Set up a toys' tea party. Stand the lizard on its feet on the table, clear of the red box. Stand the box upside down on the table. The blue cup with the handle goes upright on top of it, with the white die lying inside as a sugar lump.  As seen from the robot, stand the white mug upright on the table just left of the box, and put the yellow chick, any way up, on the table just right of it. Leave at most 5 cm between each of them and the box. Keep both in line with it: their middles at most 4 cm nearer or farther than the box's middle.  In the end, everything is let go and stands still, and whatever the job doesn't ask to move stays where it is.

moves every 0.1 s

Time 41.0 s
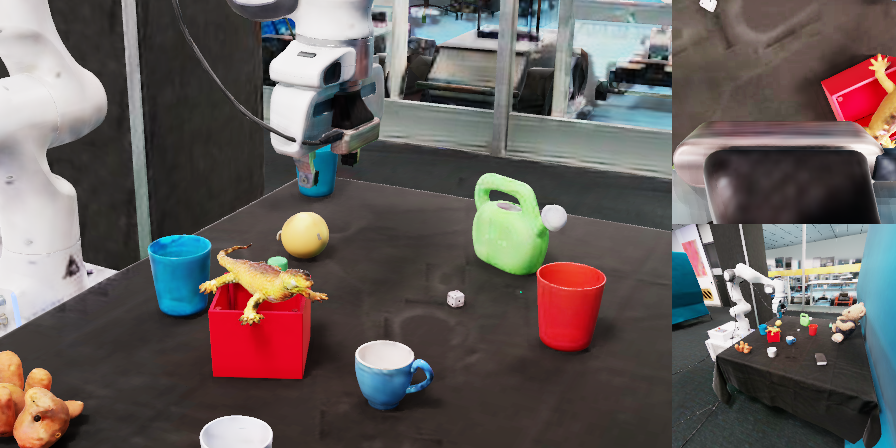C521 R499582509496600501450499413082e400497565

R493505490499504498480
R487509479499508496480
R479514468498513496490
R474516461499516497500
R472516460499518498500
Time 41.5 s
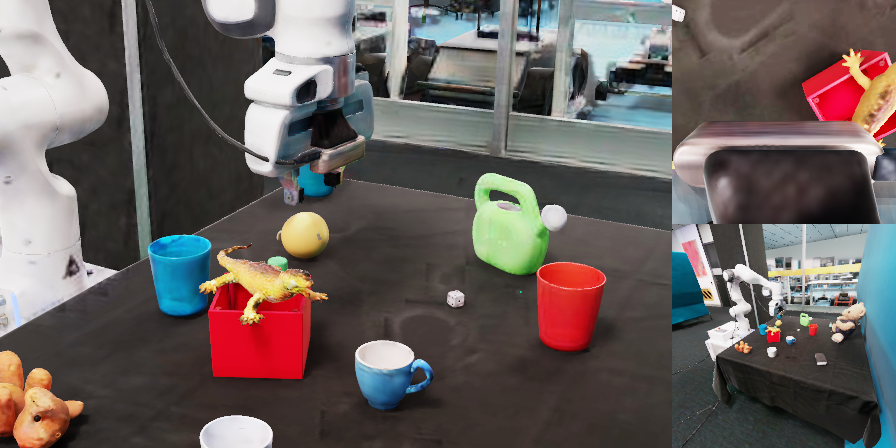C521 R493586501498600501441499419062e400497564

R473515461499518498500
R477514465499517498500
R481513469499514499500
R485511474499512499500
R490508480499509499500
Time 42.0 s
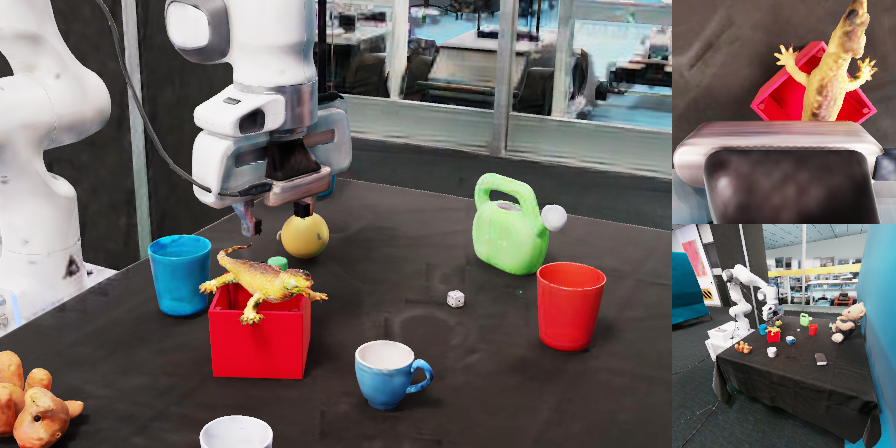C521 R484590489499600501428500430062e400497562

R492507483499508499500
R493506486499507499500
R494505487499507499500
R494504488499506499500
R494504488499506499500
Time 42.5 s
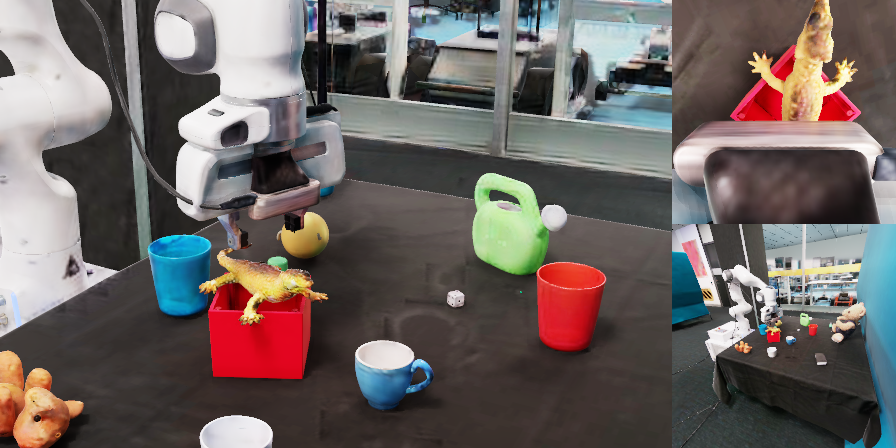C521 R481592485499600501424500435062e401497561

R495504489499506499500
R495504489499506499500
R496504490499505499500
R497503492499504499500
R498502494499503499500
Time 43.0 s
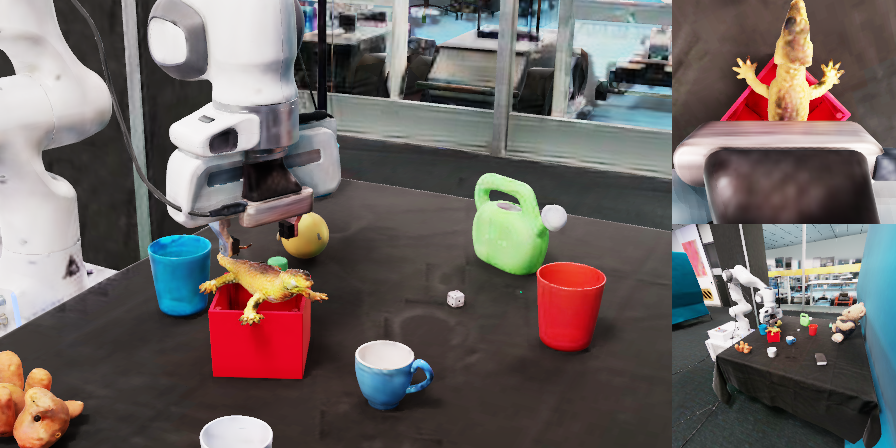C521 R480593483499600501422500438062e401497560

R499501496
R499500496
R500500496
R500500496
R499500497
hold
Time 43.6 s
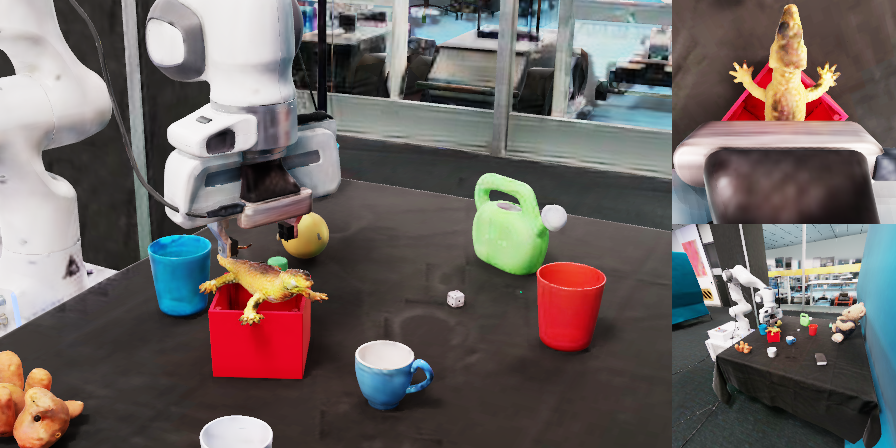C521 R479593482500600500421500439062e401497560

hold
hold
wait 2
R500509501
R500517501
R500522501
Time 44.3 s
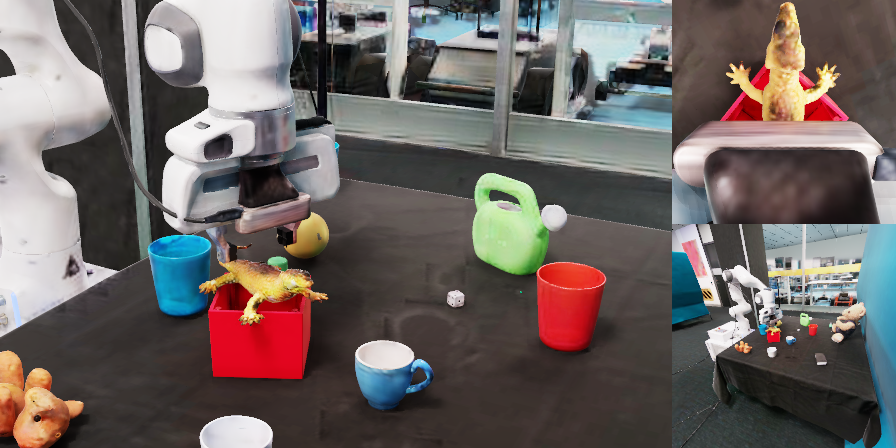C521 R479596482500600499420500440062e402497560

R501518500
R501516500
R502512500
R501511500
R501510501
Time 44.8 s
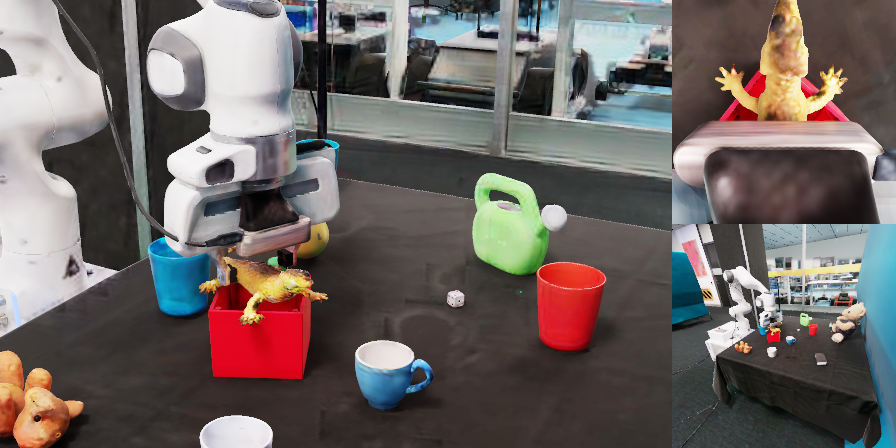C521 R479602482500600499420499440062e404498558

R501510501
R501510501
R502510501
R502507501
R502504501
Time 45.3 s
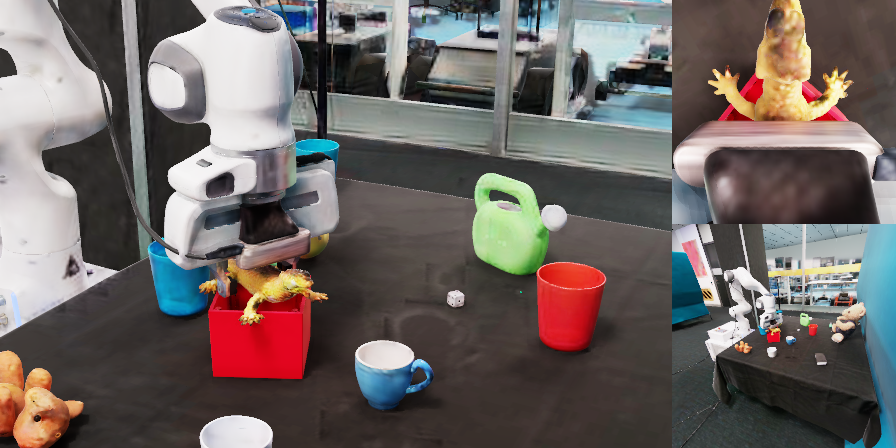C521 R479605482499600499420499440062e405498557

R502502501
R502500501
hold
hold
hold
R501500501501499500494
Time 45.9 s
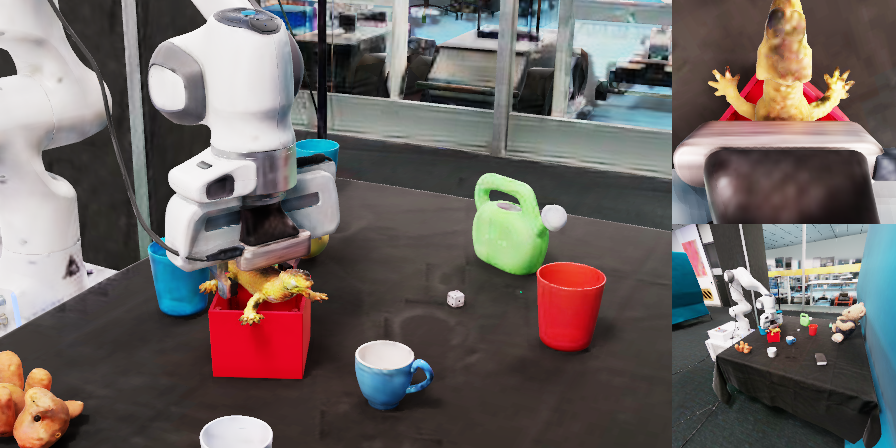C521 R479605482500600500420499440061e406498557

R501500500501499500494
R501500500500499500488
R500500500500499500488
R500500499500500501488
R500500499500500501488
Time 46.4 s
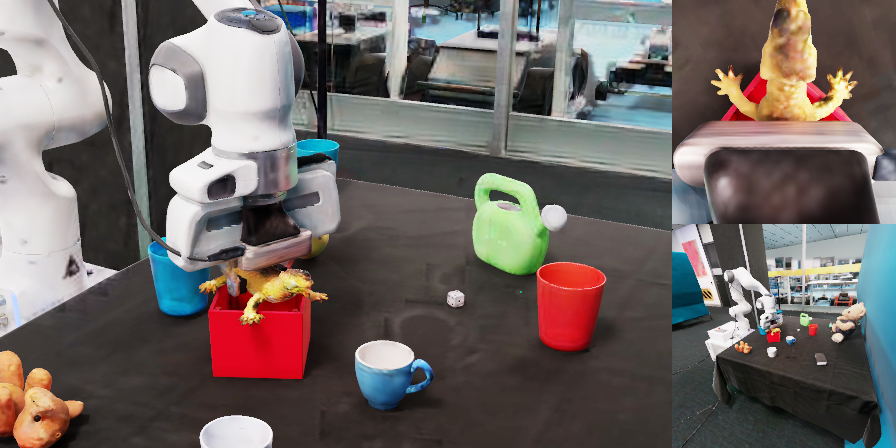C521 R479605482500600500420500440040e406498557

R500500499500500501488
R500500499500500501488
R500500499500500500488
R500500499500500500488
R500500499500500500488
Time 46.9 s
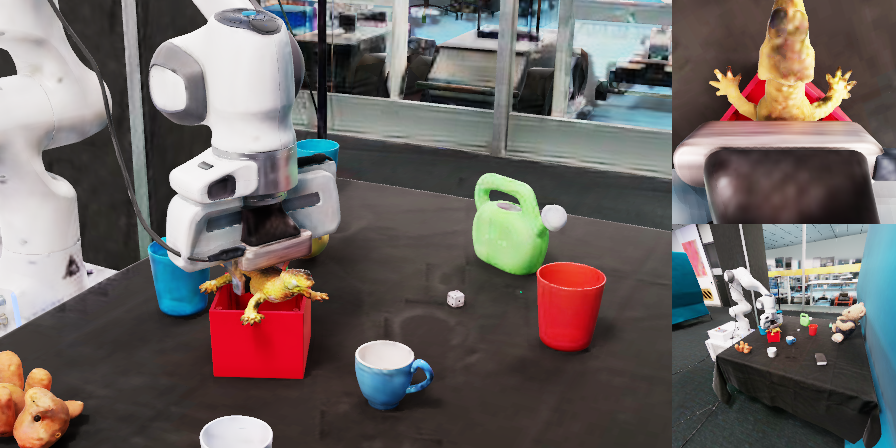C521 R479605482500600500420500440029e406498557

R500500499500500500494
R500500499500500500494
R501486501500500500494
R501472503500500500504
R506471518
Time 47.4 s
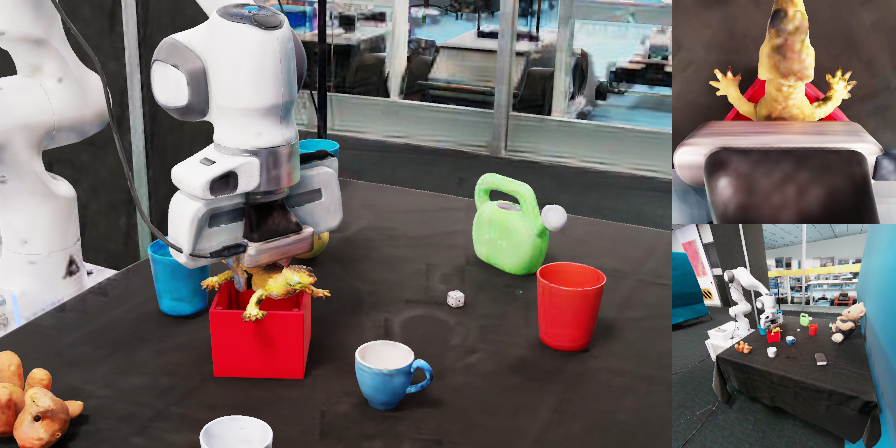C521 R480603482500600500420500439030e406498557

R510474533
R512480547
R508485542
R505490545
R503493545
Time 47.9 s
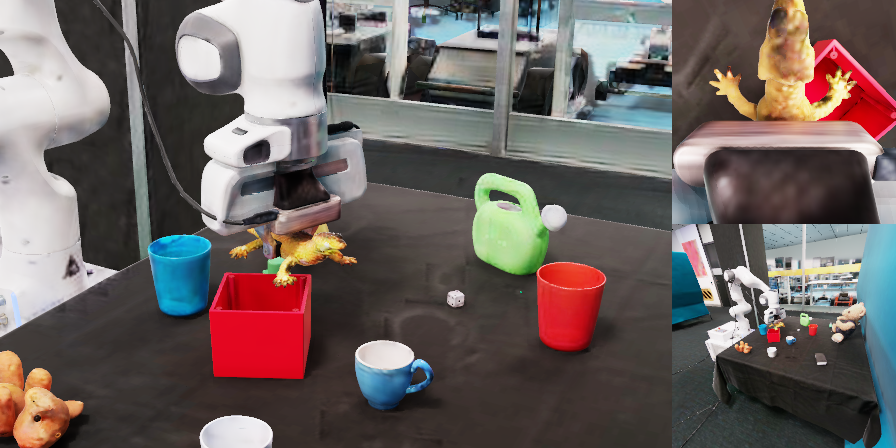C521 R488599493500600501421500438030e404497560

R504495550
R502495542
R503494544
R504494545
R506494549
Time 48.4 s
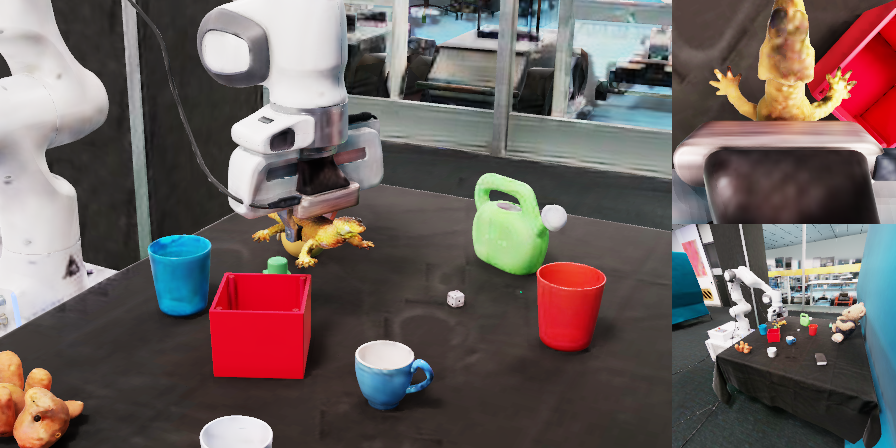C521 R493599507499600501421500438030e403497563

R503494542
R503494543
R504495543
R506495547499503498500
R503495540499502498500
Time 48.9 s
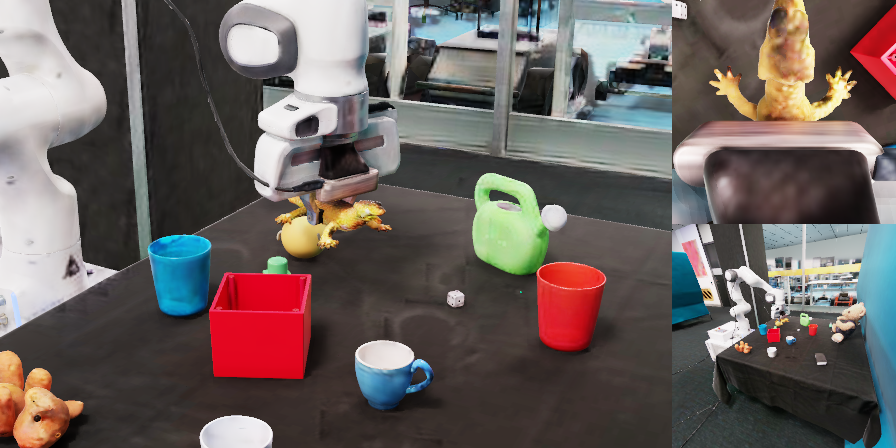C521 R499599521498600501422499438030e402497566

R504495541499502498500
R504495542499503498500
R506496546499503498500
R503496539499503498500
R505496540499502498500
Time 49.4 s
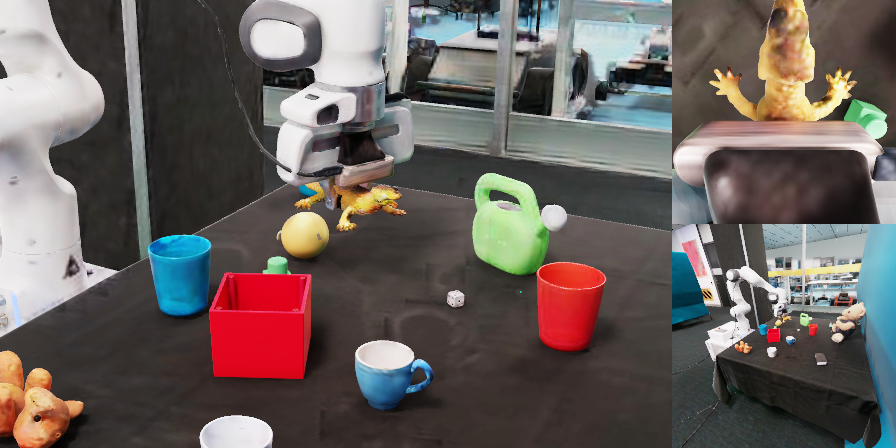C521 R505600536498600501422499438030e403497568

R506496540499502498500
R509497544499503498500
R507497537499503498500
R510497538499503498500
R512497539499503498500
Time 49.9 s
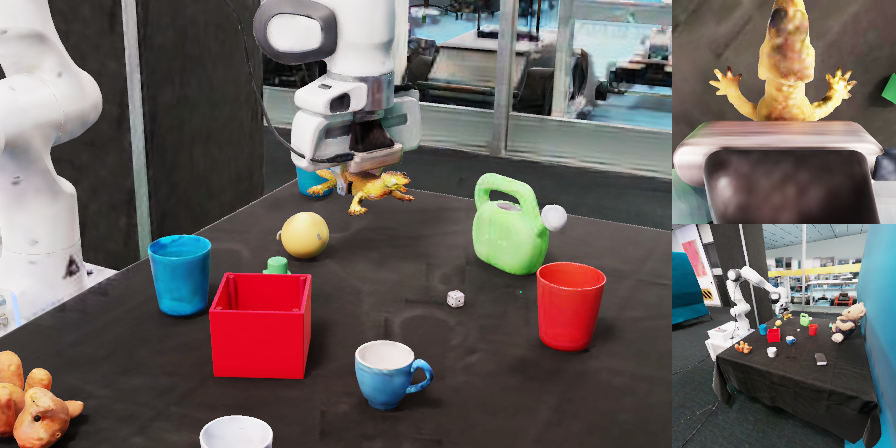C521 R508599550498600500422499438030e404497570

R516498543499503498500
R514500536
R515502537
R516504537
R519504541
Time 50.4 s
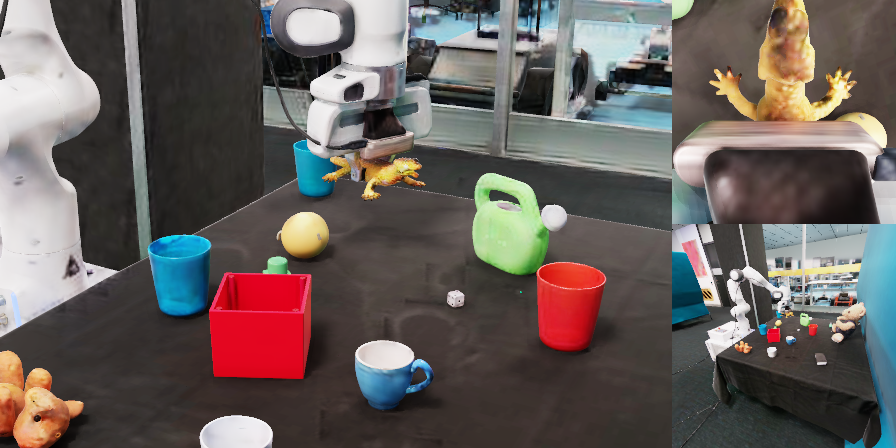C521 R514599564499600500421499439030e406497571

R516504534
R516510534
R516516533
R517522536
R514519528
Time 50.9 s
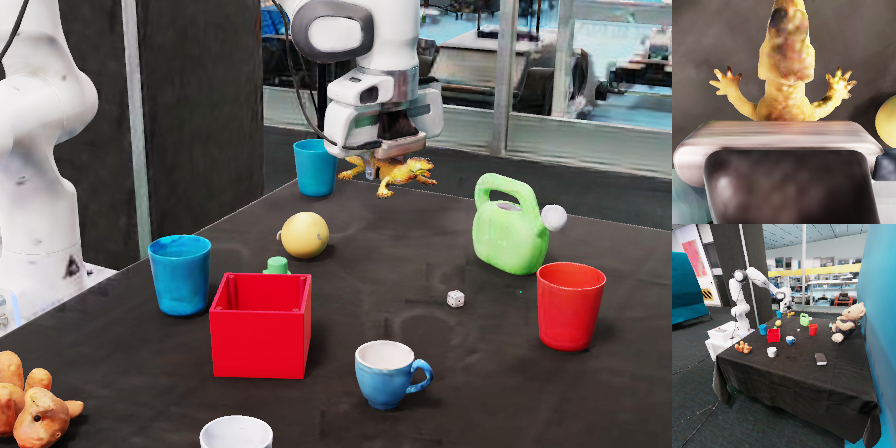C521 R519604577499600502421500439030e413499570

R512526522
R510530515
R508533512
R507531511
R505523509
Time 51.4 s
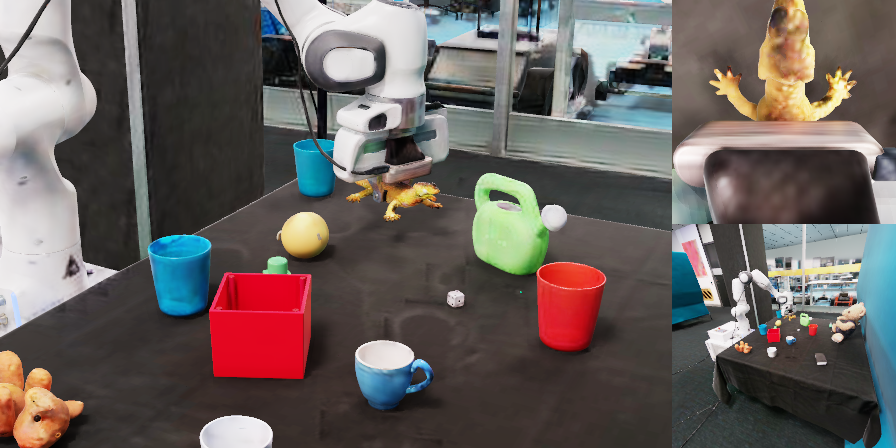C521 R522615583498600501421499439030e422502569

R504518507
R503513504
R502511503
R502509502
R501509502
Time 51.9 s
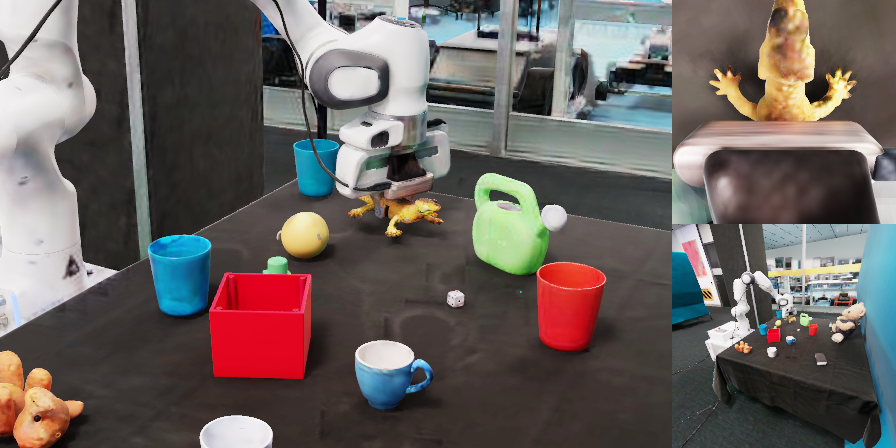C521 R523621584498600502420499439030e427504568

R501508502
R501508502
R501508502
R501506502
R500503501
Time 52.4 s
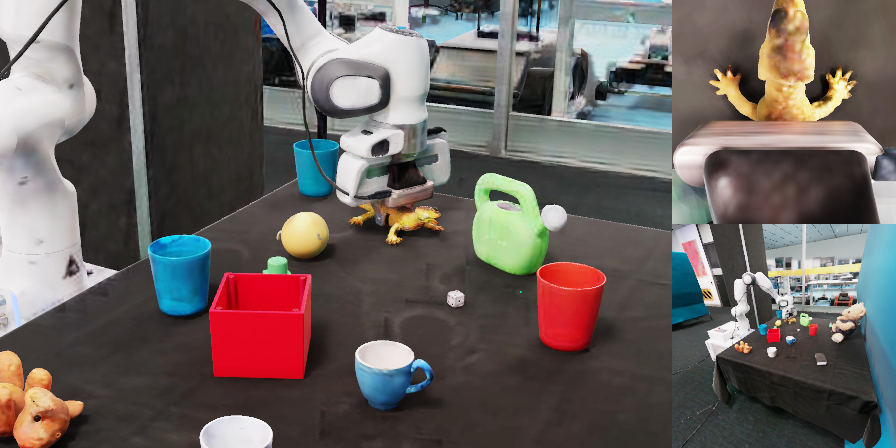C521 R523624584498600501420499439030e429505567

hold
hold
R500501501498500498523
R500501501498500498523
R500501501499500498514
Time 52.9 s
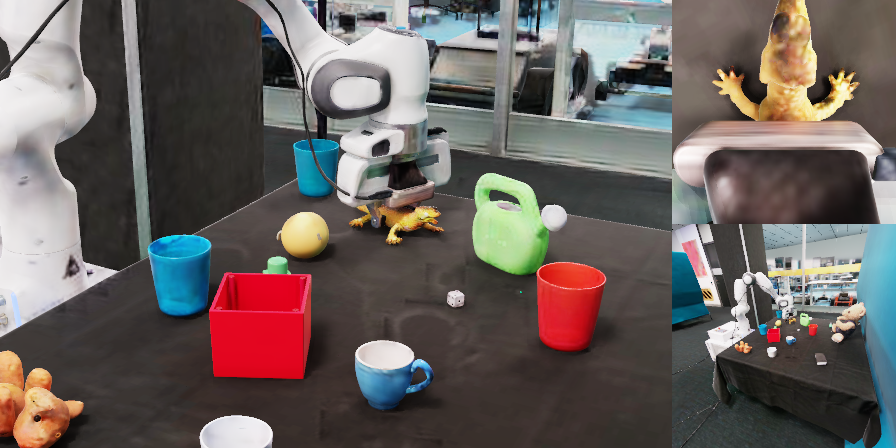C521 R523624584499600500420499439051e429505567

hold
R498500501
R497499500
R497499500
R498485499
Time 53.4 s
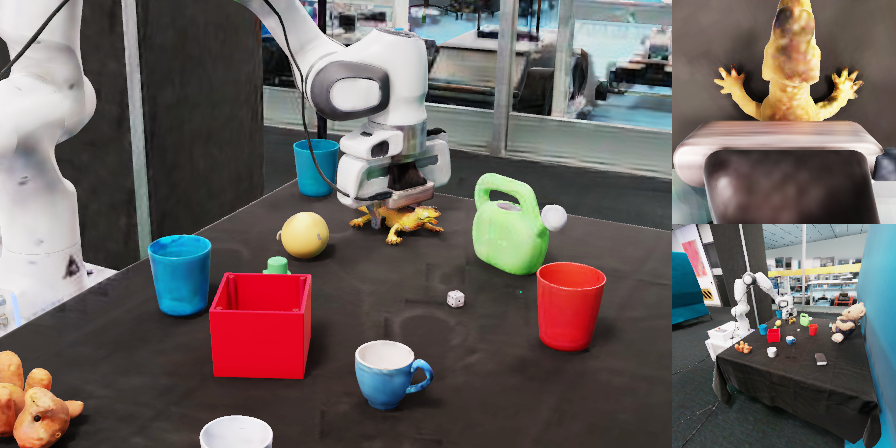C521 R523625585500600500420500439052e429505568

R498471499
R496452490501499502500
R492436481503497504500
R487442468507494506500
R483455460509491507500
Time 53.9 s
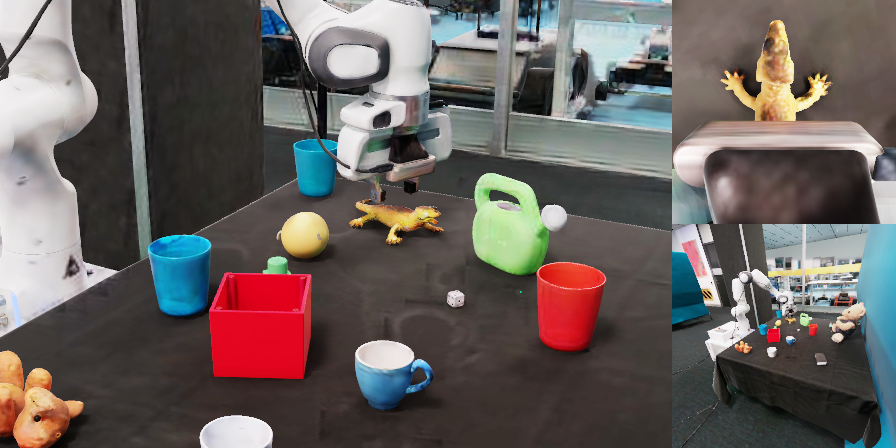C521 R522611579497600501422499437052e422502568

R481471455511490508500
R485485468509492507500
R485491469509492507500
R485491469510491508500
R484489464512490509500
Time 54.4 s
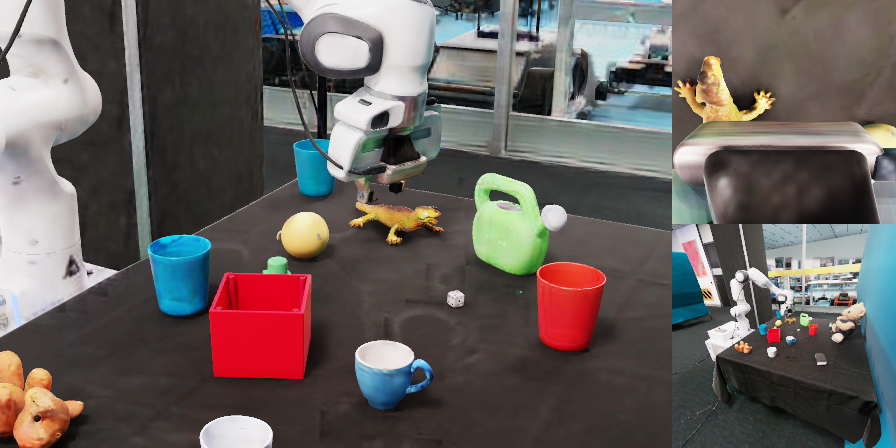C521 R516608565487599508429496429052e417500567

R489488472511492507500
R490486470511492507500
R489487469511491508500
R487487465512490509500
R492489474511492507500
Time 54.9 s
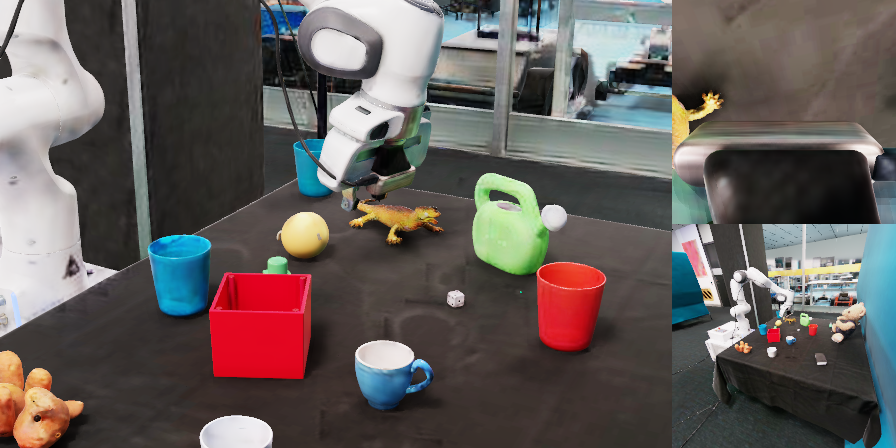C521 R510605551476596513437495423052e417500564

R494490471511492507500
R494492469512491508500
R492493463512489510500
R496494470510492508500
R496495467509491508500
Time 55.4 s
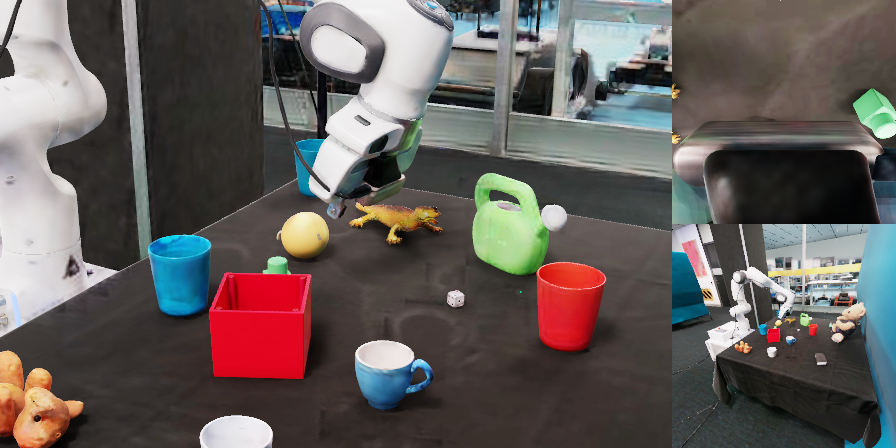C521 R504603539467592519444497417052e419501560

R495494464509490509500
R492493459509488511500
R495493468508491508500
R495494465508491509500
R494494463509490510500
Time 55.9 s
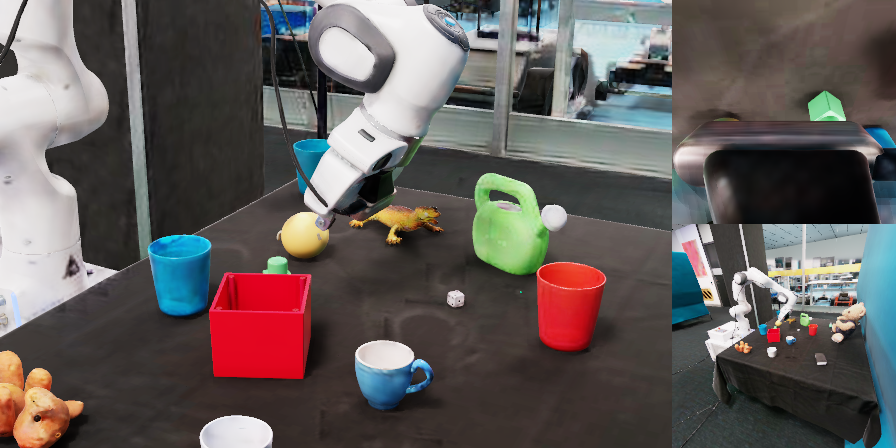C521 R500602526455587521453496412052e423504555

R491492458509488511500
R496494467508491508500
R496494465508491509500
R494493463508490510500
R491492458509489512500
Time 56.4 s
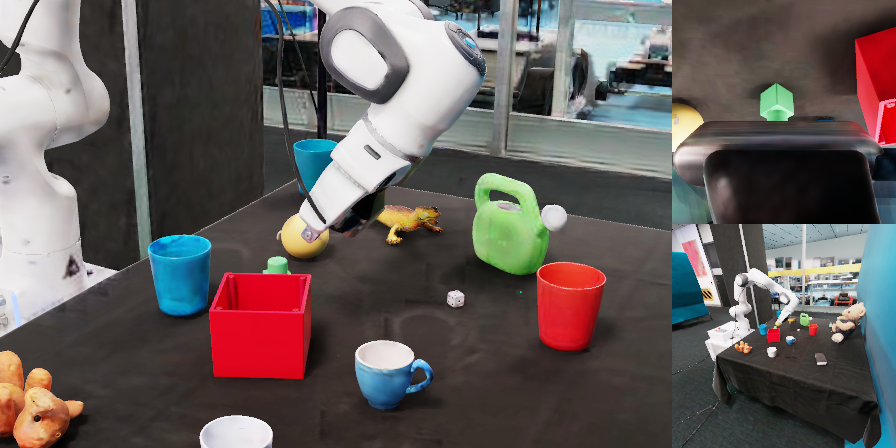C521 R495601513443580519463495407052e428507550

R495493468508492508500
R495494466508492509500
R493493463508491510500
R491492457508489512500
R495493467508492509500
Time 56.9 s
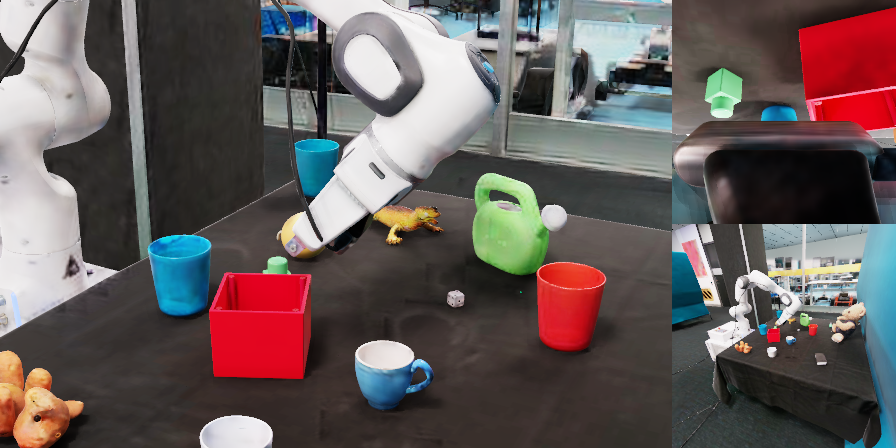C521 R490599499432571515473495404052e433511544

R495494466508492509500
R493494463508492510500
R490492457507490512500
R494494468507493509500
R494494468507493509500
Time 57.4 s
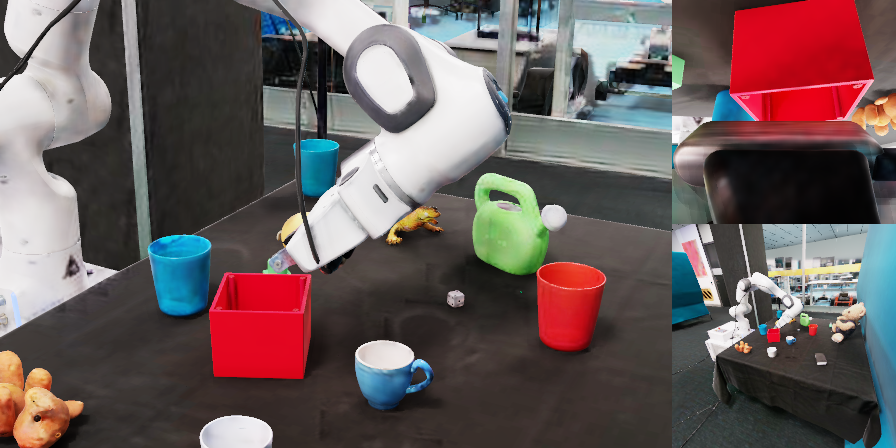C521 R485598486423563511482495402052e437516540

R494494469507493509500
R494493469507493510500
R494494471507494509500
R496495476506495507500
R497500482506497506500
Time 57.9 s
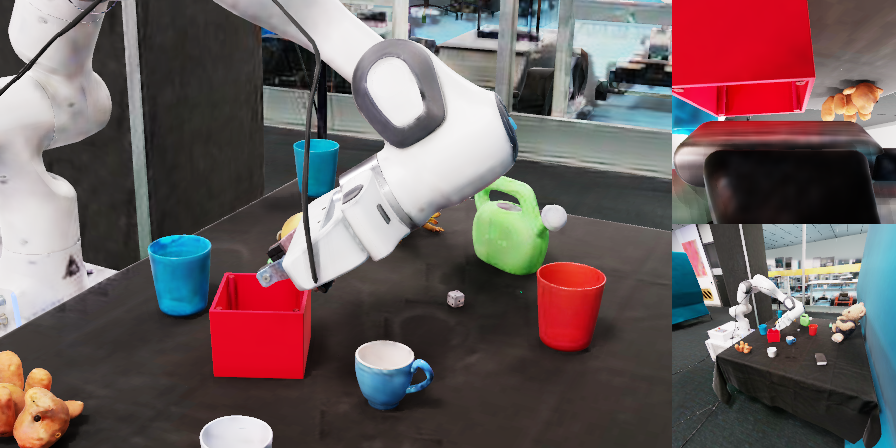C521 R482597476417555505491495401052e440520536

R498502488506498504500
R499504491506498504500
R499504493506498503500
R499504493505499503500
R499504493505499503500
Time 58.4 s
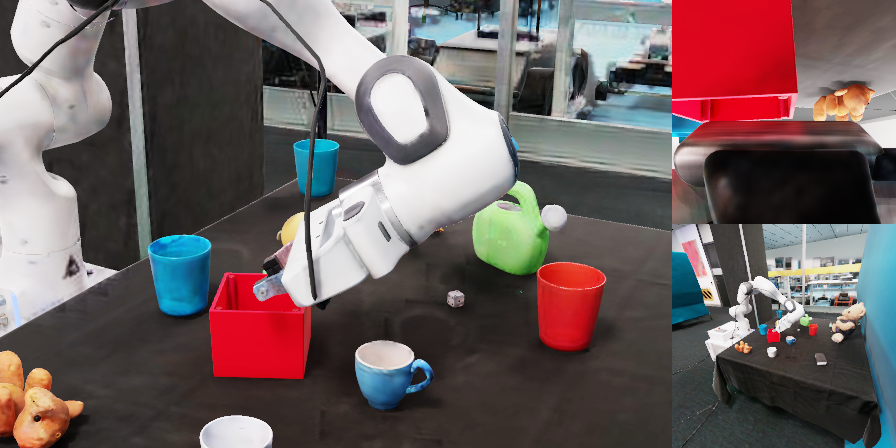C521 R481599472415552503494496400052e442523534

R499505492505499503500
R500503493506499502500
R501501495506499501500
R501499496505499501500
R501497497505499501500
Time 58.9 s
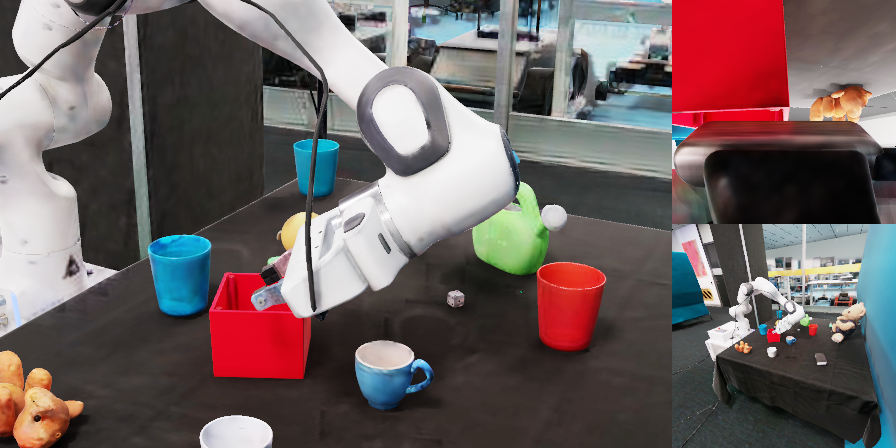C521 R480601471414550503494496400052e443524533

R501497498505500501500
R501497498505500500500
R501498499504500501500
R501499500503501501500
R501500502
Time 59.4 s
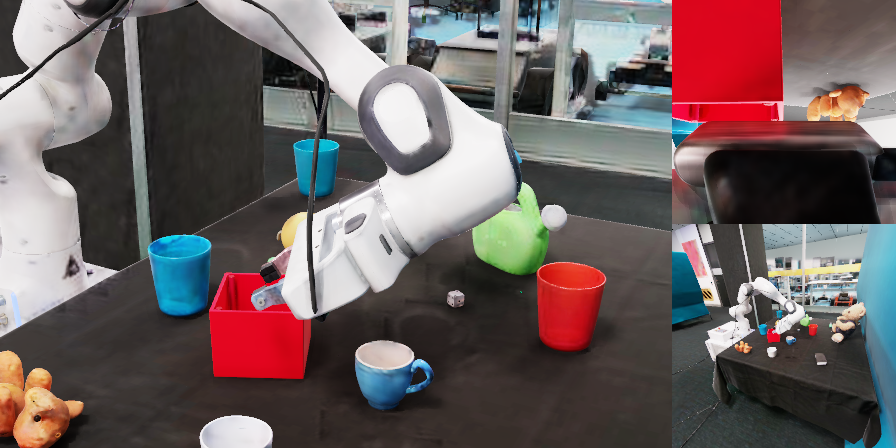C521 R480600470413550504495499400052e443525533

R501501503
R501501503
R501500503
R500499503
R500499502
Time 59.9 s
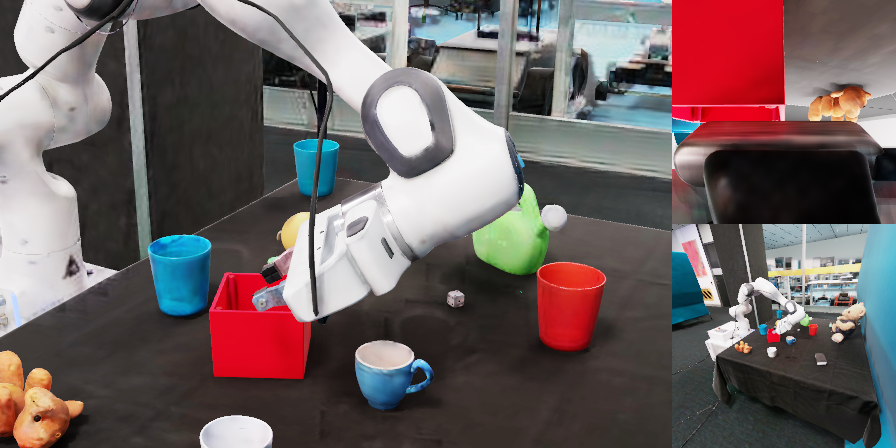C521 R481601470413549504495500400052e444526533

hold
hold
hold
R499505501500500499494
R500509501500499499494
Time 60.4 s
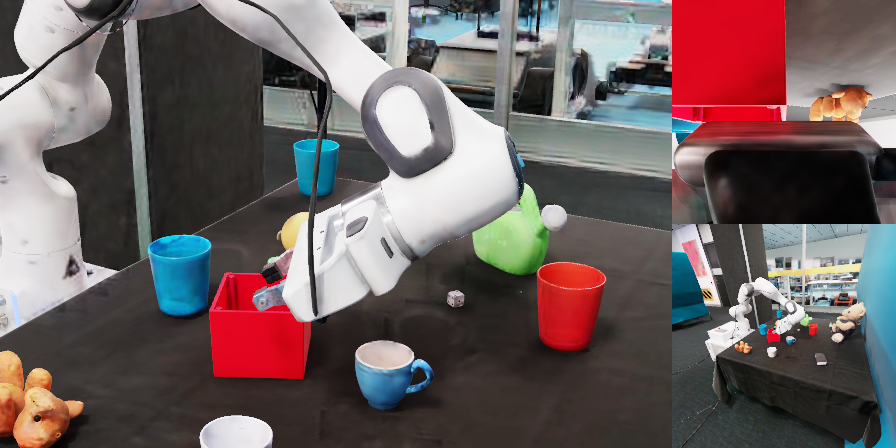C521 R481601470413549505494500400048e444526533

R500512501500499499488
R500515500500499500488
R500517500500499500488
R499518500499499499491
R500517500499499499495
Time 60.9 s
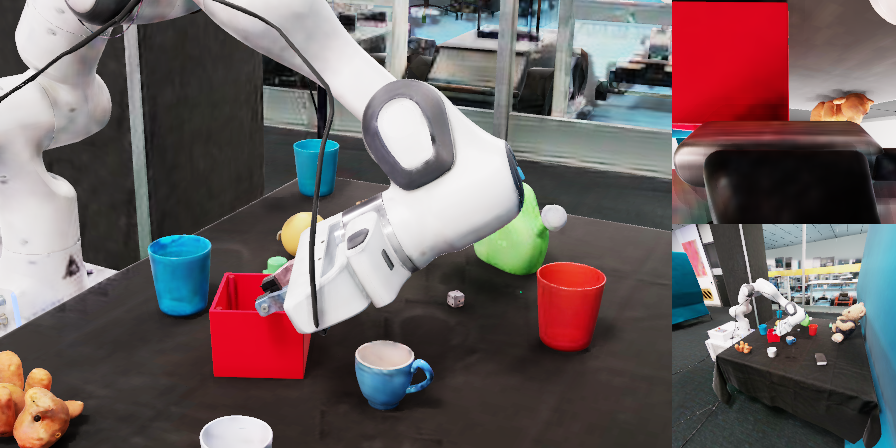C521 R481604471413549505495501400029e445527532

R500515500
R499512500
R499509500
R499507500
R499506500
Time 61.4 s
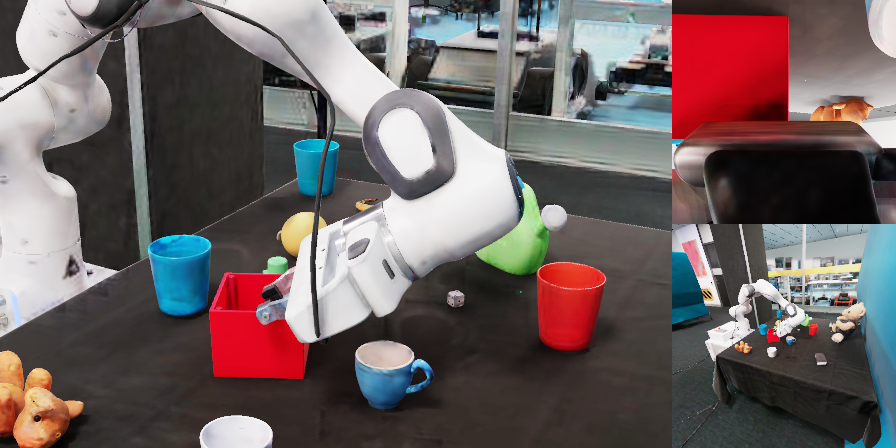C521 R481606470413549505495502400028e445528532

R499506500
R498505501
R498503501
R498501501
hold
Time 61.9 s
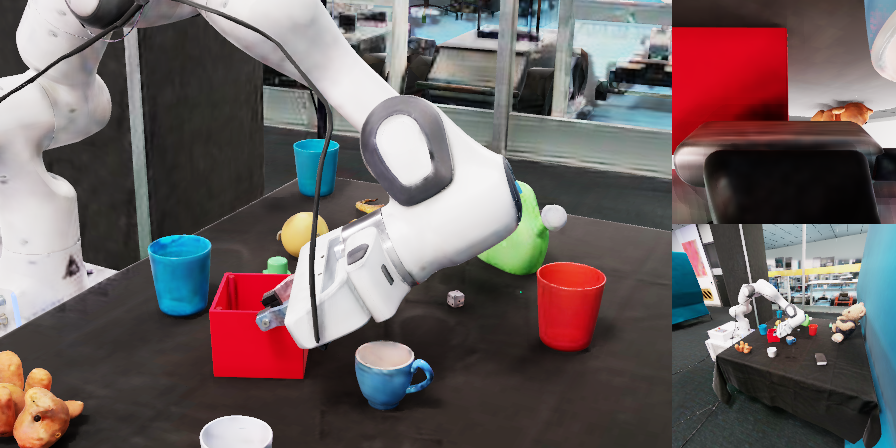C521 R481608471413549504495500400028e445528532

R499498500
R499497500
R499497500
R499497500
R499498500
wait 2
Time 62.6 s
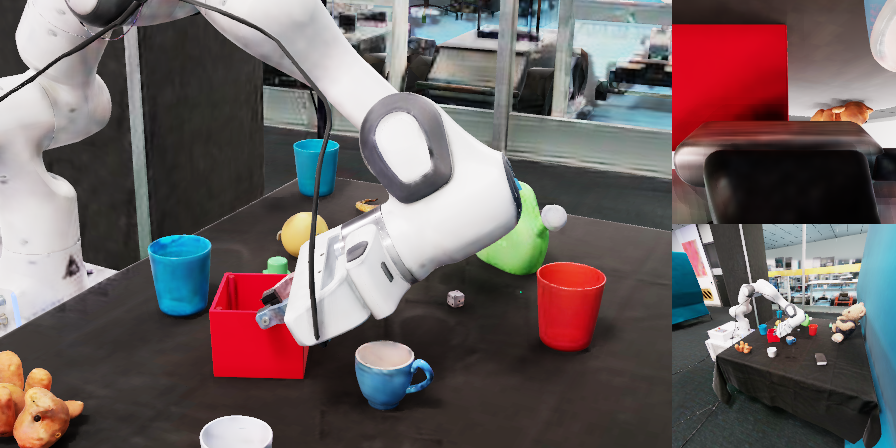C521 R481607471413550504495500400028e445527532

hold
hold
hold
hold
hold
R501500500500500500472
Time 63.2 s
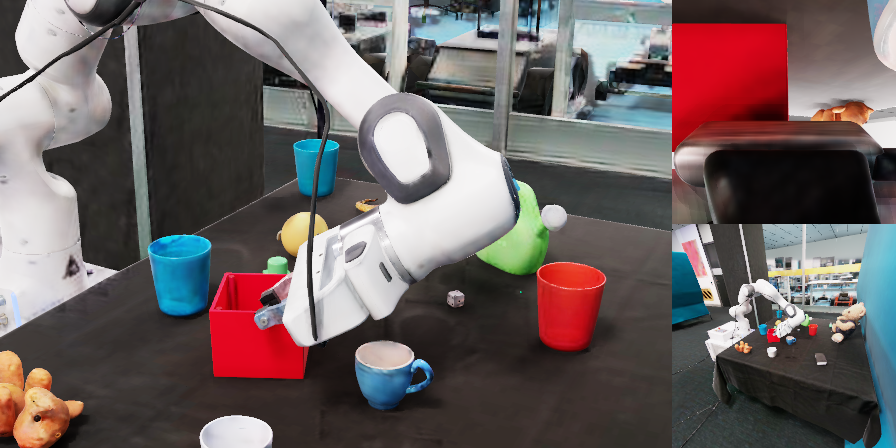C521 R480607471413550504495500400021e445527532

R501500500500500500472
R501500500500500500486
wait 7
R501487500500500499497
R501474500500500497497
R503471500500500489497
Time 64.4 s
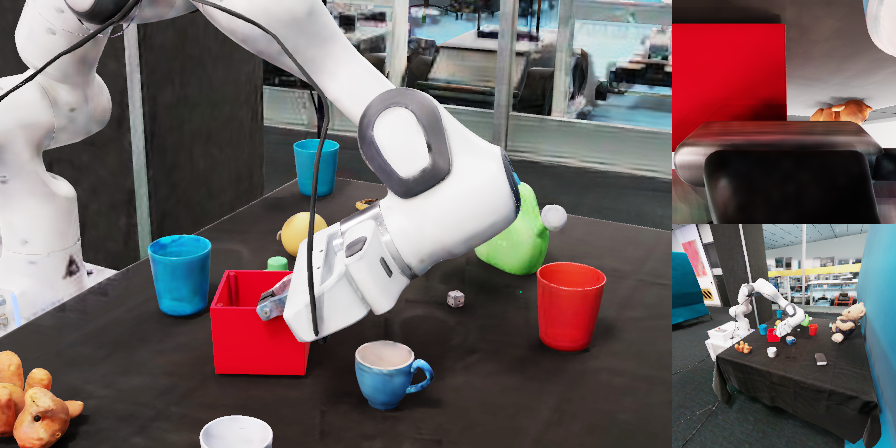C521 R481605470414551504495499400004e443526533

R505472501500500482497
R504481502501501476497
R501489504501501473497
R499496505501500473497
R498499506501500473497
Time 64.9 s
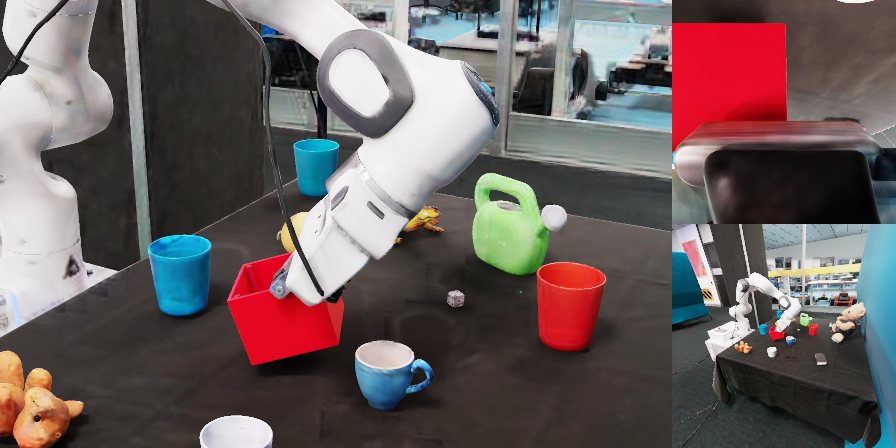C521 R485600469431573503493498400004e435517536

R498500507501500473497
R499500508501500473497
R499499507501499473497
R500499507501499473497
R500498507500499473497
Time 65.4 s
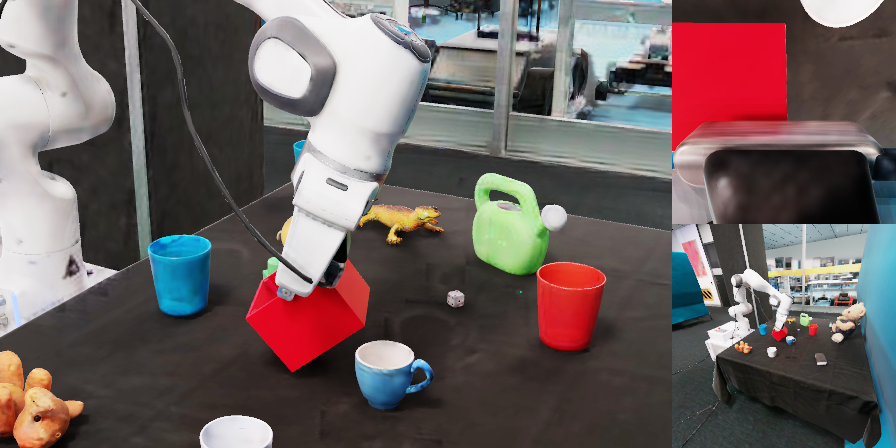C521 R488601470464593502491499400004e423507542

R500498507500499473497
R500498507500499473497
R500498506499499473497
R501497506499499473497
R501497506499499473497
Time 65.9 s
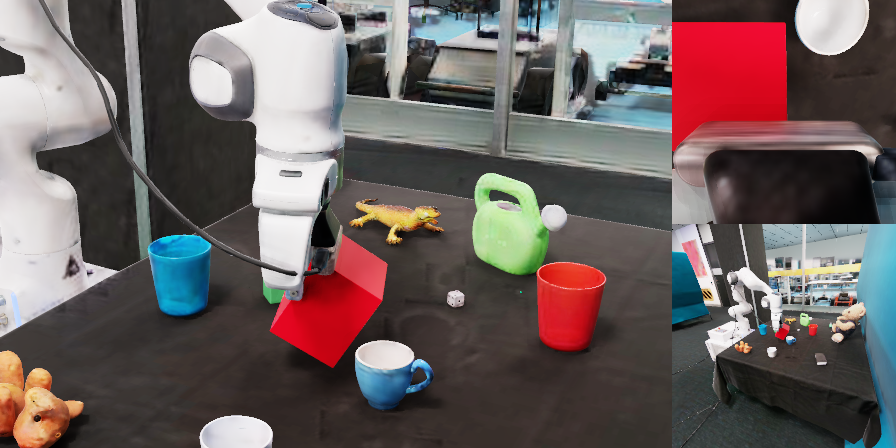C521 R490602470500600500489500401004e415502548

R501497506498498473497
R501497505498498474497
R502496504497499474497
R503496504497499474497
R503495504497499474497
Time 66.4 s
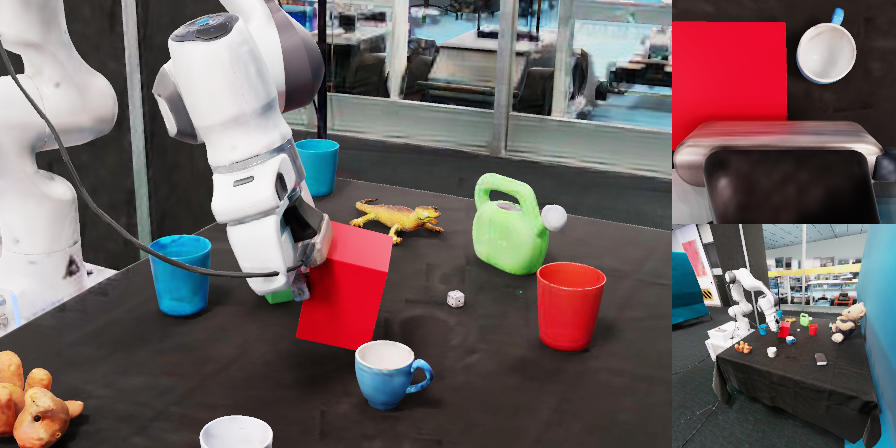C521 R492602471535594497488501401004e410500552

R504495504497499474497
R504495503496499474497
R506494503496499474497
R507493503496499474497
R509492503496499474497
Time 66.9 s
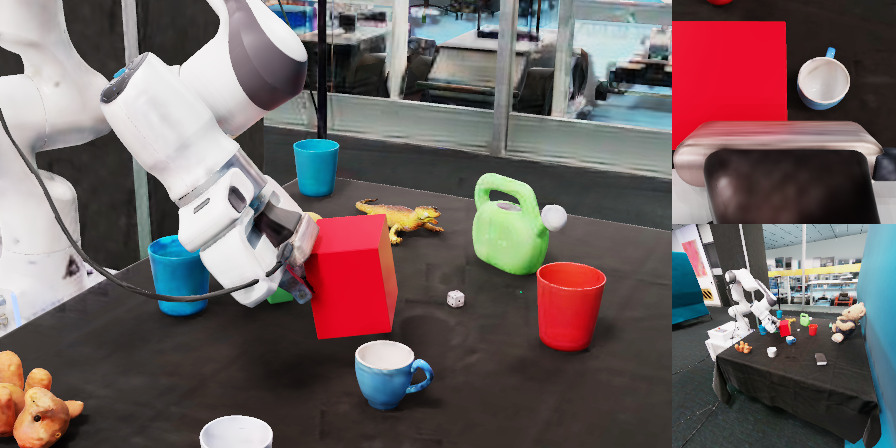C521 R494603472565576492486501401004e410500553

R510492502496499474497
R510492502496498473497
R510493500496498472497
R509495497496498471497
R508500496496499471497
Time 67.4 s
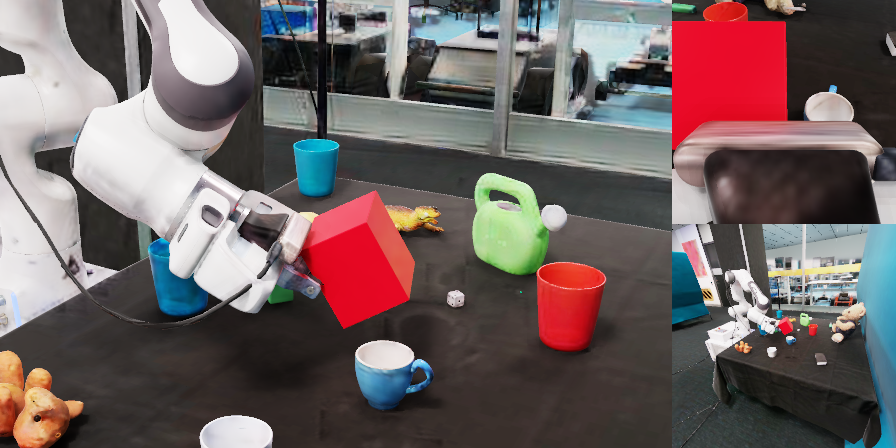C521 R496602474586550488486501401004e409500552

R509506495496500471497
R509518494496500473497
R509527493496500476497
R508527492496500481497
R508526491496500487497
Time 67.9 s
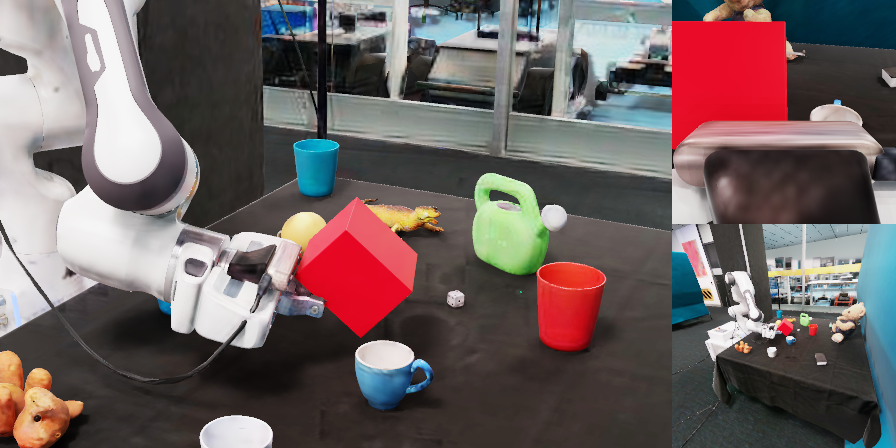C521 R497609475596523487486502401004e413503544

R507521491497500492497
R507516491497500494497
R508511490497500495497
R508508489497500495497
R507507489497500496497
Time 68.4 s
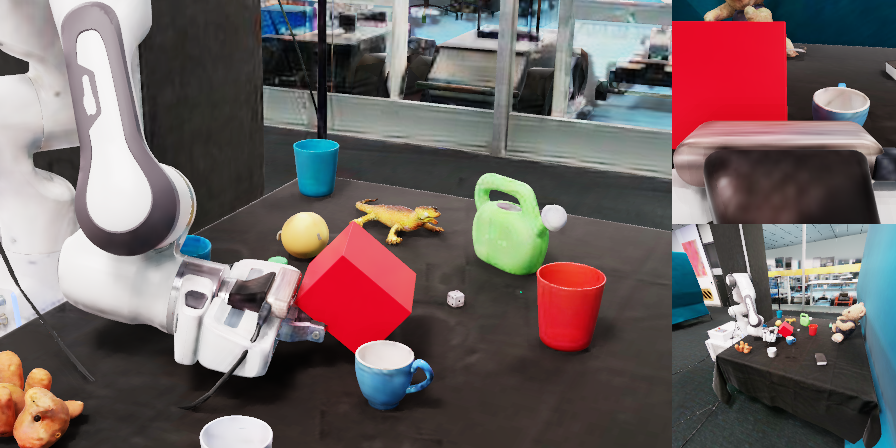C521 R498615475597519487486502401004e416506538

R506508489497501496497
R506509489497501497497
R506509490497500497497
R506506490497500497497
R507503490497500497497
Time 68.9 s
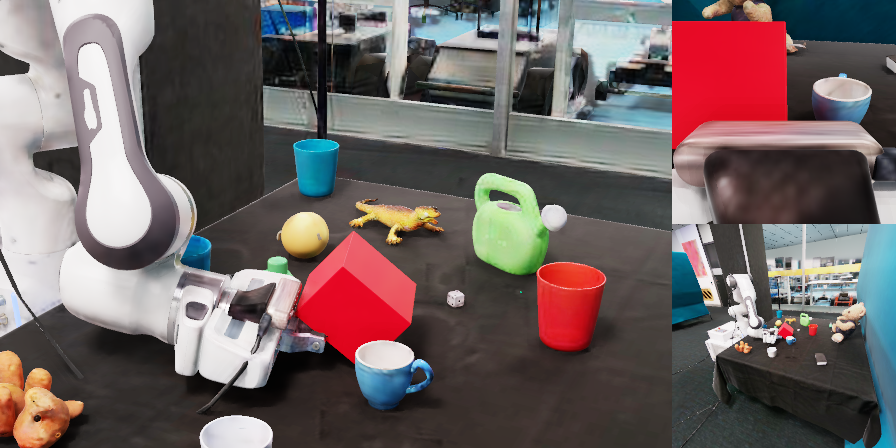C521 R498618475597519487486502401004e417507536

R506501490497500496497
R506500490497500497497
R506500490497500497497
R506500490497500497497
R505501492498500497497
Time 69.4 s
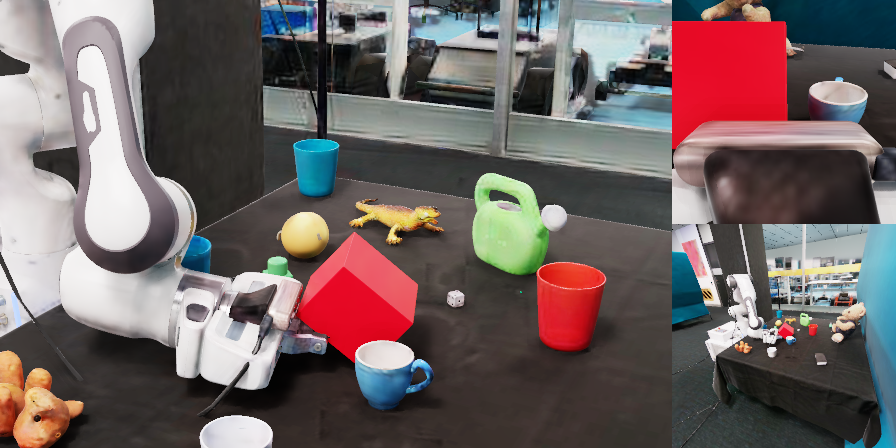C521 R498618474598517486486500401004e418508535

R504502495
R503502498
R502501500
R501499502
R500499502
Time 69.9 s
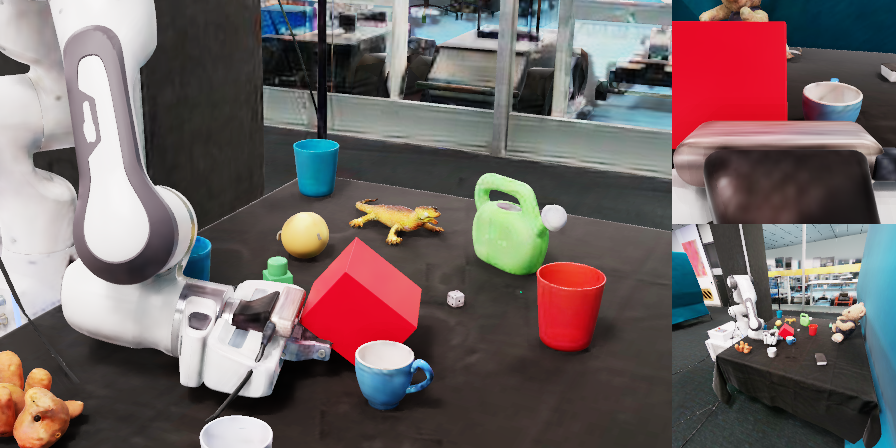C521 R499619472598515486486500401004e419510533

R500499502
R499499502
R499499502
R499499501
R499499501
R498499501
R498499501
R498499501
R498499501
R498499501
R498499501
R498499501
R498499501
R493503502501501507540
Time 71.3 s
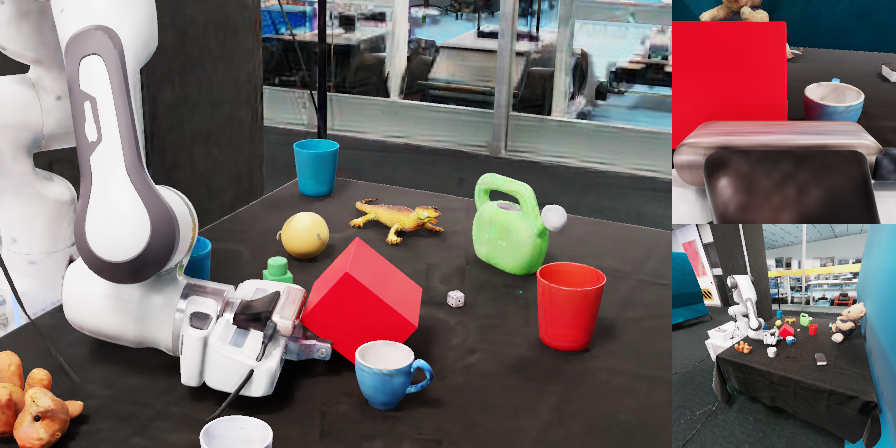C521 R499619472598516486486499401009e419509534

R488507502501501513540
R483509503502500517540
R482508504503499519540
R480506505503497518533
R479504505503497517517
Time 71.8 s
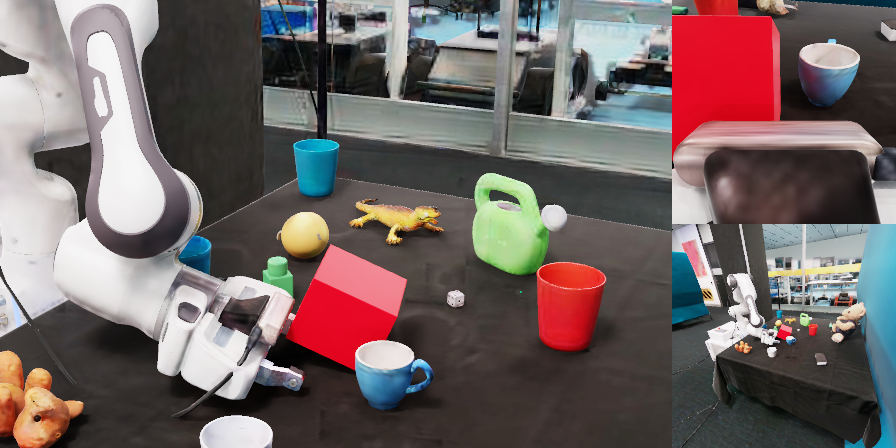C521 R493623473591537484483499401078e417507538

R479502505502497516505
R478501505502497516500
R474496506502497517500
R471491506503497518500
R478467506502498513500
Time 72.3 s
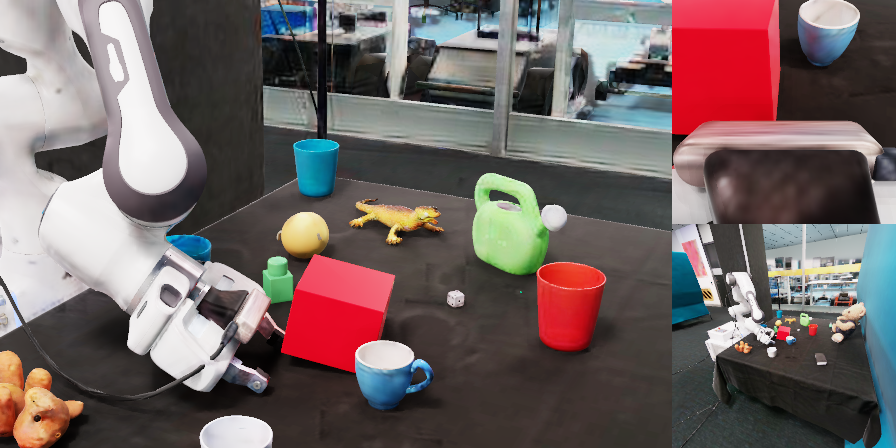C521 R483624474581558487484499401081e413503544

R486445505501498508500
R494427505500498504500
R497417505
R503418504500500504500
R507422502501501507500
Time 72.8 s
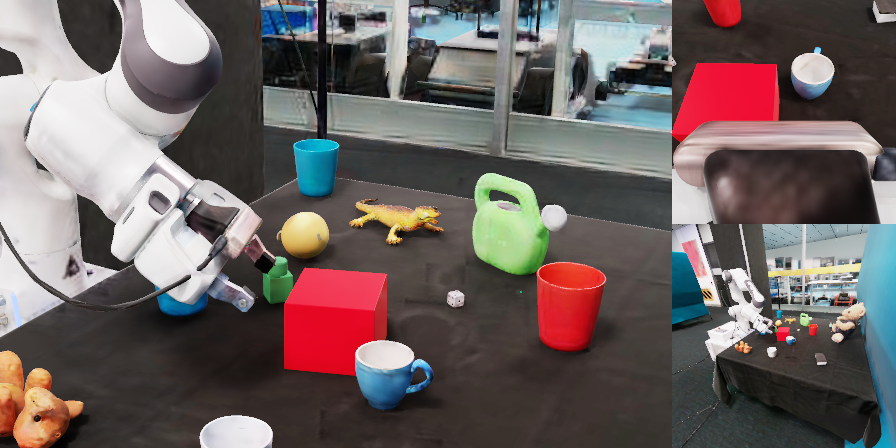C521 R481598473577563487483500401081e402497559

R517445498502504514500
R526465493503506520500
R534489488503508523500
R540506483504509525500
R541521478505510525500
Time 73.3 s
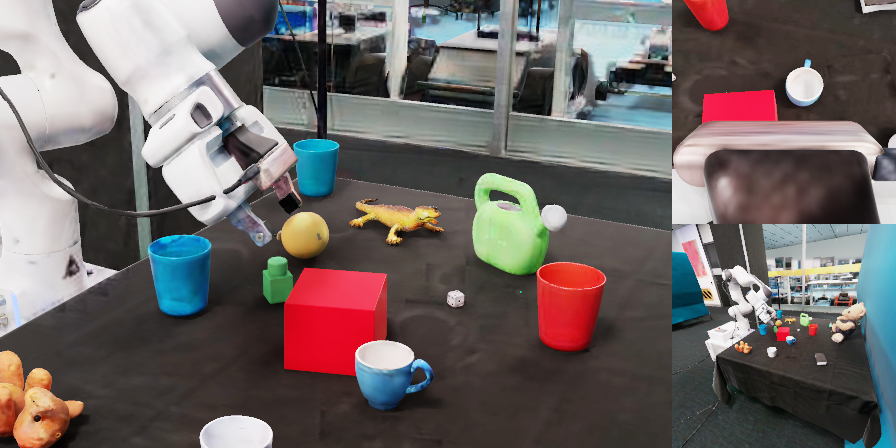C521 R488584473558580483473499404081e399497565

R541531473507510525500
R541537470508510525500
R542539469510510525500
R542539469511510525500
R541538469512511525500
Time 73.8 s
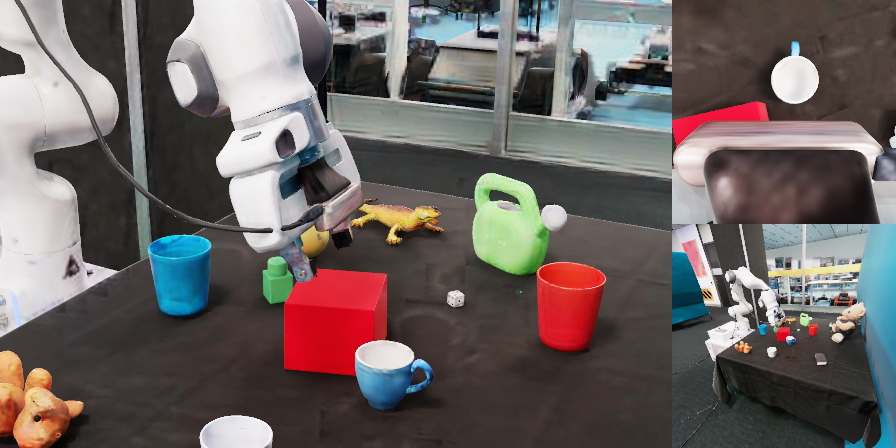C521 R499593467529595486459499409081e411500553

R540536471511510523500
R537533474510508521500
R532530476509507518500
R522524479506504514500
R515523481504503511500
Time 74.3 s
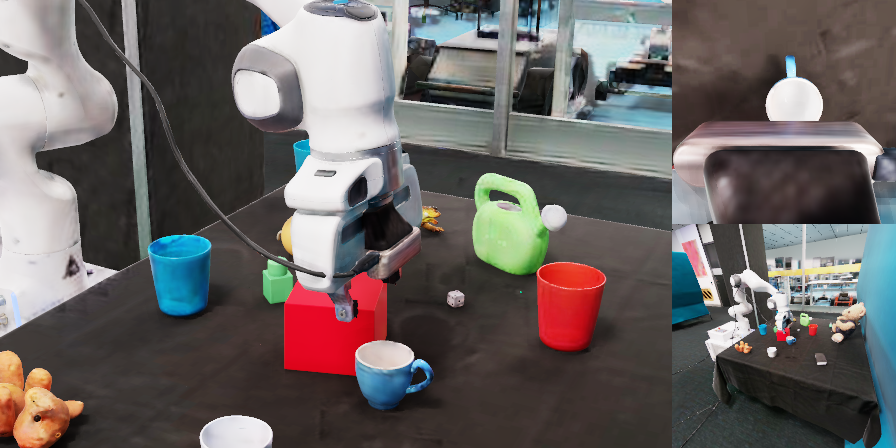C521 R510600462509599496450502414081e422508540

R509523484502502509500
R506523487502501508500
R505522489501501507500
R505521490501500507500
R505521490501500507500
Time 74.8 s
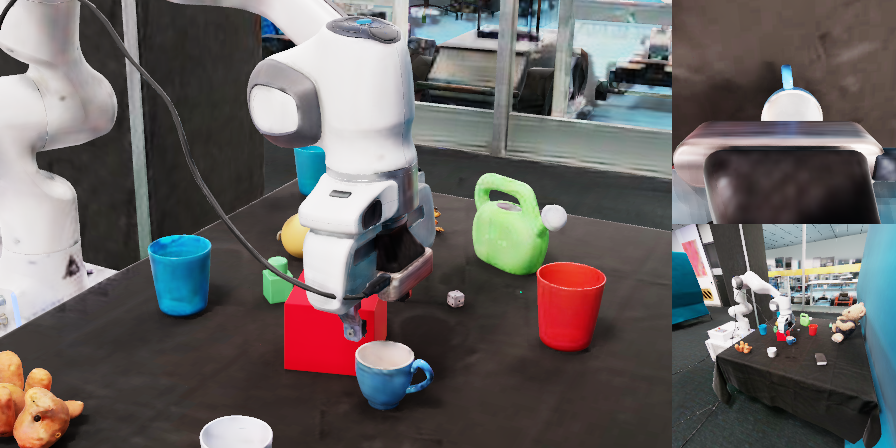C521 R511604461506600498448502415081e426511536

R504520490501500507500
R504520489501501507500
R503517489501500506500
R502515490501500506500
R502513491500500505500
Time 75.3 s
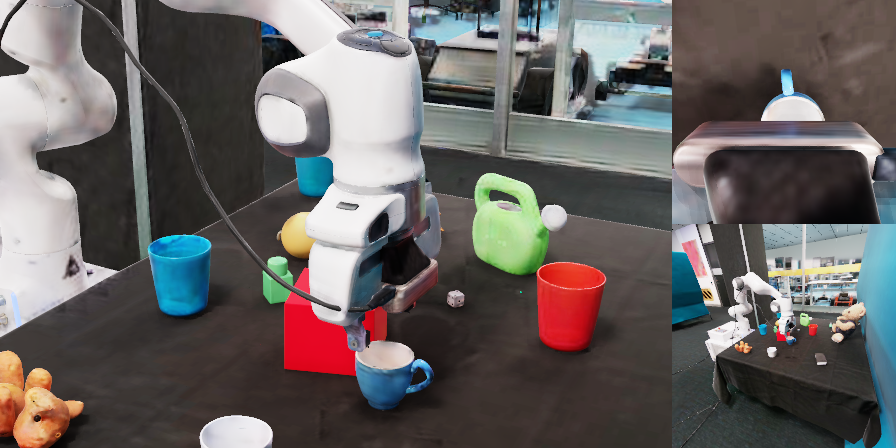C521 R512607460504600500447502415081e428513535

R501512491500499505500
R501512492500499505500
R501512492500499505500
R501511492500500504500
R502508494
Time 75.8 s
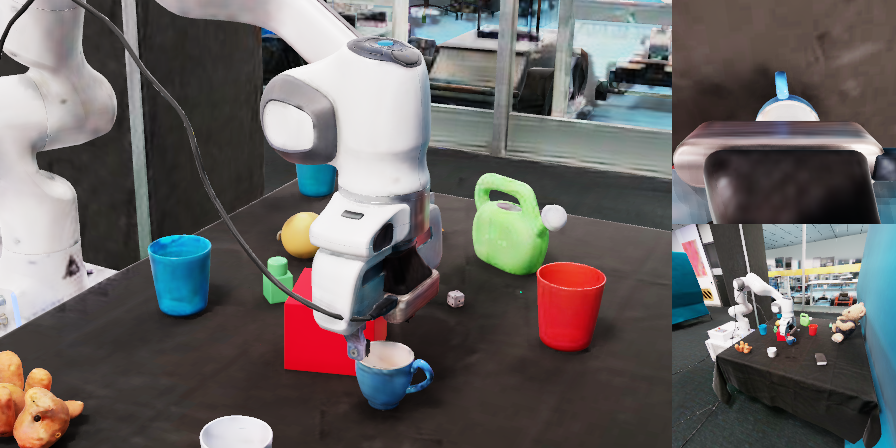C521 R512609459500600500447500415081e429514533

R502504496
hold
R500497501
R499496502
R498497502
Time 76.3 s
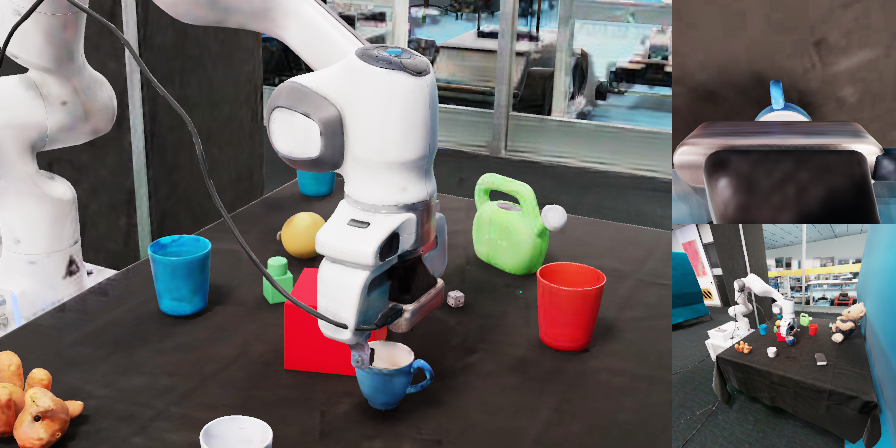C521 R513610457500600500447499415081e430516532

R497498502
R497498502
R497498502
R497498502
R497498502
R497498502
R497499502
R497500502
R498500502
hold
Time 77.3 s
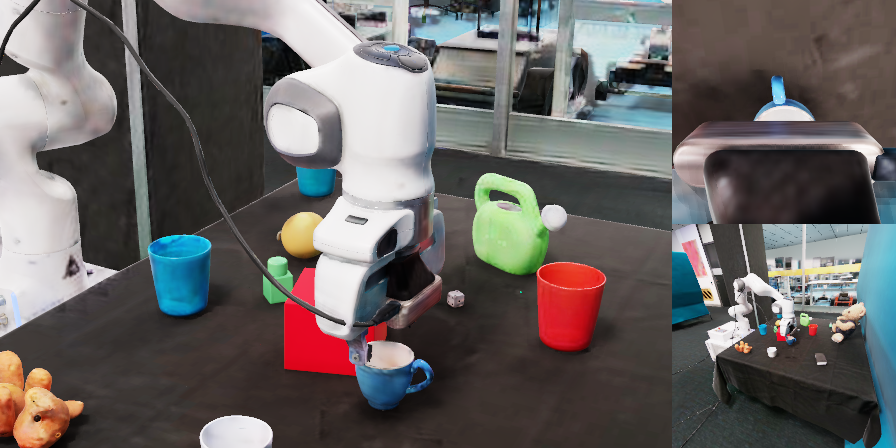C521 R512610458499600500447499415081e430515533

hold
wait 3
R501507499
R501512499
R501516499
R502514498
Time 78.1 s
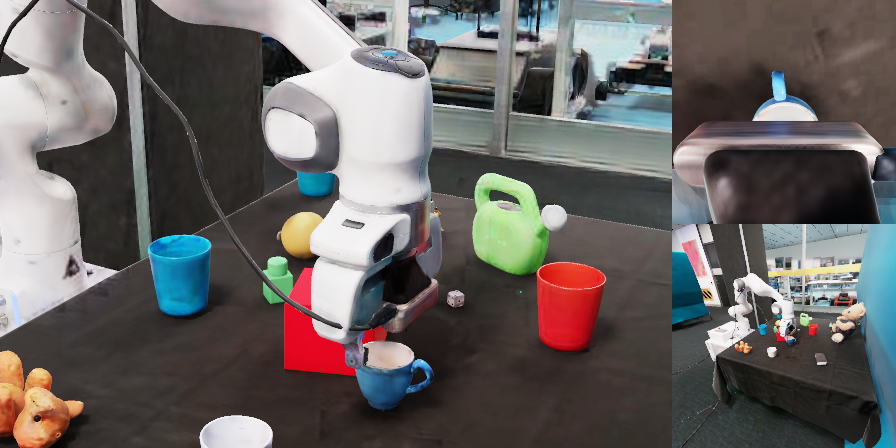C521 R512611459499600500447499415081e430515533

R504514497
R505514496
R506516496
R506517496
R506518496
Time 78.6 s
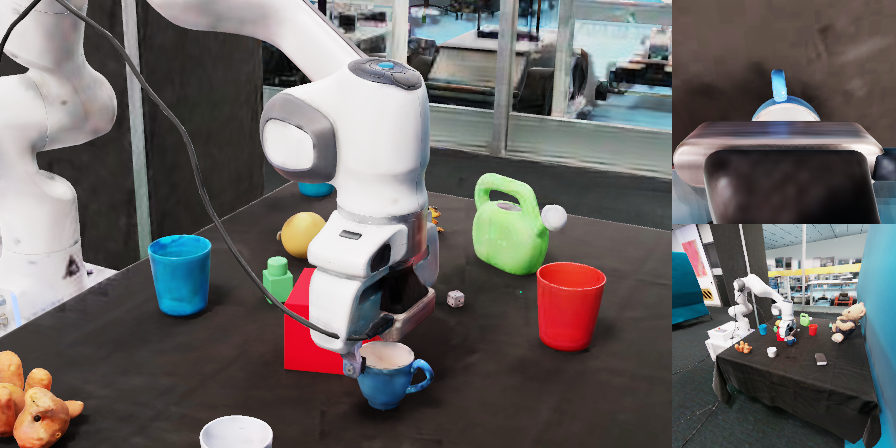C521 R511614459499600500447500415081e430515532

R506516495
R506513495
R506510495
R506508495
R506507496
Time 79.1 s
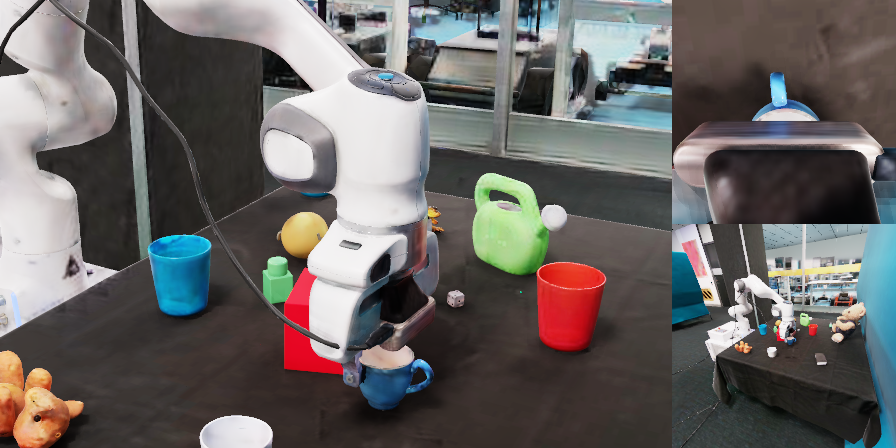C521 R511616459499600500447500415081e431516532

R505507496
R505505496
R504502497
R504500497
R502498498
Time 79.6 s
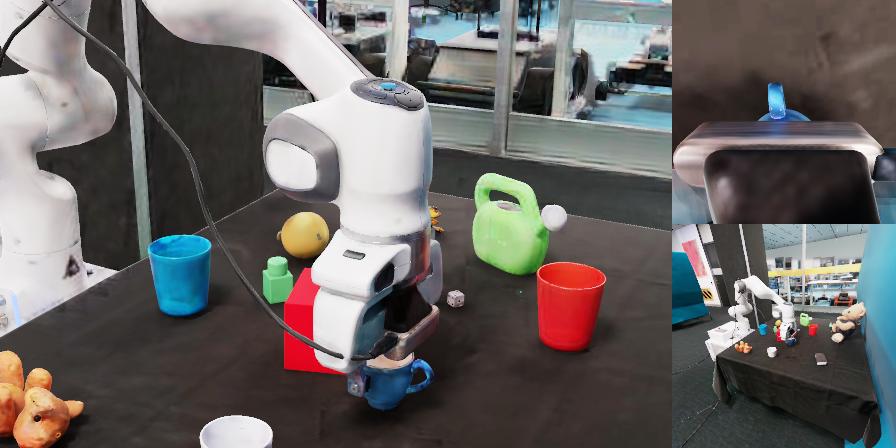C521 R512618458500600500447500415081e432517531

R501498500
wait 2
R498500501
R498500501
R498500501
R498500501
hold
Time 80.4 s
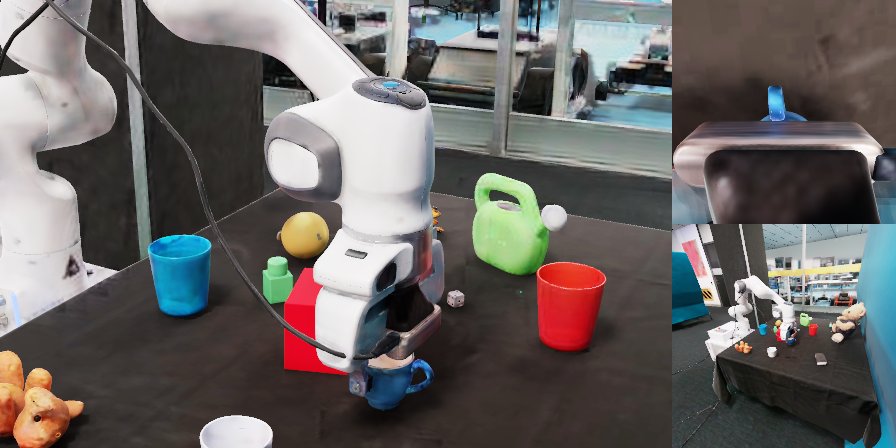C521 R513618458500600499447499415081e432518530

hold
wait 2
R500499501500500500495
R500499501500500500495
R500499501500500500490
R500499500500500500490
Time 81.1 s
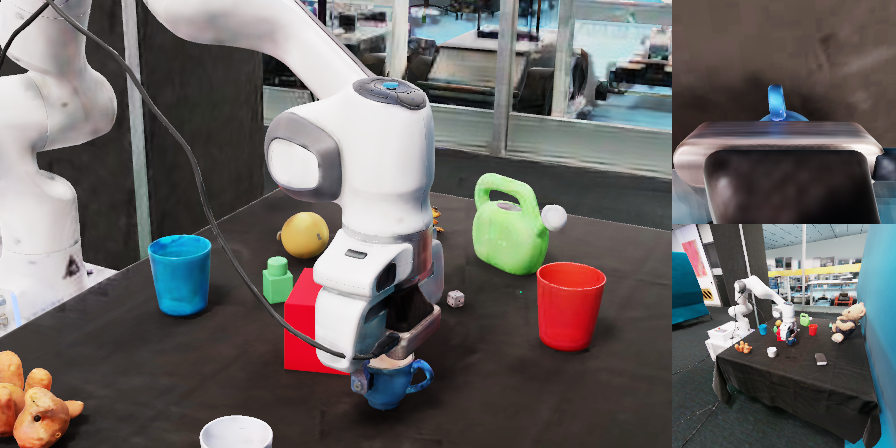C521 R513618458500600500447499415071e432518530

R500499500500500500490
R500499500500500500490
R500499500500500500490
R500499500500500500490
R500499500500500500490
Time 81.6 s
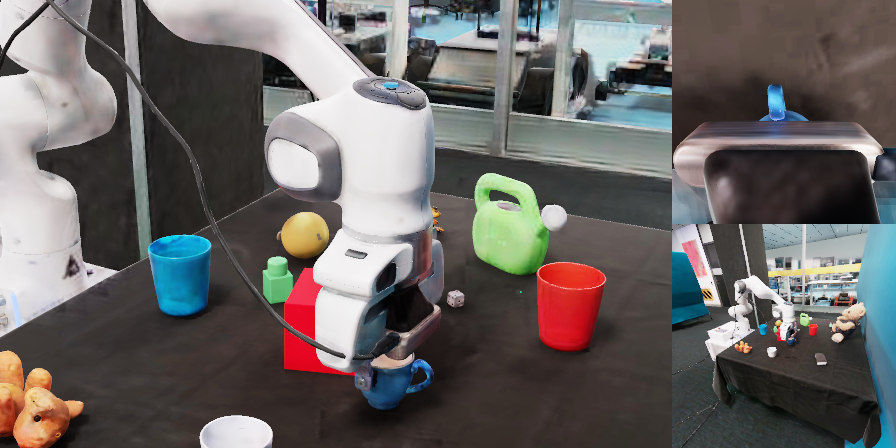C521 R513618458499600500447499415059e432518530

R500499500500500500495
R500499500500500500495
R500487500500500500495
R500475500500500500505
R498455504
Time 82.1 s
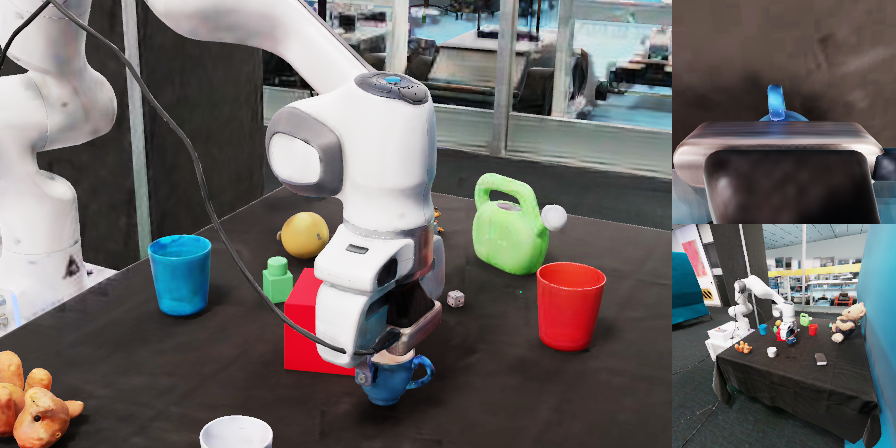C521 R513615458499600500447499415059e431517531

R496440508500501499500
R490434520500504499500
R485434531500506499500
R481452541500508499500
R477470549501508498500
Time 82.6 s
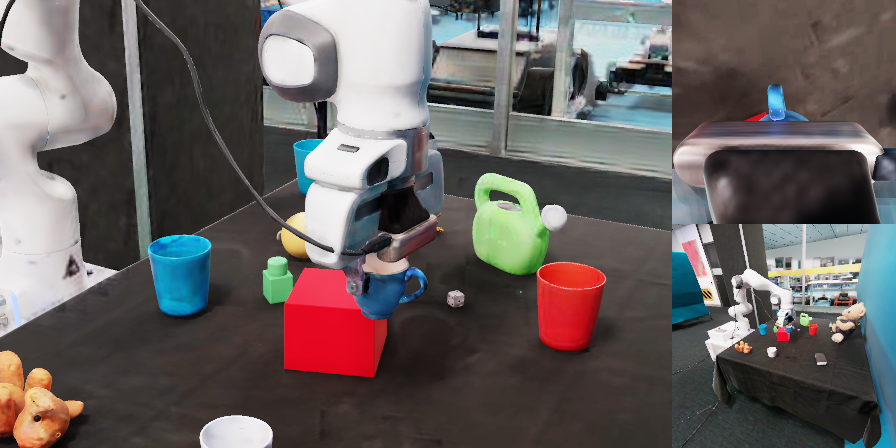C521 R510593464498600499442498418059e424509540

R475485550501508498500
R474497549502508498500
R477501544502508497500
R481503539501507496500
R485504534501506496500
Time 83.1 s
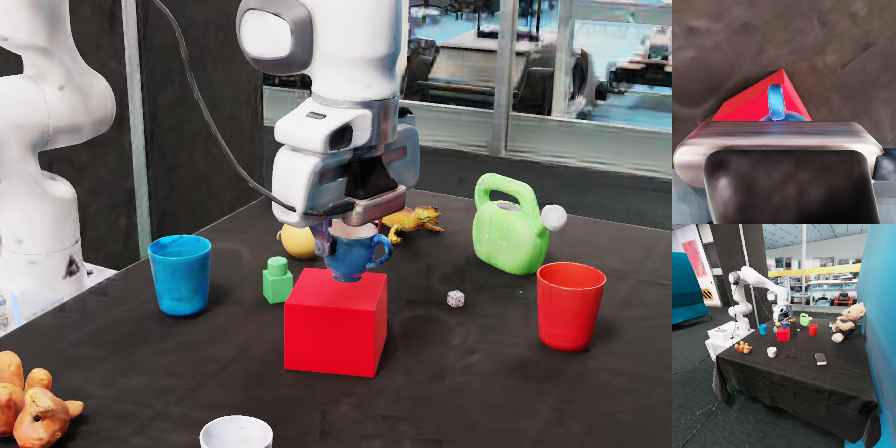C521 R503591478496600499435496424059e417502550

R489503527501505495500
R494506519501503495500
R497508513501502495500
R499510509501502495500
R501511508501502496500
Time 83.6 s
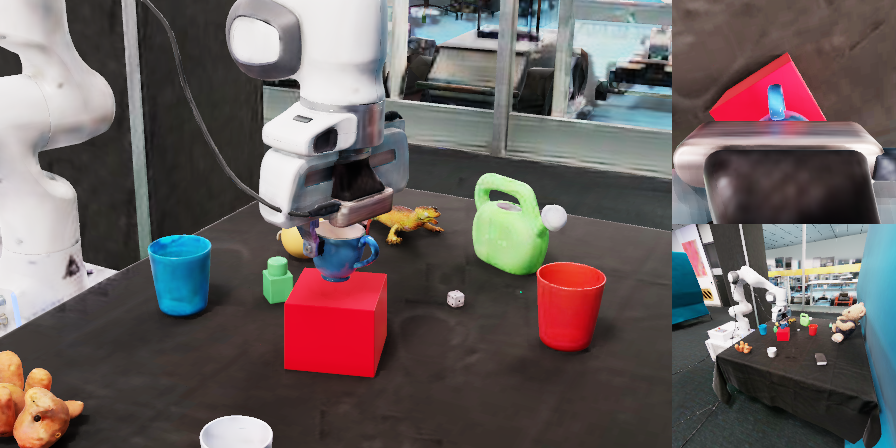C521 R500594483496600499433496426059e414501553

R501510507501501496500
R502510507502501496500
R503511506501501496500
R504509506501501496500
R505507505501501495500
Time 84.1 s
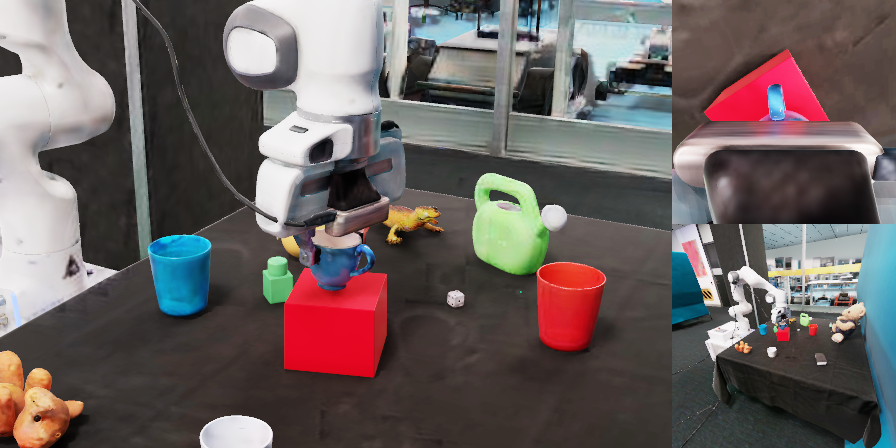C521 R500596484496600499432496426059e414501553

R505505505501501496500
R505504504502501496500
R505503504502500496500
R505503504502500496500
R504503504501500497500
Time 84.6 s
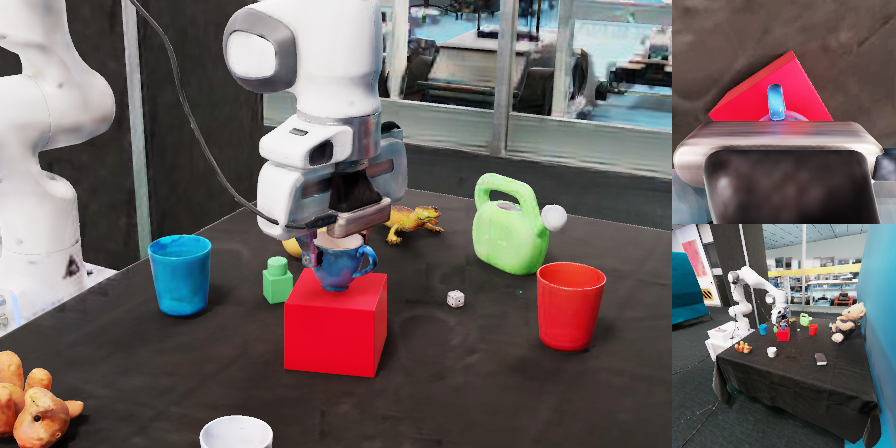C521 R501597484498600499432498427059e414501553

R502503502
hold
hold
hold
hold
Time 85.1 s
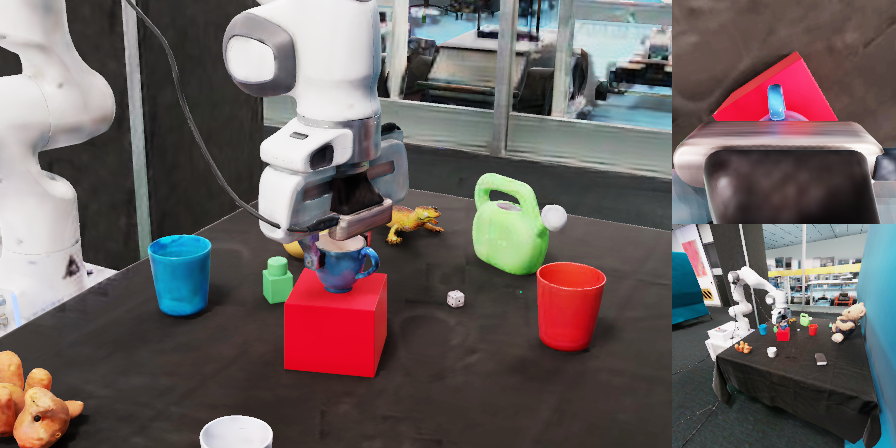C521 R501598485499600500432499427059e414501553

hold
hold
hold
hold
R501499500500500500523
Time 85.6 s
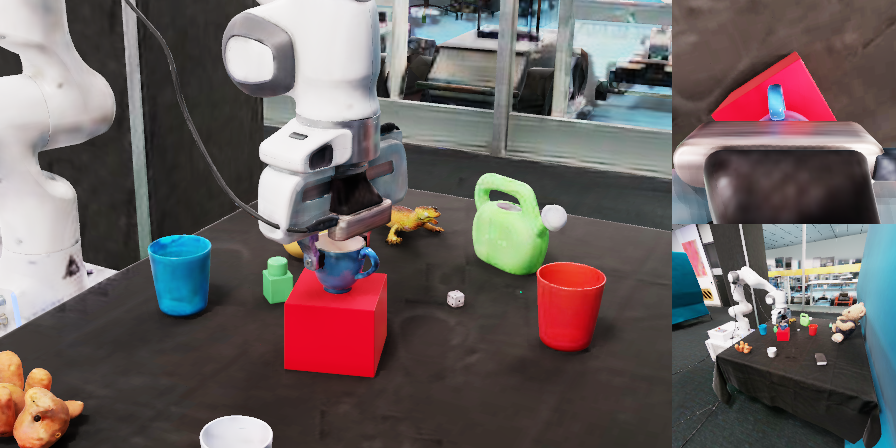C521 R501598485499600500432499427063e414501553

R500499500500500500523
R500499500500500500514
hold
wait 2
R500486500
R500472500
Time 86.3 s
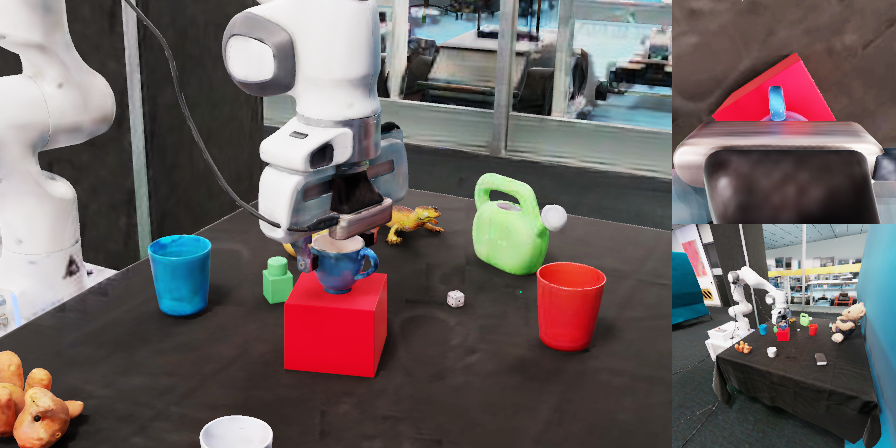C521 R501597484500600499432499427081e414501553

R510458510500503500500
R518449521501506500500
R527462530501509501500
R532480536501511501500
R535498537501512502500
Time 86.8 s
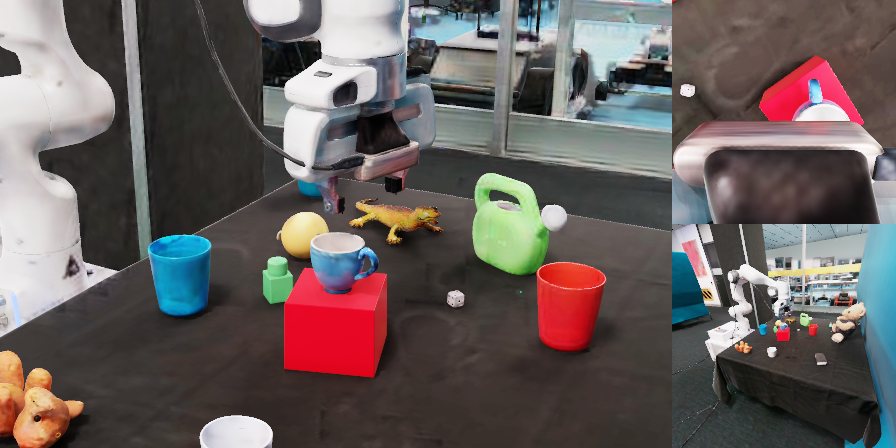C521 R510583492502600499427501431081e413500556

R525506526501510502500
R526510523501510503500
R530512521500511503500
R536513525500512503500
R530512519500509503500
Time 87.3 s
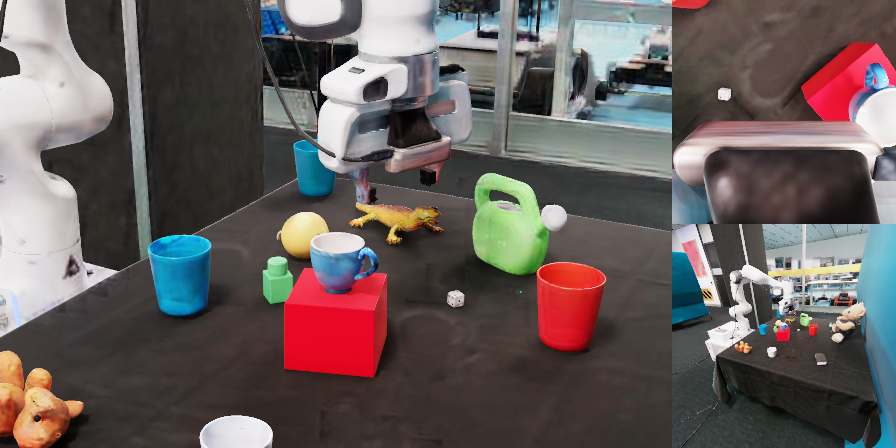C521 R520585503502600501420502440081e416501556

R530517519499508503500
R530521518499509503500
R533525520498510502500
R528521514497508502500
R526528512497507502500
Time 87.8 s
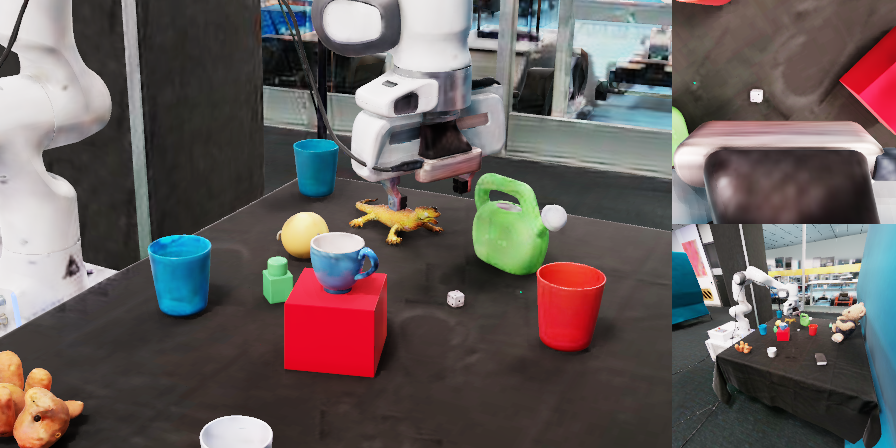C521 R529591511502600503415503448081e423504554

R524534510497507502500
R524541511497507502500
R519534508496506503500
R517537506496504503500
R514537503496503502500
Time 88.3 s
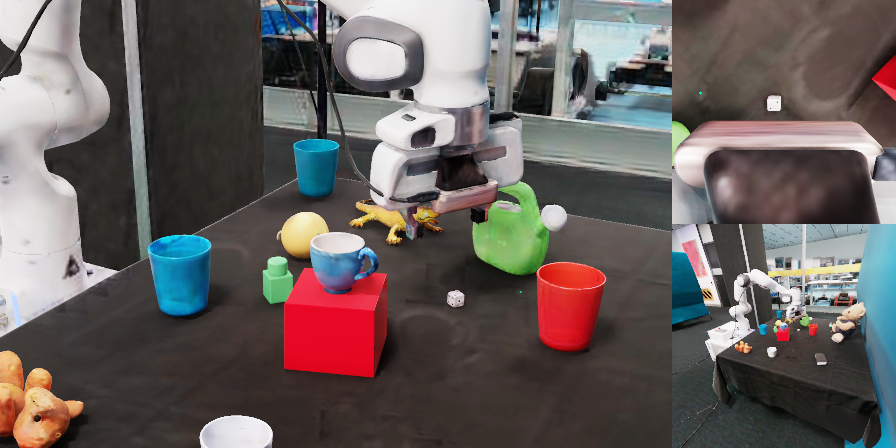C521 R535602515501600503412502453081e429507551

R512537501496503502500
R510536501497503502500
R508529500497502502500
R506525499496502501500
R505521498496502501500
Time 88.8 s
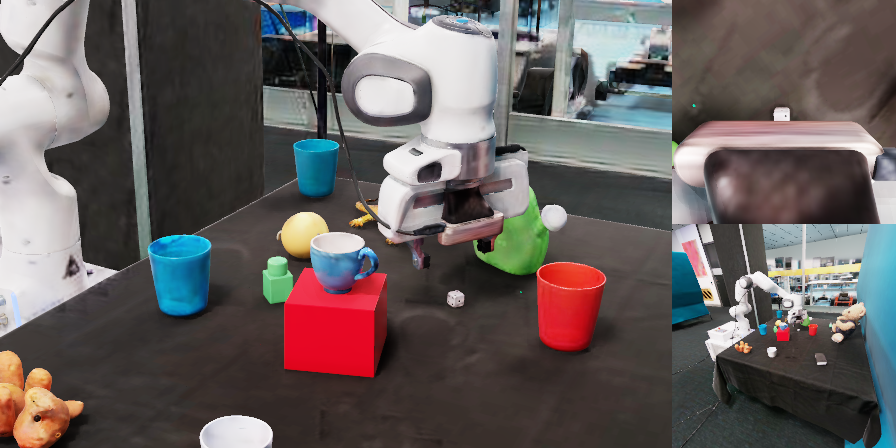C521 R537612516501600504411503455081e434511549

R504519498496501502500
R503518499496501502500
R502518499496501502500
R503517499496501502500
R502517498496501502500
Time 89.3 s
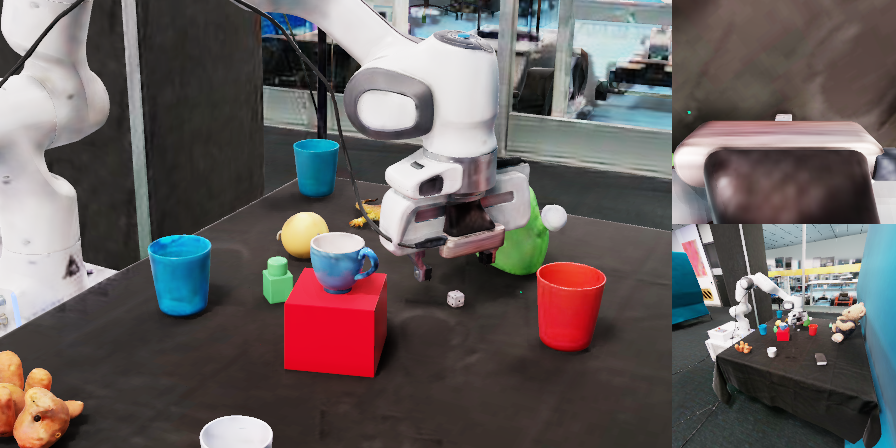C521 R538616516501600504411503455081e436512548

R502516498495501502500
R502514498495501501500
R501511498495501501500
R501509498496501502500
R500508498496501502500
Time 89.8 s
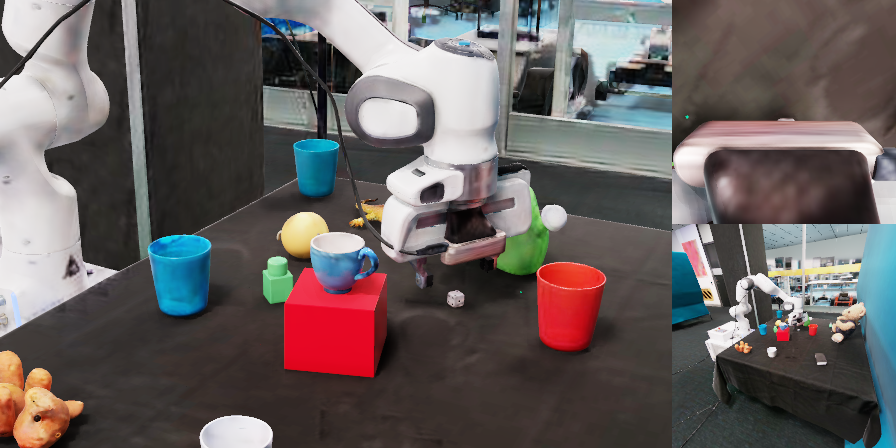C521 R538618516501600504411503455081e437513547

R499507498496501502500
R500507498496501502500
R500507499497501502500
R500505499
R501503499
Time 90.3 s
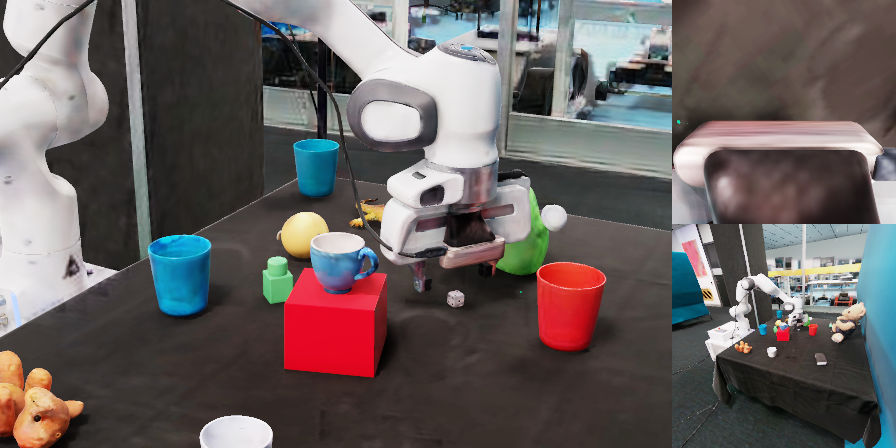C521 R538620516499600501410499456081e438513548

R501500498
R501499498
R501498499
R501499500
R501499500
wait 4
R500505501500500500495
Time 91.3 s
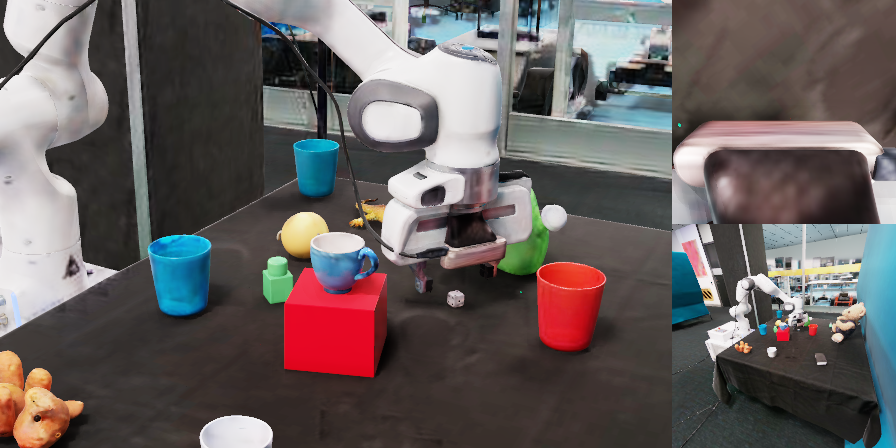C521 R538620516499600500410499456080e438514548

R500508501500500500495
R500511501500500500490
R500509500500500500490
R500509500500500499490
R500509500500500499490
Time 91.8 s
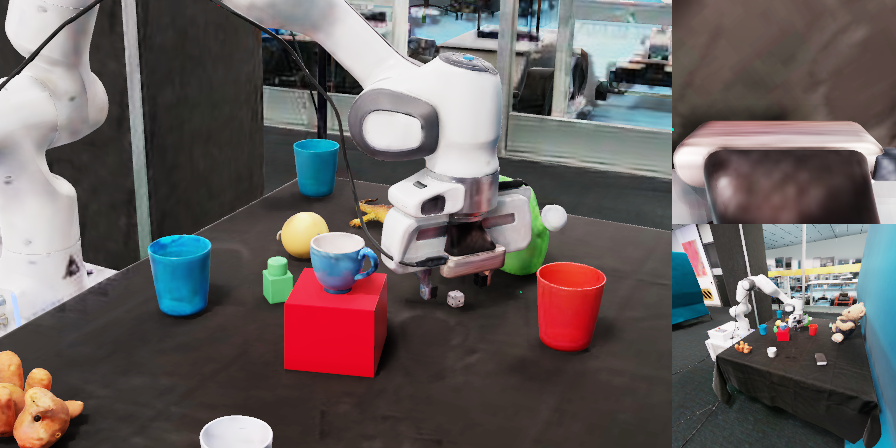C521 R538623516499600501410499456063e439515547

R500509500499500499490
R500509500499500500490
R499507500499500500493
R499504500
hold
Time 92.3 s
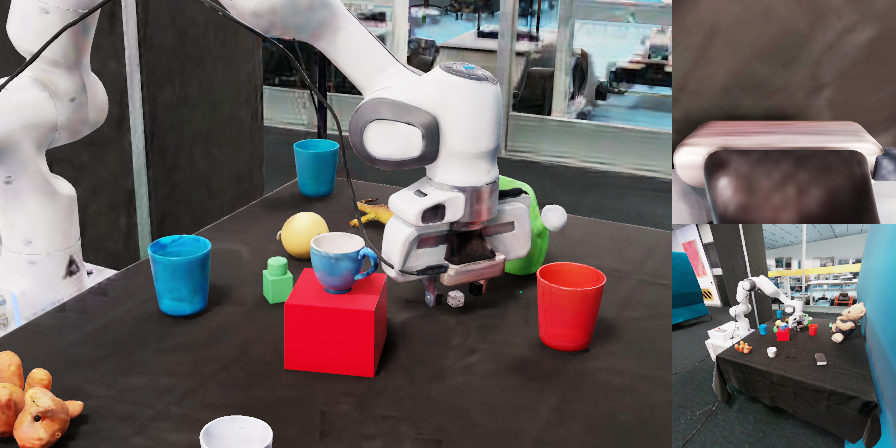C521 R538625516499600500410499456051e440516546

hold
hold
hold
hold
hold
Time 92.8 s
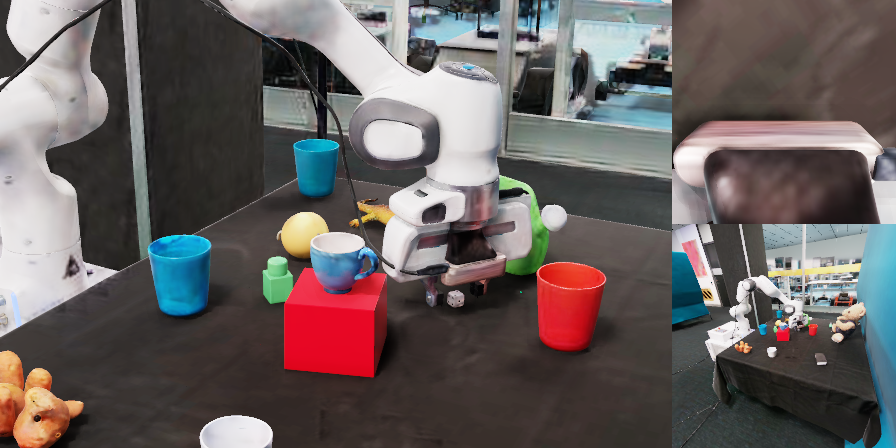C521 R539625516499600500410499456051e440516546

hold
R498500501500500500494
R498500501500500500494
R498500501500500500488
R499500501500500500488
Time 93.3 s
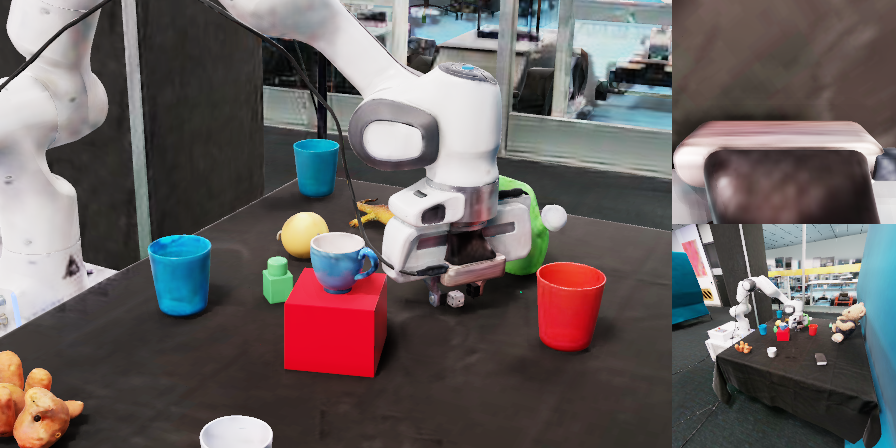C521 R538625516499600500410499456038e440516546

R499499500500500500488
R499499500500500500488
R499499500500500500488
R499499500500500500488
R499499500500500500488
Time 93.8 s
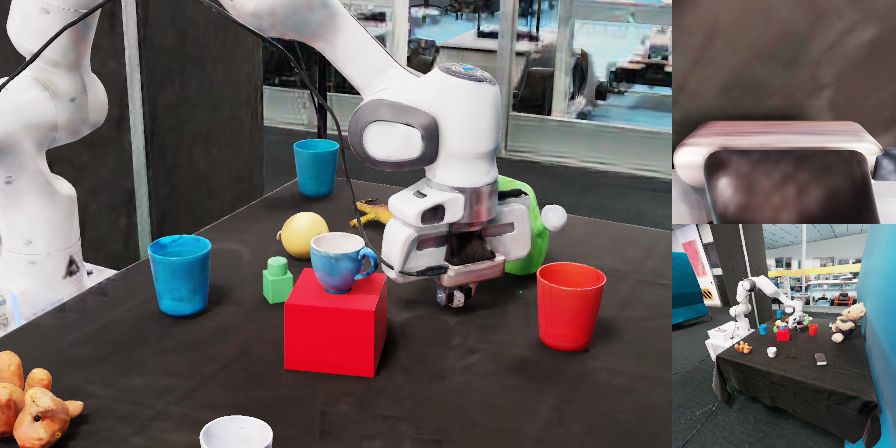C521 R538625516499600500410499456016e440516546

R499499500500500500490
R499499500500500500491
R499499500500500500495
R500499500500500500495
R500499500500500500495
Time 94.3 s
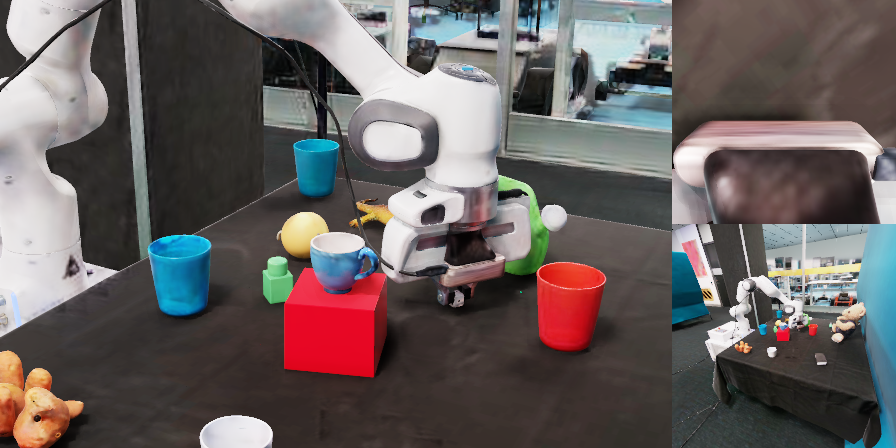C521 R538626516499600500410499456015e440515547

R500499500500500500504
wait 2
R499484500
R499470499
R492449494500498500500
R484434488501496501500
R470432476502492501500
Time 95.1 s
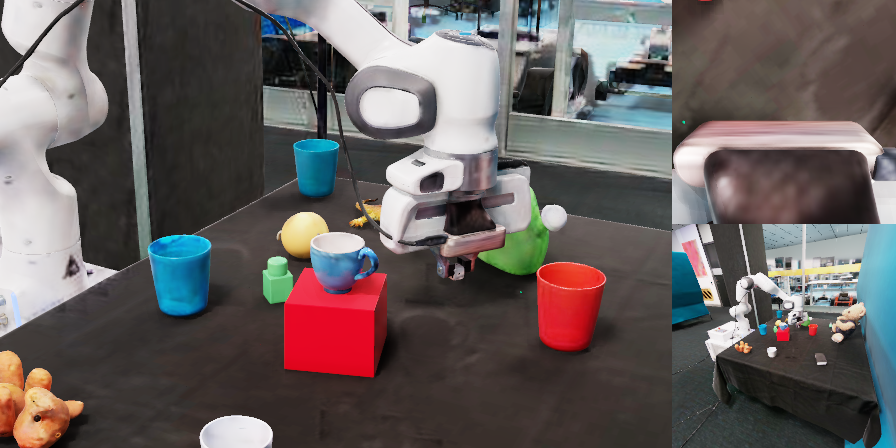C521 R537613514500600497411498455015e435511549

R459438467503488501500
R455454466504487500500
R456469469504488500500
R460479474504489500500
R471487485504491501500
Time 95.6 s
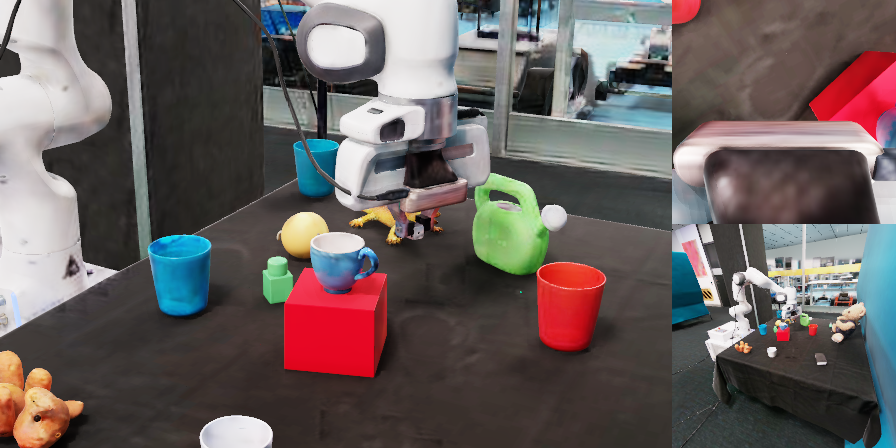C521 R522596500500600496418497443015e422504552

R473487486505491501500
R472484485505490500500
R469481480505489500500
R474483483504491499500
R472483482504491499500
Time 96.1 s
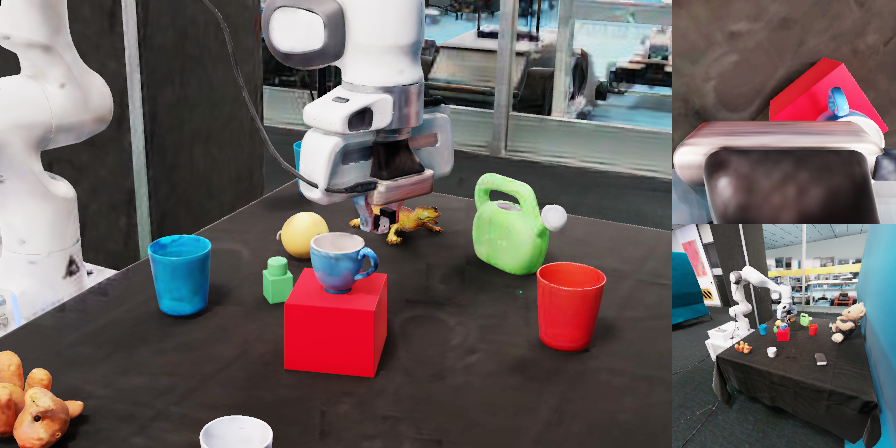C521 R512591491499600496424496435015e416501554

R473484484505491499500
R474486485505491500500
R476487486505492500500
R483490491504493499500
R490499497504495499500
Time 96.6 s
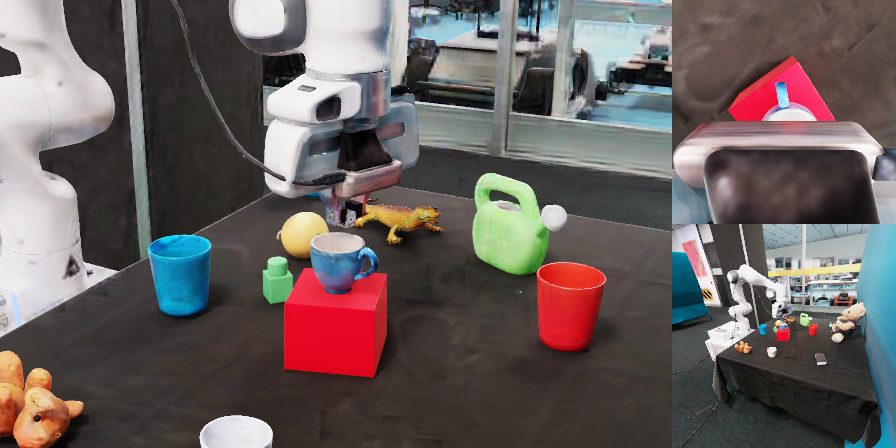C521 R503587484498600496429496429015e412500555

R495506502505496499500
R498511504505497499500
R499511503504497498500
R501511501504497498500
R502511500504497497500
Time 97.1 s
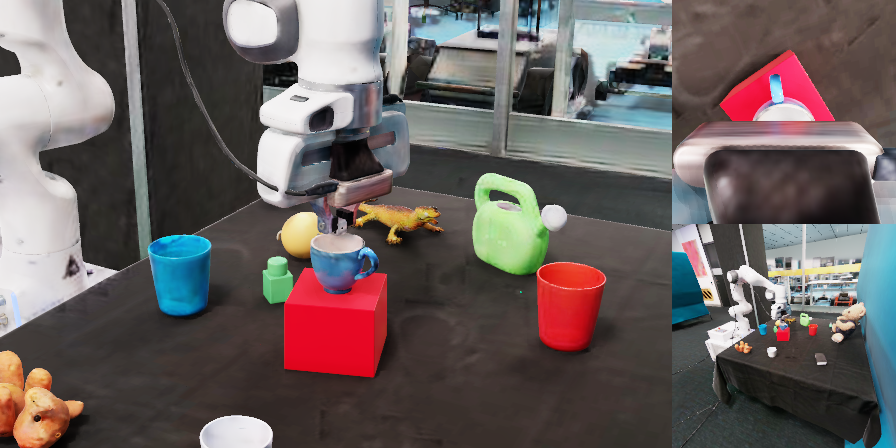C521 R500590485497600497431496428015e412500555

R502511499504498497500
R503511499504498497500
R504509499503498498500
R505506499503498498500
R506504498503498498500
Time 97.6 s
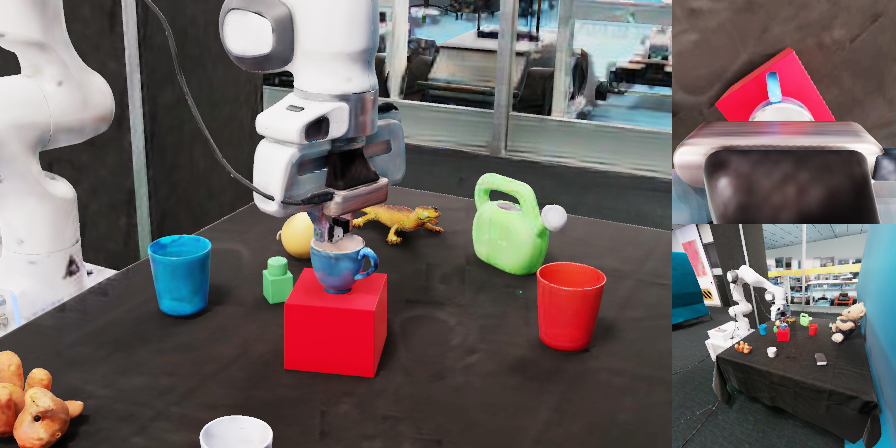C521 R500592485497600497431496428015e412500555

R506504498503498498500
R506504498503498498500
R506504498503499498500
R505503498503499499500
R505502498
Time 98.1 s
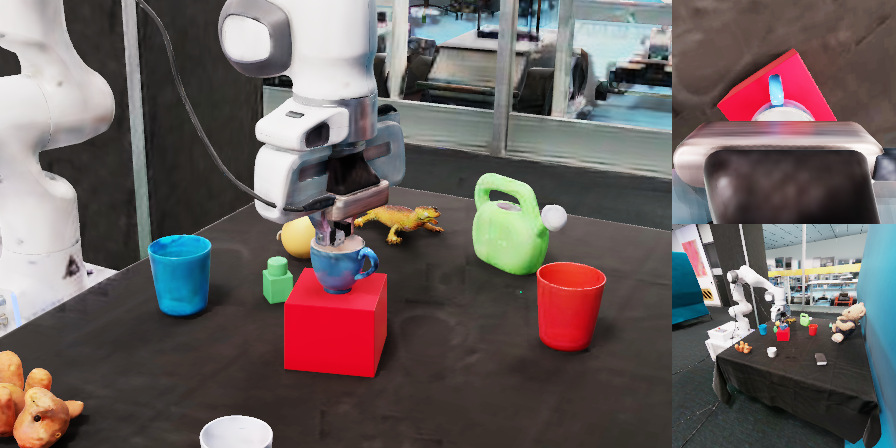C521 R500593485499600499432499427015e412500555

R504500499
R504499499
R502498501
R501498502
R499498502
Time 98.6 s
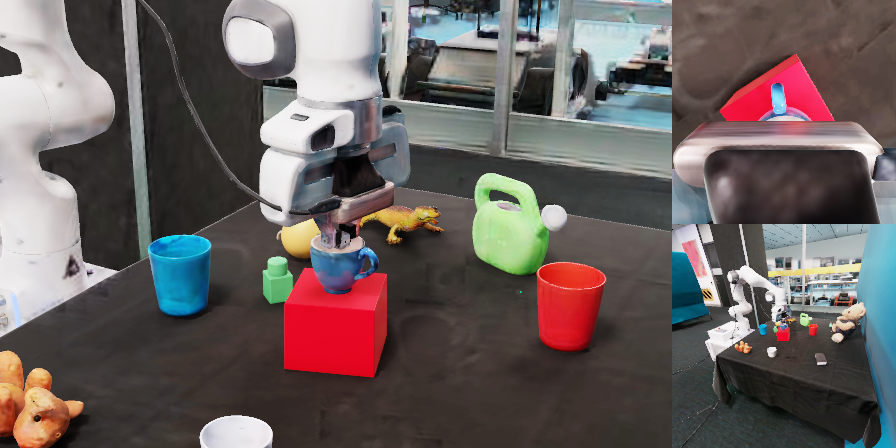C521 R502593484500600500432500426015e413500554

R498499502
R498499501
R498499501
hold
hold
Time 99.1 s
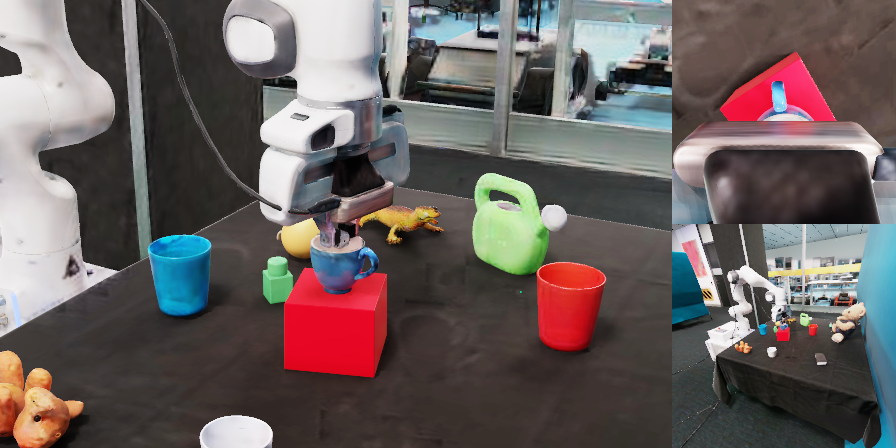C521 R501593485499600500432500426015e413500554

hold
R499501501
R499502501
R499504501
R499506501
R499509501
R499512501
R499512501
R499510500
R500507500
R500505500
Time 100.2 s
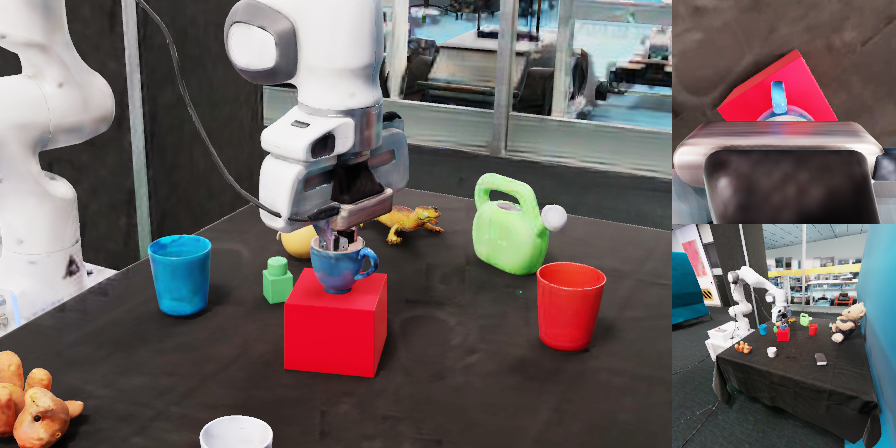C521 R501595485498600501432500426015e414501553

R500505500
R500505500
R500504500
R499503500
hold
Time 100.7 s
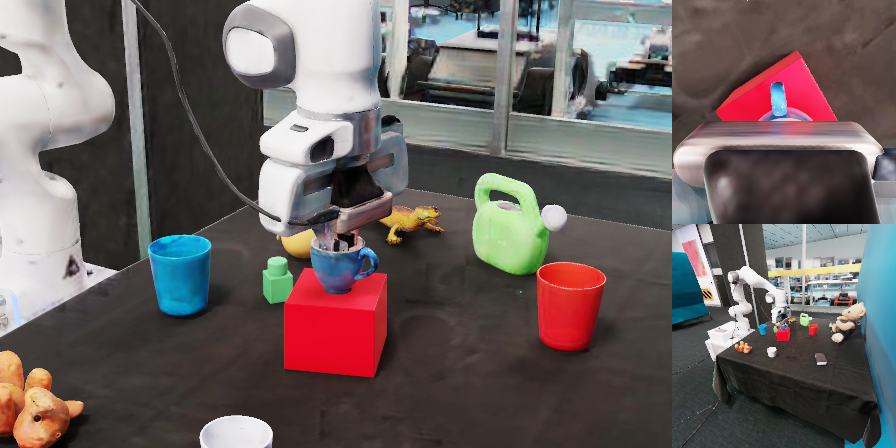C521 R501596485499600501432500426015e414501553

hold
hold
hold
hold
R500499500499500500514
hold
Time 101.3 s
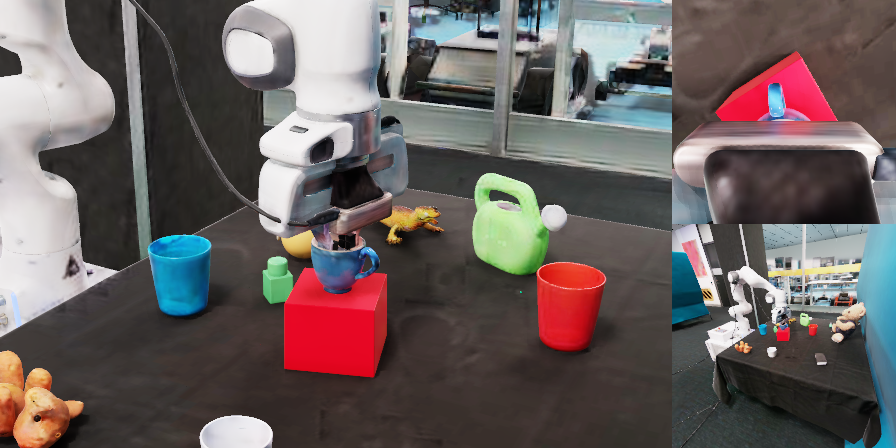C521 R501596485500600500432500426019e414501553

R500499500499500500496
hold
hold
hold
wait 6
R499500500500500500494
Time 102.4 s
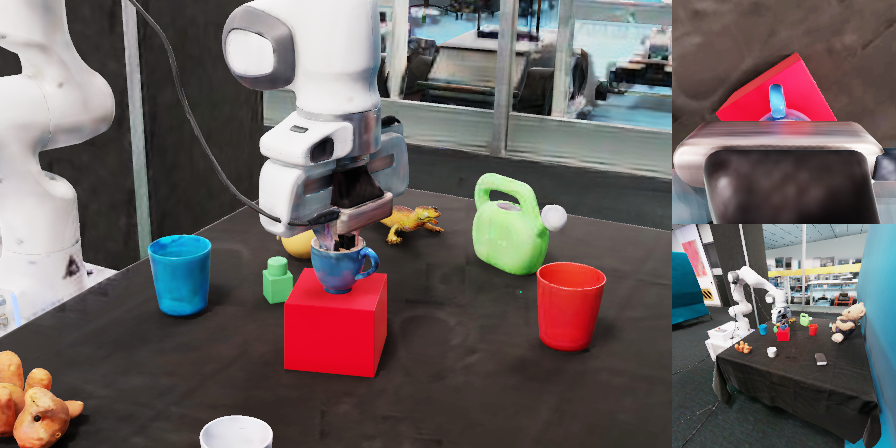C521 R501596485500600500432500427014e414501553

R499500500500500500494
hold
hold
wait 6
R500485500
R500471500
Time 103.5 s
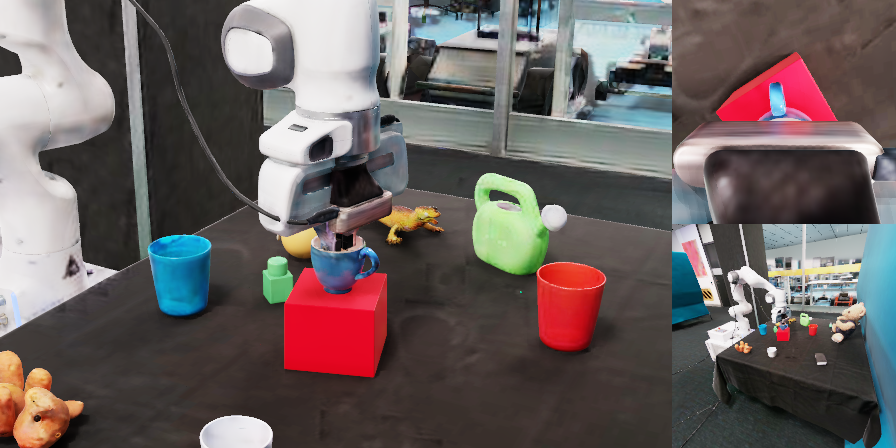C521 R501595485500600500432500427010e413500554

R497467514500505500500
R494468528501509501500
R494477531501509501500
R492492539501511501500
R490505543502512501500
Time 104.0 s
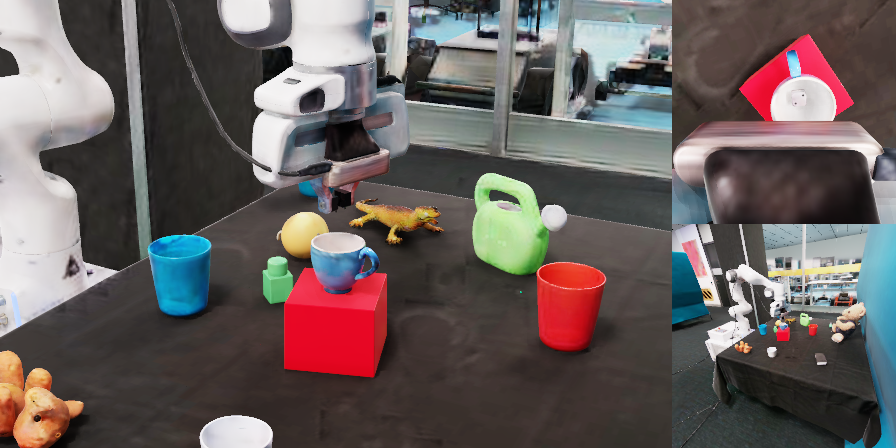C521 R500586493500600498425499434010e407498560

R488514547502514501500
R491513537502511500500
R492513538501511499500
R492512539501513499500
R491513544502514499500
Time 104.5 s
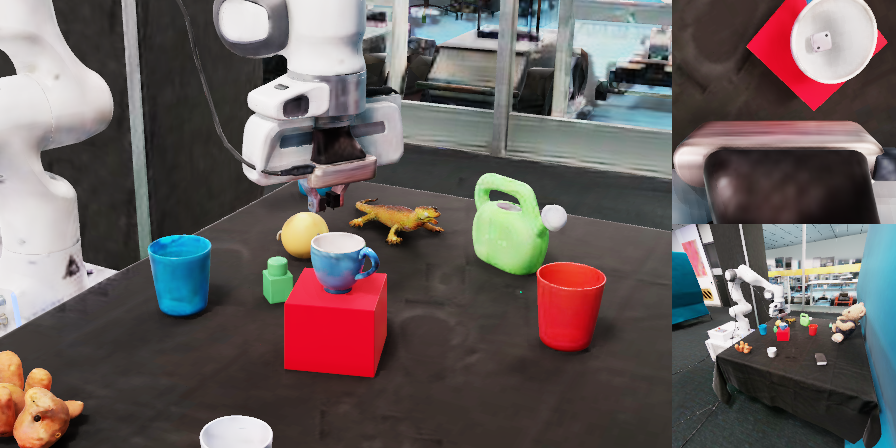C521 R497592508498600498415497447010e403497566

R493510537502511498500
R493510539502512498500
R493510540502513498500
R492511545502515498500
R494509537502512498500
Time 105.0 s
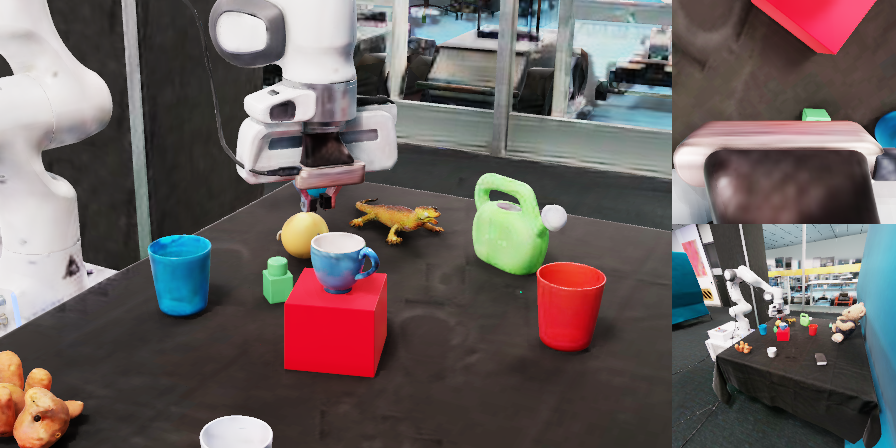C521 R495597522497600498408497460010e399497571

R494509539502512497500
R493509540503513497500
R493511545503515497500
R494508537503512498500
R494508539502512498500
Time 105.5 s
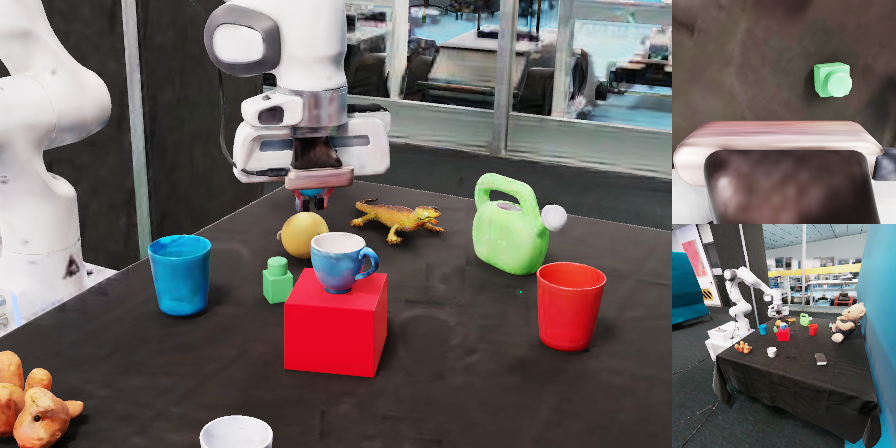C521 R492602536498600498403497475010e395497576

R494508537502512498500
R495508537502513498500
R495507535502511498500
R497504527502509498500
R498502522502507498500
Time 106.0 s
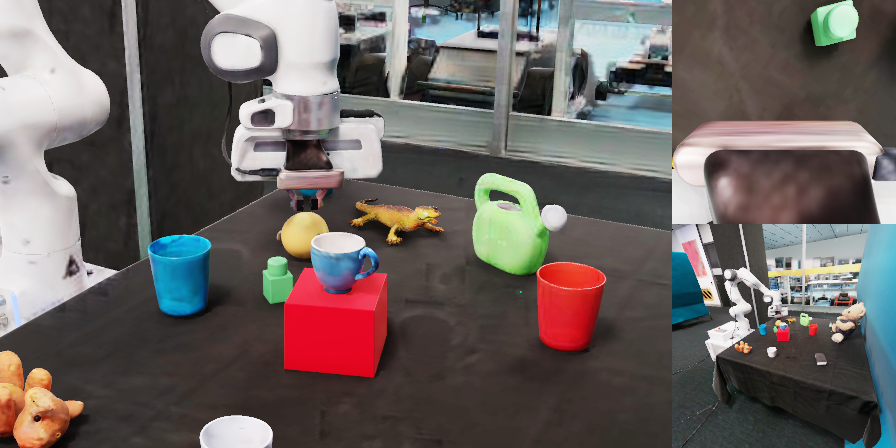C521 R490606547498600498401498487010e392497579

R499501519503507498500
R499500518503506498500
R500500517503505498500
R500499516502505498500
R500499515502504499500
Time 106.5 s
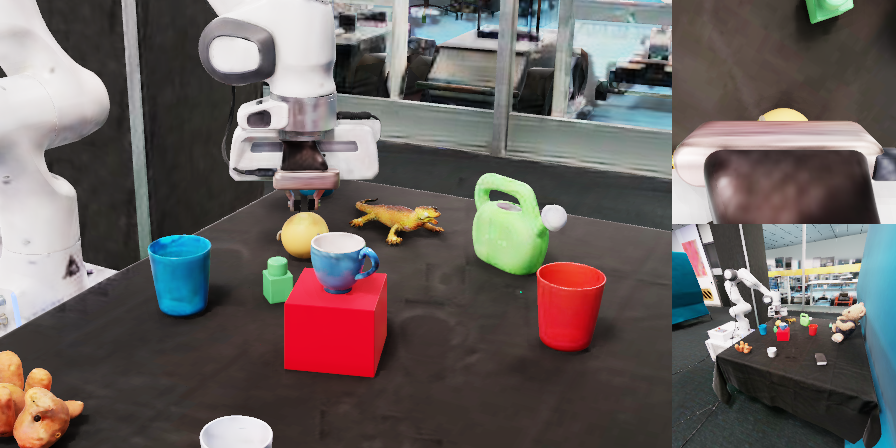C521 R489608552498600498400498493010e391497581

R500499515502504499500
R501499515503504498500
R502498512503503498500
R502497509503502498500
R502496507502502499500
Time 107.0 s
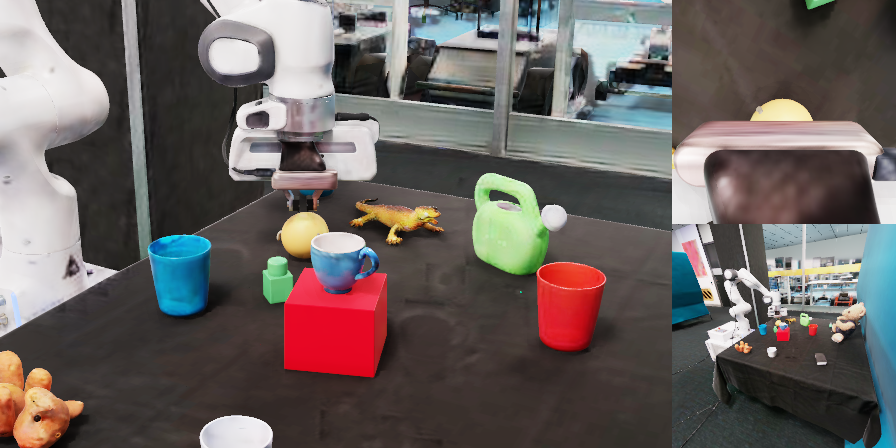C521 R489609554498600498400498496010e391497581

R502496506502502499500
R502496506502502499500
R502496506502501499500
R502496505
R502497503
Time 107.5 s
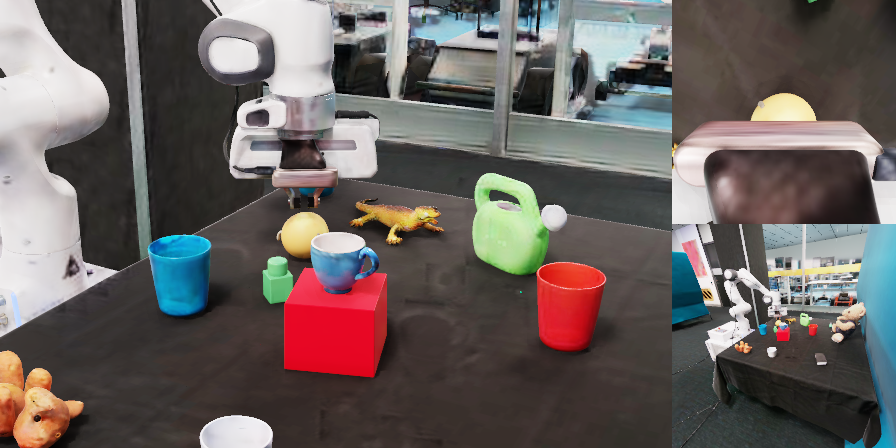C521 R489608555499600499400499497010e390497582

R501498501
hold
hold
hold
R500500500501499500540
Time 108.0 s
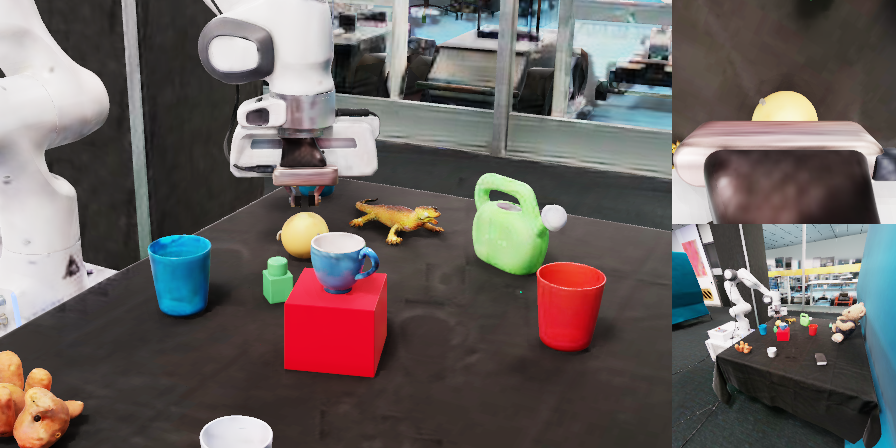C521 R490608556500600499400500497010e390497582

R500500500501499500540
R500500499501499500540
R500500499500500500537
R500500499500500500525
R500500499500500500509
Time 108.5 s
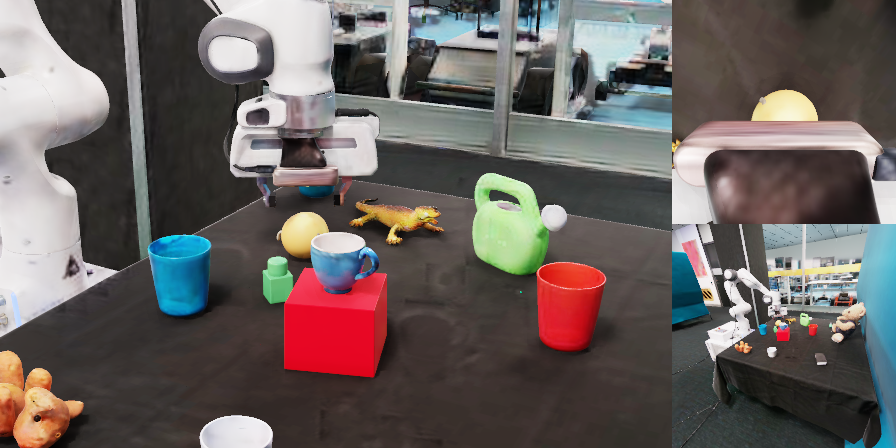C521 R490608556500600500400500497080e390497582

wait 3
R500510499
R500518499
R501524499
R502523500
R504524500
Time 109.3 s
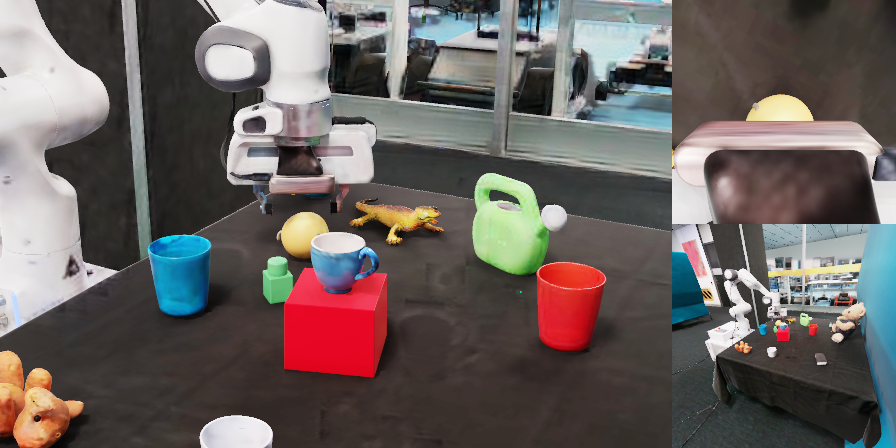C521 R488611555500600500400500497081e391497581

R505523501
R506522501
R505521501
R505521501
R505520501
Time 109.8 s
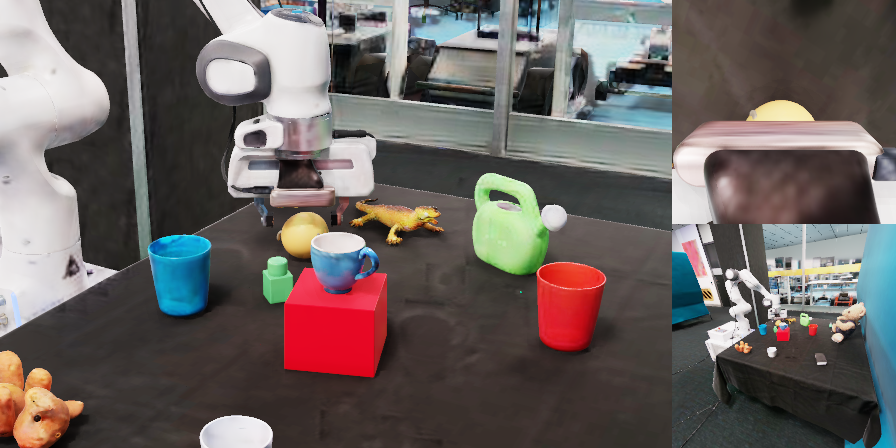C521 R489615555500600501400500497081e395497579

R505520501
R504518501
R504515501
R504512501
R504510501
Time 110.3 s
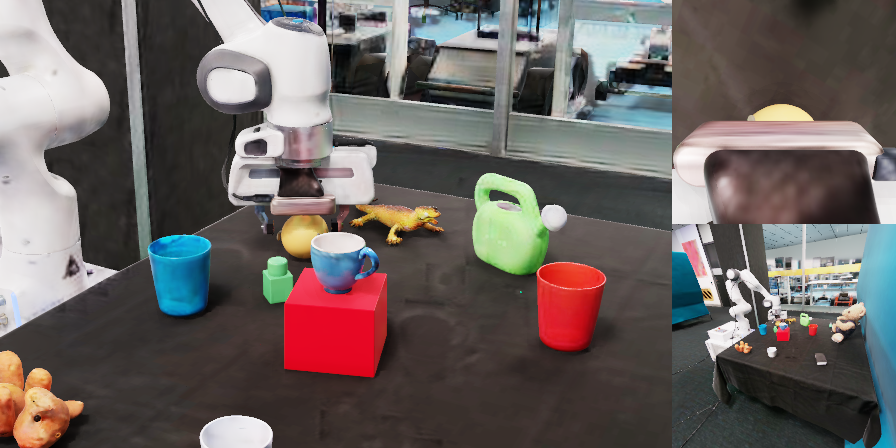C521 R489618555500600501400500497081e397497578

R504509501
R503509501
R502507501
R502504500
hold
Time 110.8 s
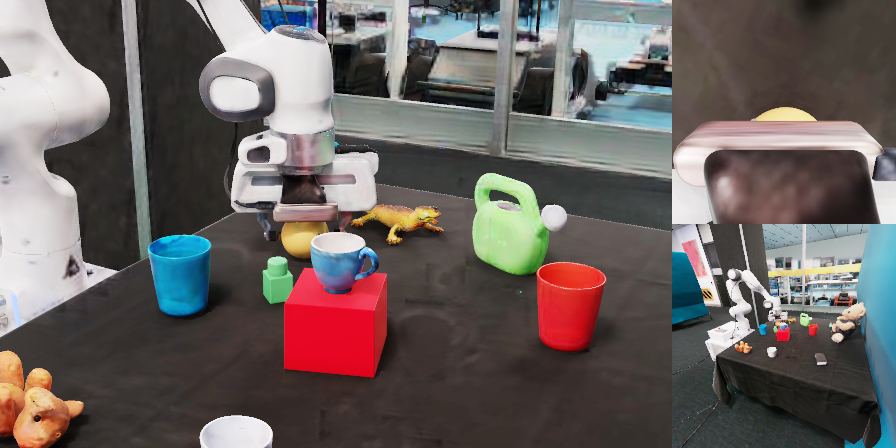C521 R489620556500600500400500496081e400497577

R501498500
R501497500
R501497500
R501497500
R501497500
R500498500
hold
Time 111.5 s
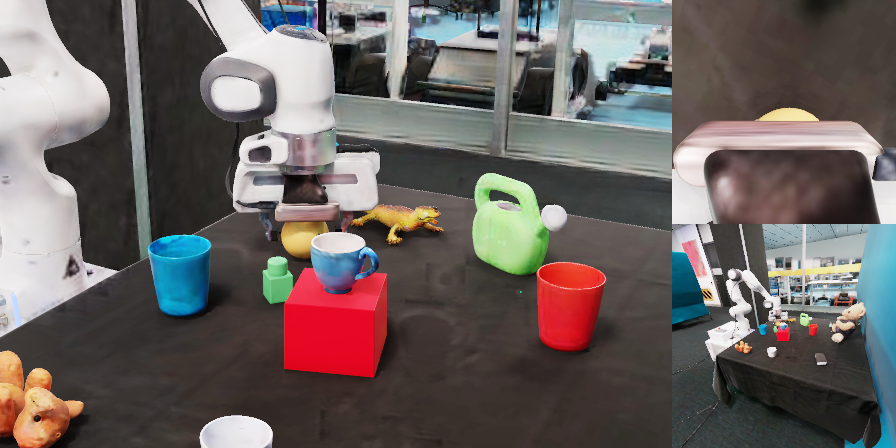C521 R490620556500600500400500497081e400497576

hold
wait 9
R499499500500500500495
R499499500500500500495
R500499500500500500492
R500499500500500500492
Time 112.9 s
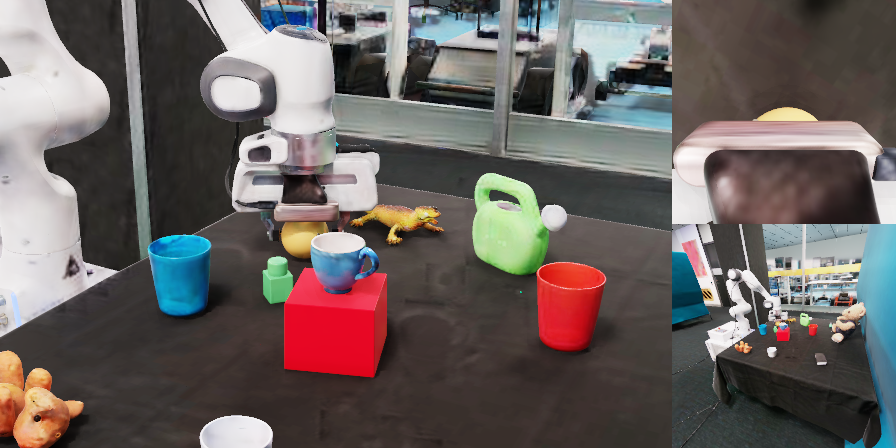C521 R490620556500600500400500497072e400497576

R500499500500500500492
R500499500500500500492
R500500500500500500492
R500500500500500500492
R500500500500500500492
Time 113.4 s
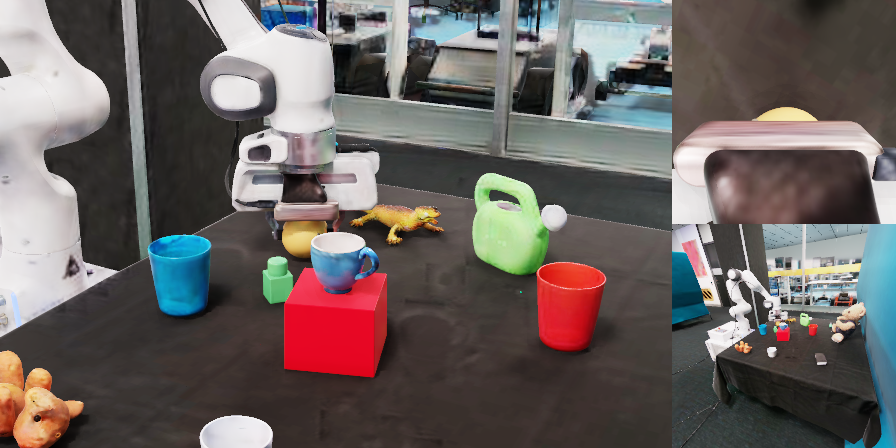C521 R490620556500600500400500497059e400497577

R500500500500500500492
R500500500500500500492
R500500500500500500492
R500500500500500500495
R500500500500500500506
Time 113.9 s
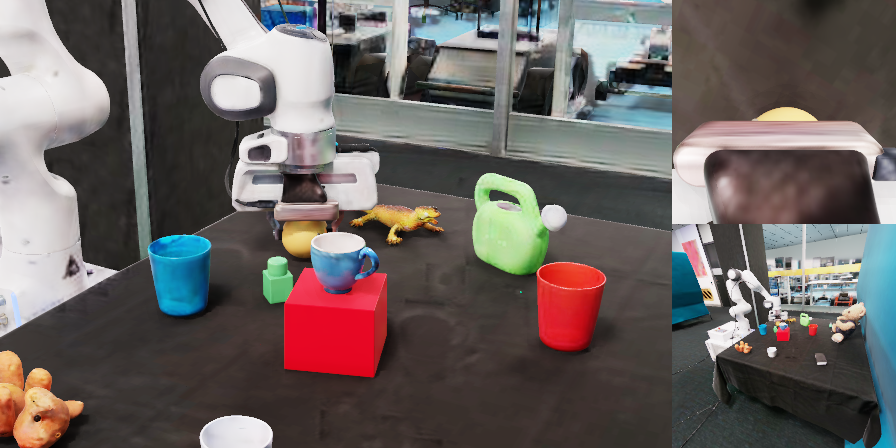C521 R490620556500600500400500497057e399497577

R500486499
R500473499
R500455486
R500442473500501499500
R499448462
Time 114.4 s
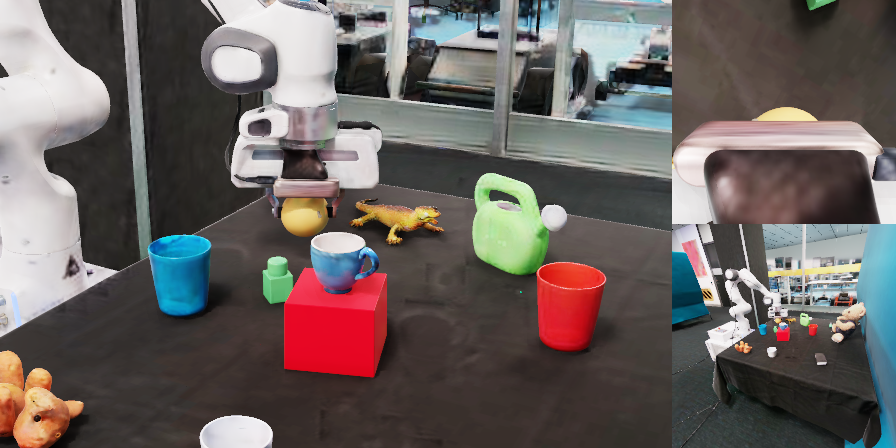C521 R490608552498600499400498498057e393497580

R499459456501501498500
R499472454
R500486465
R501489465
R502488463502499501500
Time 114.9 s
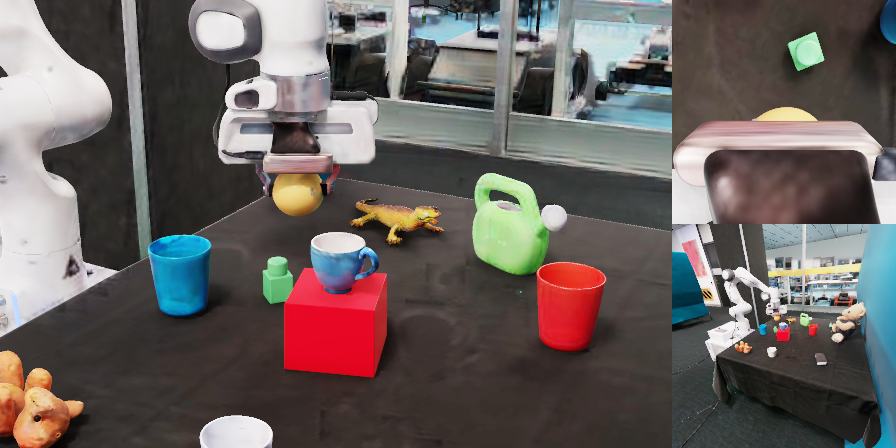C521 R488597538500600498400500501057e388497582

R503485458
R504489466
R505489464502499500500
R506490462
R506489456502499500500
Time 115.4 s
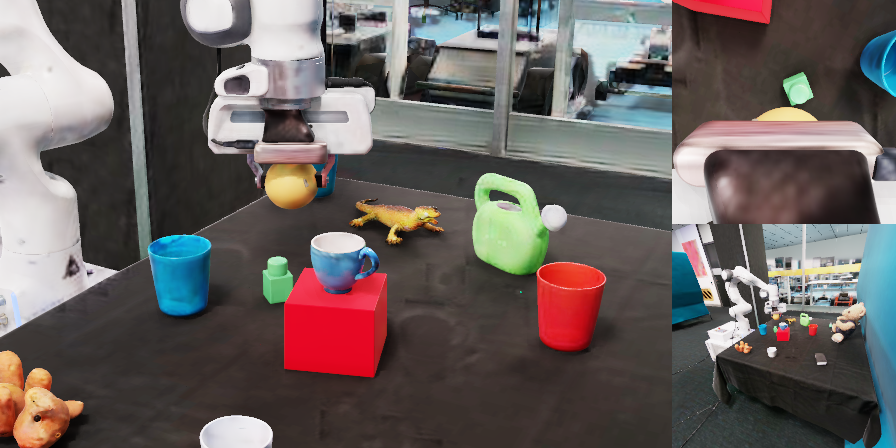C521 R486590525500600498400500503057e388497581

R507493463
R507494461503499501500
R508494459503499501500
R508492454503499501500
R509495462503499501500
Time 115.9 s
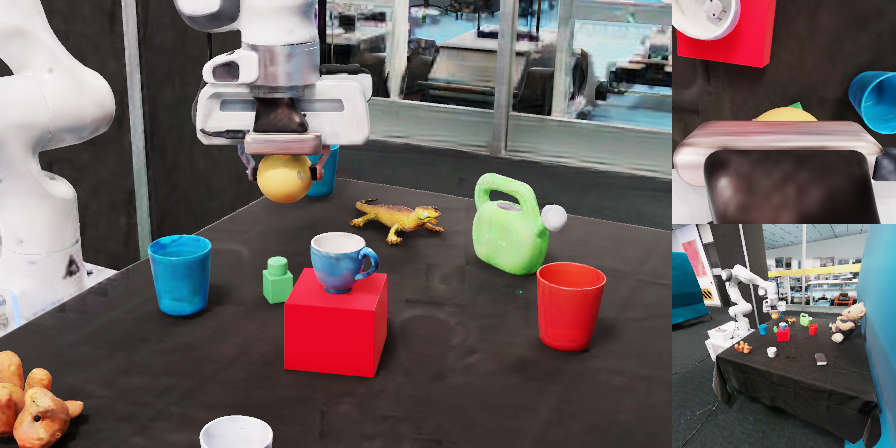C521 R485584512501600498400501505057e391497578

R509496459503499501500
R509497457503499501500
R509495451502498501500
R509498460502498501500
R509501457503498501500
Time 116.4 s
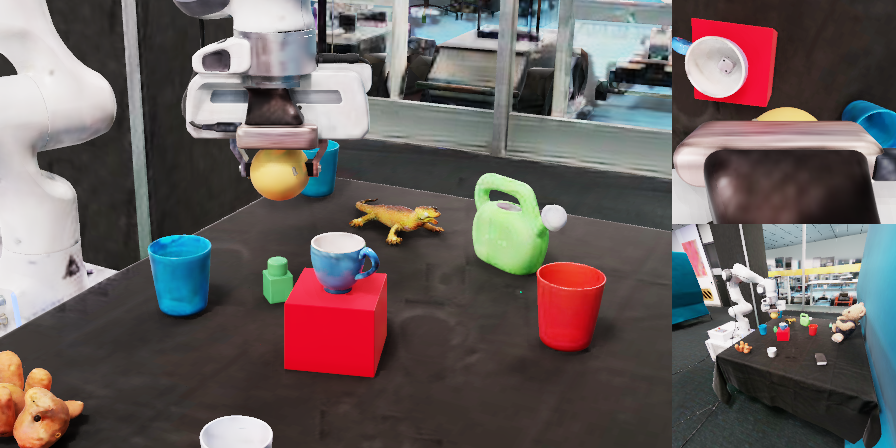C521 R485579499501600498400501507057e394496573

R509504455503499501500
R509504448503499501500
R508506457502499501500
R509512455502498501500
R509518454502498501500
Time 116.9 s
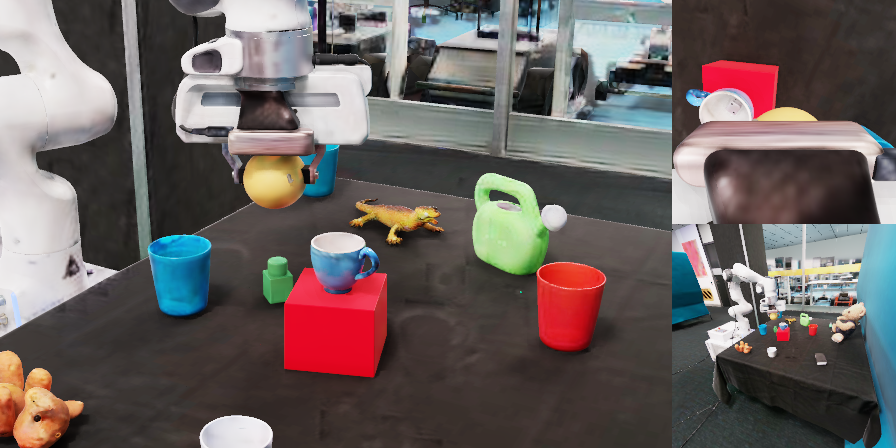C521 R484577485500600498400501509057e399497567

R509522449502498501500
R509521457502498501500
R509529459
R510537461502498500500
R510544459
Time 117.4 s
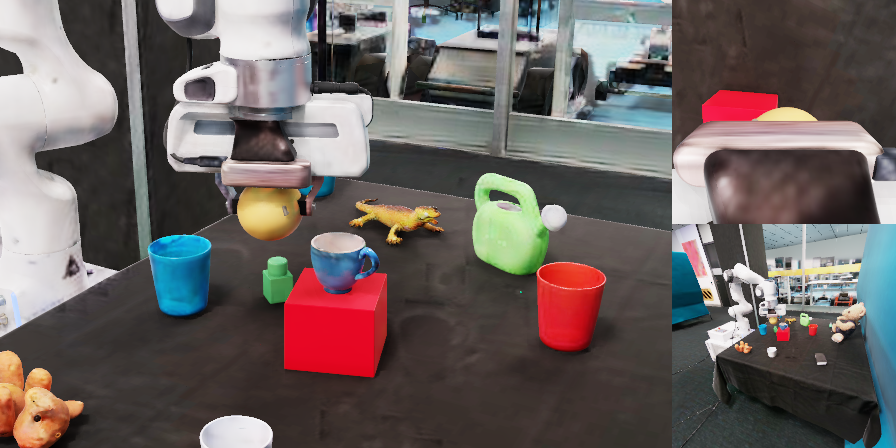C521 R483581474499600500400499510057e404498559

R509538466501498500500
R509544470
R509548474
R508554475500498499500
R507546479
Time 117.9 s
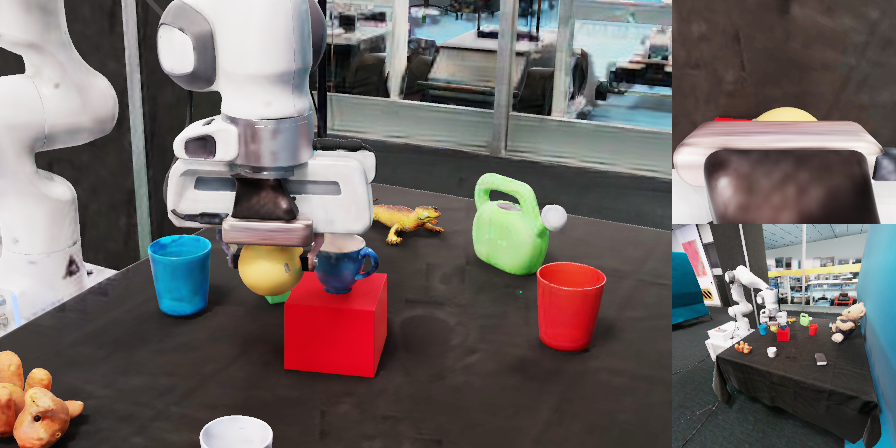C521 R484594465499600500401499511057e411501550

R505550482
R504549485
R504549488
R503547490
R502539491
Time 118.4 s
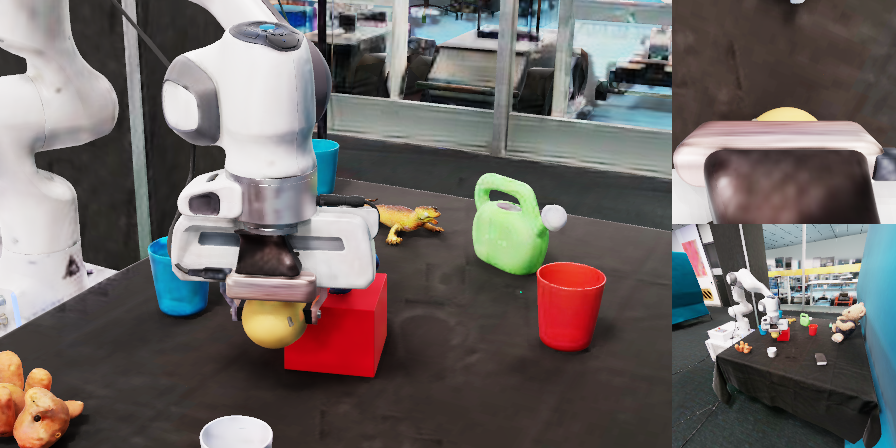C521 R485607462499600500401499511057e415504544

R501535493
R501531494
R501529495
R500528495
R500527495
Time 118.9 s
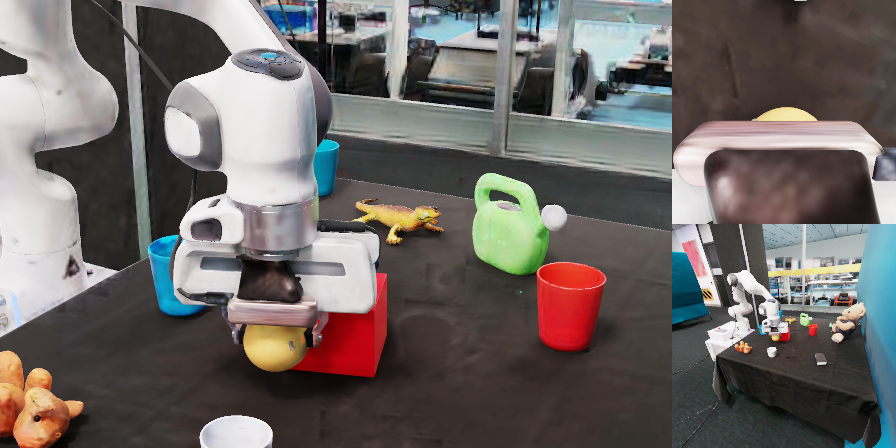C521 R485612462499600501401499511057e417505541

R500526495
R500526495
R500526496
R500523496
R500521496
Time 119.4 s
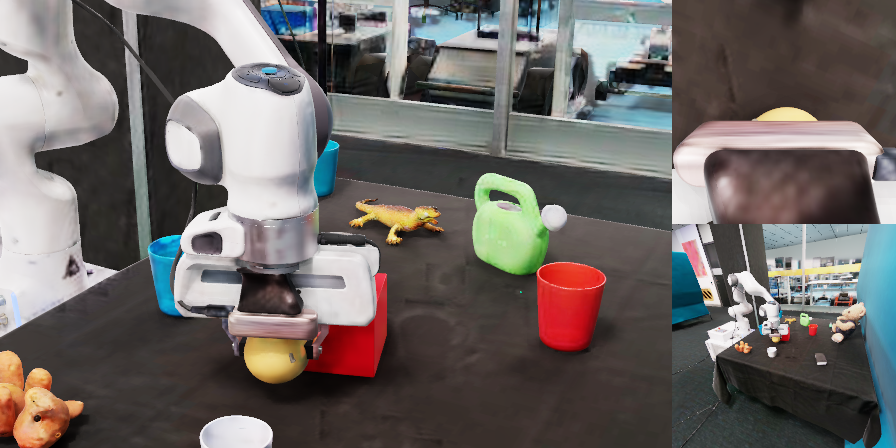C521 R485615461499600501401499511057e418506540

R500518496
R500517496
R500517496
R500517496
R500515497
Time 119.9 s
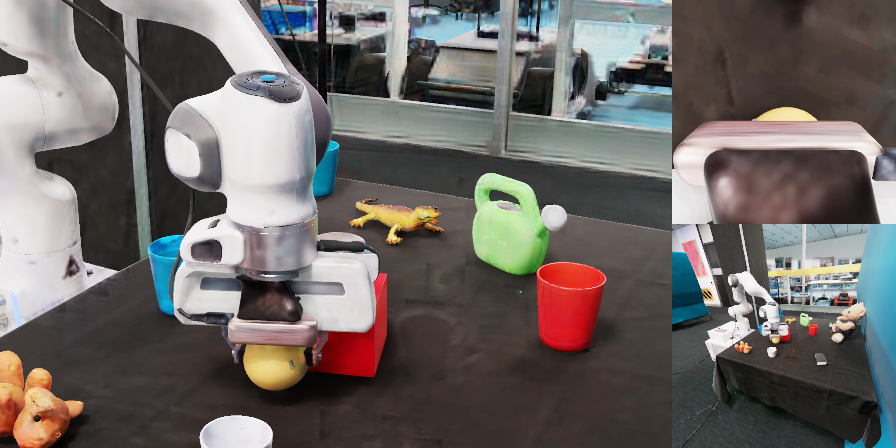C521 R485618461499600500400499509057e419507539

R501511498
R501505499
hold
R502498500
R502498500
R502498500
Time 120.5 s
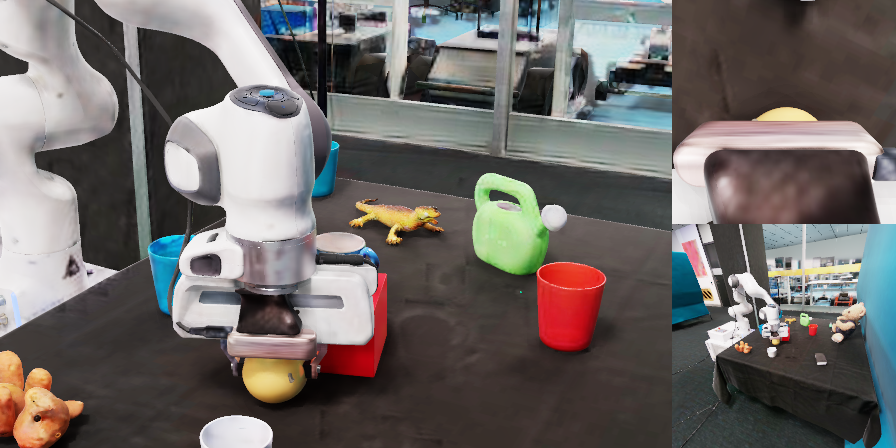C521 R485620460499600500400499508057e420508538

R502498501
R502498501
R501499501
hold
hold
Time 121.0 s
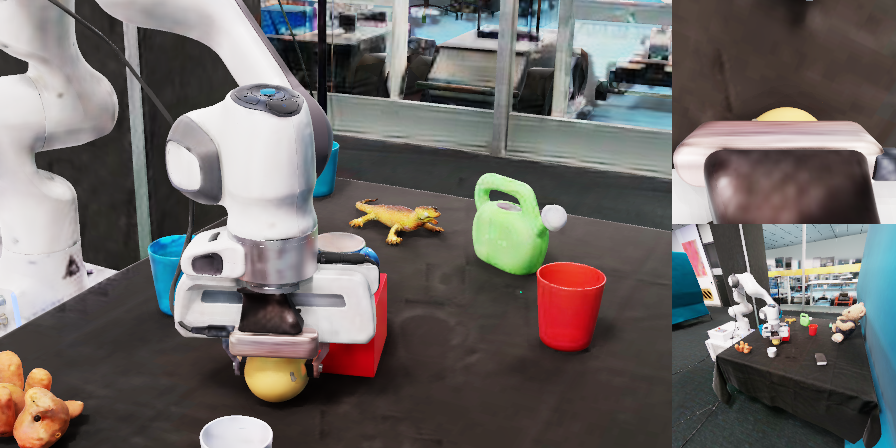C521 R485620460500600500400500509057e420508538

hold
hold
R500499500500500500524
R500499500500500500524
R500499500500500500514
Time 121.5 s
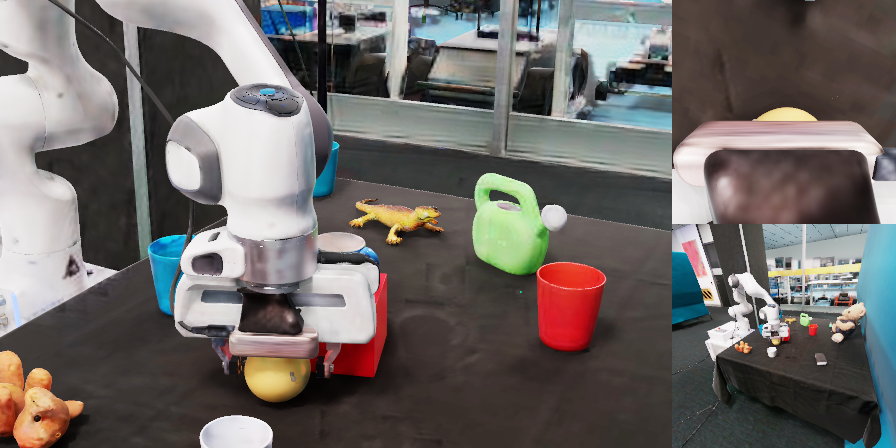C521 R485620460500600500400500509080e420508538

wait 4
R499485500
R499470500
R497458488500497501500
R494450476500494501500
R491464464500491501500
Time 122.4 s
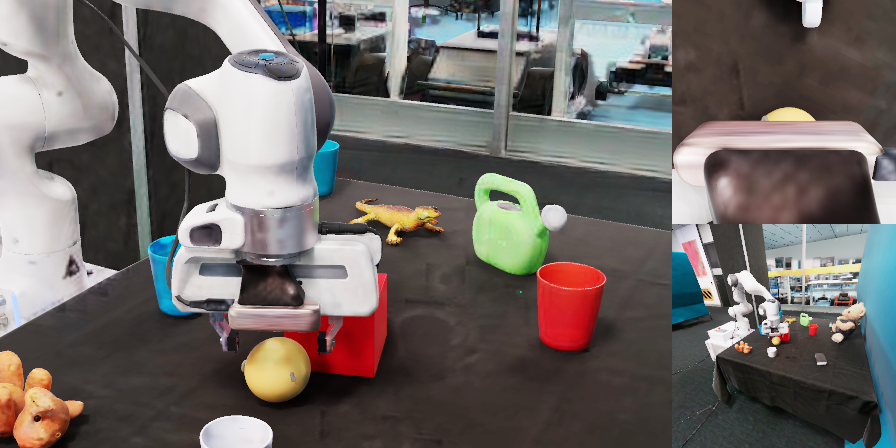C521 R485609456500600499400500505081e418506539

R490482456501490501500
R489500452501489501500
R493510461502492501500
R496516459502491501500
R498516459502491501500
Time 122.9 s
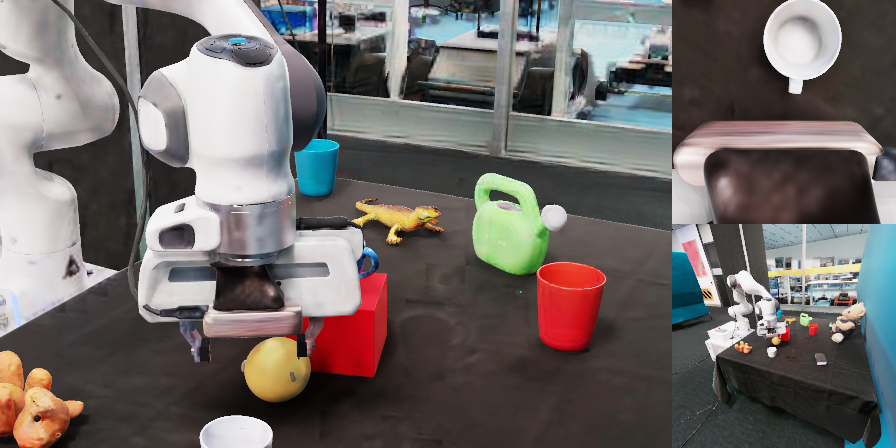C521 R481606443500600499400500494081e418508535

R499513458502491501500
R498511461502492501500
R499509469502495501500
R499508474501496501500
R500507479501496501500
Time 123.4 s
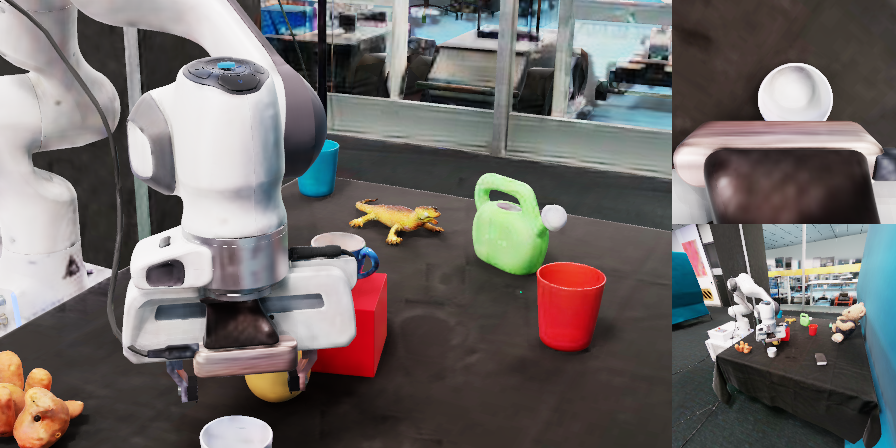C521 R479609431500600499401500483081e421514527

R499506481501496501500
R498506483502497501500
R497506484
R497506484502498501500
R498507485
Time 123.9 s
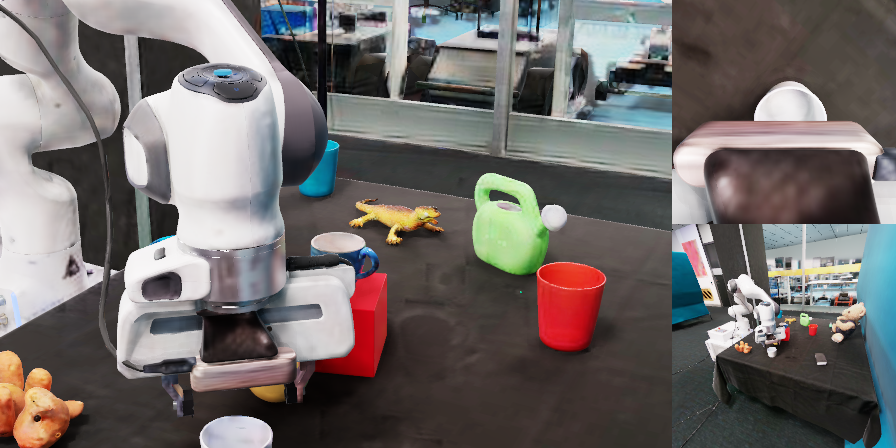C521 R479609426500600499402500479081e422517524

R498507485501498500500
R498506488
R498506491
R499505494
R499505496
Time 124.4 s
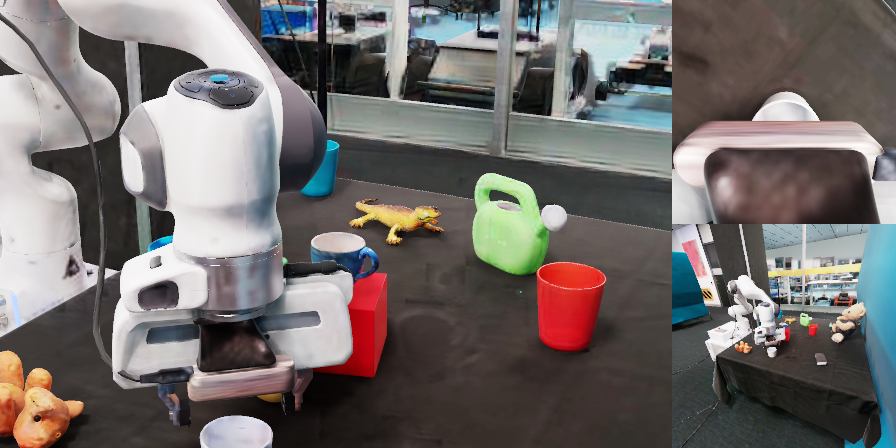C521 R479610424500600499403500477081e422518522

R499504496
R499504497
R500503497
R501502499
hold
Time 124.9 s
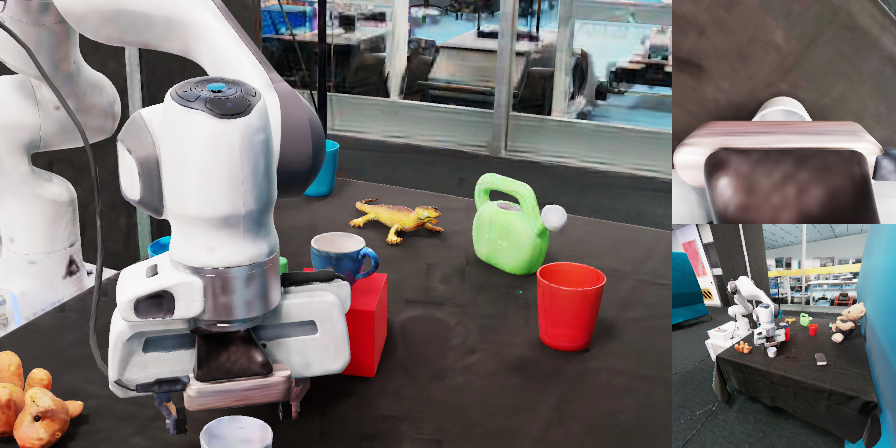C521 R478611423500600500402500478081e423519521

hold
hold
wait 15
R499506501
R499511501
R499515501
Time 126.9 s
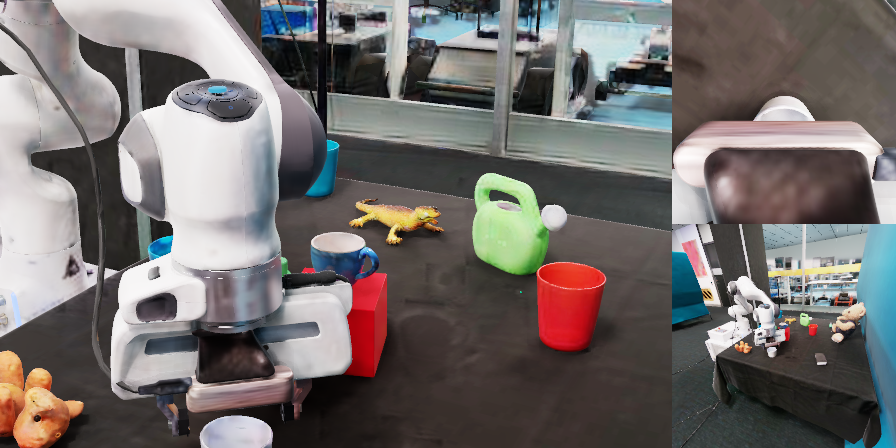C521 R478612423500600501403500478081e423519521

R500513500
R501514498
R502514496
R503516496
R503518495
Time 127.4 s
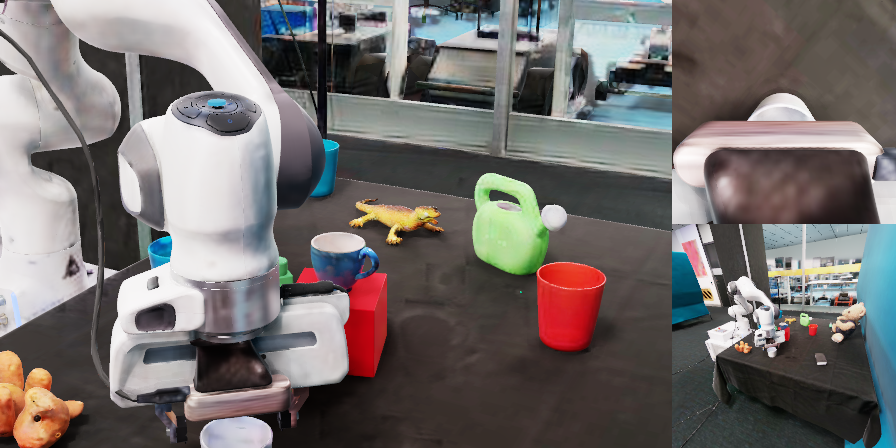C521 R478614424499600502403500478081e423520521

R503518495
R503516495
R503513495
R503510496
R503507496
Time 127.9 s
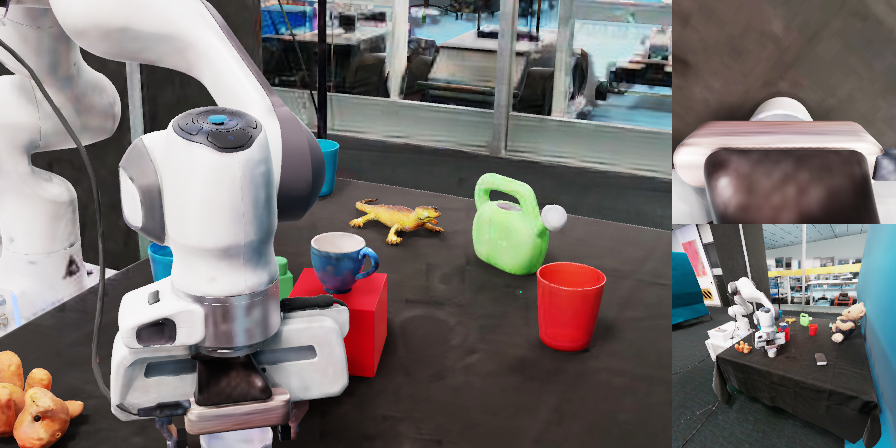C521 R478617424499600502402499478081e423521520

R503507496
R503507496
R503507496
R503506496
R502505497
R502503498
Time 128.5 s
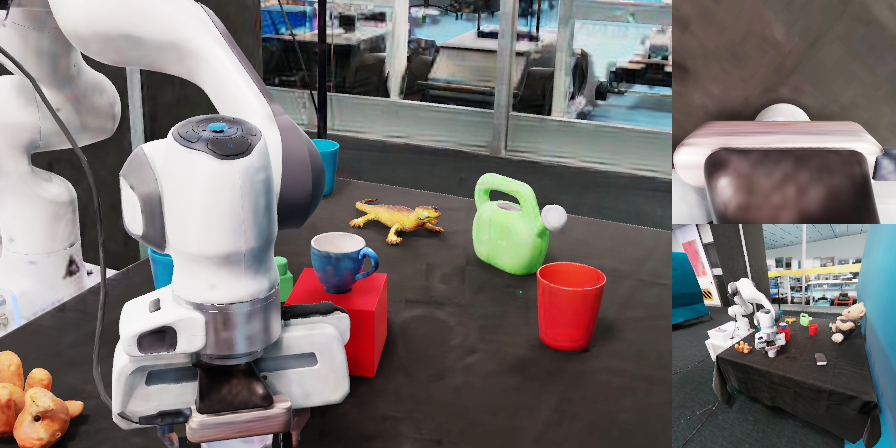C521 R478619423500600500402500478081e423521519

R502500499
R502499499
R501498499
R501498499
R501498499
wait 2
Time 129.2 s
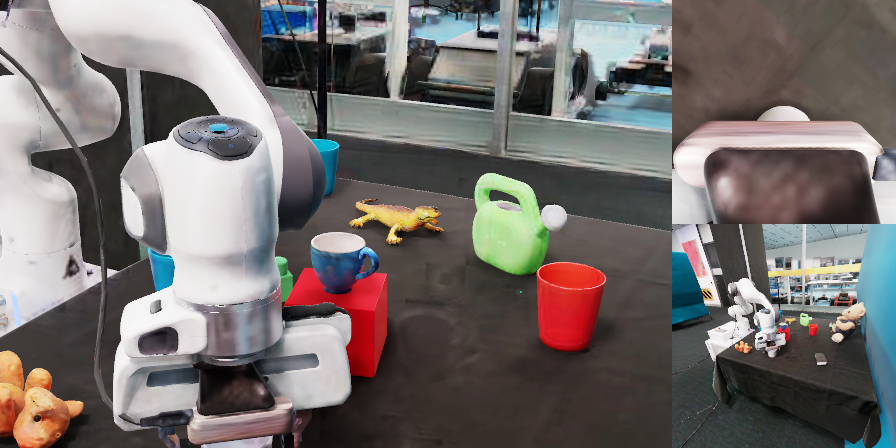C521 R478619423500600500402500478081e424522519

hold
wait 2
R500500501501500501495
R500500501501500501495
R499500501501500501490
R499500500500500501490
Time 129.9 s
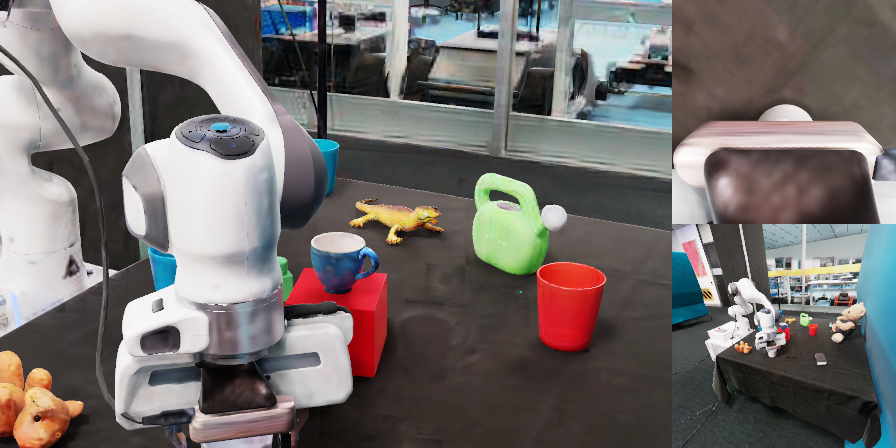C521 R479619423500600500403500478070e424522519

R499501499500500500490
R499501499500500500490
R499501499500500500490
R499500499500500500490
R499500499500500500495
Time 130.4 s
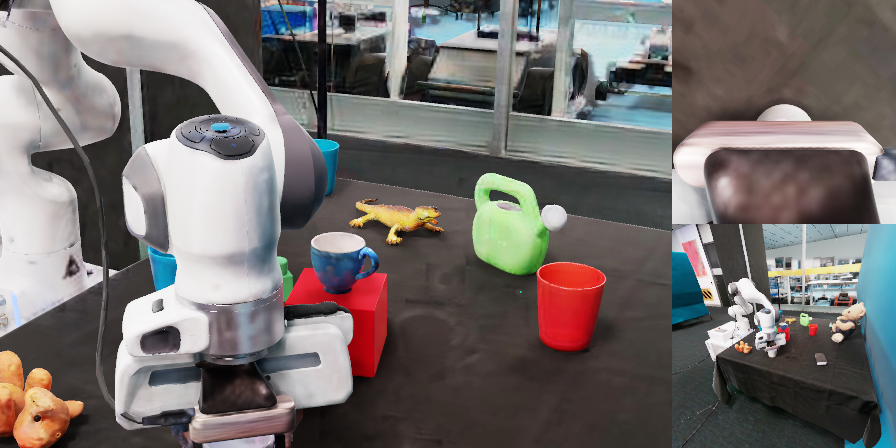C521 R479619423500600500403500478062e424522519

R499500499500500500495
R499486500500500500495
R500471501500500500505
R503449507500501500500
R504431515
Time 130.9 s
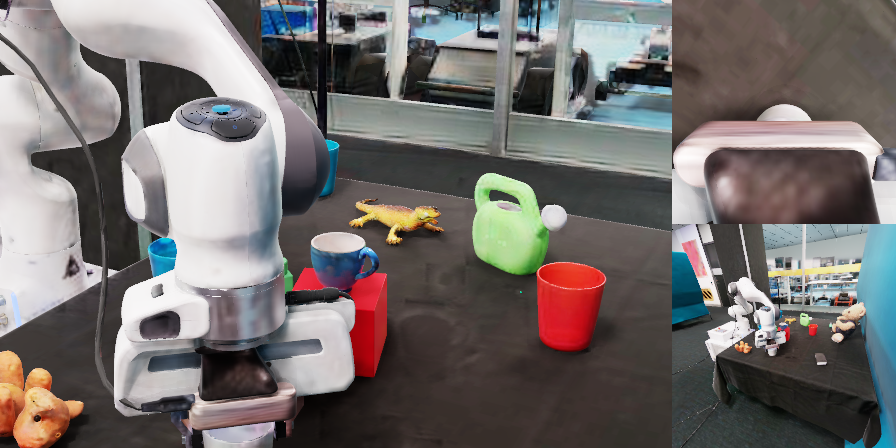C521 R479615422500600501403500478062e423521519

R509424532499504500500
R512424546499507500500
R513441554499508500500
R511459556499508501500
R508474555500508501500
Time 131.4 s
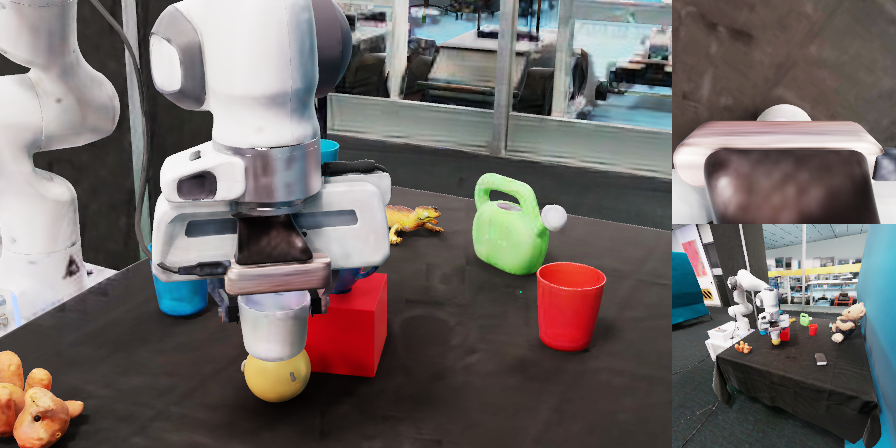C521 R487589435500600501401501484062e421511531

R502485543500506501500
R501487542499506501500
R502486543499506501500
R505484548499507501500
R503485543498506501500
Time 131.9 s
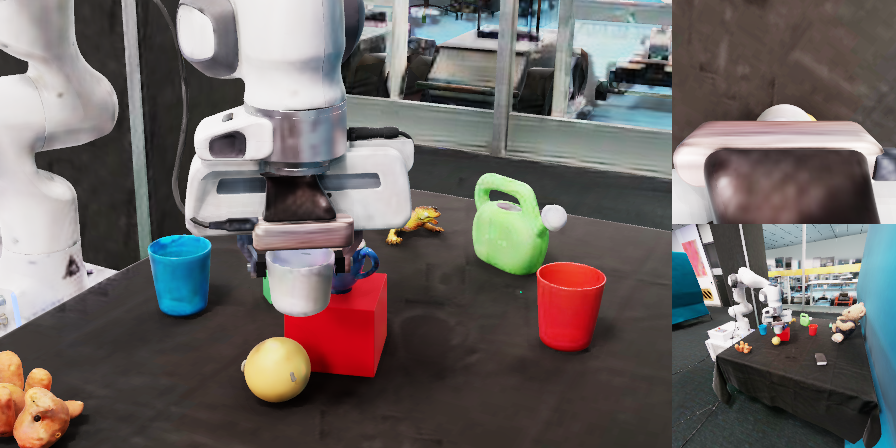C521 R493585448500600502400500491062e419507539

R504483545498506501500
R504483547498506501500
R505482550498507501500
R502485542498505501500
R502485543498506501500
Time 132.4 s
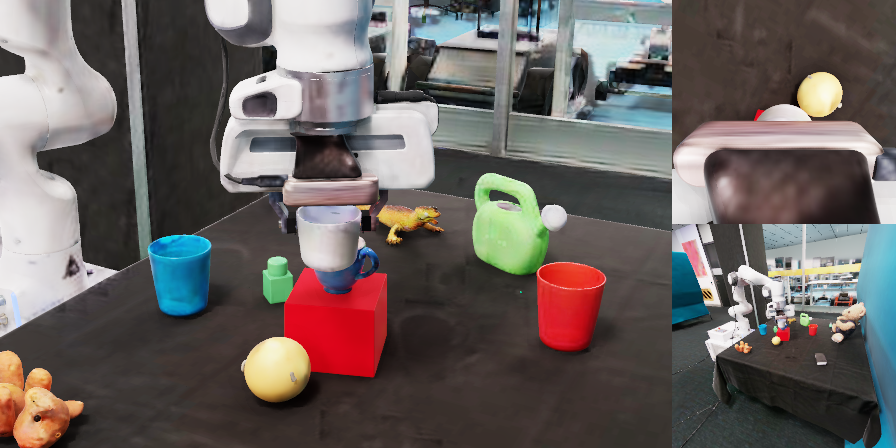C521 R499580462501600502400501498062e417504545

R502485545498506501500
R504485549498507502500
R502487542497505501500
R503490543497506501500
R502493544497506501500
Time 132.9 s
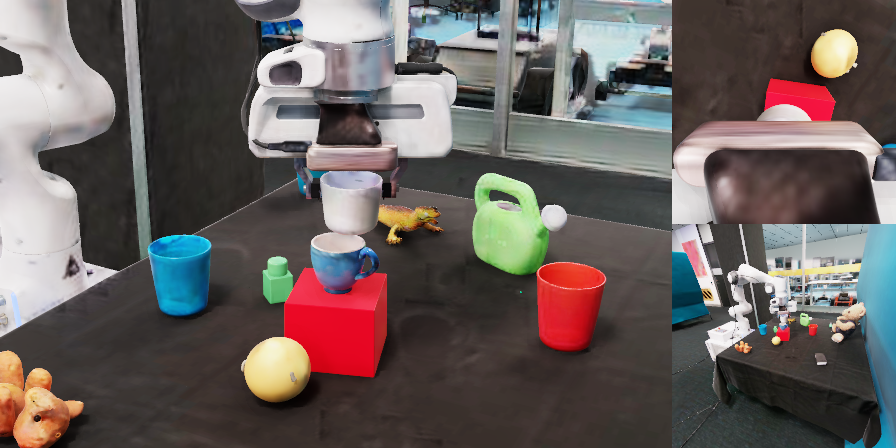C521 R504576474501600503400501504062e415502551

R504495548497507502500
R502496541497506502500
R502501542497506501500
R502506542497506501500
R503511545496507501500
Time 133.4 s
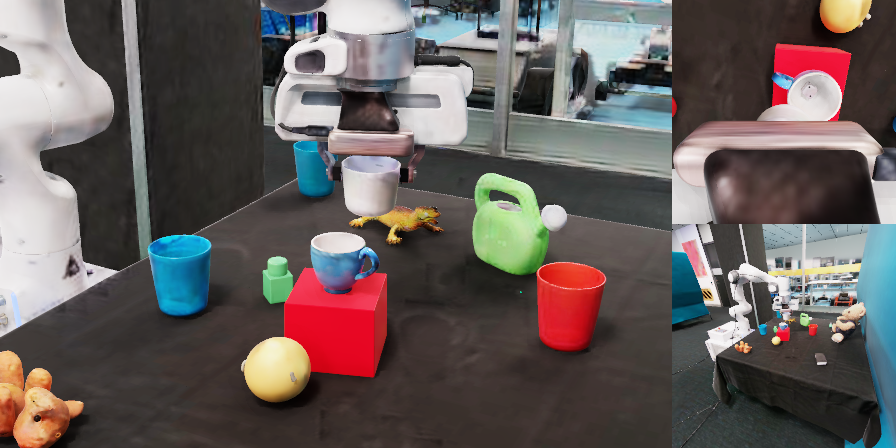C521 R510577489500600504401499512062e414500555

R501509537496505500500
R501517534495505500500
R500523530495504500500
R501530531495505500500
R499526525495504500500
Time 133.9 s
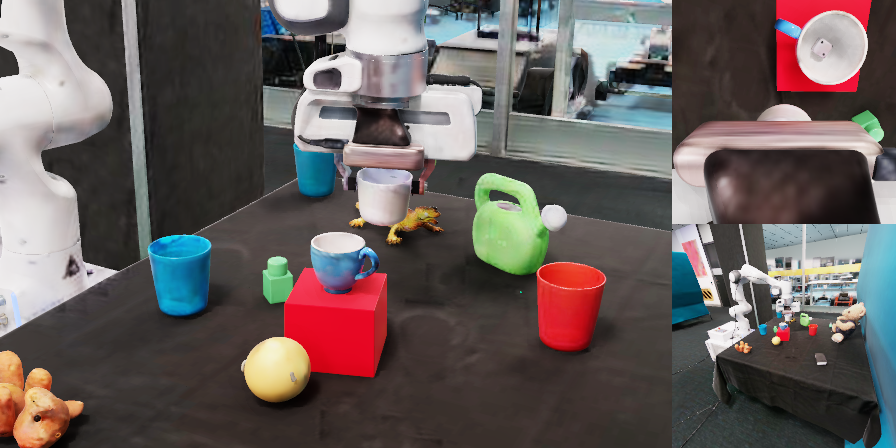C521 R514585501499600504402498518062e414500557

R499531521495503500500
R499536516495502499500
R500543514495502500500
R500537511496502500500
R500540509496501500500
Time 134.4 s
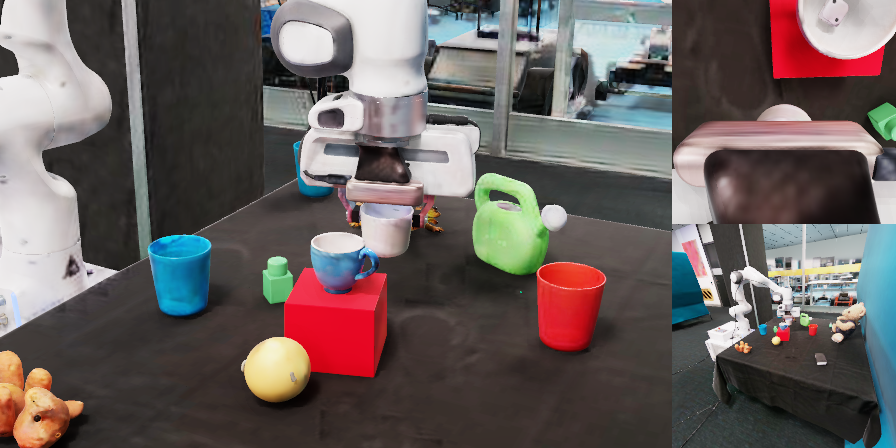C521 R515597507500600504402499522062e417501556

R500539506495501500500
R499539505495500500500
R499536505495500500500
R499526505496500500500
R498521504496500500500
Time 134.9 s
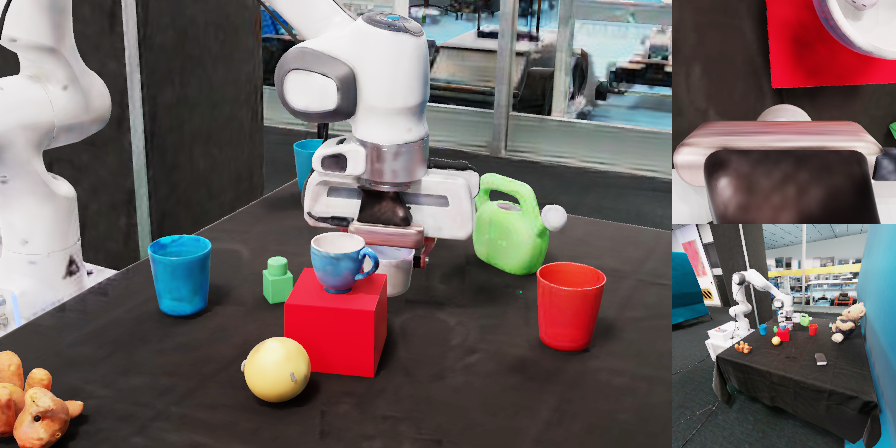C521 R516610508499600504403498523062e422503553

R498516504496499500500
R497515503495499499500
R497514503495499499500
R497513503495499499500
R497512504496499500500
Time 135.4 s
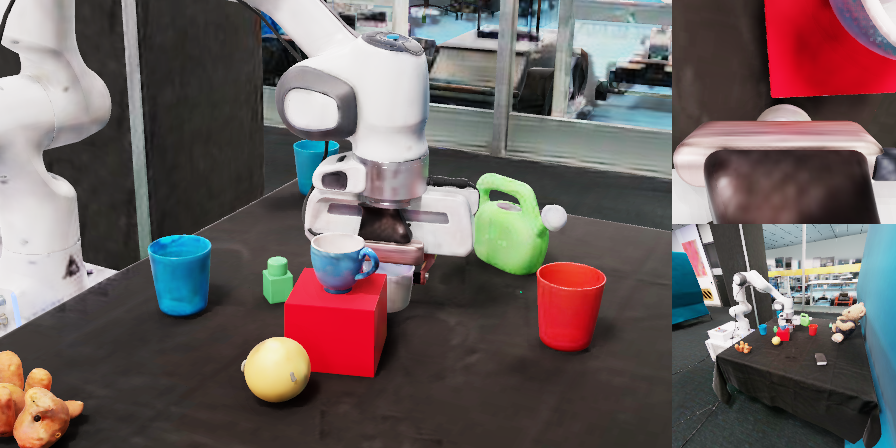C521 R516615508499600504403498523062e424505552

R497511504496499500500
R497511503496499500500
R498508503496499499500
R497506503496499499500
R497503503496499499500
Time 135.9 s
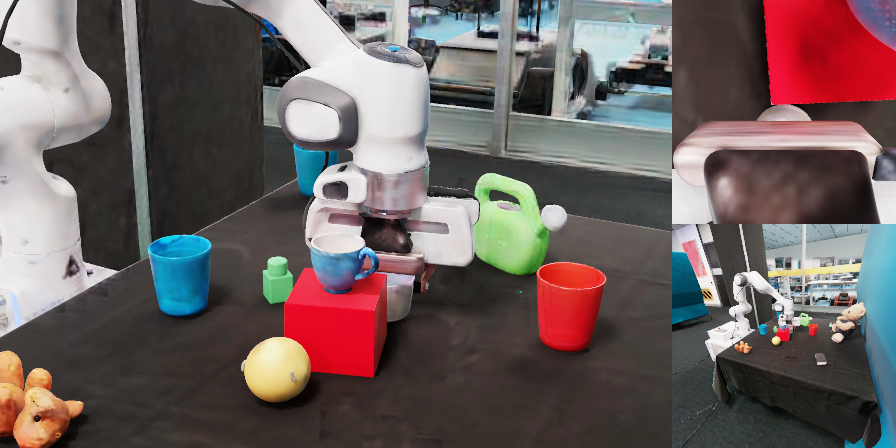C521 R516618508499600504403498523062e425505551

R497502503496499499500
R497501503496499499500
R497501503496499499500
R496501504496500500500
R496500504
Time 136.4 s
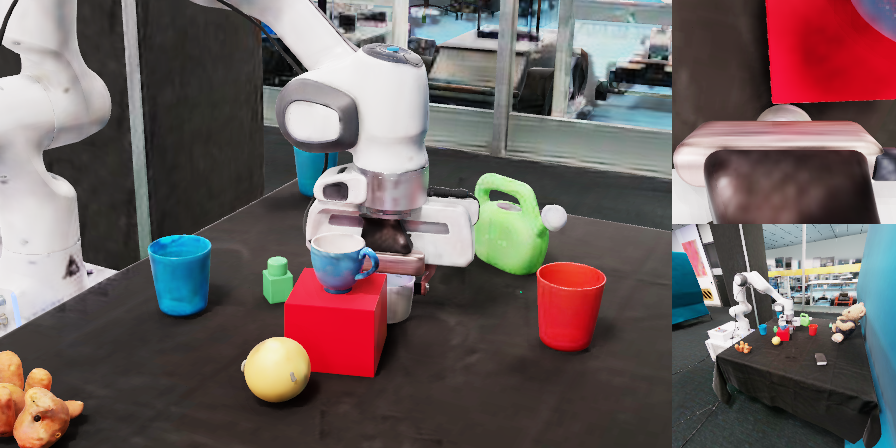C521 R517618508500600501403499522062e425505551

R496499503
R496499503
R496499502
R496499501
R497499500
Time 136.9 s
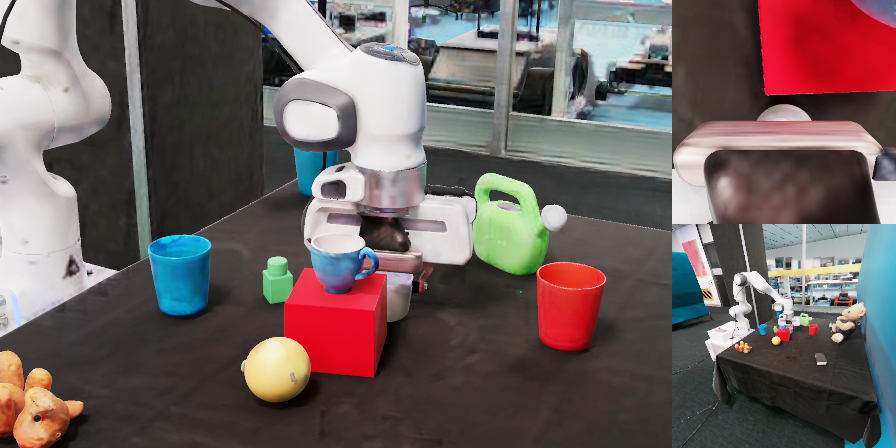C521 R516618509500600500403500522062e425505551

hold
hold
hold
hold
R500499499500500500519
R500499499500500500519
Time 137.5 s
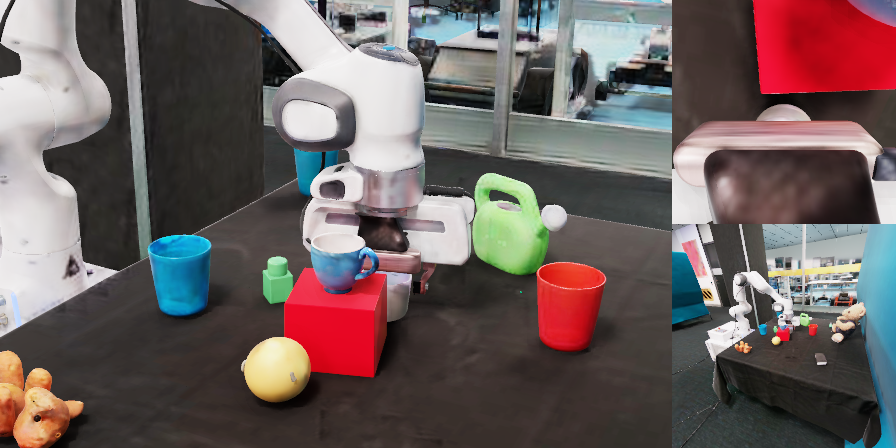C521 R516619509499600500403499522075e424505552

R500499499500500500512
R501498498
R501498498
R501498498
R501487499
R502476499
R501458500
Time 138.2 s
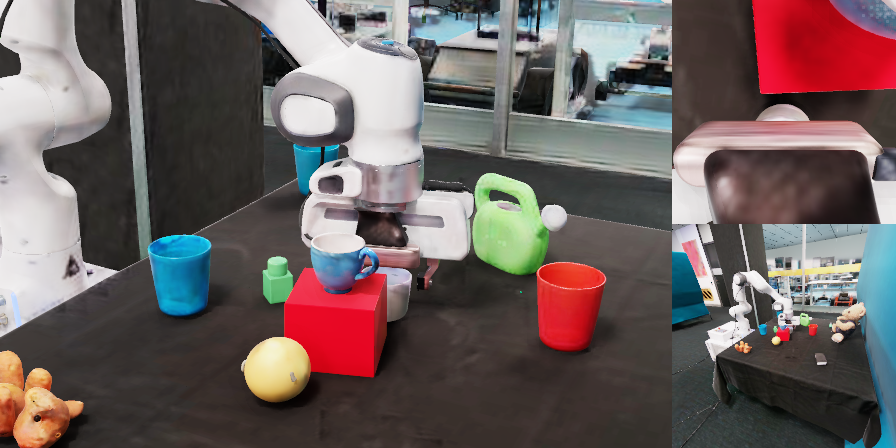C521 R515617509500600500403500523081e424504552

R501443500
R501433501
R501430502
R502431503
R503433503503499499500
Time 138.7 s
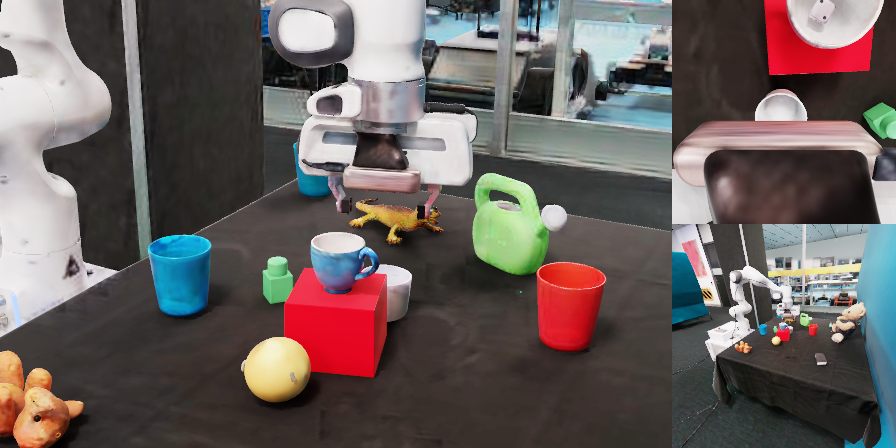C521 R514591508498600496403499523081e414500559

R504444503504499499500
R505454504505499499500
R506473504505499499500
R506488503506498499500
R507498503506498499500
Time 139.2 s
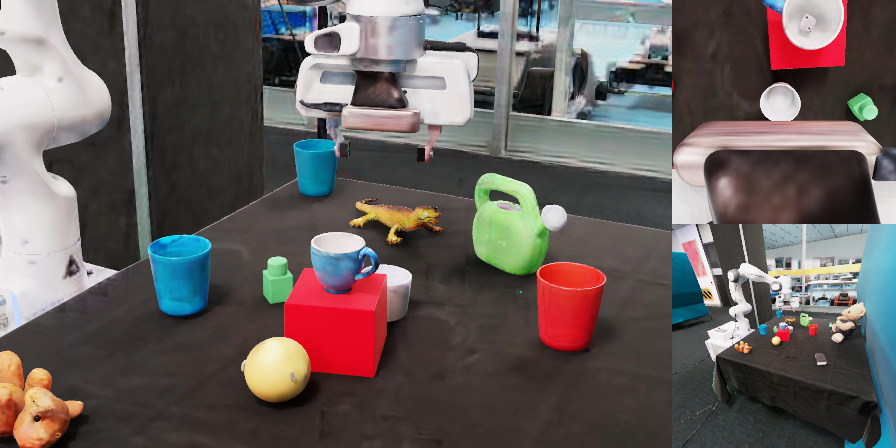C521 R514576508498600495403499524081e409498563

R506502503506498499500
R507502503505498499500
R507502503505498499500
R506502501504498499500
R506502500503499499500
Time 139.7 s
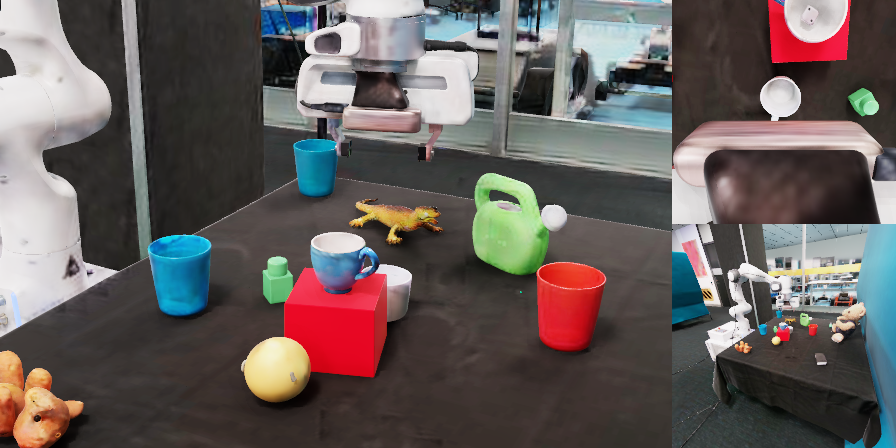C521 R515576510499600499403500522081e409498562

R505502498
R504502498
R503502499
R501501500
hold
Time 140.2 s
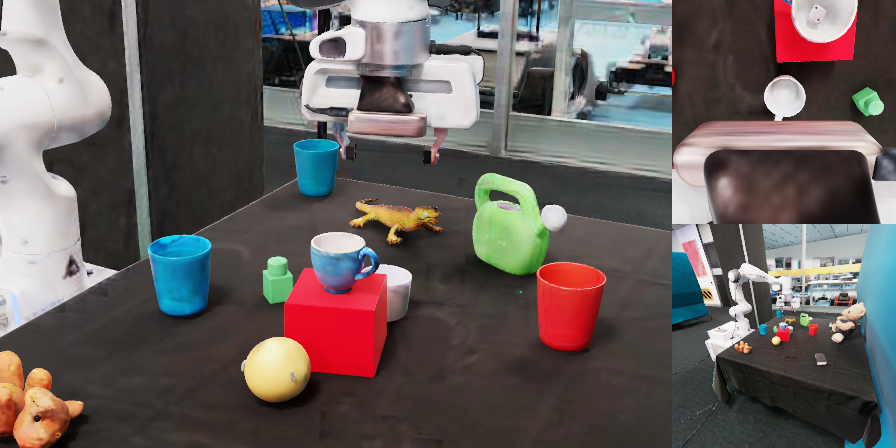C521 R516577509500600500402500522081e411499561

hold
R499499501
R499499501
hold
hold
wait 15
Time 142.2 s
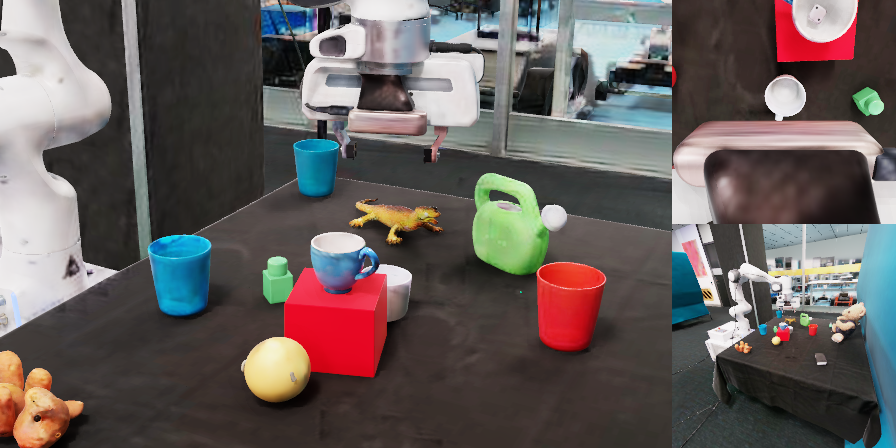C521 R516577509500600500402500522081e411499561

hold
hold
hold
hold
hold
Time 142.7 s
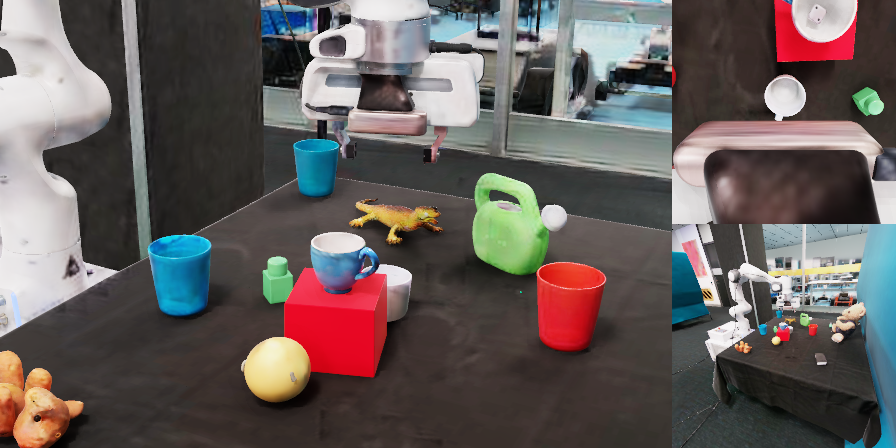C521 R516577509500600500402500522081e411499561

done
